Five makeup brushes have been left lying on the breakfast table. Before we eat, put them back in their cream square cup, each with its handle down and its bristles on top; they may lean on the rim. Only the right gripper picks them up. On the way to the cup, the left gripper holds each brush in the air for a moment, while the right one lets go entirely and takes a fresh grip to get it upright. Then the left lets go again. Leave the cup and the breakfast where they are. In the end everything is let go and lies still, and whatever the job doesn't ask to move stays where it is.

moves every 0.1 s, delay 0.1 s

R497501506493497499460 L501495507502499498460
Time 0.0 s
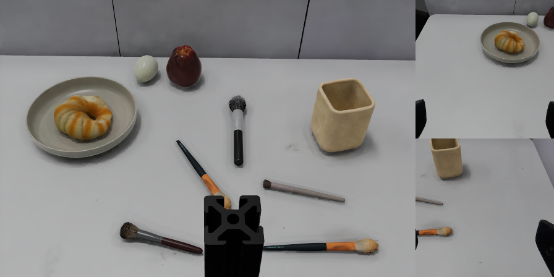C547 R579613322507550586600496494100 L421613332501552585600501498100

R495502512485495498460 L502490514503498496460
R492503517480493497460 L503483524506497493460
R490502519479491497472 L504478531508495490474
R488503520480490497485 L506474537509495488487
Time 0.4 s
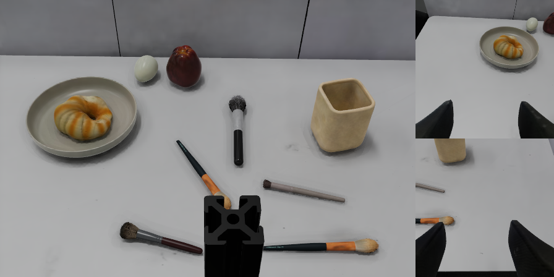C547 R578614326503563577600495500047 L422611336501551586600496501048

R487504521480489496500 L508472540510496487500
R492502515487494497500 L506478528508497491500
R491503517487493496500 L508478529509498491500
R488504520485491495500 L510478533509499490500
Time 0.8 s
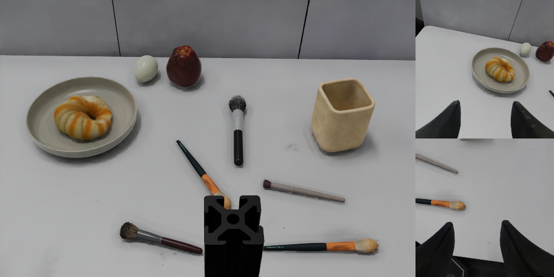C547 R574615331497578562599494512038 L424606346503544590599484505040

R481506525483488494500 L513477539510499487500
R477507526483486495500 L515476540510500485500
R472508527483485495500 L517478539510500484500
R470509527484485494500 L518480538509501484500
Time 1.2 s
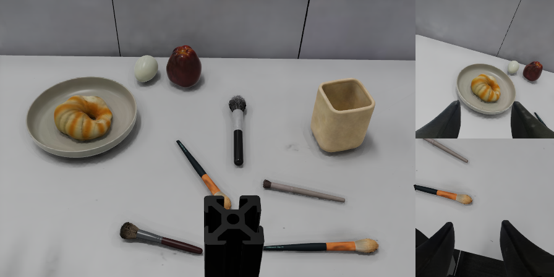C547 R567617341494590543596493528038 L429600359507537593595470504040

R477507518489489496500 L513484526507500488500
R476508516491489496500 L513486524507501490500
R472510518490488495500 L514487524506502490500
R472508517492488496500 L515488523506502491500
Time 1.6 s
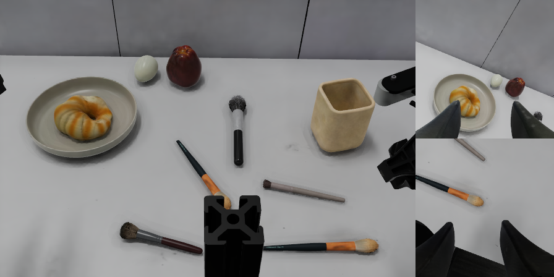C547 R560620346493595531592494540038 L432598366511532594591458503040

R470510517492488496500 L516488522506503490500
R467511516493487496500 L516489522506503490500
R464510517493486496500 L516490522506503490500
R462512515494486496500 L517490521505504490500
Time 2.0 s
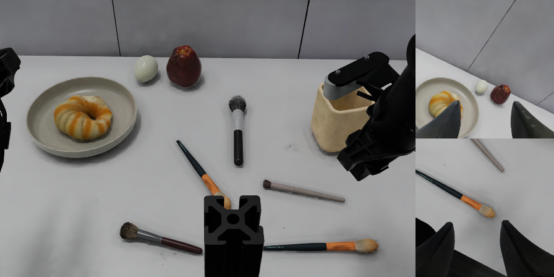C547 R550624353494598521585494553038 L437597373516527595586449500040

R461513513494487496500 L518491520505504490500
R460513511494487496500 L518491520505504490500
R473509507496491497500 L513492514504503492500
R472509505497491498500 L513492514503503491500
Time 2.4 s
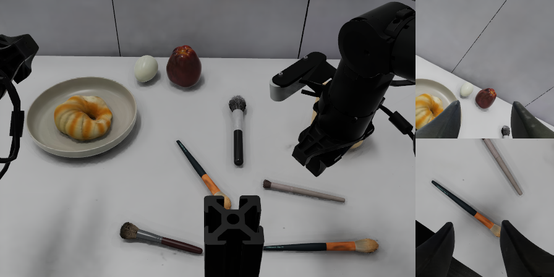C547 R536629358495599513575495566038 L442596379522523595580441496040

R468511505497490498500 L515493515503504490500
R460513505497488498500 L517494517503504489500
R472510503497491498500 L514494512503504492500
R471510501498491498500 L514494511504504493500
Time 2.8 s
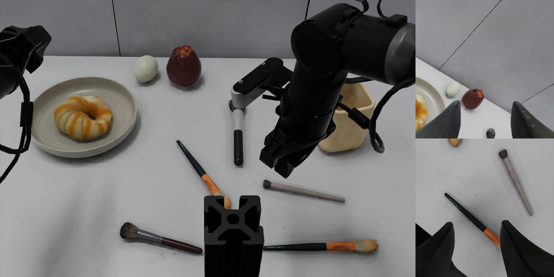C547 R527632360496599510568496573038 L445596383525521594574433495040

R467511501498490498500 L515495512503505492500
R460514501498489498500 L517495514503505490500
R472510500498492499500 L514495511503504492500
R473511498498492499500 L514495510503504493500
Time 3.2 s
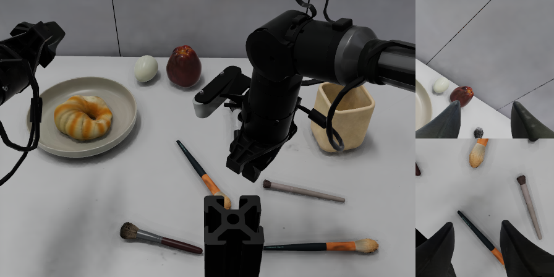C547 R516636361496600508561496579038 L449597386530519594569428492040

R469512497498491499500 L515496511503505492500
R462515496498489498500 L517497512502505489500
R472512496499492499500 L513496509502504491500
R472512495499492499500 L513495509502504492500
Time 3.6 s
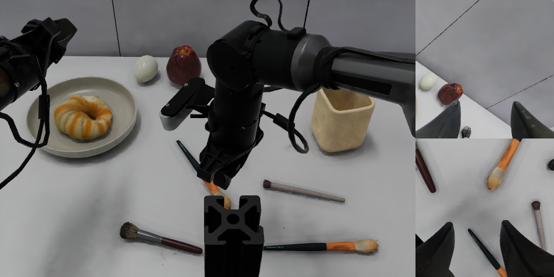C547 R506640361496600506553497585038 L452598389534516593562422491040

R469514494499491499500 L515496509502505492500
R462517493499490499500 L517497510502506491500
R473513493499492499500 L514497507502505493500
R475514492499493499500 L514497507502505493500
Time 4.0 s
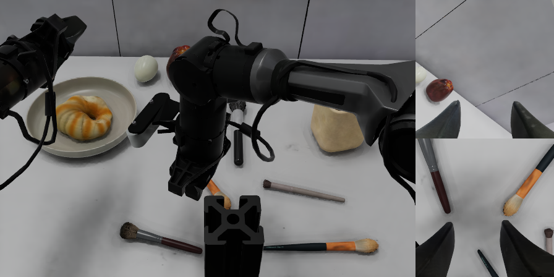C547 R496645360497600505545497589038 L455599392538514591555417489040

R472516491499492499500 L516498508502505492500
R467519490499491499500 L517498508502505491500
R475515491499493499500 L514497506502505493500
R481515492499494499500 L513496505501504492500
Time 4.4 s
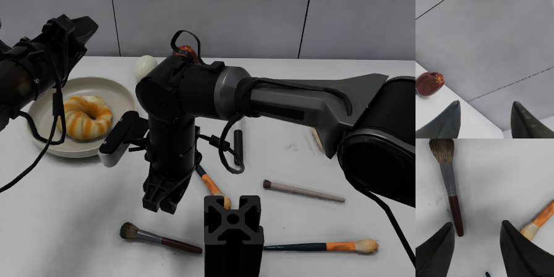C547 R486651358497600504537497593038 L459601394543511590549413488040

R485514494499495499500 L513497505501504492500
R485514494499495499500 L512498505501504493500
R486512494499496499500 L512497505502504494500
R489509495499497499500 L510496504502504495500
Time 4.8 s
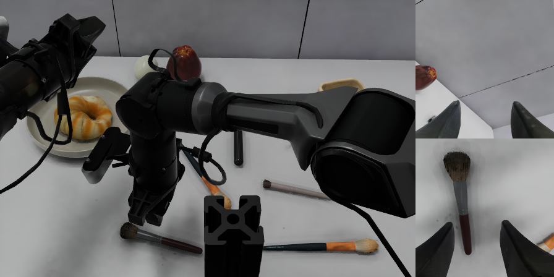C547 R481656356498600503533498595038 L462602395545509589542410488040

R493508496499498499500 L510496503502504495500
R495508497499498498500 L510496503501504495500
R496509498 L509496503501504495500
R496509497499498498500 L509496503501503495500
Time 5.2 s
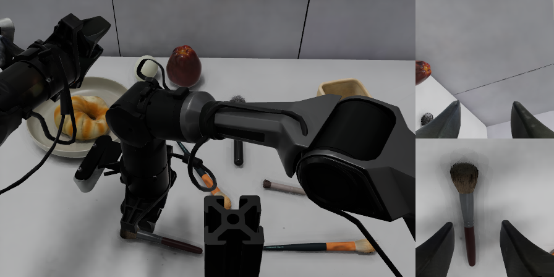C547 R479658355499600502531498595038 L463602396548508587537408488040

R497508497 L509497503502503495500
R498506498 L508497502502503497500
R499503499 L506495501502502497500
L505495501502502498500
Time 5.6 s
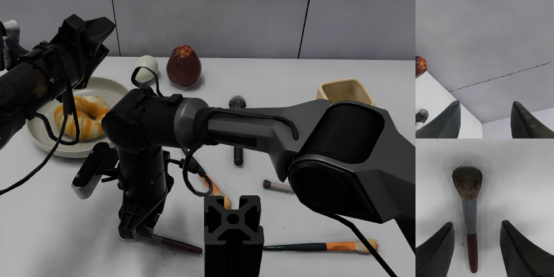C547 R478661355500600501530499595038 L465603396550507586534407488040

L505495501502502498500
L504495501
L504495501
L503496500
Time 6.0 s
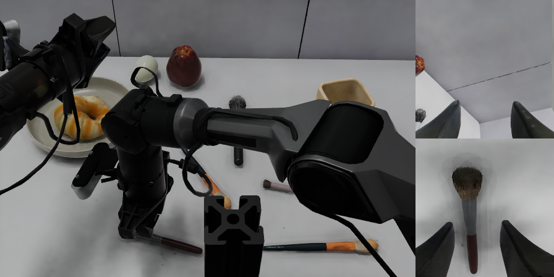C547 R478661355500600502530499595038 L465602397550505586532406487040

L502498500
L502499500
hold
hold
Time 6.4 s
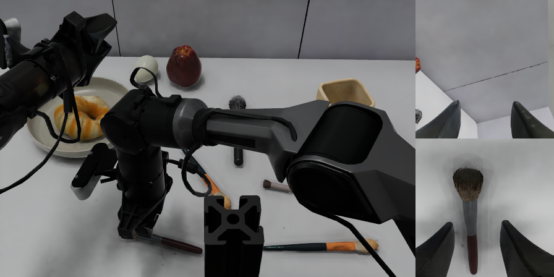C547 R478661355500600501529499596038 L466601397551504586532406486040

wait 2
R500507497499499500500
R501513496
R501516495
R501517495
R499512496
R499509498
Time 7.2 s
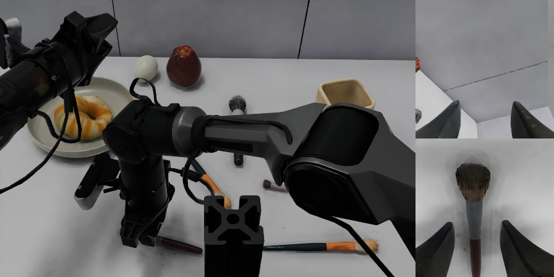C547 R479665353502600500528499596038 L466601397551504586532406486040

R499509499
R499510499
R499512499
R499512499
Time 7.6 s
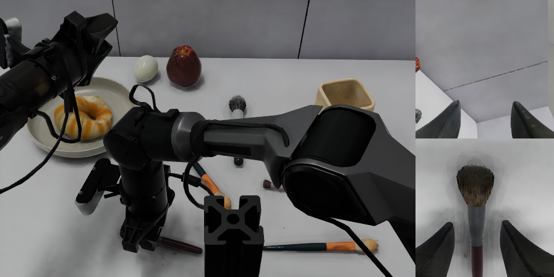C547 R479667353501600500528499596038 L466601397551504586532406486040

R499509499
R499505499
R500503499
R500502499
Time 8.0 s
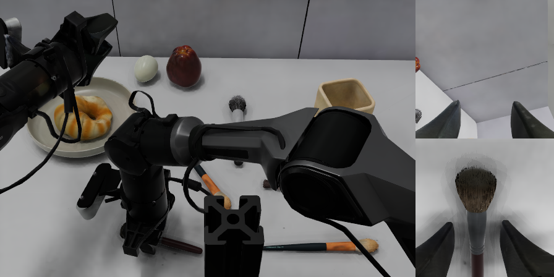C547 R479670353501600500528499596038 L466601397551504586532406486040

R499502499
hold
hold
hold
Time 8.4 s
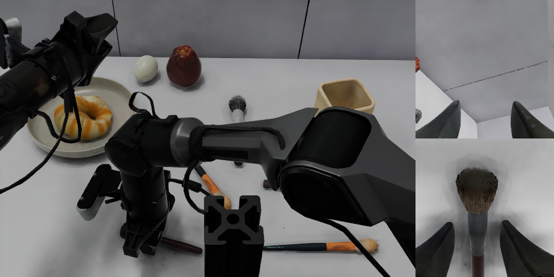C547 R478670352501600500528499596038 L466601397551504586532406486040

hold
hold
hold
R500501501500500500488
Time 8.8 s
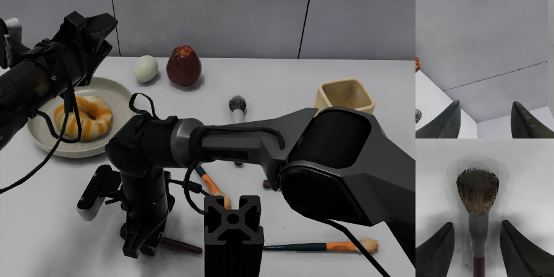C547 R478670352501600500528500596038 L466601397551504586532406486040

R500503501500500500488
R500503501500500500468
R501503501500500500473
R501503501499500499487
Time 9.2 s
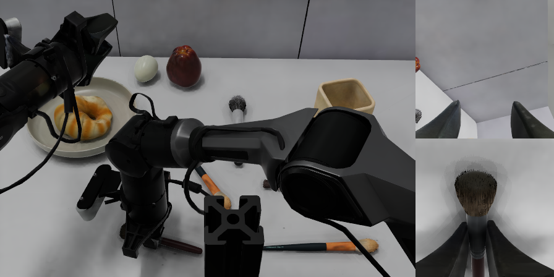C547 R478670352500600500528499596013 L466601397551504586532406486040

R501502501499500499487
R506489504500501500487
R511476508500502501490
R517466513499507505490
R521460519499511508490
R522464520500512509490
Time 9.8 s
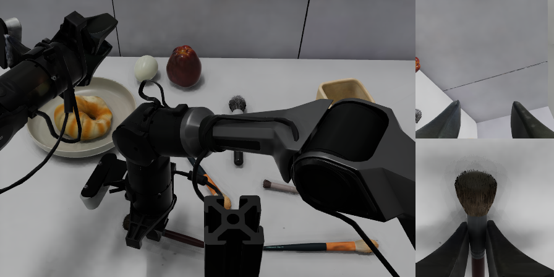C547 R481664354497600500532501595013 L466601397551504586532406486040

R523467521500513509490
R523468522500513510490
R522470521500513510490
R523469522501513511490
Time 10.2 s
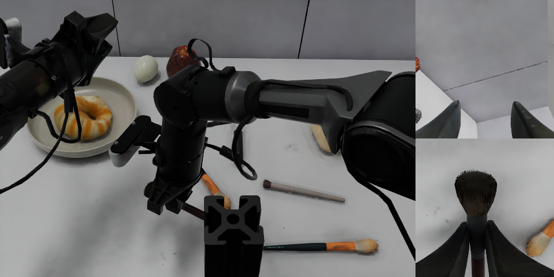C547 R489654360488599500545505589013 L466601397551504586532406486040

R523469523501514511490
R522470522501513511490
R523470523501512511490 L509503500500503501500
R524469523501512511490 L518505500500506502500
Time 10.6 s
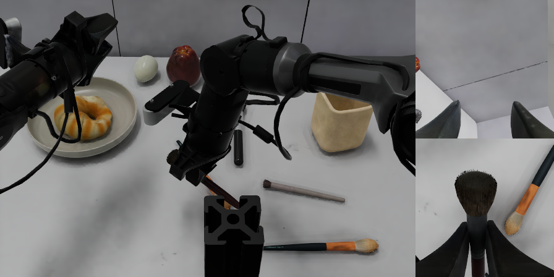C547 R496645366477597503558511580013 L466602397551504586532406486040

R523471522501512511490 L522506500501508503500
R524470523501512511490 L530504498502511503500
R525469523501512511490 L537504496503513503500
R524470522502511510490 L538503495503513503500
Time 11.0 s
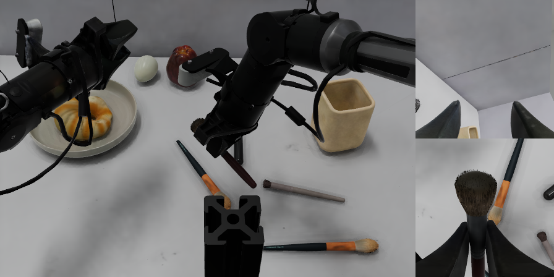C547 R504636373467594508568518571013 L474604396559506580533407483040

R524470522502512511490 L539504493503514503500
R525469522501512511490 L540504491504515504500
R524470521501511511490 L538504490504514504500
R524468521502511511490 L539505487504515503500
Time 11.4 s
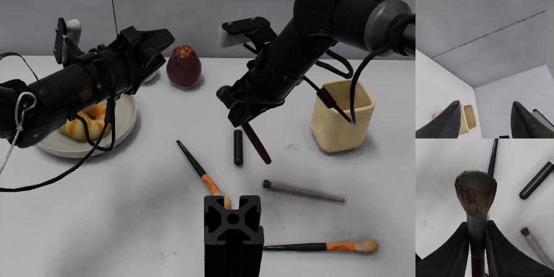C547 R512627380457589514576526560013 L487606393571507570533409475040

R523465520502511511490 L539506486503515503500
R521466519502511510490 L536506486503514503500
R516467515502509509490 L536507484503514502500
R511469511501507508490 L536507483503514502500
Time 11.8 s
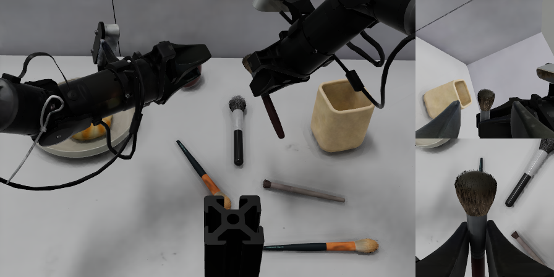C547 R520618387450583523580535549013 L501610388583508555531411466040

R508471508501506507490 L534507482503514502500
R505478505501504504490 L523503488502510501500
R503486502501502502490 L518503489502508501500
R502491500 L516503490501507500500
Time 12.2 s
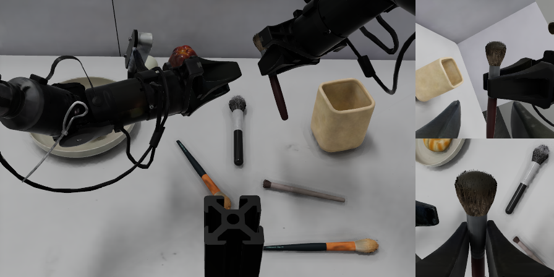C547 R521612389447581526581539544013 L510612383589508545528413460040

R503493500 L516503489501507500500
R503493500 L514502490501506500500
R503492500 L511501493501505500500
R502493501 L509500494501504500500
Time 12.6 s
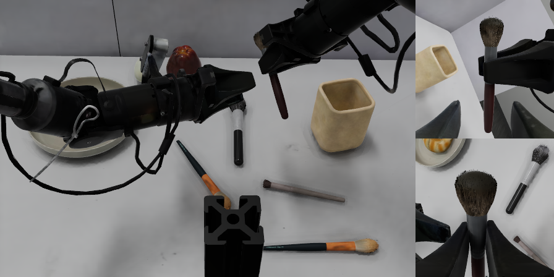C547 R521612389447581526581539544013 L515614380592509538526414457040

R501495501 L508500495501503500500
L507500494500503500500
L507500494500503500500
L507500495500503500500
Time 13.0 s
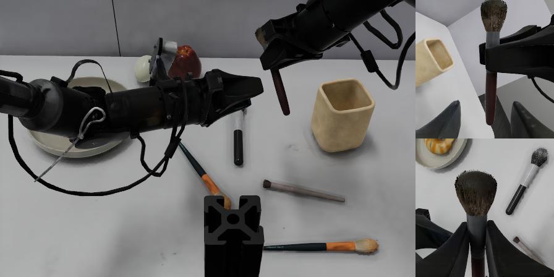C547 R522610389446580526581539544013 L517614378593509534525414455040

L505500496
L503500498
hold
hold
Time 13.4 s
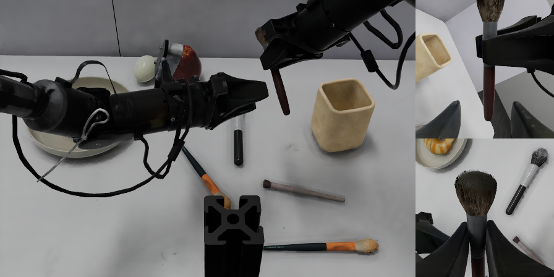C547 R522610389446580526581539544013 L519615377594510533525414455040

L500498500
L500497500
L500497500
L500498500
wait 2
L510499503501501499493
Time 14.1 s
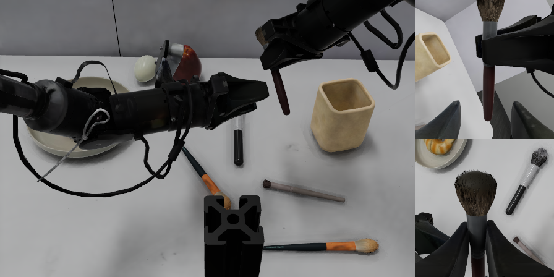C547 R522610389446580526581539544013 L519615377594510533524414455040

L520499507501501498493
L523501508
L522502509
L516504509500498501493
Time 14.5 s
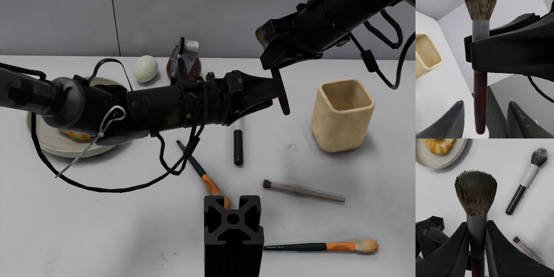C547 R522610389446580526581539544013 L525614378595507530521414454034

L513505509500498502493
L506506507500498502469
L502505505500498502472
L501501502501499501487
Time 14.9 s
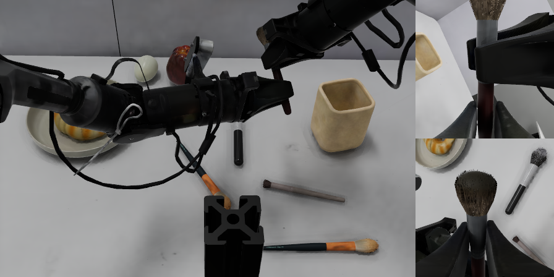C547 R522610389446580526581539544013 L529615379595508531522414455011

R498501500 L501500502501499501489
L501500502501499501489
L501500502501499501489
R500501500500500500527
R500501500500501500527
R507490494505500500520
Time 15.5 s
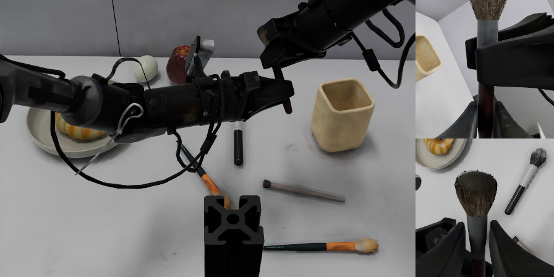C547 R522610390446580527581539545037 L530614380595507531522414454011

R515479489511499499500 L498503501
R519473482516498499500 L498503501
R519473480518497498500 L498502501
R517481484515498498500 L498502501
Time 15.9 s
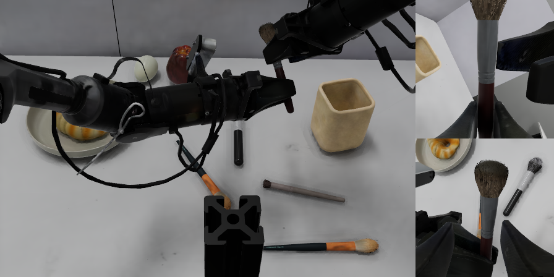C547 R525603385446577535580534550039 L530615380595508531522414453011

R513488486516498497500 L499502501518501507490
R510494487517498497500 L499502501534502513490
R507497491513499497500 L499502501532502512490
R501502497512498497500 L499501500532502512490
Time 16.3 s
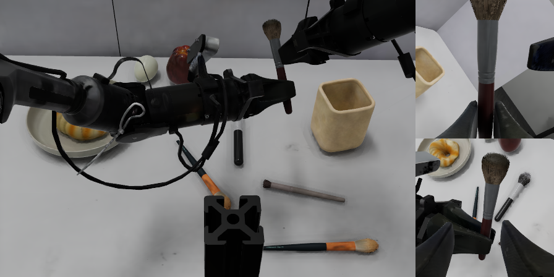C547 R528599379446570548579522557039 L530615380595508531528432432011

R498506501510498498500 L499501500530502511490
R497508503509498498500 L499501500530502511490
R496506503508499498500 L499501500525502509490
R495504503506499499494 L499501500527502510490
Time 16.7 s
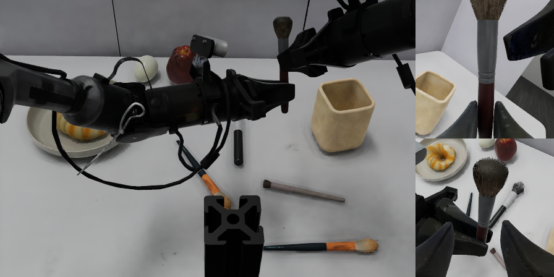C547 R528601380447567553579515560039 L529615380595508531532458415011

R495504503505500500494 L499501499530503511490
R496505504504499499500 L499501499533503512490
R497505503503499500500 L499501499526502509490
R498504502 L499501499515502505490
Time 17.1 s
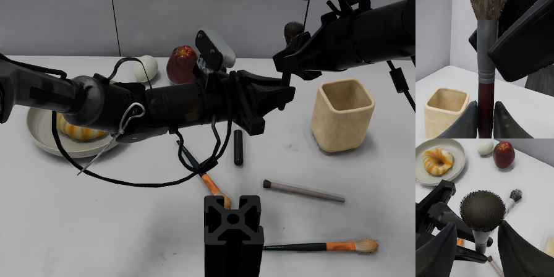C547 R526602381447564556579511561034 L529615380595509531531492405011

R499504501 L499500499505501501490
R500504500
R500505500
R500505500
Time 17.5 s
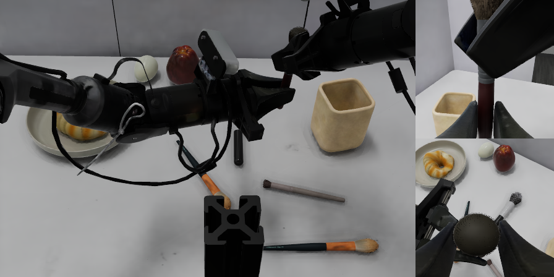C547 R526602381447563557578511561034 L529616380595509531531502405011

R500504500
R500503500
hold
hold
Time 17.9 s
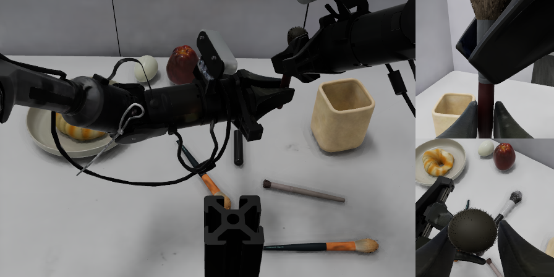C547 R526603381447563556578511562034 L529615380595508530530502405011

hold
hold
R499498499
R498497498
R498497498500501500466
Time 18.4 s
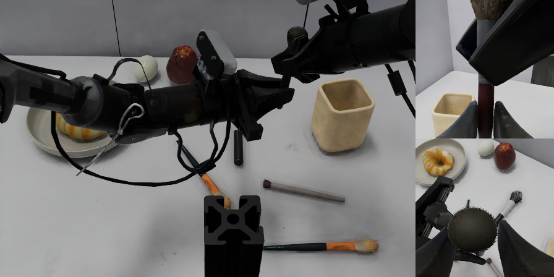C547 R526603381447563556578511562034 L529615380595508530530501405011

R500497499500501499466
R501497500501501499482
R499497499500500500488
R499497499500499500488
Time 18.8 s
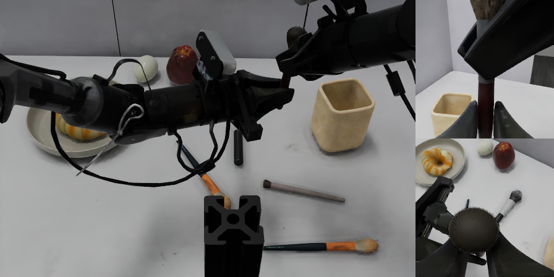C547 R526603381448564557579510561013 L529615380595508530530501405011

R500497499500499500488
R500497499 L500500500501500501529
R500497499 L500501500501500501529
R500497499 L494500498501500501521
L487499496
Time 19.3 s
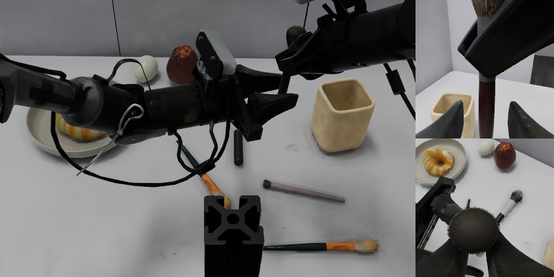C547 R525603381447564556578511561013 L529615380595508530530501405037

R511500509500502499490 L480499493
R522501517500504498490 L476496490
R529503527500506496490 L480494490
R530506533499507495490 L485493492
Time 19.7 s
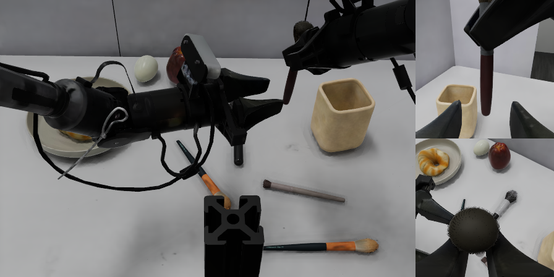C547 R529602383449564557580509560013 L523616379594510531531501405039

R529508534498507495490 L489493493
R529510535498507494490 L492494493
R529512536498507494490 L494495494
R529513536498508494490 L495495495
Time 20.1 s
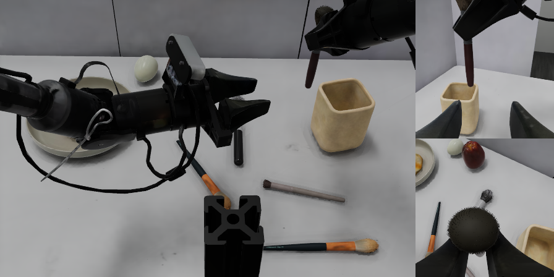C547 R538603394457567560584507553013 L519616378595510531531501405039

R529516536497508494490 L496495496
R529517536497508494490 L496495496
R528519535496508494490 L497496496
R526525531497507495490 L498496496
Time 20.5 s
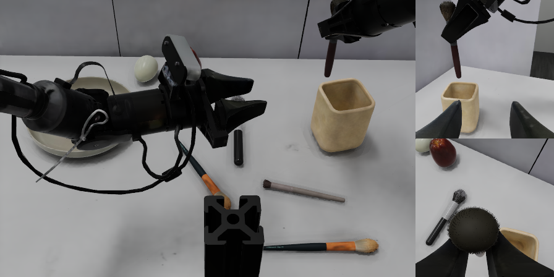C547 R547608406466571561589503546013 L518616377595510531531502405039

R524531527497507496490 L499496496
R522534524498506496490 L499495497
R517537517500504497490 L499495497
R513539509501503498490 L499495497
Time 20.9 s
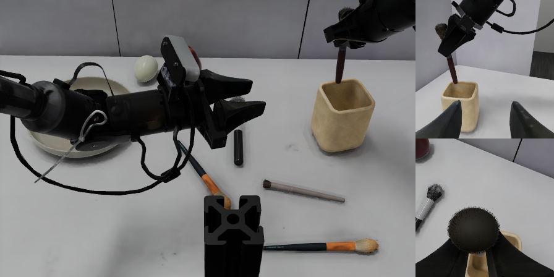C547 R553618413473576559591502540013 L517616377595510531531502405039

R510543502 L500496498
R507545499 L500498499
R507541499
R507535500
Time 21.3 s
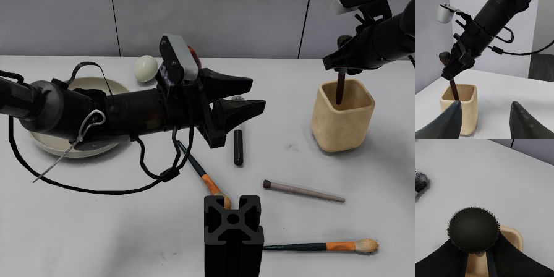C547 R555632413474576559592500540013 L517614377595508530530502405039

R507526500
R506521500
R506519500
R506518500
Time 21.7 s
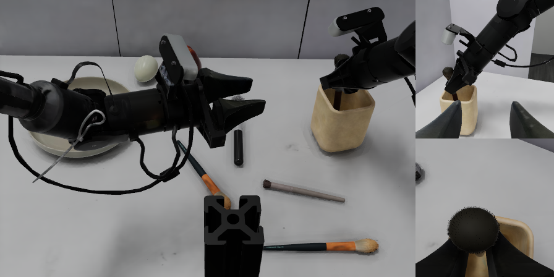C547 R555640413474575560592500540013 L517614377595508530530502405039

R507516500
R507513499
R507512499
R506513499
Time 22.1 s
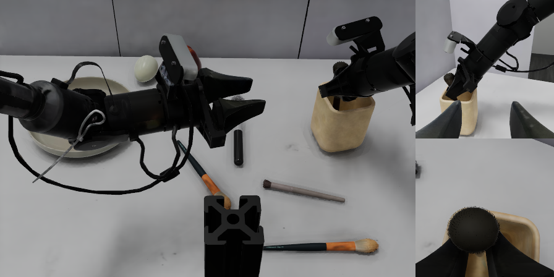C547 R555643413473575561592500540013 L517614377595508530530502405039

R506514499
R506513499
R506510499499502499515
R506508499499502499515
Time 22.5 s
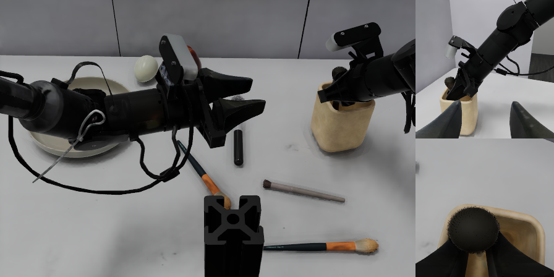C547 R555646413473575561592500540015 L517614377595508530530502405039

R506506499499502499512
R506506498
R506506498
R506506498
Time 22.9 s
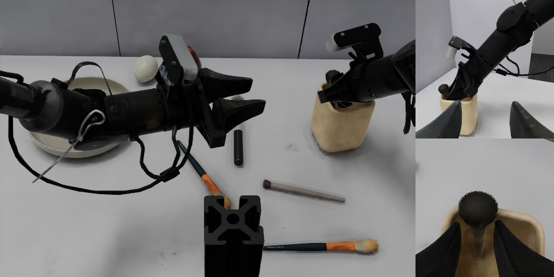C547 R556646413474575561592500540027 L517614377595508530530502405039

R505505499
R503504499
R502502500
hold
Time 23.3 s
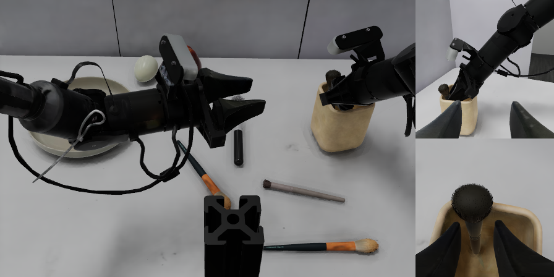C547 R557647413475575561592500539027 L517614377595508530530502405039

hold
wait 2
R502487493499498499500 L498499502494499497500
R505474485498497498500 L496499503488498495500
R504475486498497498500 L497499503489498495500
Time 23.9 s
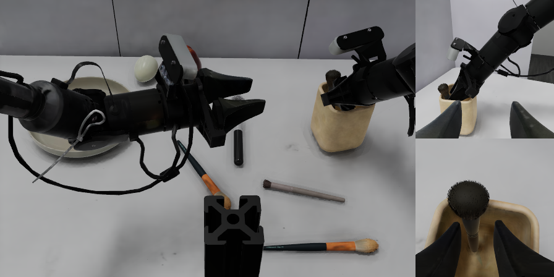C547 R558646412476576560592499538027 L517614377595508530531498405039

R502471482496493495500 L496498503489497495500
R501468478494489492500 L495496503489496495500
R502468480494489492500 L495496503489496495500
R499469475494488490508 L494496504487496494500
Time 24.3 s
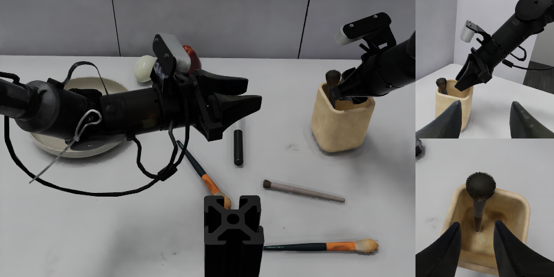C547 R559638406475581553589496546027 L516614377595507532533485407039

R496471469493487489508 L493497505486495494500
R494476472494488491500 L494498505488495495500
R486487469494487491500 L494498506487495495500
R479497467493486490500 L493498506486494495500
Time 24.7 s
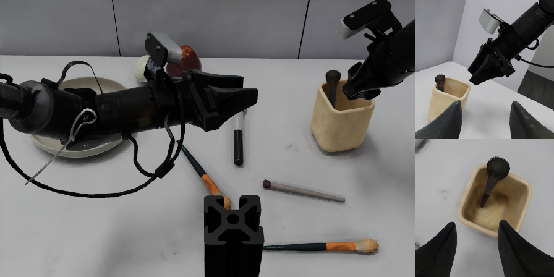C547 R559630397478587544581491558034 L514612377594506534534470411039

R480500471494488492500 L493499506488495496500
R480511473493487491500 L493499506487495495500
R479519474492486491500 L493499506486494494500
R481519479493487492500 L493500505488495495500
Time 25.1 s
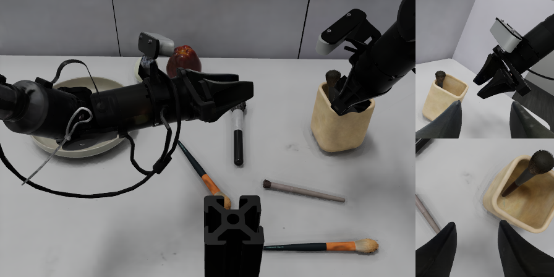C547 R552631389481592534571489569034 L513611378593506537535457417039

R481526480492486491500 L493499505487495495500
R480531481491485490500 L492499506486495495500
R483528484492487491500 L493499506488495495500
R483530485492486491500 L493500505488494495500
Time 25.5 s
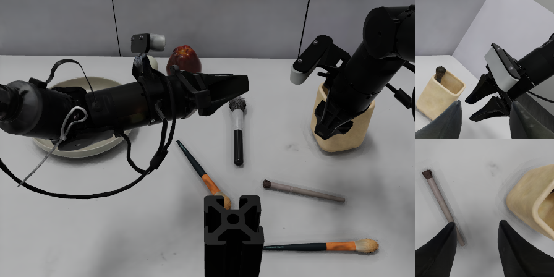C547 R546640384485596524559489580034 L511610378592505539535443426039

R483533485492485491500 L492500505487494494500
R485528487493486492500 L493500505488495495500
R485530489492485492500 L493499505487495494500
R485532490492484492500 L493499505487495494500
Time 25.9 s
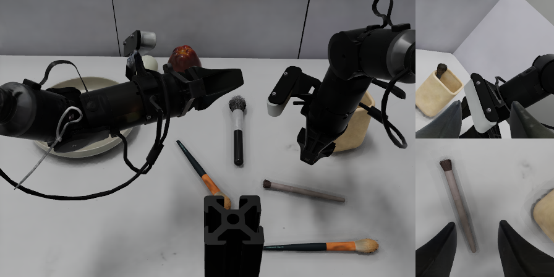C547 R541650380491599514547492588034 L509609379590505543534432435039

R487528492493485493500 L493500505488495495500
R489525493494487494500 L493500505489495495500
R491522495495490495500 L494501505490496496500
R492520496496491496500 L494501505491496496500
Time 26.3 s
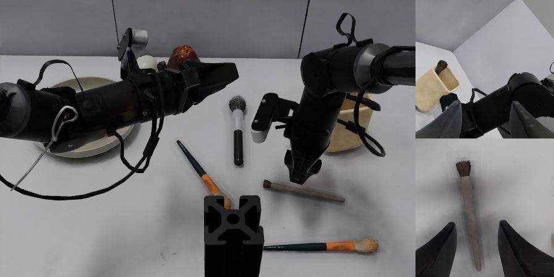C547 R538660378496600505534496594034 L508608379589504545532422446039

R493516497497492496500 L495501504492496497500
R494511498498493497500 L495501504494496498500
R495509499499495499500 L495501504494497498500
R495507499499496500500 L496501504494497498500
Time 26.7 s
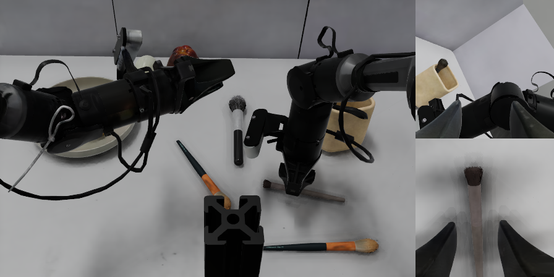C547 R537666377500600501528499596034 L507607380588504547530417453039

R496507500 L496501504493497497500
R495508500 L495501503493497497500
R495508500 L495501504493496497500
R495507500 L495501504494496498500
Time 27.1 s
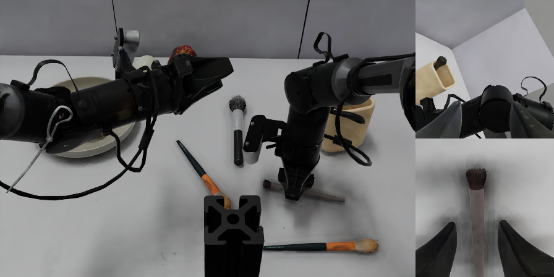C547 R537669377500600500527500596034 L506607380588504548527413459039

R496504499 L496502504496497499500
R496502498 L497503504497498500500
R497501497 L498503503
R497501497 L499502503
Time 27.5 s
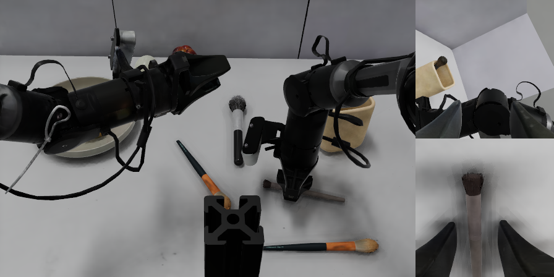C547 R536670377500600501527499596034 L505606380587504549525411463039

R497501497 L499502503
R497501497 L499502503
R497500497 L499501502
R498500498
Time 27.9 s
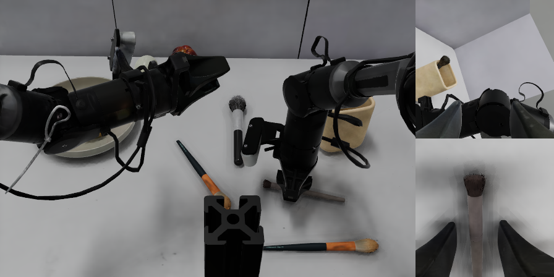C547 R536670377500600501526499597034 L505607380587506550526411464039

hold
hold
hold
R500501500500500500490
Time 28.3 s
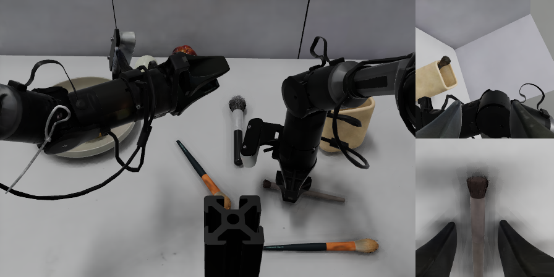C547 R536670377500600500525499597034 L505607380586506550527410464039

R500502500500500500490
R500502501500501500470
R500502501500501500474
R500501500500500500489
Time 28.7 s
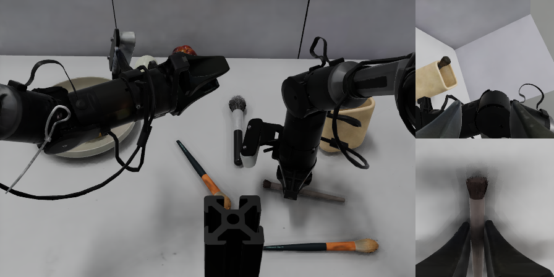C547 R536670377500600501525499597010 L505607380586506550527410464039

R500501500500500499491
R499487501501502501491
R498472503501504502491
R496460505503510506491
R494452508505516510491
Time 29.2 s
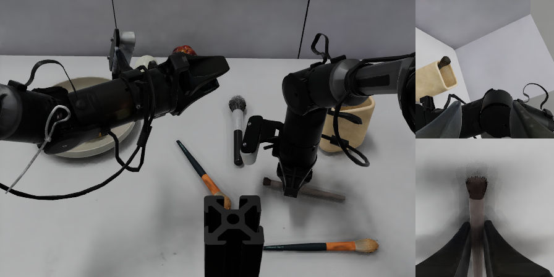C547 R535667377499600501526499597010 L505607380586506550527410464039

R493450510506520514491
R494451511505522515491
R494452511504522516491
R494452511503522516491
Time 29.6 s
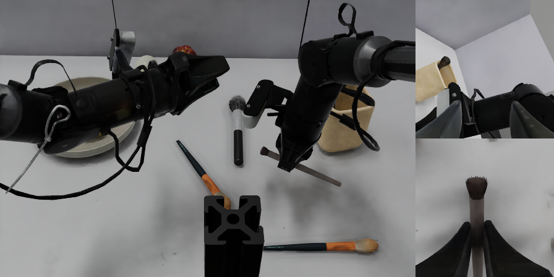C547 R532653380487599509544498590010 L505607381586506550527411464039

R493451512502521517491
R493451512502521517491
R492451511501520517491
R492451511500520518491
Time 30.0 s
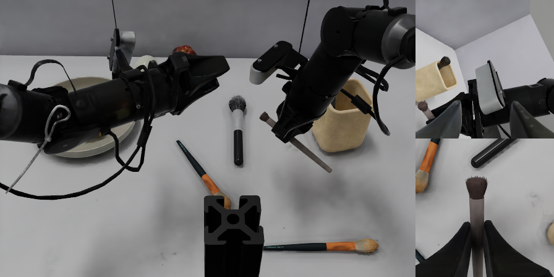C547 R529640383473595516563505578010 L505607381586506550527411464039

R492451511499520519491 L511505499501504501500
R492451510498519519491 L521510497502508503500
R494464507499513513491 L518510497502507502500
R495467505499511512491 L522509491503510502500
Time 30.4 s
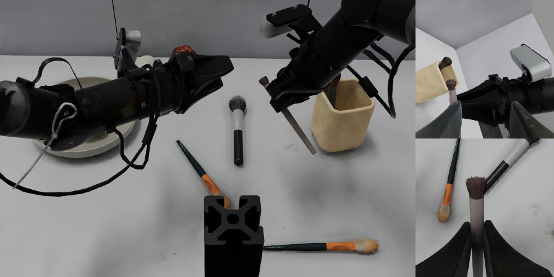C547 R526627386460589522575518563010 L507609382587507549527411463039

R495469505499510511491 L524508488503511502500
R495468505498511512491 L525507487503512502500
R497472504499509510491 L520505488503510501500
R497475503499507508491 L516504489502508501500
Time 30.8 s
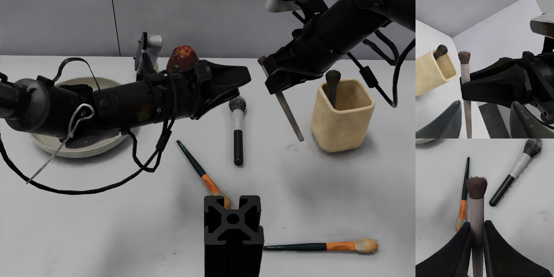C547 R524619388453585524579528554010 L513612380591508541526413459039

R498478502500506507491 L513503490502506500500
R498479502500505506491 L511502491501506500500
R498480502500505506491 L510502491501506500500
R499480502500505506491 L510502491501505500500
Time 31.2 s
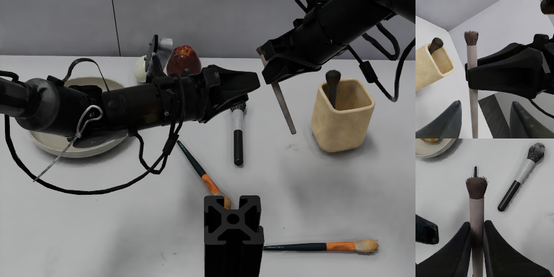C547 R522616388449582526580534550010 L516613379592508537525414456039

R499481501500505506491 L510502491501505500500
R499481501500504505491 L510502491501505500500
R500483502501503504491 L508501492501505500500
R501485502501502503491 L506500492501504500500
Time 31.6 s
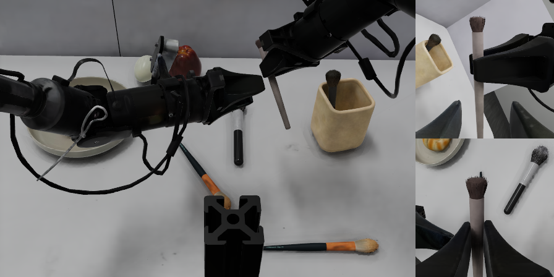C547 R521613389447580527580538546010 L518614379593509535525414455039

R501488501501502502491 L505500492501504500500
R502489501501502502491 L505500493500503499500
R502490501 L505500493500503499500
R502490501 L504500493500503499500
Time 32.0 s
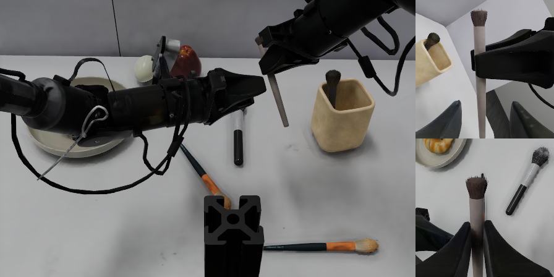C547 R521612389446580527581539545010 L518614378593509534525414455039

R502491501 L503500495
R501494501 L502500496
R500497500 L501501498
hold
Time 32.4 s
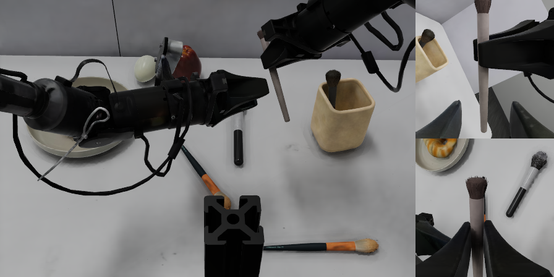C547 R521609389446579529580539545010 L519613377594508532523414454039

hold
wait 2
L509502503500500500494
L518503507499500500494
L521503509
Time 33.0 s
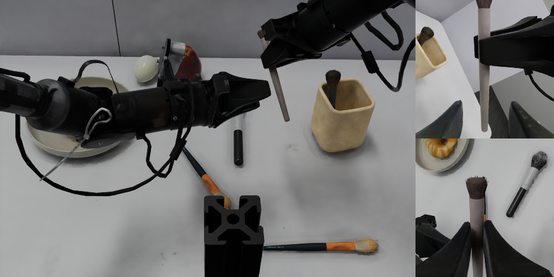C547 R521609389446579529581539544010 L521614377595508531522414454035

L519502511
L515502511499497500491
L512502510499497500491
L506501508500497501470
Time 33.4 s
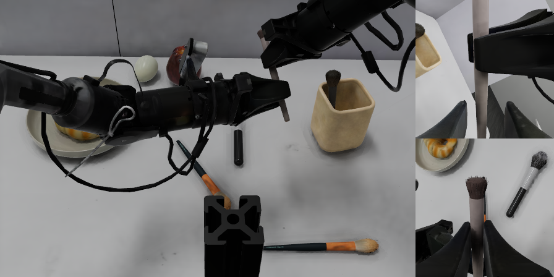C547 R521609389446579529581539544010 L527615378595507530521414454028

L502501507500498501474
L500499505500498501489
L500498505501498500492
L499499505501498501492
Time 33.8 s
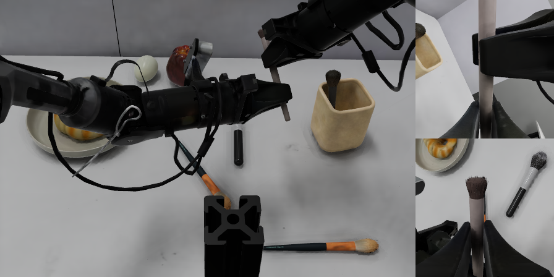C547 R522609389446579529581539544010 L529615379595508531522414454008

L499499504501498501492
R500501500500500500531 L499499504
R500500500500500500531 L499499504
R508490494505499499522 L499499503
R515479489511498499500
R518473482516497498500
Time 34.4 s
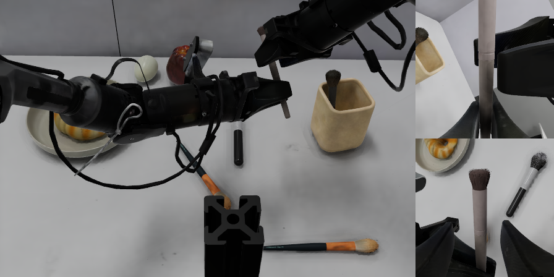C547 R522607388445578530580538546039 L529615380594508532523414454008

R519475483517498497500
R515481486515498497500
R512488488516498496500 L500499499518502506492
R510492489517498495500 L500499499532503512492
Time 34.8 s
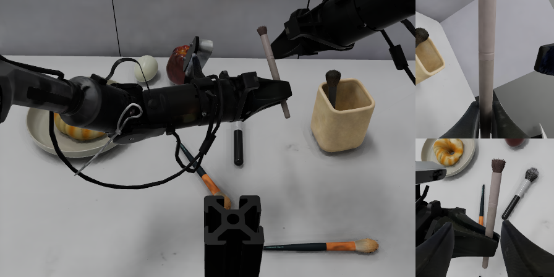C547 R527598381445572542579528554039 L529615380594509532524416451008

R507495492514498496500 L500499499533503512492
R501501499512498496500 L500499499534503512492
R497506503511498497500 L500499499533503512492
R496508506510498496500 L500499499532503512492
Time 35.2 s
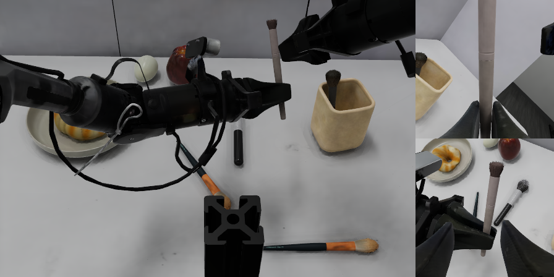C547 R527597378446568550579520558039 L528616380594509532531442425008

R497507505509499497500 L500499499525503509492
R497505506507499497489 L500499499526503509492
R498506506506499497489 L500499499530503510492
R498506507506499497495 L500499499535504512492
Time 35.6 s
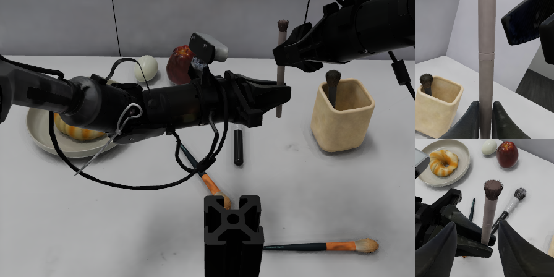C547 R526598379446565554579515560032 L528616380594509531533472410008

R498507506504499497500 L500499499526503509492
R499507504503499497500 L500499499514502504492
R500507503 L500499499505501501492
R501507503
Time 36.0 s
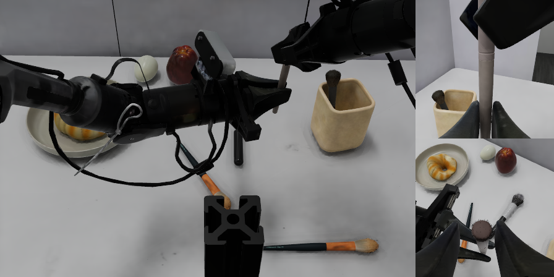C547 R525598380447563557578512561029 L528616381594510531531501405008

R501506503
R501506503 L500499498
R501506502
R501504501
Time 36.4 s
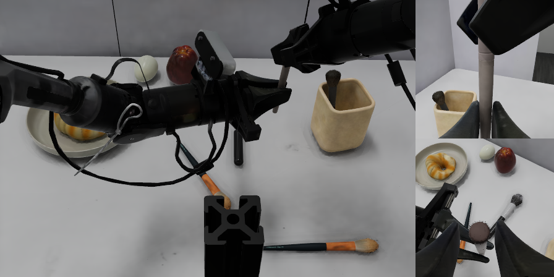C547 R525599381447563557578511561029 L528616381595510531531502405008

R501502501
hold
hold
hold
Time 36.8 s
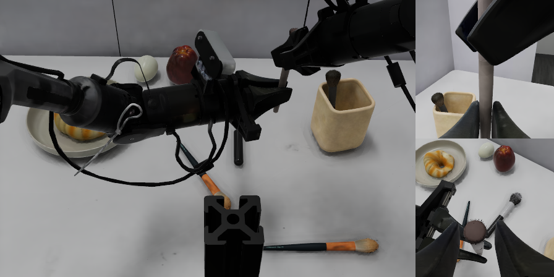C547 R525600381448564557578510562029 L528616380595509531531501405008

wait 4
R499500500500500501471
R499500500500500501471
R500500500500500500486
R500500500499500500491
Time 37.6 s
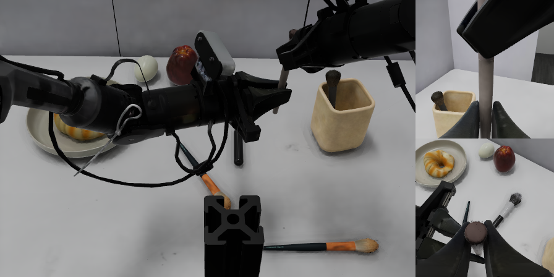C547 R525600381448564557578509562010 L528616380595509531531501405008

R500500500499500500491
R500500500500500500491
L500499500500500500532
L500499500500500500532
L493499498500500500523
L487498496500500500505
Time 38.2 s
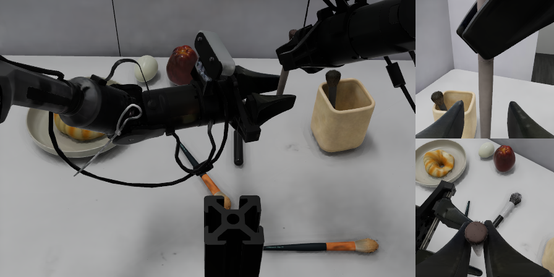C547 R525600381448564556578509562010 L528616380595509531531501405037

R511500508499501499491 L481498493
R522500516 L477497491
R530500524499500497491 L481498492
R531500528499500497491 L485498494
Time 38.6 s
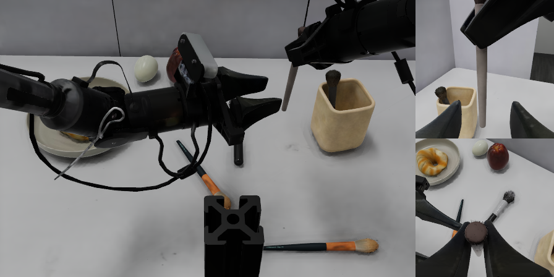C547 R530601384449565557579508561010 L522615378595509531531501405039

R529501529498499497491 L489499495
R529503529498499497491 L492499496
R528504530498499497491 L494499496
R528504530498499497491 L495499497
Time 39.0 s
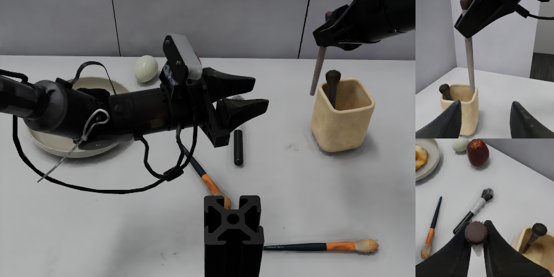C547 R541602394452568555579506560010 L518615377595509531531502405039

R518502520 L496500498
R517504519 L497500499
R519507523499499499491 L498500499
R524509529499499498491 L498500498
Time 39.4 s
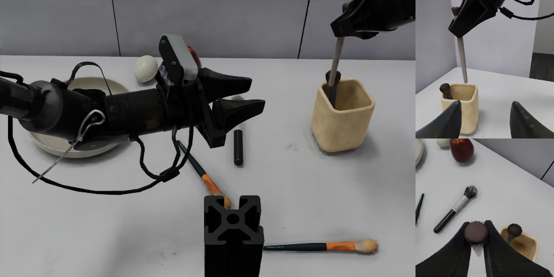C547 R548604403454570554579505561010 L517615377595509531531502405039

R518506520 L498500498
R516512516
R516518517499499500491
R518524520
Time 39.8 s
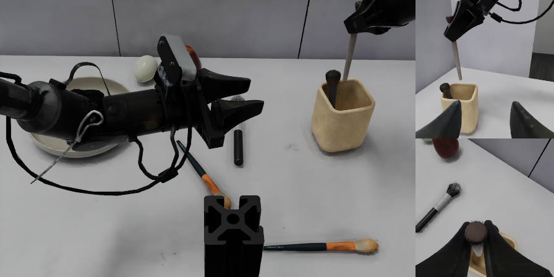C547 R555609410456572553579504561010 L517615376595509531531502405039

R513531514
R507535506
R503538501
R502526500
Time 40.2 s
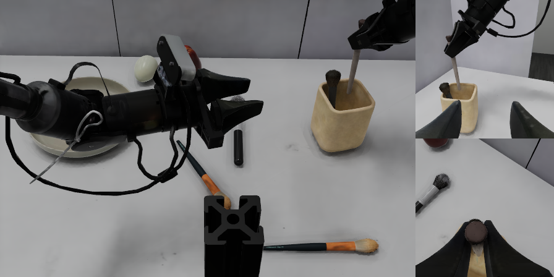C547 R559621413455573551578505562010 L516615376595509531531501405039

R502526500500501500491
R502526499
R502528499
R501523499
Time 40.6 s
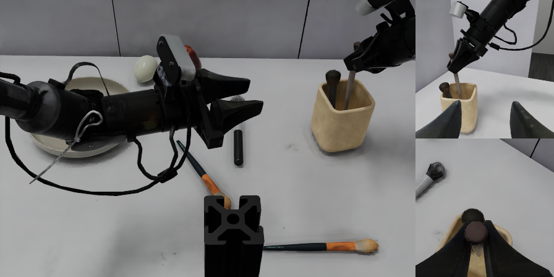C547 R559630413455573551578505562010 L516615376595509531531501405039

R501518499
R501515499
R501513499
R501512499
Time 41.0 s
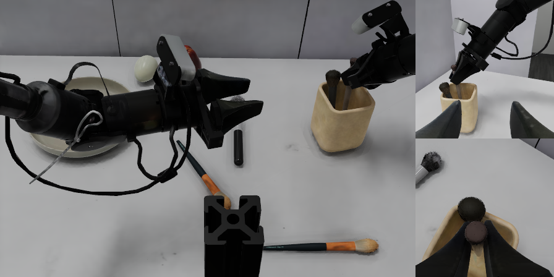C547 R559637412455573551578504562010 L516615376595509531531501405039

R501509500
R501508500
R501508499
R501508499
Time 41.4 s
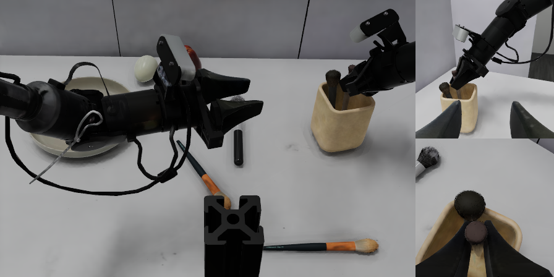C547 R559640412455573552578504562010 L516615376595509531531501405039

R501507499
R502504499500501501515
R501502499500501501515
R501501499500501501511
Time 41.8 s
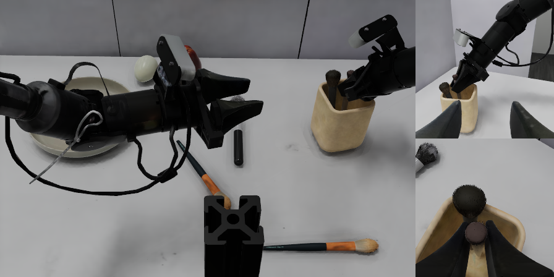C547 R559643412455573552578504562022 L516615376595509531531501405039

hold
hold
hold
hold
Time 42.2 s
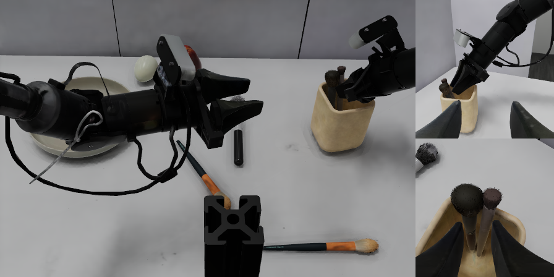C547 R559643412455573552579505562023 L516615376595509531531501405039

hold
hold
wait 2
R505486494499501500500 L498500502494499497500
R509473489497502500500 L496499504487497494500
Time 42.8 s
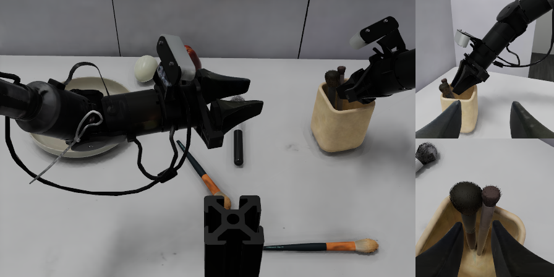C547 R560643412455573552579505561023 L516614376595509531531501405039

R509475490 L497500504488497495500
R503471487494502499519 L496499504489497495500
R500466484491504499519 L495497504489496495500
R499459481488507498509 L494496505487495494500
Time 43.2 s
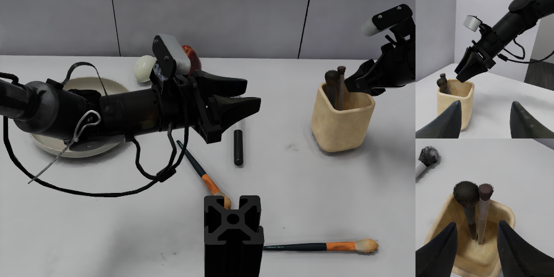C547 R563635409457575551582508557037 L515614377594508532533488406039

R498469485491505498500 L496497504490496496500
R482483489491505498500 L495498505490496496500
R467494492489506497500 L494499505488495496500
R459497494488508497500 L493499506487495495500
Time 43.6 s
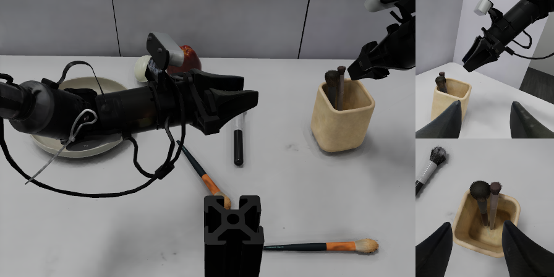C547 R560626405462581545586513550042 L515612377594507533534475409039

R459505498488510496500 L493499506486494495500
R462516501488510496500 L493500506486494495500
R463522504489511496500 L493500506486494495500
R474517503492508496500 L494501506490496496500
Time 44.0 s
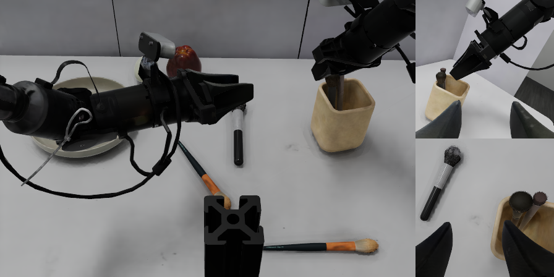C547 R546628405468587537591516539042 L513611377593506537536461415039

R476518504493508495500 L494501506490496496500
R473520506493508495500 L494500506489495496500
R470524508492510494500 L494499505487495495500
R476519505493508495500 L494500505490495496500
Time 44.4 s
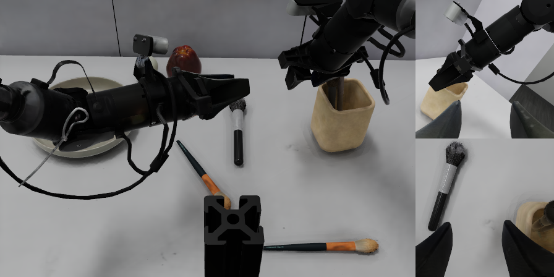C547 R537636407475591532594516529042 L511610378592505539536450422039

R478520505494508495500 L494501505490496496500
R476522506494509494500 L494501505489495496500
R473527508494511493500 L493500505487495495500
R479521505495508494500 L494500505490496496500
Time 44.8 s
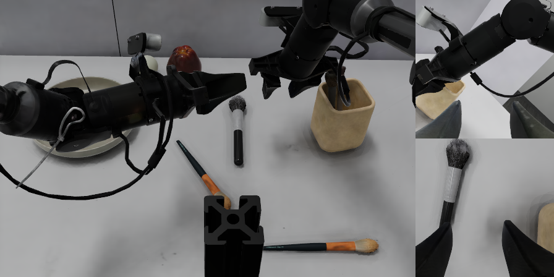C547 R529644410482595526597514518042 L510609378591505541535439429039

R480522505496508494500 L494501505490496496500
R479524507496509494500 L494501505489495496500
R478528509496511493500 L493500505488495495500
R483522506496508494500 L494501505490495496500
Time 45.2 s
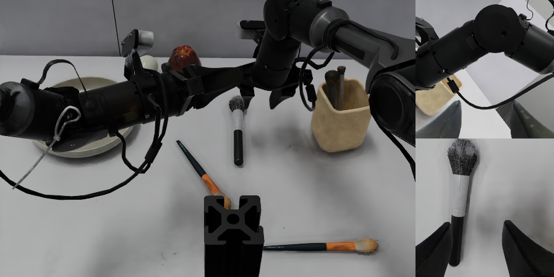C547 R521653413489597521599509507042 L509608379590505543534430437039

R487520504497507494500 L494501505490496496500
R490518505499506495500 L494501505490496496500
R491517505500505495500 L494501505490496496500
R492515504500504496500 L495502504491496497500
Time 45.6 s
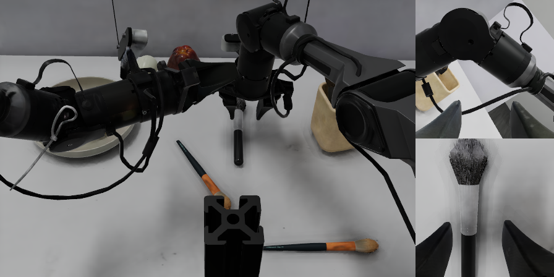C547 R517661415495598518600505499042 L508607379589504545531422446039

R494511503500503496500 L495502504493496498500
R496508503500502497500 L495502505493496498500
R498506502500501497500 L495502505493496497500
R498505502 L495502505492496497500
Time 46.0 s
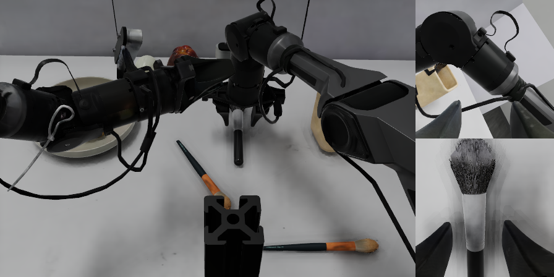C547 R515666416498599517600503496042 L507607380588505547529417453039

R498506502 L494501504492496497500
R498506502 L494501504492496497500
R498505502 L495502504493497497500
R498501501 L497503504496497499500
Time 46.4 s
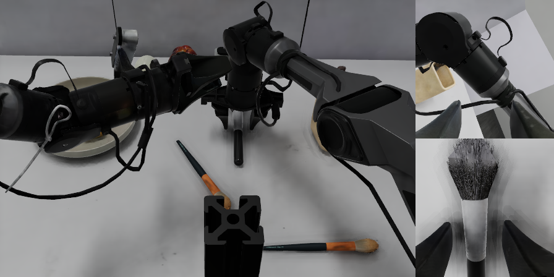C547 R514669416499599515600502496042 L506606380587504548526412461039

R498499501 L497503504498497500500
R498497501 L498503503
R499497501 L498503503
R499497501 L499502503
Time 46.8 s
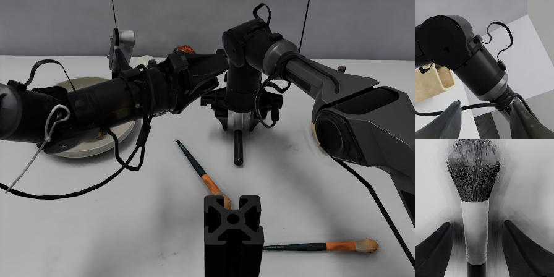C547 R514669416499599515600502496042 L505606381587504550526411463039

R499497501 L499502502
R499498501 L500502501
R499498501
hold
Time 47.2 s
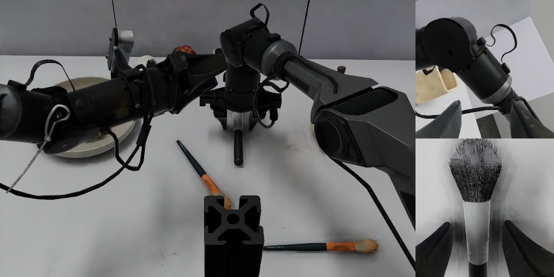C547 R514669416500599517600501496042 L504607381586505551527411464039

hold
hold
hold
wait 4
R500501500500500500490
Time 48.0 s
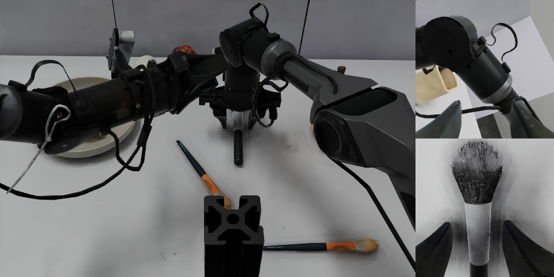C547 R514669417500598517600501496042 L505607381586505551527411464039

R501503501500500500490
R501503501500500500463
R501503500500500500467
R501501500500500500482
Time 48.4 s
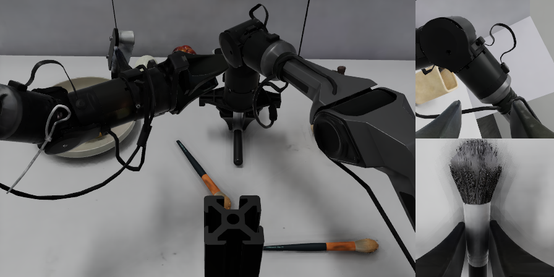C547 R514669417500599517600500496018 L505607381586505551527411464039

R501501500500500500482
R503487497501500501482
R505474494501499502490
R506462490504496506490
R505454489508493510490
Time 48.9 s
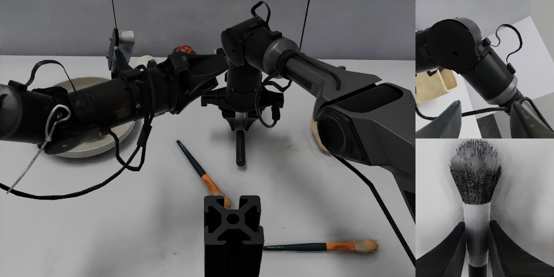C547 R515666414501599516600500497018 L505607381586505551527411464039

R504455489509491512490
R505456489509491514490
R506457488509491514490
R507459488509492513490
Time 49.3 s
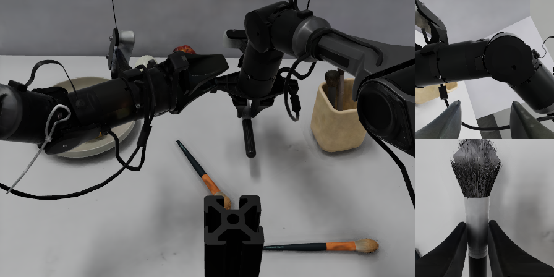C547 R517652409488597523599511507009 L505607381586505551527411464039

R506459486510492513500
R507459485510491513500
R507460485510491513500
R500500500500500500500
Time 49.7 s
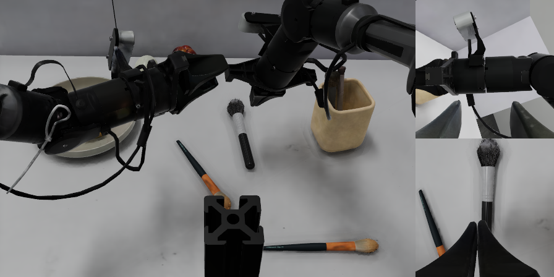C547 R519640403473592530596522518000 L505607381586505551527411464039

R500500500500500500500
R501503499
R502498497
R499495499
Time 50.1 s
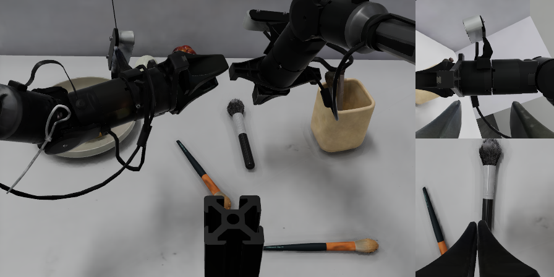C547 R520639402473591530596522519000 L505607381586505551527411464039

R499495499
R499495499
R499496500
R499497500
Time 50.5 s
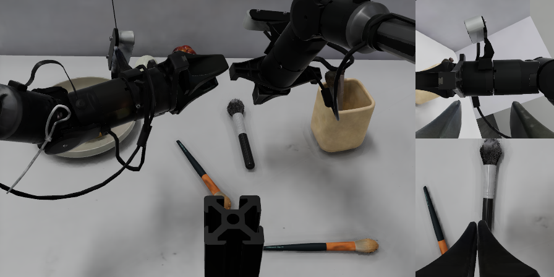C547 R520639402472591530595523519000 L505607381586505551527411464039

hold
hold
hold
hold
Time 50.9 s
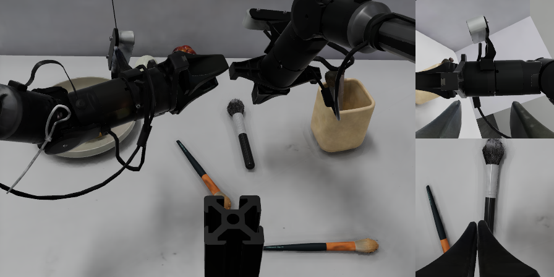C547 R520638402471591530595523520000 L505607381586505551527411464039

hold
hold
hold
R497508507500500499540
R493516514499500499540
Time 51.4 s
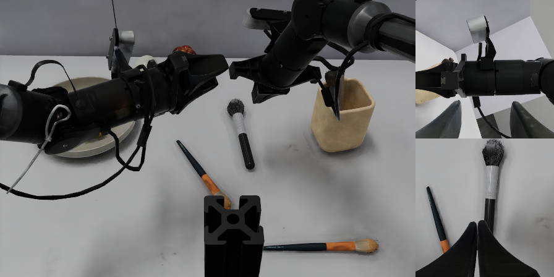C547 R520638402471591531595523520006 L505607381586505551527411464039

R491528519495501495530
R490537520492502490510
R493533513491502490500
R495535509490501488500
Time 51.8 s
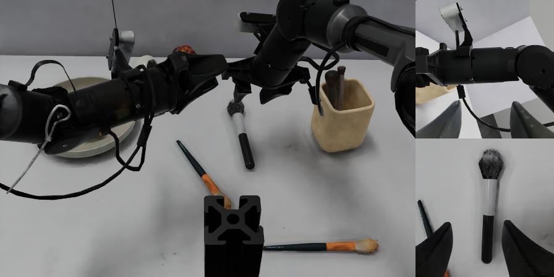C547 R517646409475593527596521517041 L505607381586505551527411464039

R494535507489501487500
R495533506490501488500
R497531502492501490500
R498526501494501492500
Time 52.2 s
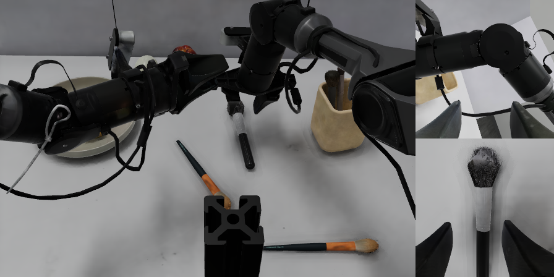C547 R515656413486597518598512515041 L505607381586505551527411464039

R498521501495501494500
R499518500496500495500
R499514499497500495500
R499512499498500496500
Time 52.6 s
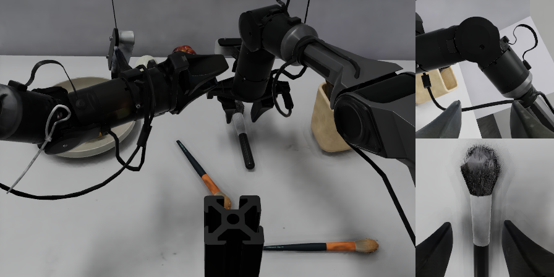C547 R515662414490599513599508514041 L505607381586505551527411464039

R499511498499500497500
R499512498
R499513499
R499514499
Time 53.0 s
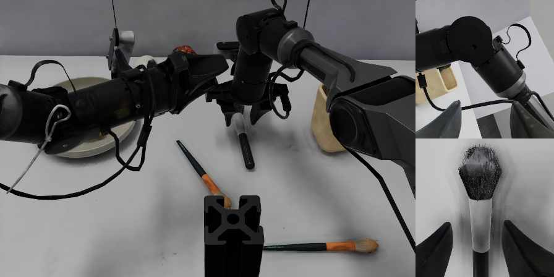C547 R515664414491599513599508514041 L505607381586505551527411464039

R499511498
R500508498
R500506498
R500506498
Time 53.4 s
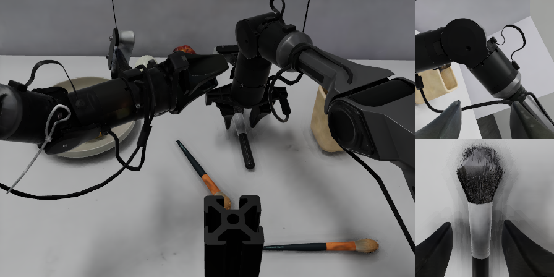C547 R514666414491599513599507514041 L505607381586505551527411464039

R500505498
R500505498
R500505498
R500503498
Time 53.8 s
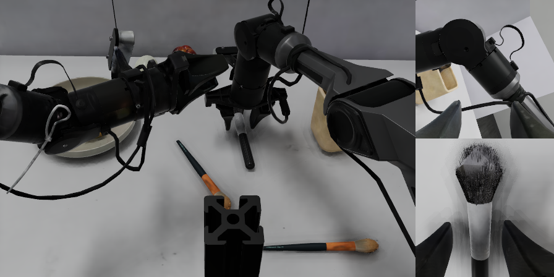C547 R515667414492599512599506514041 L505607381586505551527411464039

hold
hold
hold
hold
R501504500499500500490
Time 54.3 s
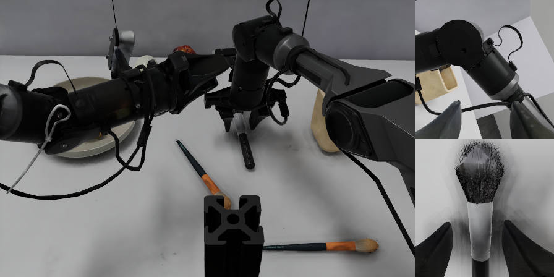C547 R514667414493599512599506514041 L505607381586505551527411464039

R501508501499500500490
R501506502500500500495
R501503502
R500499503
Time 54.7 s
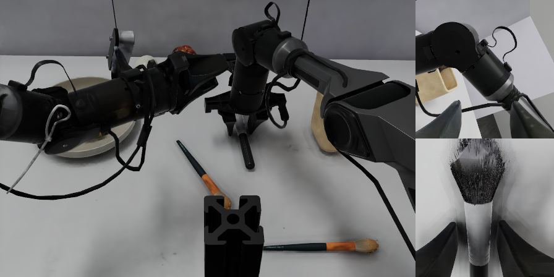C547 R515670413493599511599505514032 L505607381586505551527411464039

R500498503
R501498503501500500468
R501498503501500501468
R500498503501500501482
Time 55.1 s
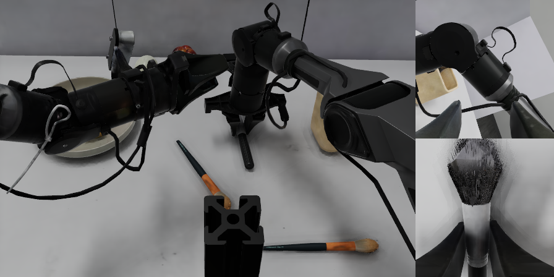C547 R515670414493599511599505514018 L505607381586505551527411464039

R500498502501500500482
R501486499501500501482
R502473497
R504461492504498505490
R506455487505496508490
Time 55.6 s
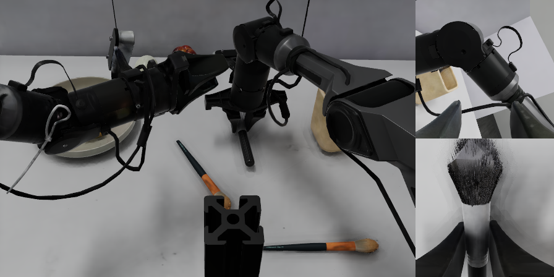C547 R515666413493599513599506514018 L505607381586505551527411464039

R507458486506495510490
R506459486507495512490
R507459485508495512490
R506460485508495512490
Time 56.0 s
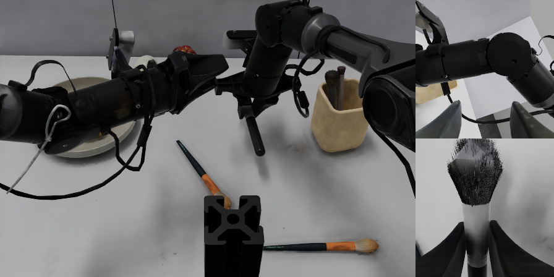C547 R517652408483597519597514520018 L505607381586505551527411464039

R506459484508495512490
R506458483508495512490
R506459483508495512490
R506459483508495512490
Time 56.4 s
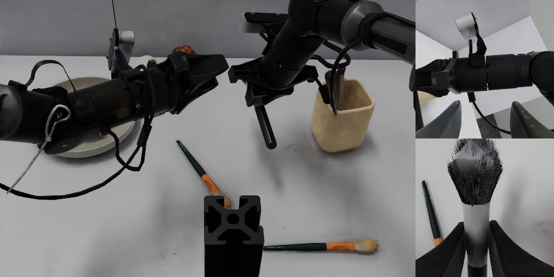C547 R520639402470592526594523527018 L505607381586505551527411464039

R506458483508495512490
R505459483508495512490
R504459483508495512490 L508504499501503501500
R502460483508495511490 L515508498501506502500
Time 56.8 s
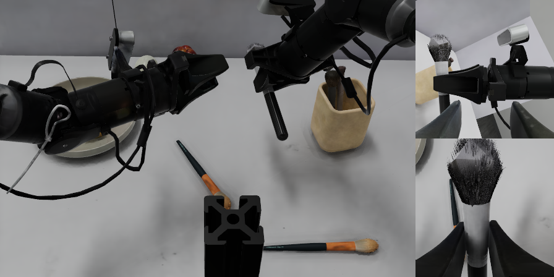C547 R522626396458585532588531535018 L505607381586505551527411464039

R502463484508495510490 L520508498502508502500
R501475490505497507490 L515503497502507501500
R499480493504498506490 L517502495503508501500
R497484494503498505490 L518501493503508500500
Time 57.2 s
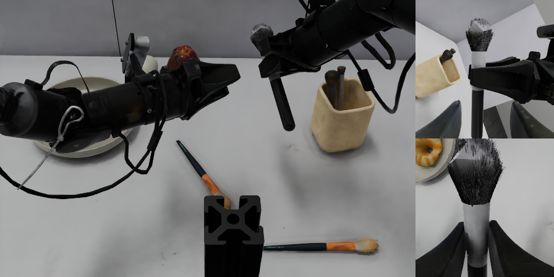C547 R522616392449578537584536541018 L509611381588508546528412462039

R497484494502498505490 L519502493503509500500
R497485495502499505490 L517501493503508500500
R498487496502499504490 L514500495503507500500
R499491496501499503490 L512499495502506500500
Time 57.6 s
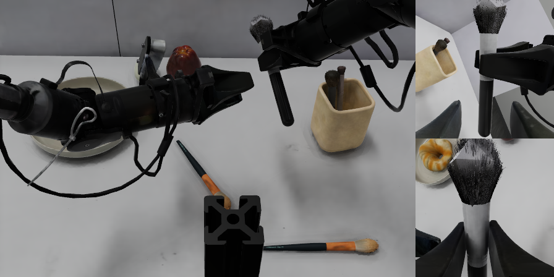C547 R521611391445574538582538544018 L514613379591509540526413458039

R499495497 L511499495502505500500
R500497498 L510499495502505500500
R500497498 L510500495502505500500
R500497499 L510500495502505499500
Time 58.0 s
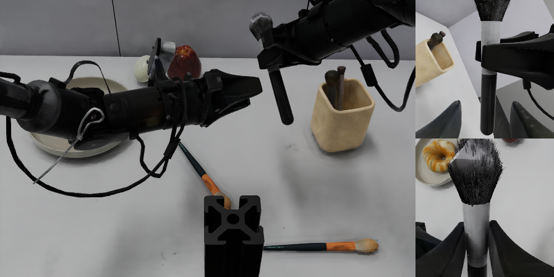C547 R521611390444574539581538544018 L517614378593509536526414456039

R500497499 L508498496501504499500
R500497498 L505497497501503499500
R500498498 L503496498501503499500
L503496498
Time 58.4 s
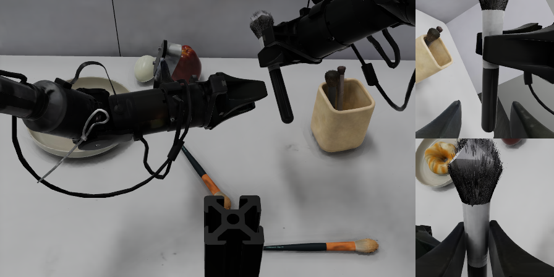C547 R521610390444573539581539544018 L518615377594510534525414455039

L502496499
L502496499
L501497499
hold
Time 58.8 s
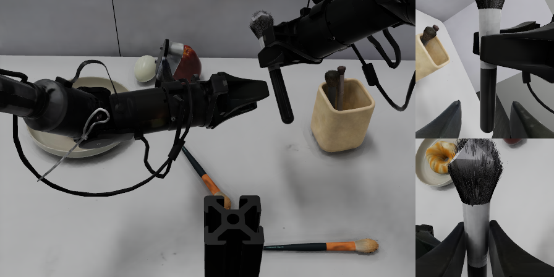C547 R521610390443573539581539544018 L519614377594509532524414454039

hold
hold
hold
L509500505501499500494
L518500510502499500494
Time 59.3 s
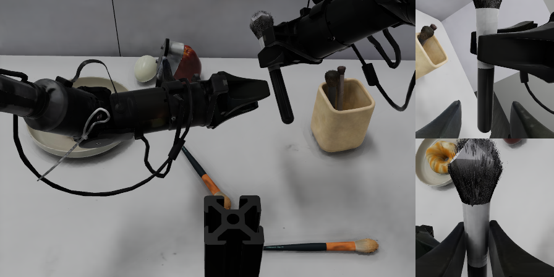C547 R521610390443573539581539544018 L519614377595508531523414454038

L522501511
L521503510
L517504508
L514504507
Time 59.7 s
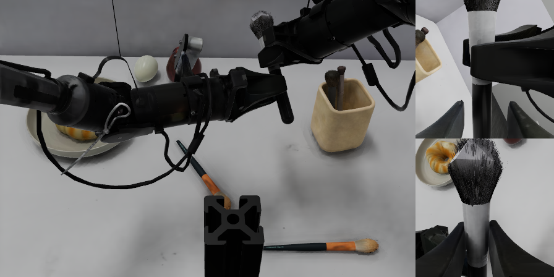C547 R521610390443573539581539544018 L527614379595507531521415453034

L508503505500499502465
L504503503500499502465
L501503501500498501481
L501501500500499501483
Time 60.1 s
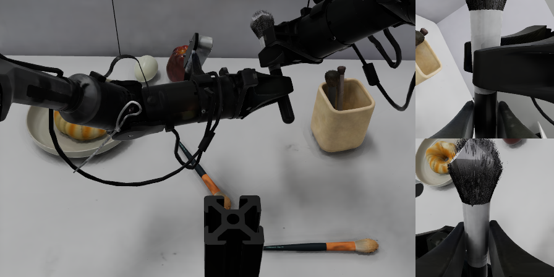C547 R521609390443573539581539544018 L529614380595507531522415453017

L501501500500499501483
L501501500500499501483
R499501500500500500523
R499500500500500500523
R506491494503499499517
R513481489507498497500
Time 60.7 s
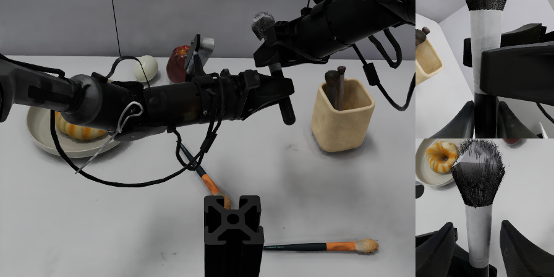C547 R521609390443573539581539545039 L529615380594508532523415453017

R518474482511497496500
R519474481513496494500
R518479483511496494500
R513485484513496493500 L499499500519501506490
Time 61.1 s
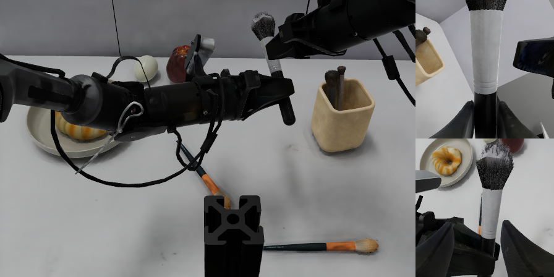C547 R525601384444569545580532551039 L529615380594509532524415453017

R510491485513496493500 L499499500533502512490
R507495490512496494500 L499499500532503512490
R501500498510497495500 L500499499532503512490
R497503504509498496500 L500499499530503511490
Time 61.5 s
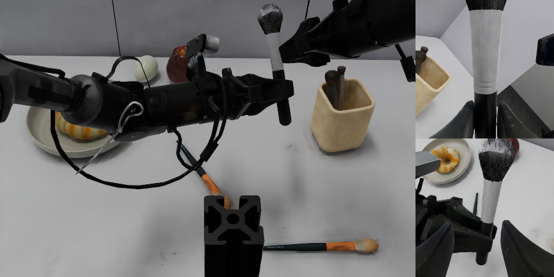C547 R528597379446567550579521557039 L529615381594509532530435430017

R495506506508498496500 L500499499531503511490
R496505506507498497500 L500499499526503509490
R496505506506499497500 L500499499528503510490
R496505507505499497500 L500499499532503512490
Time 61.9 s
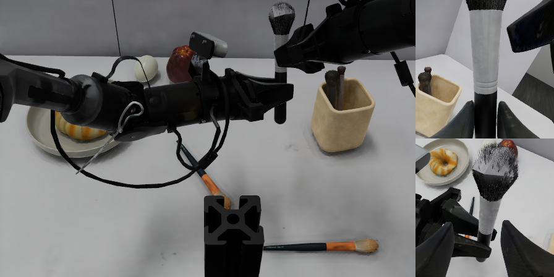C547 R526599380446565554579515560039 L529615381594509532533468411017

R495506508504499498500 L500499499536504513490
R497506507503499498500 L500499499525503509490
R499506505502499498500 L500499499513502504490
R499505503 L500499499504501501490
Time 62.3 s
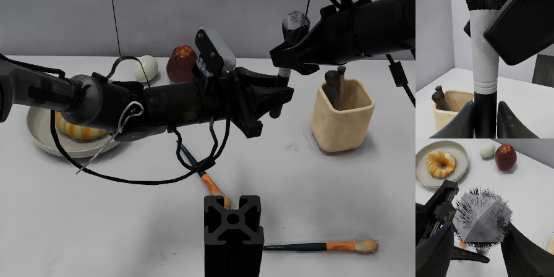C547 R526600381447564555578512561039 L529616381594510532532500405017

R499504503 L500499498
R499503503 L500499498
R499502503
R499502503
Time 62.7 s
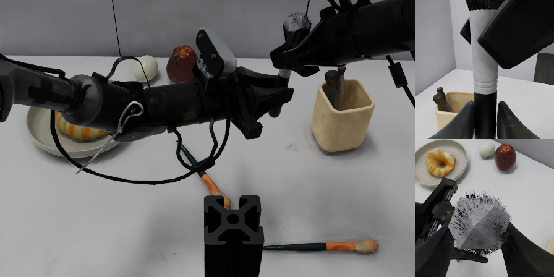C547 R526600381447564556578511561039 L529616381594510532532502405017

R499502502
hold
hold
hold
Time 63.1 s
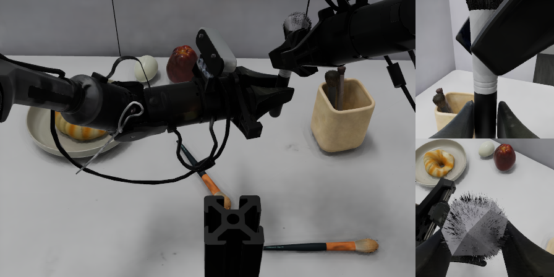C547 R525601381447564556578511561039 L529615381595509531531502405017

hold
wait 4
R500500500500500500460
R500499500500500500460
R500499500500500500476
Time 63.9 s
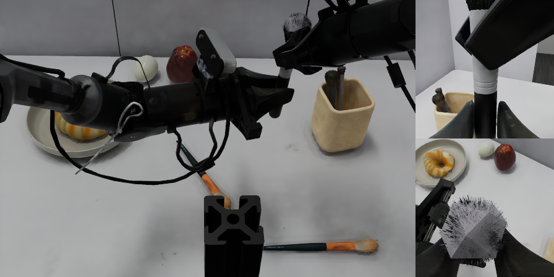C547 R525601382447564556578511562019 L529615381595509531531502405017

R500499500500500500482
R500500500500501500482
R500500500500500500482
L500500501500500500523
L500500500500500500523
L493499498500500500517
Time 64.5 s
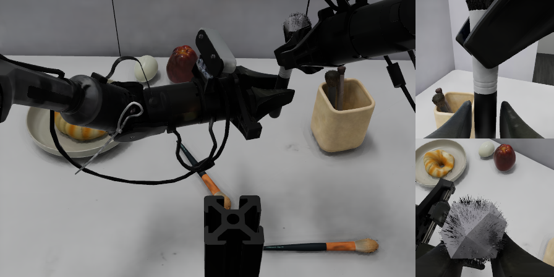C547 R525601382447564556578511562018 L529615381595509531531502405029

L487499496
R513500508500503498490 L480499493
R525500517500505497490 L477500492
R533501526500507495490 L481501493
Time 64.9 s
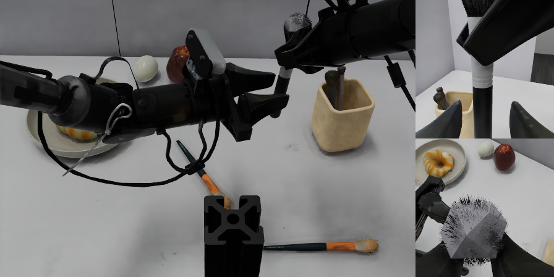C547 R527601382448564556579511561018 L524614379595509531530502405038

R535501531501508493490 L486501495
R535502532501508492490 L489501496
R526502523500506493490 L493501497
R526504523500506494490 L494501498
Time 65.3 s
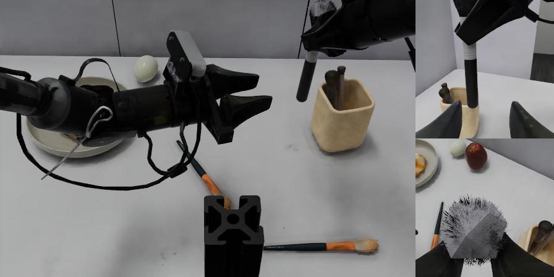C547 R537602392457567561584506554018 L519614378595508531531503405038

R527507526499507494490 L495502499
R532508531499508493490 L495502499
R526506524499507494490 L496502499
R525512522499507494490 L497502499
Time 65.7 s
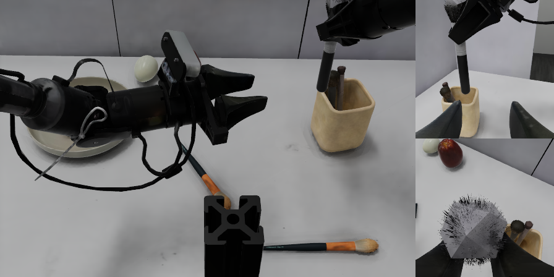C547 R546605401467570563589501546018 L518613377595508531531503405038

R525518523499507494490 L498502500
R528522526499508493490 L497503500
R523514521501507495490 L498502500
R517519513502504497490 L498502500
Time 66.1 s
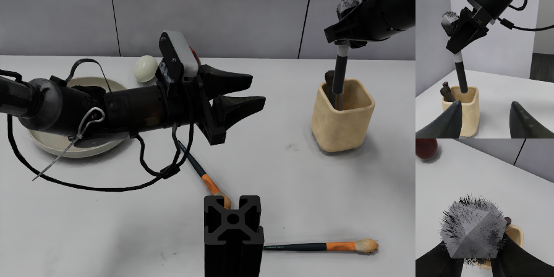C547 R552612407474574562591497541018 L517613377595508531531503405038

R513527508502502499490 L499502500
R512538505 L499503500
R509530503 L499503500
R507530502 L499502500
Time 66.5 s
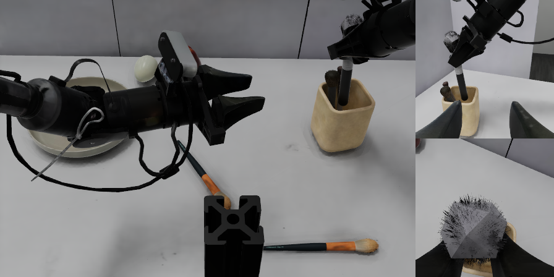C547 R555621409477574563592495539018 L517613377595508531531503405038

R507529501 L499502501
R507531501
R507525501
R507520501
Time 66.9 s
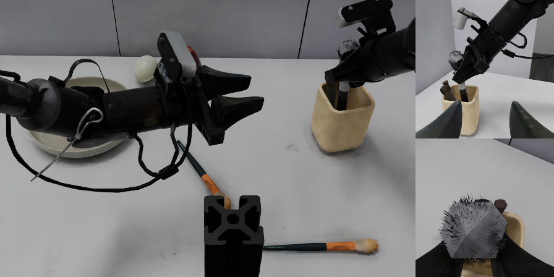C547 R556632408476574563592496540018 L517614377595509531531502405038

R507516501
R507515501
R506513501
R506510501
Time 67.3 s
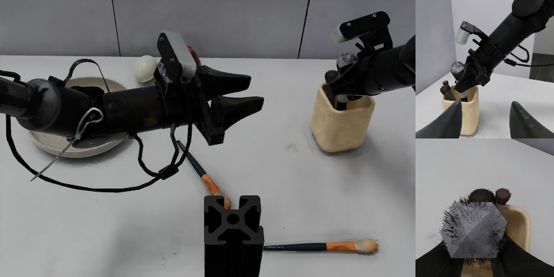C547 R556638408476573564592496540018 L517614377595509531531502405038

R506509500
R506508500
R506509500
R505508500500501499490
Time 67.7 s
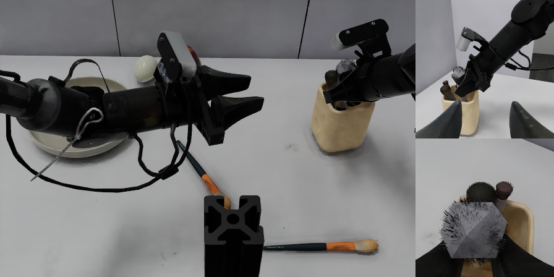C547 R557640408476573564592495539018 L517614377595509531531502405038

R505506500500501499515
R505503500500501499515
R504502499500501499512
R503502499
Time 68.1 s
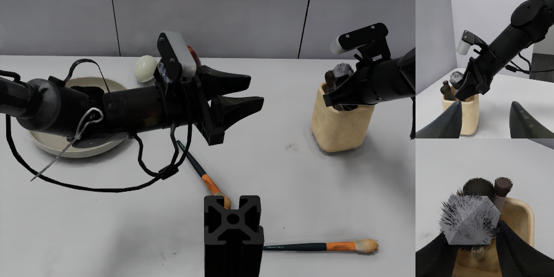C547 R557642409477573564592495539031 L517614377595509531531502405038

R503502499
R502502498
R502501498
R502501499
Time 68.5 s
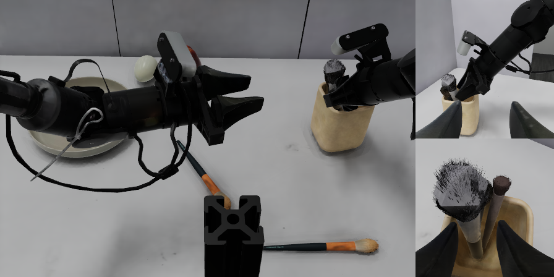C547 R557642408478573564592495538032 L517614377595509531531502405038

hold
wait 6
L495498503507498502500
L489495507514496504500
L484492509520494507500
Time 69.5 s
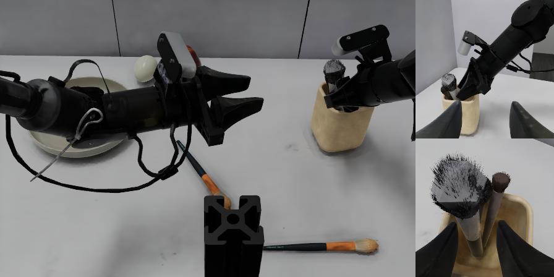C547 R558642408478573564592495538032 L516614377595509531531504405038

L481486509523492507500
R503487492499499500500 L480484509523491508500
R506475483498499500500 L479486509523491509500
R504467475494499501505 L481489508520492509500
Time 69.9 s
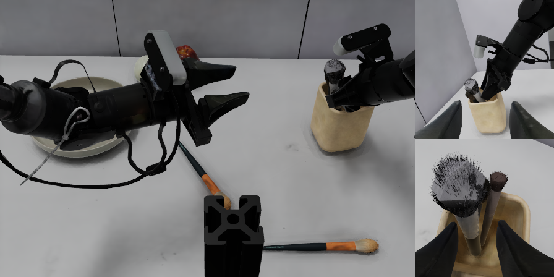C547 R559640407478574564592494538032 L511611380592507539535529411038

R502466470491498501505 L483490506517492509500
R500467468489497500500 L485491506515493508500
R500476479492498500500 L489493505510494505500
R494477478492498500500 L489494505510495505500
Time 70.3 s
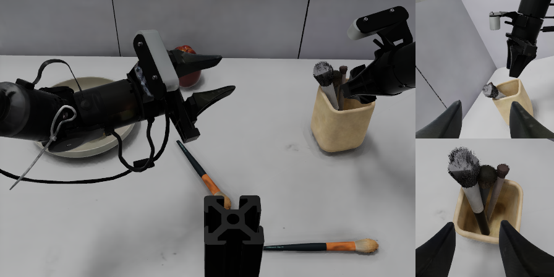C547 R560630398477579557591497541036 L506609381589507546537548421038

R489477474491498500500 L487493504511494506500
R484473468490498499500 L485492505513493508500
R486479476493498499500 L488493504510494506500
R478489479492498499500 L488494504510494506500
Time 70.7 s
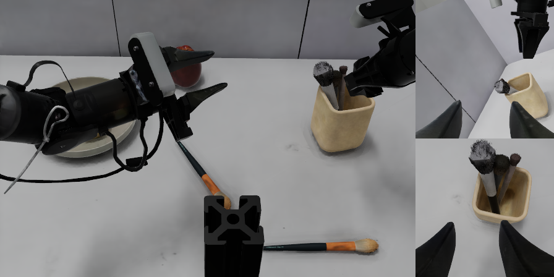C547 R557622391477584550591501542036 L503607382586507550537560429038

R469496479491497499500 L486494504510494507500
R461498476490497499500 L484493504512494508500
R473498483493498499500 L488494503509495506500
R473505487493499498500 L488495503509495506500
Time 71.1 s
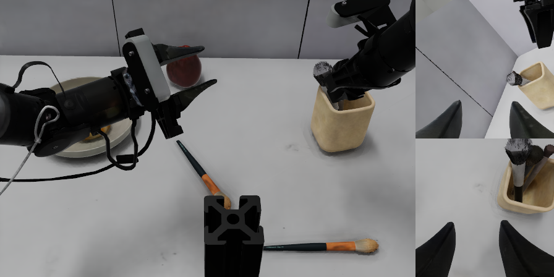C547 R548621385476588541590504544036 L499606383584507554535570438038

R468512490492499497500 L487495503509494507500
R461518490490498497500 L485494503511493508500
R471514492492499498500 L488495503508495506500
R472516494492499497500 L487495503509495507500
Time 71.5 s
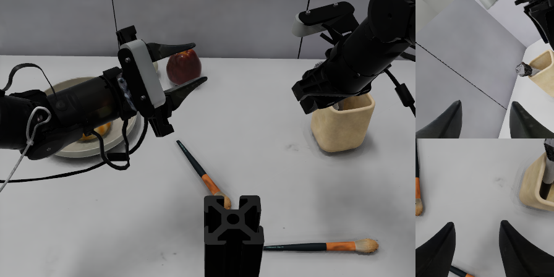C547 R537625381478592533589505545036 L496605384581506559532579448038

R469520495492499496500 L486495502509494508500
R464525495491498495500 L484495502511494510500
R473519495493498497500 L487496502508495507500
R474520496493499496500 L487496502508495507500
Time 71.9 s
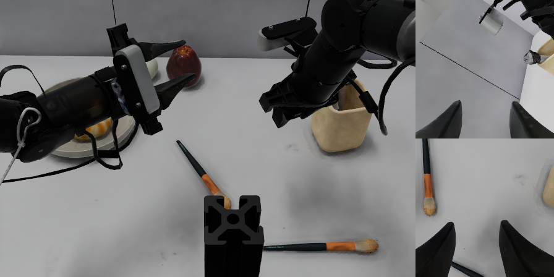C547 R529631381481595526589505546036 L493604384578507562527586457038

R472522497492499496500 L486495501509494508500
R467527497491499495500 L484495501511493510500
R475521496493498496500 L487496501508495507500
R476522496494498495500 L487497501507495507500
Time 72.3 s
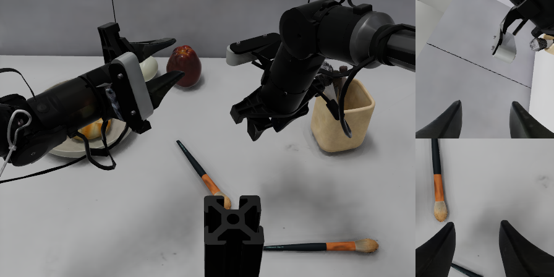C547 R520638381484597518589506546036 L489603384575506566521592467038

R474525497493498495500 L486496501508494508500
R470530498492499494500 L484496501510494510500
R478523497493499495500 L487496501507495508500
R479524497494499494500 L487497501507495508500
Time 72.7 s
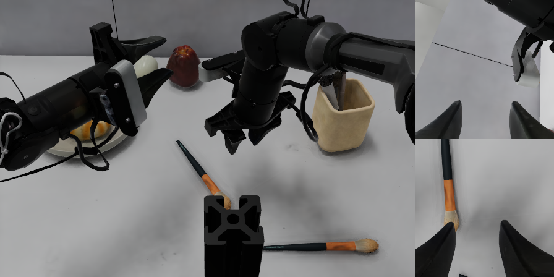C547 R512647382489599511588505547036 L485602384571506570514596477038

R478527498494498494500 L486497500508494509500
R475531498493498493500 L485497500509494510500
R481525496494499494500 L487498500506495508500
R485522495495499495500 L487498500506495508500
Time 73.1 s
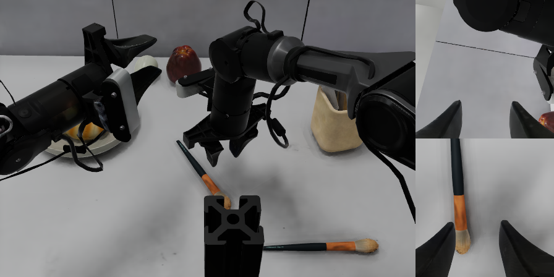C547 R505656383494600506588503548036 L482602384568506573506599486038

R488519496496499496500 L487498499506495508500
R489518497497499496500 L487498499506495509500
R490517497497499496500 L489498499505495508500
R492513496497499497500 L490498500504496506500
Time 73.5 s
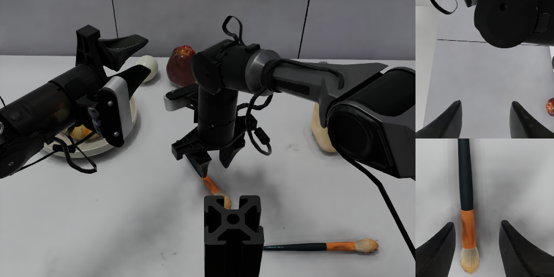C547 R501663384497600502588501548036 L478601384565507576497600493038

R494511496498499498500 L493499501503497503500
R496509496 L495499500
R495509496 L497498500
R495509496 L498497500
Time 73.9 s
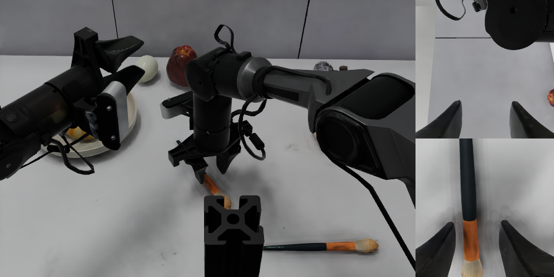C547 R501667384499600500587501548036 L477602384563508577493600496038

R494509497 L498496501
R494507498 L498496501
R495504498 L498497500
R495502498 L499497500
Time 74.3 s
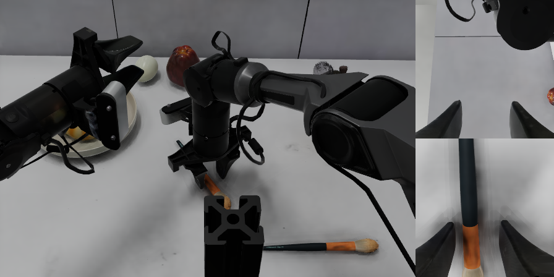C547 R500669383500600499587500548036 L476602384562507578493600496038

R495501498 L499498500
R496501498
R496500497
R496500497
R496501498
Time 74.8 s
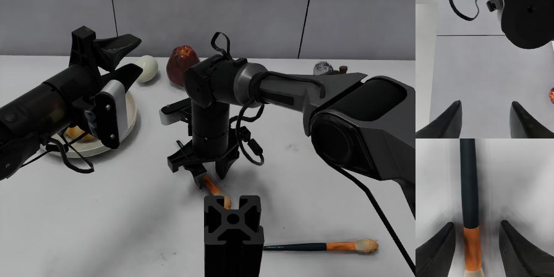C547 R500670383500600499587501549036 L476601384562507578494600496038

R498500499
hold
hold
hold
R500501500500500500490
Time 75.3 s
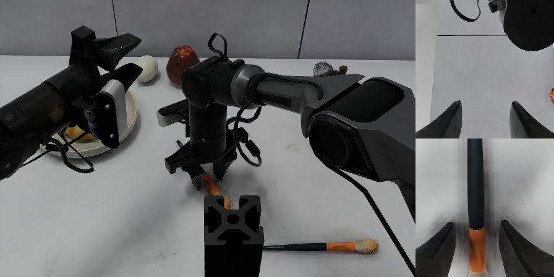C547 R499670383500600500587500549036 L476601384562507578494600497038

R499503499500500500490
R499503499500500500468
R500503500500500500472
R500502500500500500488
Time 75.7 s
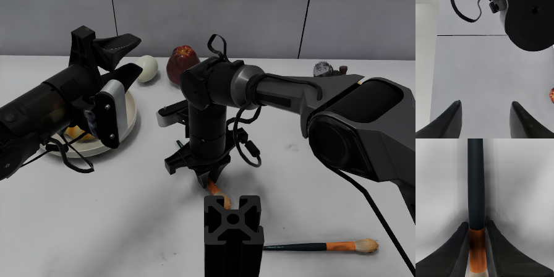C547 R499670383500600500587500549012 L476601384562507578494600497038

R500502500500500500488
R503490499500500500488
R506478498
R513467495500501505490
R520460493500503508490
R521462493501503510490
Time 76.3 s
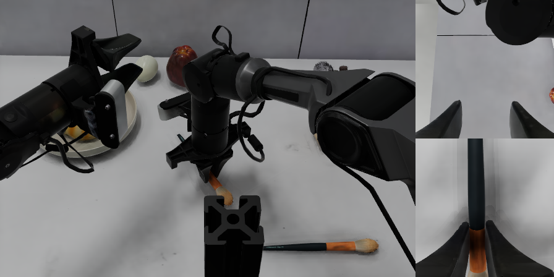C547 R502662381497600500587502548012 L476601384562507578494600497038

R522464493501504512490 L510501501501504502500
R522464492501503513490 L519503502502508503500
R522466492501503513490 L524504504502509504500
R523466492501503513490 L531505504503512505500
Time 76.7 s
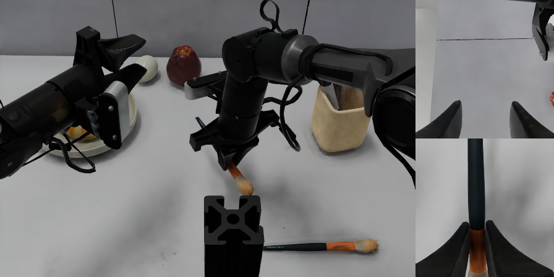C547 R509652379487599502589511545012 L478602384565507576492600498038

R524465491502503514490 L537505503504514505500
R523467491502503513490 L538505501505514505500
R523466491502503513490 L539506499505515505500
R523465490502504513490 L540507497505515505500
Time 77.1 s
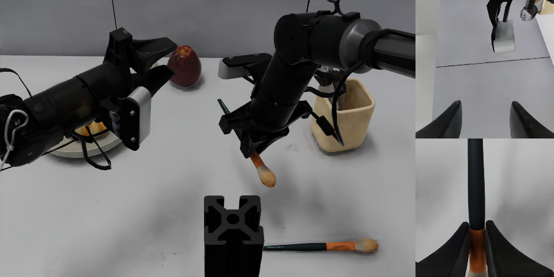C547 R517641375474597505588521542012 L489604385575508566487599503038

R522466490501503513490 L539507497505515505500
R521465489501503513490 L541510494506515506500
R520466487501502513490 L541512493506516506500
R517469486500502512490 L537512492505515505500
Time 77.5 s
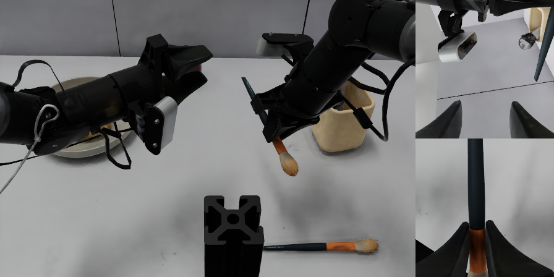C547 R524630373462592510587532539012 L501607384584509554483598511038

R510474488500501509490 L532511492505513504500
R505479490500501507490 L527510492504511503500
R502483492500501506490 L523509493504510503500
R501487493500500505490 L520507494504508503500
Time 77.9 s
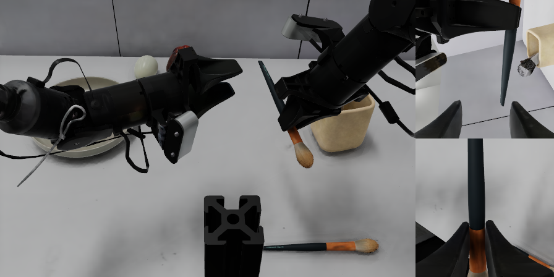C547 R527622370454588512584539537012 L510610381590510542481597517038

R501489494499500504490 L516506495503506503500
R501493494499500503490 L514505495503505502500
R500495496 L512505496503505502500
R500496497 L512505496503505502500
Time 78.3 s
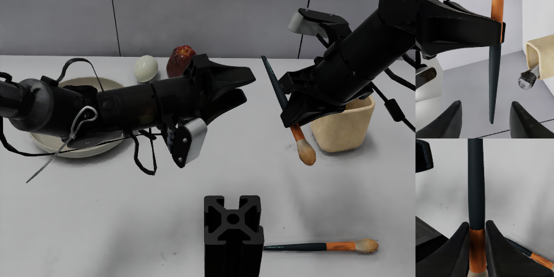C547 R528619369452587512584540537012 L514612380592511537480596520038

R500497497 L512505496503505502500
R500497497 L513505495502505501500
R500497497 L510503496502504501500
R500498497 L507502498502503501500
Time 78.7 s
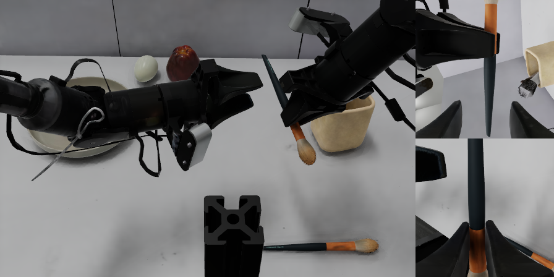C547 R528618369451587512583541537012 L517614378594512533480596522038

R500499498 L505501499
L505501499
L504501499
L504501500
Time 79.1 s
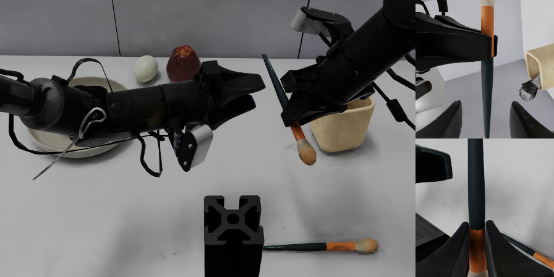C547 R528618369451586512583542537012 L517613378594512532480595523038

L503501500
L503501499
hold
hold
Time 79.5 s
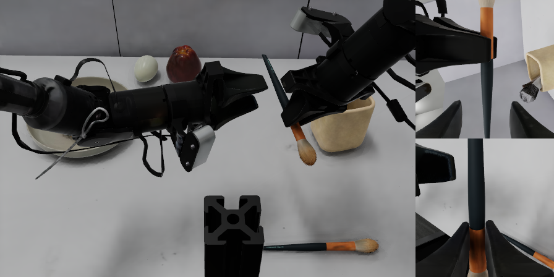C547 R528618369451586512583542537012 L518614378594512531480595524038

hold
hold
L509501504499499499495
L518502508498499499495
L521503510
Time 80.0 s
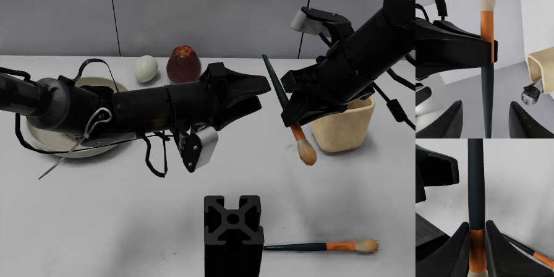C547 R528618369451586512583542537012 L521614378595511530481595524035

L519504511
L514504510498498500493
L511503509498498500493
L506502507498498500469
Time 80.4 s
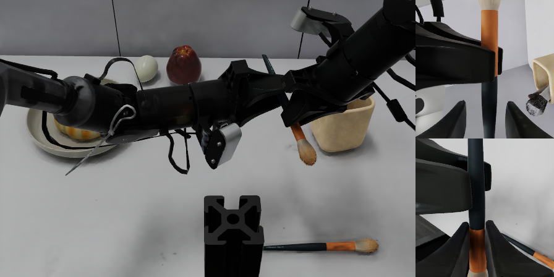C547 R528618369451586512583542537012 L528615380595510529482595524028

L502502505498498501472
L499502504498498501487
L499501503499498500489
L499501503499498500489
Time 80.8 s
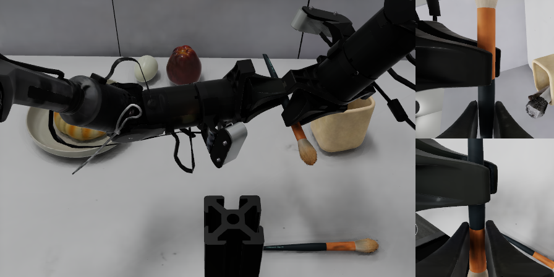C547 R528618369451586512583542537012 L528615381595511530482595524011

L499501503499498500489
R499500499500500500528 L499501503
R499500499500500500528 L499501503
R506486498507499500520 L499501502
R513473498513498501500
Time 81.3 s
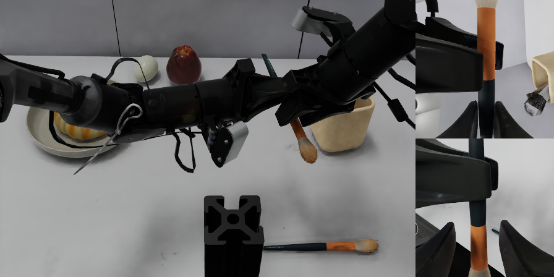C547 R528618369451586513583542537037 L528615381594511531481596523011

R517462498517497501500 L500500499485500495490
R519460500518497500500 L500500499471499489490
R518464500516498499500 L500500499464498487490
R517462500515498498500 L500499499460498485490
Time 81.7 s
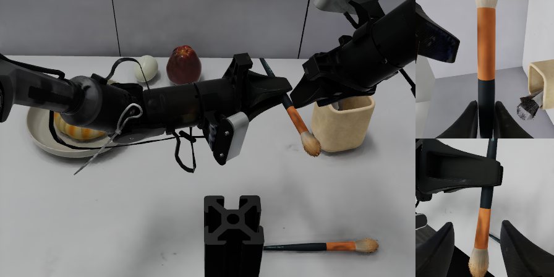C547 R533605367448581527581536547038 L528615382594511531489599499011

R517459501514498498500 L500499499456497483490
R515464501512498498500 L500499499461498485490
R514468501511498498500 L500499499456497483490
R513471501510499498500 L500499499449497481490
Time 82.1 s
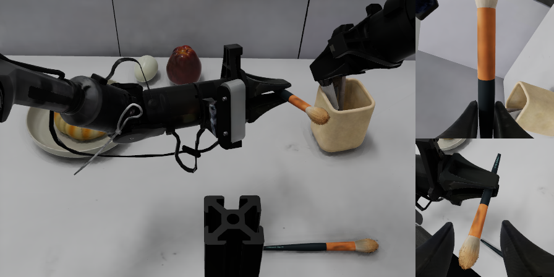C547 R537593366448578536580529552038 L528616381595511530505589454011

R512474502509499499500 L500499499443496478490
R510477502508500499500 L500499499440496477490
R497493510509499499500 L500499499441496478490
R484507518509498499500 L500499499442496478490
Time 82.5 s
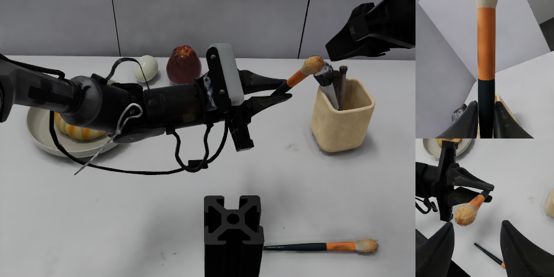C547 R539587366449575541580525555038 L528616381595510530522547414011

R485510519508499499500 L500499499459497484490
R483516522509499499500 L500499499478499491490
R483519523509500499500 L500499499492500497490
R482519524510500498500
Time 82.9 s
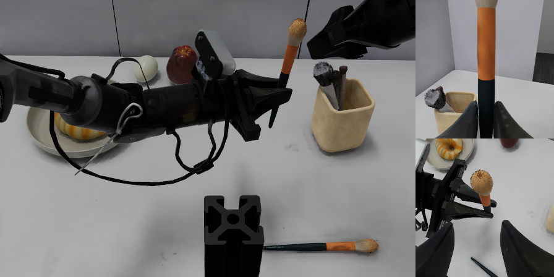C547 R533591371447571547579520558038 L528616381595509531531502405011

R487515520508500498500
R490512518507500498500
R491510515507499499500
R492510514506499499500
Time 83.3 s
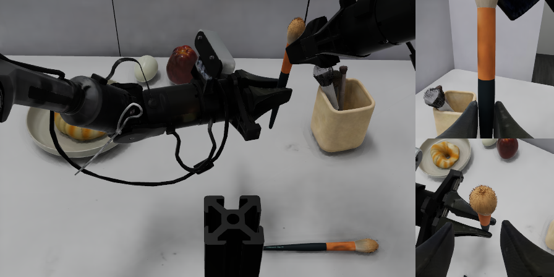C547 R529595376448568551579516559038 L528616381595509531531500405011

R493509513506499499500
R493507510504500499500
R494506509504500500494
R494506509504500500494
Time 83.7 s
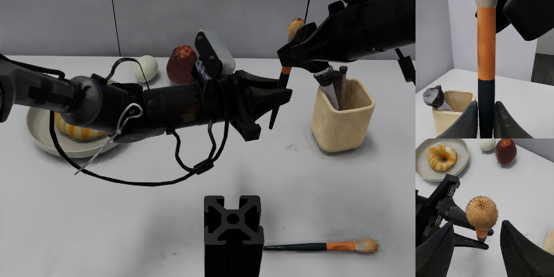C547 R527598378448567553578513561037 L528616381595509530530500405011

R494506510504500499500
R494506510504500500500
R496504507503500500500
R498503506
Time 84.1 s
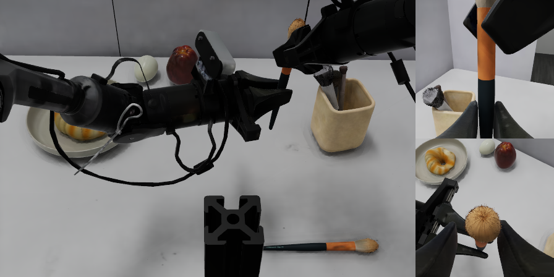C547 R526599380448565555578511561034 L528616381595509530530501405011

R498502505
R498501504
R498501504
R499501504
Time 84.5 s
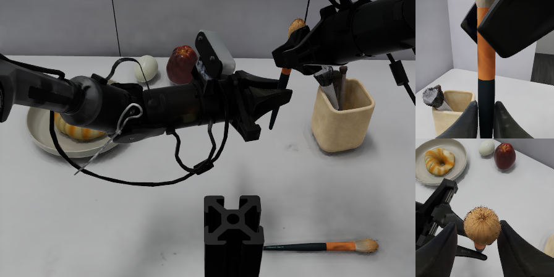C547 R526600380448565555578510562034 L528616381595509530530501405011

R499501503
R499500502
hold
hold
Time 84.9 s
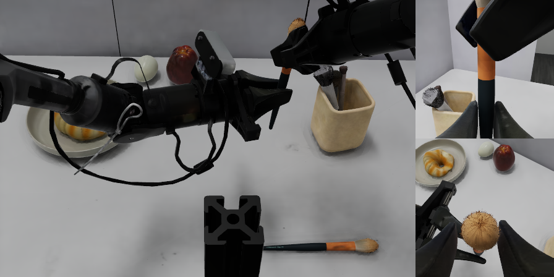C547 R525600381448564556578510562034 L528616381595509530530501405011

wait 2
R501503500
R502505499
R502505499500500500466
R501502499500500500466
R501499499500500500483
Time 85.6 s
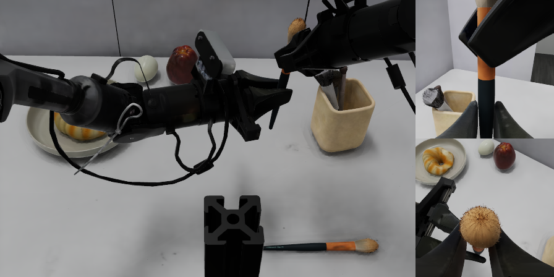C547 R526601381448565556578510562015 L528616381595509530530501405011

R501500499500500500488
R501500499500500500488
R501500499500500500488
L500500500500500500529
L500500499500500500529
L493500497500500500521
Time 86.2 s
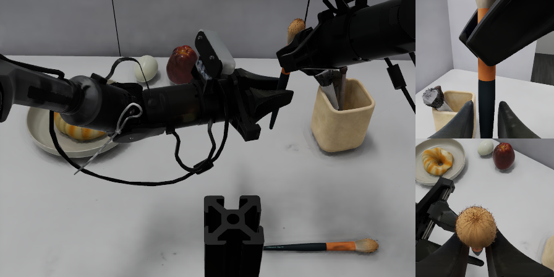C547 R526602381448565556578510562013 L528616381595509530530501405027

R500498499 L487499495
R511497507500502499490 L480500492
R523496515500503498490 L477501490
R531496524499505496490 L480501491
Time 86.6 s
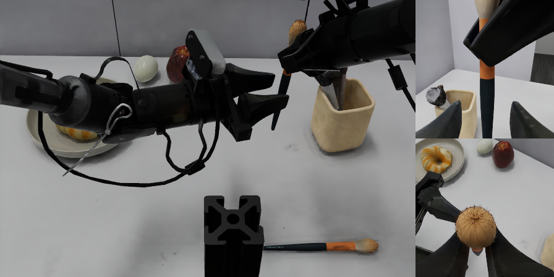C547 R527602382449565556579509561013 L524615379595509531531501405039

R532496530499506496490 L485502492
R531499531498507495490 L488502493
R532501532497507495490 L491502493
R533502533497507494490 L493502495
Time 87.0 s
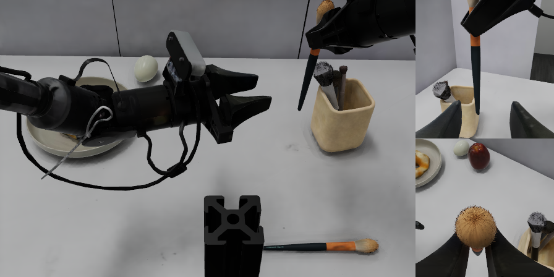C547 R537600391455567559583507555012 L519614378595509531531501405039

R533503534497508494490 L494502495
R533505533497508494490 L495503496
R533507533496508495490 L496503496
R534508533496508495490 L497503496
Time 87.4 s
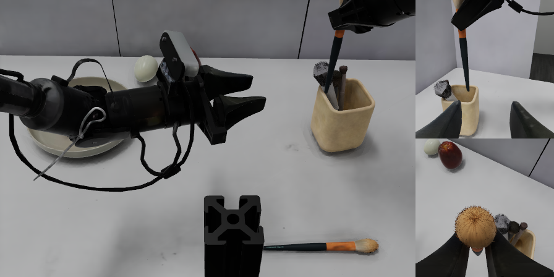C547 R548600401464570561587503548012 L517614377595509531531501405039

R532516531496508495490 L498503497
R530523528496507496490 L498503497
R528527525497506496490 L499503497
R521533516498504497490 L499503497
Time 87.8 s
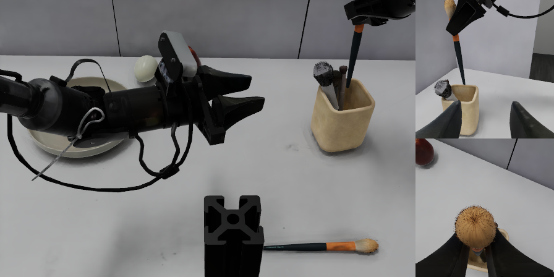C547 R557606410472575560591501542012 L517614377595509531531501405039

R514537509500502498490 L499502498
R509542503
R506544500
R505540500
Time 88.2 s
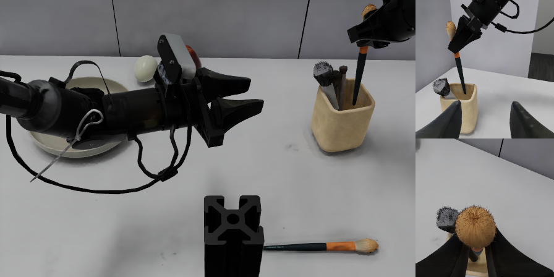C547 R561618412474576560592500540012 L517614377595509530530501405039

R505533501
R505524502
R505519502
R505517501
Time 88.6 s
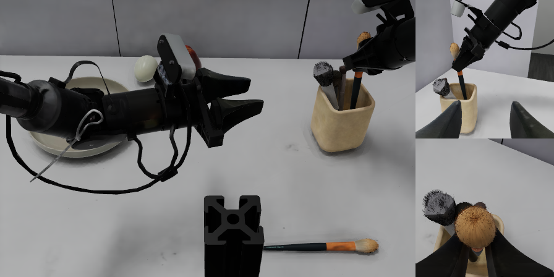C547 R562629411474576560591500540012 L517614377595509530530501405039

R504516501
R504515501
R504512501
R504511501
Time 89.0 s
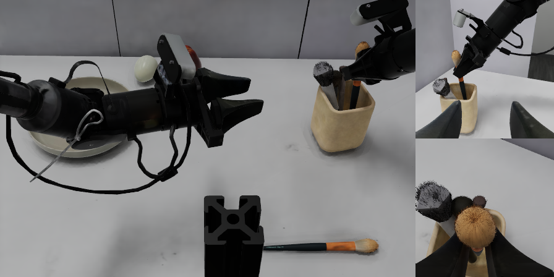C547 R562633411474575560592499540012 L517614377595509530530501405039

R504511500
R504512500
R504510500
R504508501499502500516
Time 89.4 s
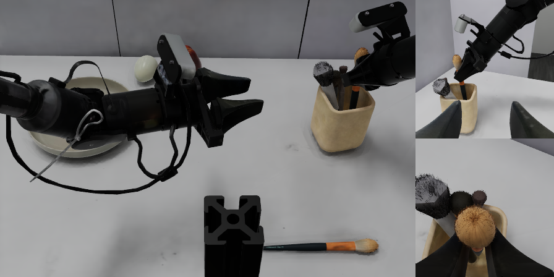C547 R562635411474575560591499540012 L517614377595509530530501405039

R503506501499502500516
R503504501499502500512
R503505500
R502505500
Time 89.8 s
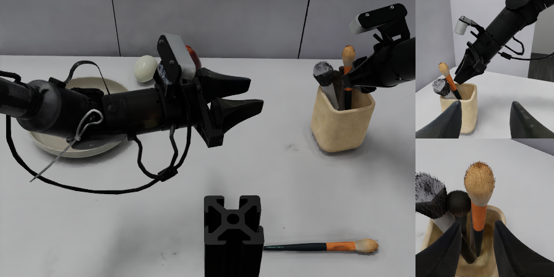C547 R563636411475575561592499540027 L517614377595509530530501405039

R502505500
R502504500
R502502500
hold
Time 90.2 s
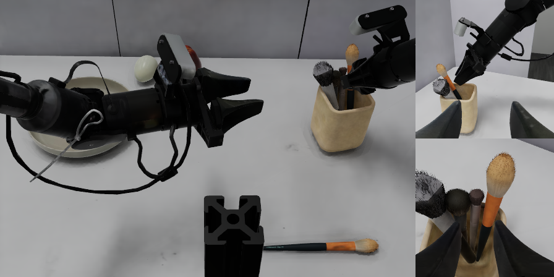C547 R563637411475576560592500539027 L517614377595509530530501405039

hold
hold
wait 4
R503490490500498499500 L501501501508501502500
R506481480499497498500 L501503501515502505500
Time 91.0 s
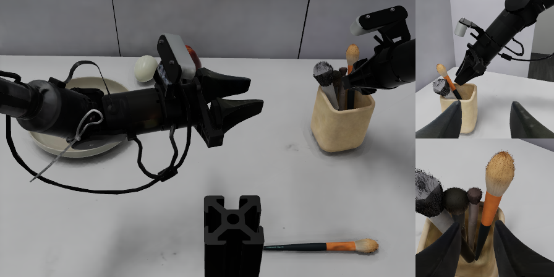C547 R563637411475576560592500539027 L517614377595509530530501405039

R506476468497492494500 L501502501521502507500
R505475461495487491500 L501503501523502509500
R503483469495489492500 L501504501517501507500
R500490466494488491510 L501503501517501507500
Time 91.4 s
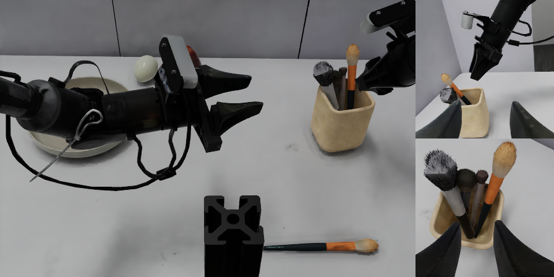C547 R565630402475579556588495547027 L516614377595508530527522406039

R498494461493486490510 L501503501518501507500
R497496468495488492505 L501503501514501506500
R493501465494486491500 L501503501516501507500
R490505461494484490500 L501503501518501507500
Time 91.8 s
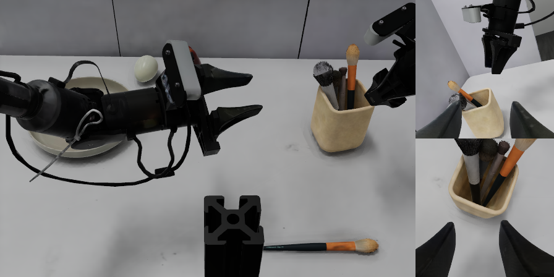C547 R566628392477585547582490557036 L516614377595509530524540412039

R490504468495487492500 L501503501515501506500
R490508467495485491500 L501503501516501507500
R488512465495483490500 L501503501518501507500
R489510471496486492500 L501503501515501506500
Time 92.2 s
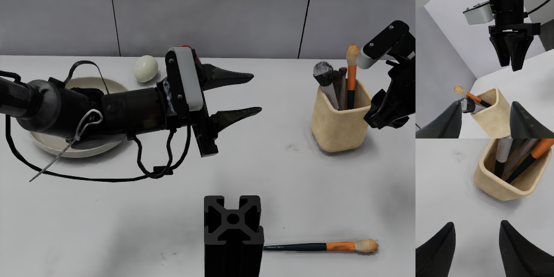C547 R563631380479590538570487570037 L516614377595509530519558421039

R489513471495485492500 L501503501516501507500
R487516469494483491500 L501503501518501507500
R489513474495486493500 L501502501514501506500
R489517473495485492500 L501502500516501507500
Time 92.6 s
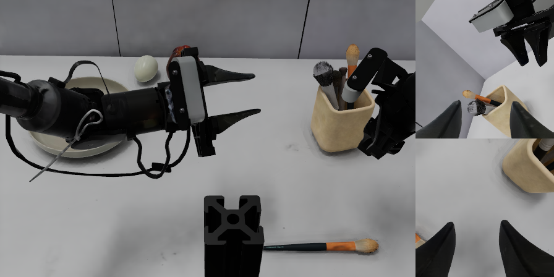C547 R559637371482594528557486581037 L516614377595509530514574434039

R487520471495483491500 L501502500518501507500
R490516477496486493500 L501502501515501506500
R489518478496485493500 L501502500516501507500
R488522477495483492500 L501502500517501507500
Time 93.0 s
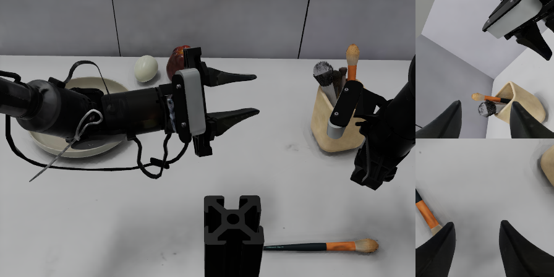C547 R557642364486597521545488589037 L516614377595510530509583445039

R490519481496486494500 L501502500515501506500
R490524481495485493500 L501502500517501507500
R488528480494483492500 L501502500518501508500
R490523484496486494500 L501502500514501506500
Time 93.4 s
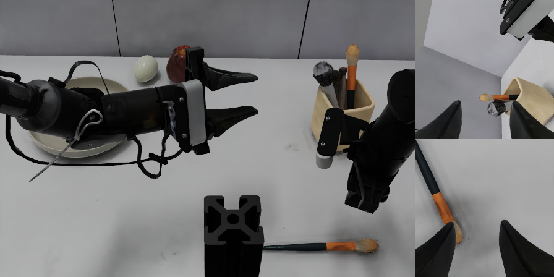C547 R554649358490599513530490595037 L516614377595510530503592461039

R491526484495485494500 L501502500516501507500
R490528484495484493500 L501502500517501507500
R492524486495486494500 L501502500515501507500
R494523489496488495500 L501501500514501506500
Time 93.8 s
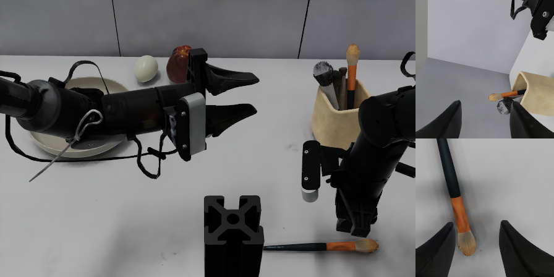C547 R551657353496600506514495599037 L516614377595510530497598478039

R495521491497490496500 L501502500512500506500
R495521492497491497500 L501502500512500506500
R495518492497492497500 L501502500510500505500
R496513494498494498500 L501502500507500504500
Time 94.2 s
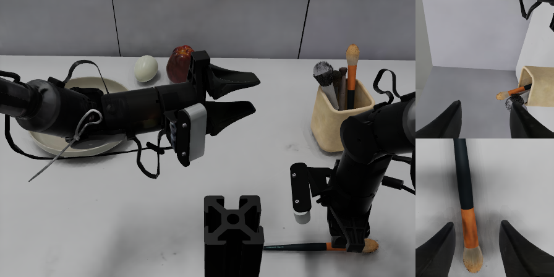C547 R549664351499600502505498600037 L516613377595510530492599492039

R497511495499495499500 L501502500507500504500
R498510496499497500500 L501503500508500504500
R499510496 L501503500509500505500
R499510496 L501503500509500505500
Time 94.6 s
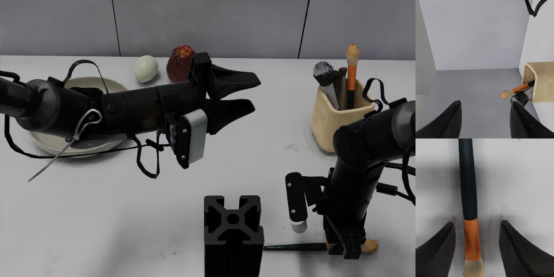C547 R549667350500600501502499600037 L516613377595510531489599500039

R498510496 L501503500509500505500
R498508496 L501503500507500504500
R498505496 L501503500512500506500
R499503496 L501503500517501508500
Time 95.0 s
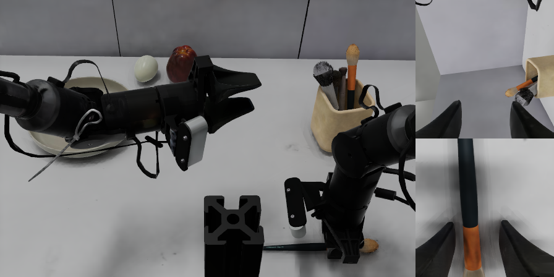C547 R549670350500600501502499600037 L516613377595510531486598511039

R499502496 L501503500514501507500
R499502496 L501503500508500505500
R499502496 L501503501503500503500
R499502497 L501503501
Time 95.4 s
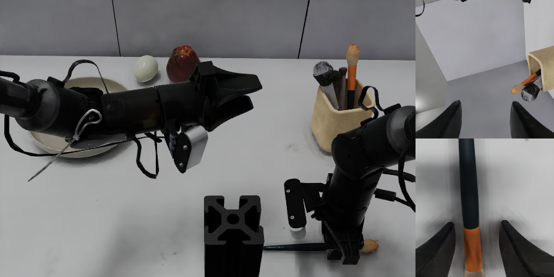C547 R549670350500600501502499600037 L516613377595510531482596523039

R499501498 L501502501
L501502501
L501502501
hold
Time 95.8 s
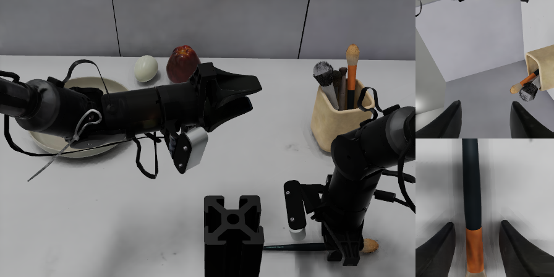C547 R549670349500600500501500600037 L516614377594511531481595523039

hold
hold
hold
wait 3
R500502498500499499490
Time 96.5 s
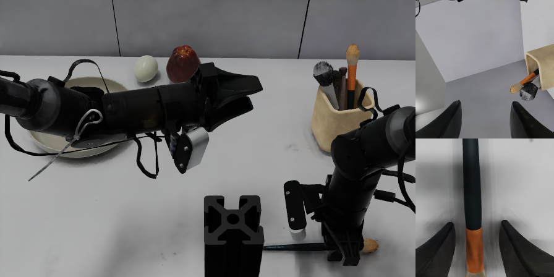C547 R549670349500600500501500600037 L516613377594512531480595524039

R499504496500500499490 L500501500
R500504497500500500468 L500502500
R501504498500501500472 L500502500
R502504499500502500487 L500503500
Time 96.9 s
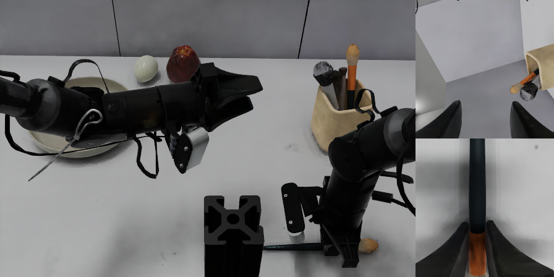C547 R548670349501600501498499600013 L516613377594512531480595524039

R502503499500502500488 L501503500499501500500
R501490501500504500488 L501503500
R499478503500505501488
R497469506501512504490 L501500500
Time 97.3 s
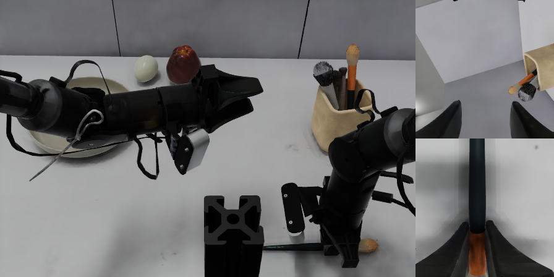C547 R548669349501600501499499600012 L517615377594512531480595524039

R494463510502518508490
R491464513502522510490 L501499500
R492465514501524511490 L501499500
R492465514501525511490 L501499500
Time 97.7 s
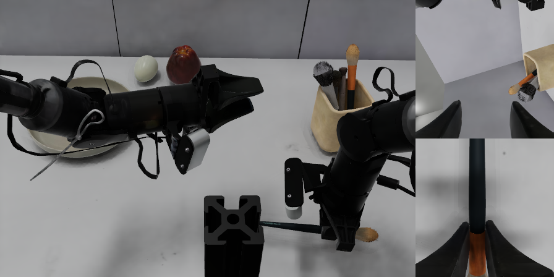C547 R545660351494600503514498599012 L517615378594512530480595524039

R491465514500525511490 L502498500
R491465515500524511490 L502498500
R490465515499524512490 L502499500
R490465515498524512490
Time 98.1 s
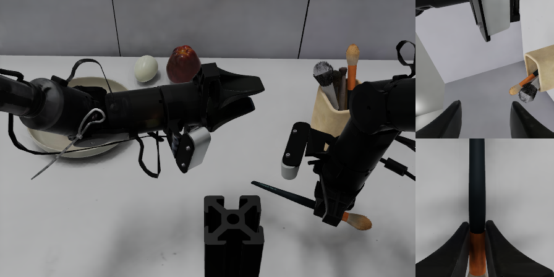C547 R542651355484599506537500593012 L517614378595512530480595524039

R490465515498524512490 L501499500
R490465515497524512490 L502499500
R490465515496523513490 L502499500500499500500
R489465515496523513490
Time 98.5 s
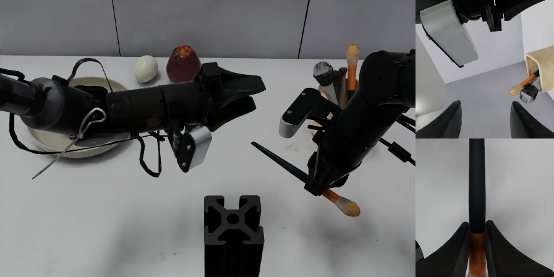C547 R538642359474596508557508582012 L518614378595512530481595524039

R489464515495523513490 L501500501
R489464514494523513490 L500500503
R489463514494522513490 L500500503
R493473509496516510490 L500500503
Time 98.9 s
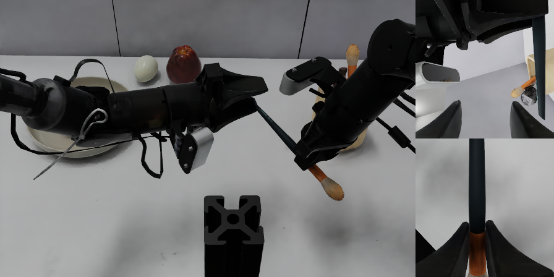C547 R533632365463592510574523564012 L518614377595512530481595524039

R494475508496514509490 L500500502
R494475507496513509490
R494474508496513509490
R497479507497511507490
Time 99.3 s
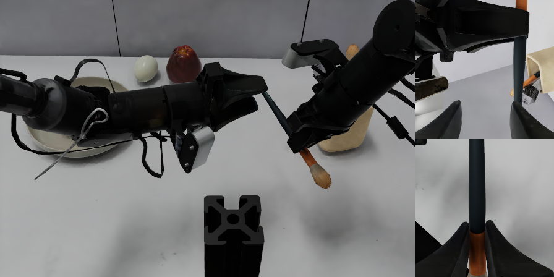C547 R530628366458590511579531554012 L518614378595512530481595523039

R498481505498509505490 L500499501
R498482504498508505490
R497482504498508505490
R497482503498507505490
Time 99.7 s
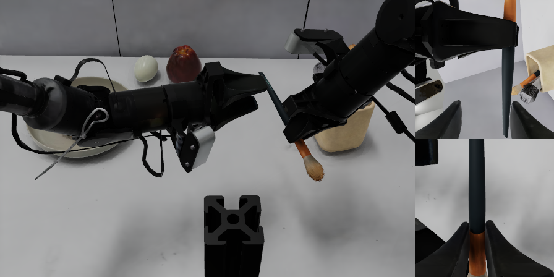C547 R529624367455588511581536546012 L518614378594512531480595524039

R497482503498507505490
R497482503498507505490 L501499500
R498484503499506505490
R500486502500505504490
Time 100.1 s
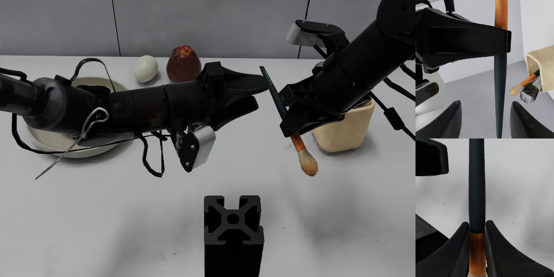C547 R528622368452587511582540541012 L518614378594512531480595524039

R501488502500503503490
R502489502501503502490
R502489502501503502490
R502489503501503502490
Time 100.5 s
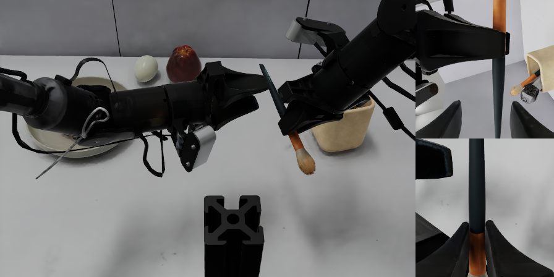C547 R527621368451586511582542539012 L518614378594512531480595524039

R502491502
R501494501
R500497500
R500499501
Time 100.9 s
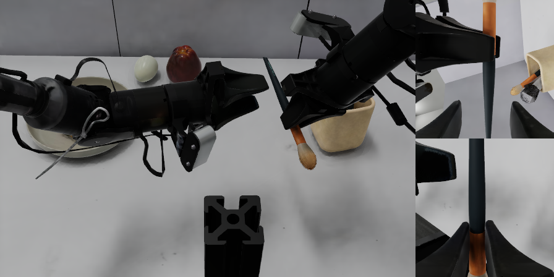C547 R528619368450586513582542538012 L518614378594512531480595524039

hold
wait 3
L509501503500499499494
L518502507500499498494
L522504509
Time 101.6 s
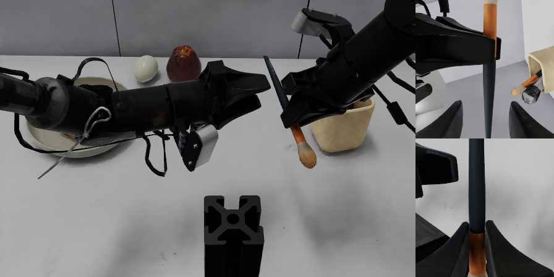C547 R528618368450586513582543538012 L520613378594511531481595523036

L520505509
L516505507500500501493
L513504506500500501493
L508503504500500501469
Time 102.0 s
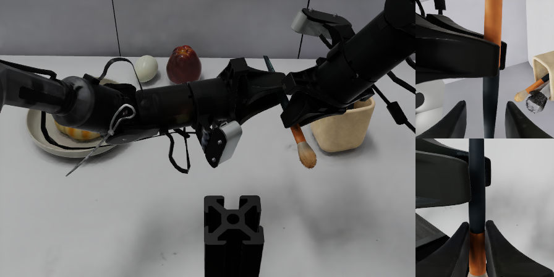C547 R528618368450586513582543538012 L527614381594510531482596523029

L503503502500500501472
L501502501500500500487
L501501500500500500489
L501501500500500500489
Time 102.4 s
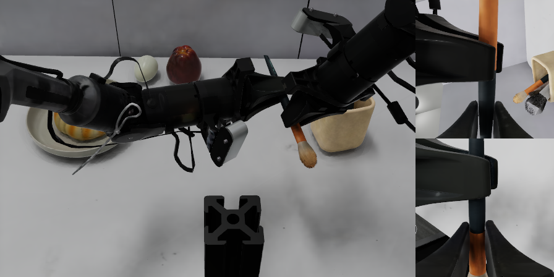C547 R528618368450586513582543537012 L528615381594511531481595523011

L501501500500500500489
R500501499500500500528
R500500499500500500528
R507487498507499500521
R514473497513498500500
R513476498512498500500
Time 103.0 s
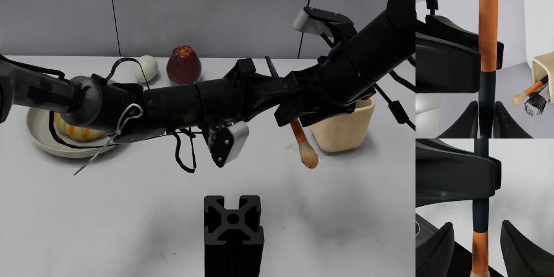C547 R528616368449585515582542539039 L528615381594511531481596523011

R514473499513498499500 L499499500486499495490
R516470498513498498500 L499500500472498489490
R518466498514498498500 L499500500464497486490
R519461498514498498500 L499499500459497484490
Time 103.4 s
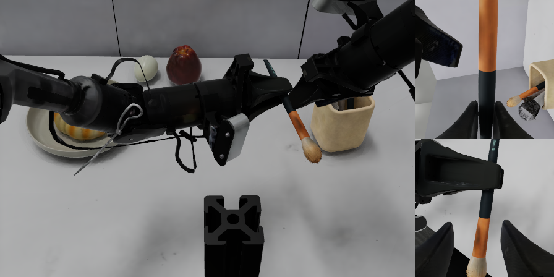C547 R532607367448582526581536546039 L528615381594511531486599506011

R518459499514498498500 L500500500455497483490
R516465499512499498500 L500500499460498484490
R514469498511499498500 L500500499455497482490
R514471499509499498500 L500499499448497480490
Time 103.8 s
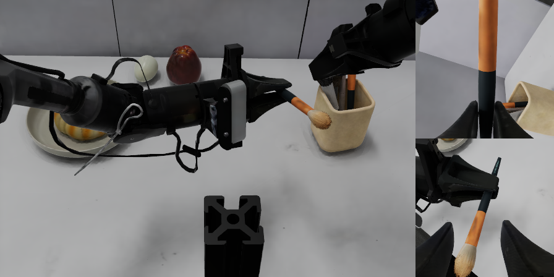C547 R536594367448577536580529552039 L528616381594511531503592460011

R512474499508499499500 L500499499441496477490
R511478499507499499500 L500499499439496476490
R497494507508499499500 L500499498440496477490
R484508516509499499500 L500499498441496477490
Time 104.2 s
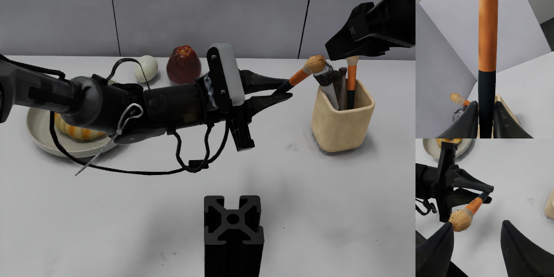C547 R539587367448575542580524555039 L528616381595510531523547415011

R484510516508500500500 L500499498458498484490
R484516520508500499500 L499500499477499491490
R484519521509500499500 L499500499492500497490
R483519521509500498500
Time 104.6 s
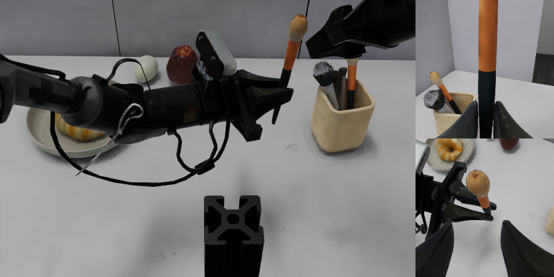C547 R533591372447570547579520558039 L529616381595509531531502405011

R488515517507500498500
R491512515507500498500
R492511513506500498500
R492511512506499499500
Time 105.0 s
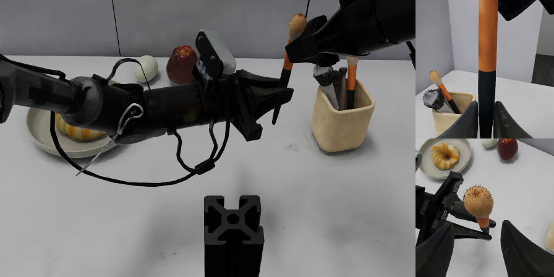C547 R529595376447568551579516560039 L529616381595509531531501405011

R494510510505500499500
R496508508504500499500
R495506507504500499493
R495506507504500499493
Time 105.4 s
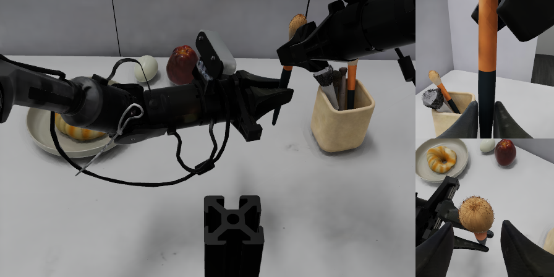C547 R527598379448566554579512561037 L529616380595509531531501405011

R495507507504500500500
R495507507504500499500
R497505505
R498503503
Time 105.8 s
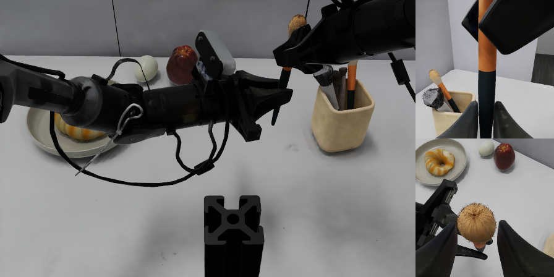C547 R526599380448565556578510561033 L529616380595509531531501405011

R500502502
R500502502
R500502502
R500502502
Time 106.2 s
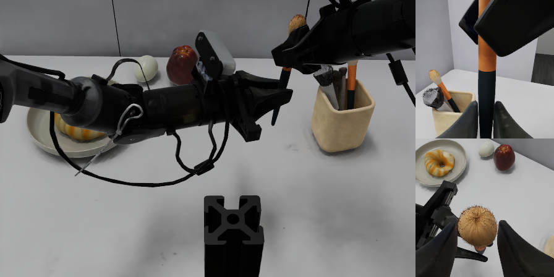C547 R526599380448564556578510561033 L529616380595509531531501405011

R500502502
hold
hold
hold
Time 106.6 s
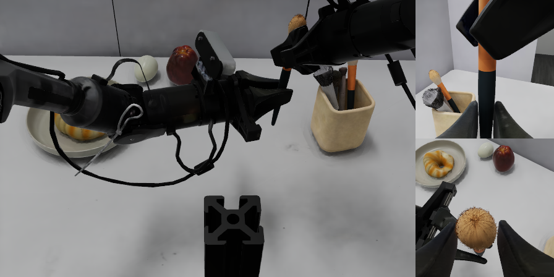C547 R525599381448564557579510561033 L529616380595509531531501405011

hold
R500500500500500500467
R500500500500500500467
R500500500500500500482
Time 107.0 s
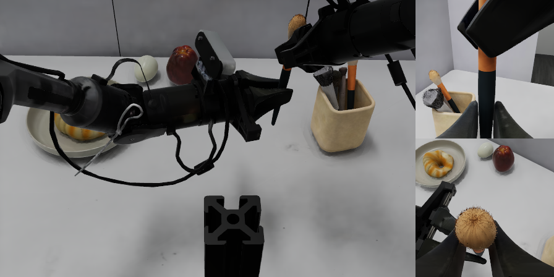C547 R525600381448564557579509561015 L529616380595509531531501405011

R500500499499499500488
R500500499499499500488
R500500499500499500488
L500499500500500500529
L499500500500500500529
L493499498500500500521
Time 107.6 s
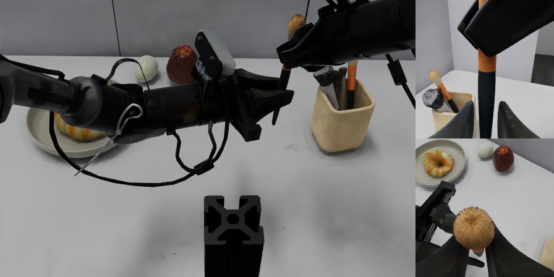C547 R525600381448564557578508562013 L528616380595509531531501405027

L487500495
R511499508499503500490 L481499493
R523498517499506499490 L478499491
R531498526499508497490 L481499493
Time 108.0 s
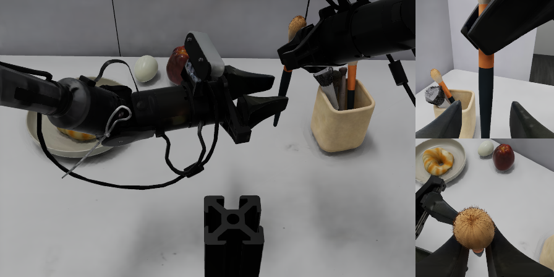C547 R527600381449565556578508562013 L524615379595508530530501405039

R533496531500509496490 L486500494
R533496533500509495490 L489500495
R523497523500507496490 L494501496
R524500524500507496490 L495501498
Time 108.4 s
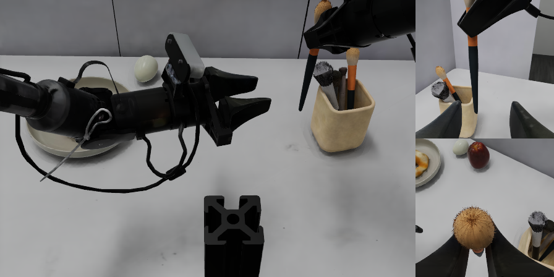C547 R537600390456568559584507554012 L519614377595508531531501405039

R526502528500508496490 L496501498
R531503534500510495490 L496501498
R523501525500508496490 L497501499
R522508522500507496490 L498501499
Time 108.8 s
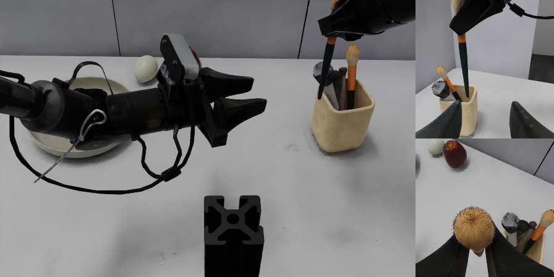C547 R545602400465570562588503547012 L517614377595508531531501405039

R523516523499507496490 L498501499
R525521526499508496490 L498501499
R520528520501507497490 L498501499
R514532512503505499490
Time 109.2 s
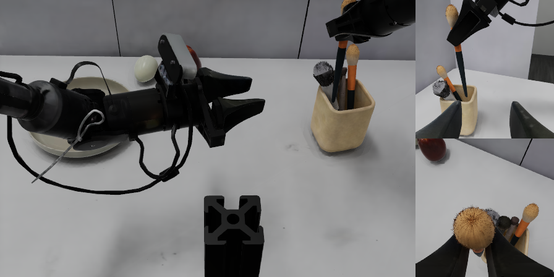C547 R551610406471574561591501541012 L517614376595508531531501405039

R509537506503503499490
R506526504
R505525503
R505525503503502500490
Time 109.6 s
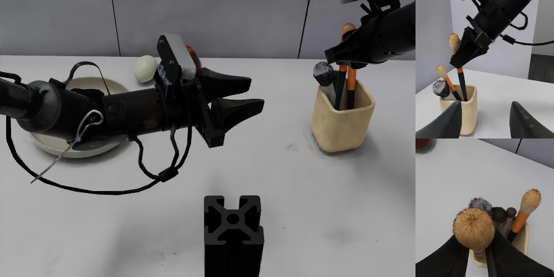C547 R552621406473574561591500540012 L517614376595508531531501405039

R505526503
R505521503
R505516503
R505513503
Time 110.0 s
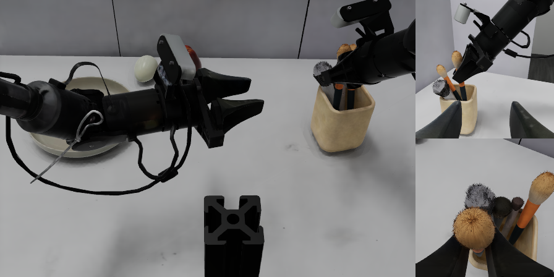C547 R553630405472574562591500540012 L517614376595508531531501405039

R505512503
R505510502
R505508502
R505506502
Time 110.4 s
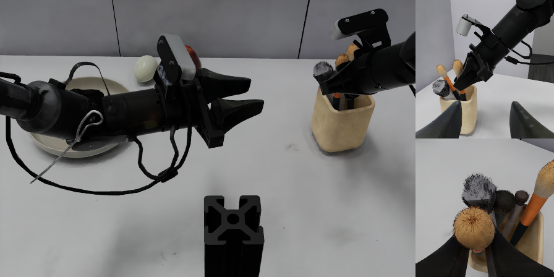C547 R553634405472573562591500540012 L517614376595508531531501405039

R505506502
R506507502
R506506502
R505504502500502500516
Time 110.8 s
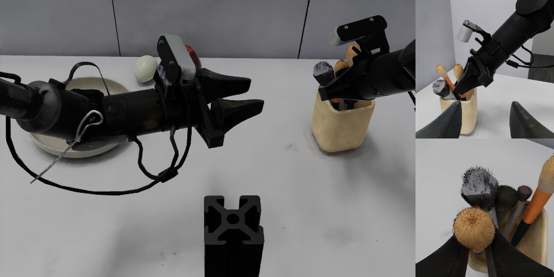C547 R553637405472573563591500540012 L517614376595508531531501405039

R505502502500502500516
R504501502500502500512
R504499502
R504499502
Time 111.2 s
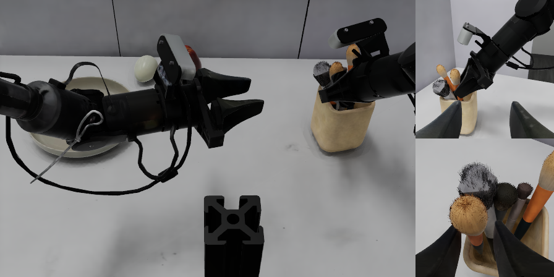C547 R553638405472573563592500540027 L517614376595508531531501405039

R504499502
R504499502
R503499501
R502499501
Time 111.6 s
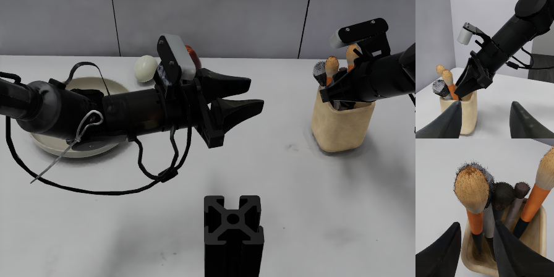C547 R554638405473573563592500539027 L517614376595508531531501405039

hold
hold
hold
R504493491
R509487482
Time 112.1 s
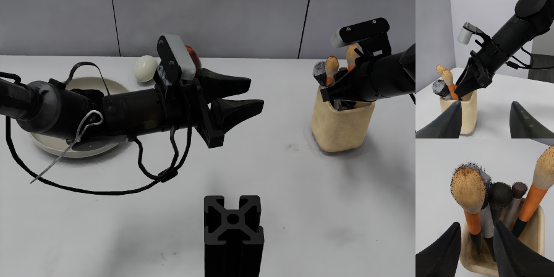C547 R554637405473573563592500538027 L517614376595508531531501405039

R514478469
R516473460
R516472456
R516474457
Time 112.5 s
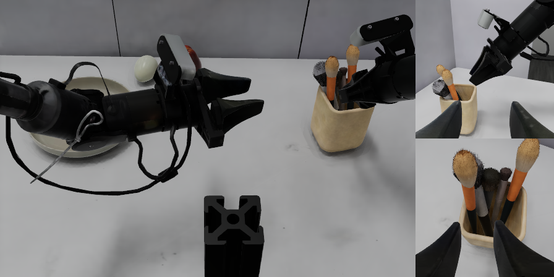C547 R559630397474572565593499537027 L517614376595508531531501405039

R509484470
R503494483
R499500492
R498501495
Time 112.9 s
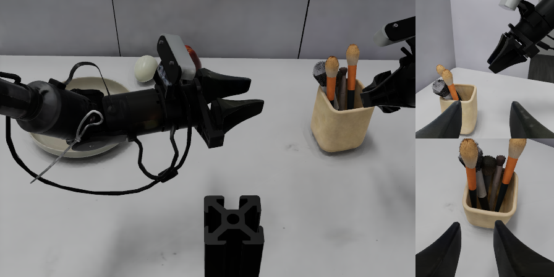C547 R563624389474572565593499538027 L517614376595508531531501405039

R498501496
R498501496
R498501496
R499500498
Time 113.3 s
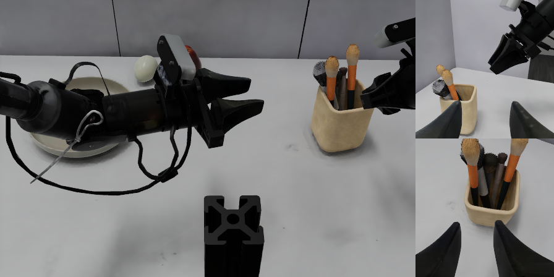C547 R562624388474572564592500538027 L517614376595508531531501405039

hold
hold
hold
hold
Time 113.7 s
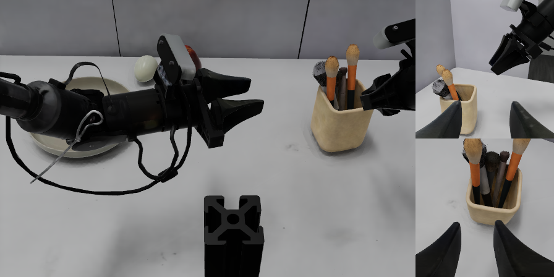C547 R562624387473573563592500539027 L517614376595508531531501405039

hold
hold
hold
hold
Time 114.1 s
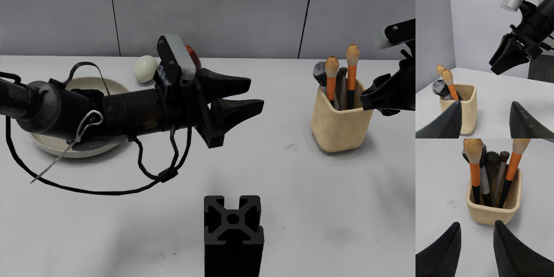C547 R562624387473573563592500539027 L517614376595508531531501405039

hold
hold
hold
hold
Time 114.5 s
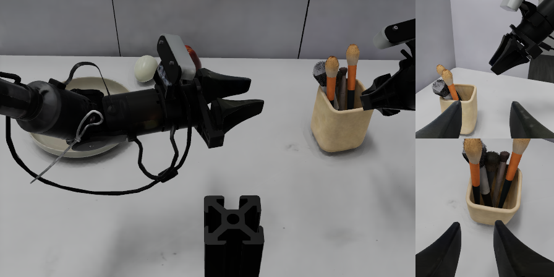C547 R562624387473573563592500539027 L517614376595508531531501405039

hold
hold
hold
hold
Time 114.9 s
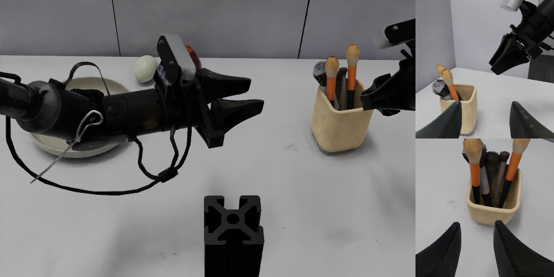C547 R562624387473573563592500539027 L517614376595508531531501405039

done
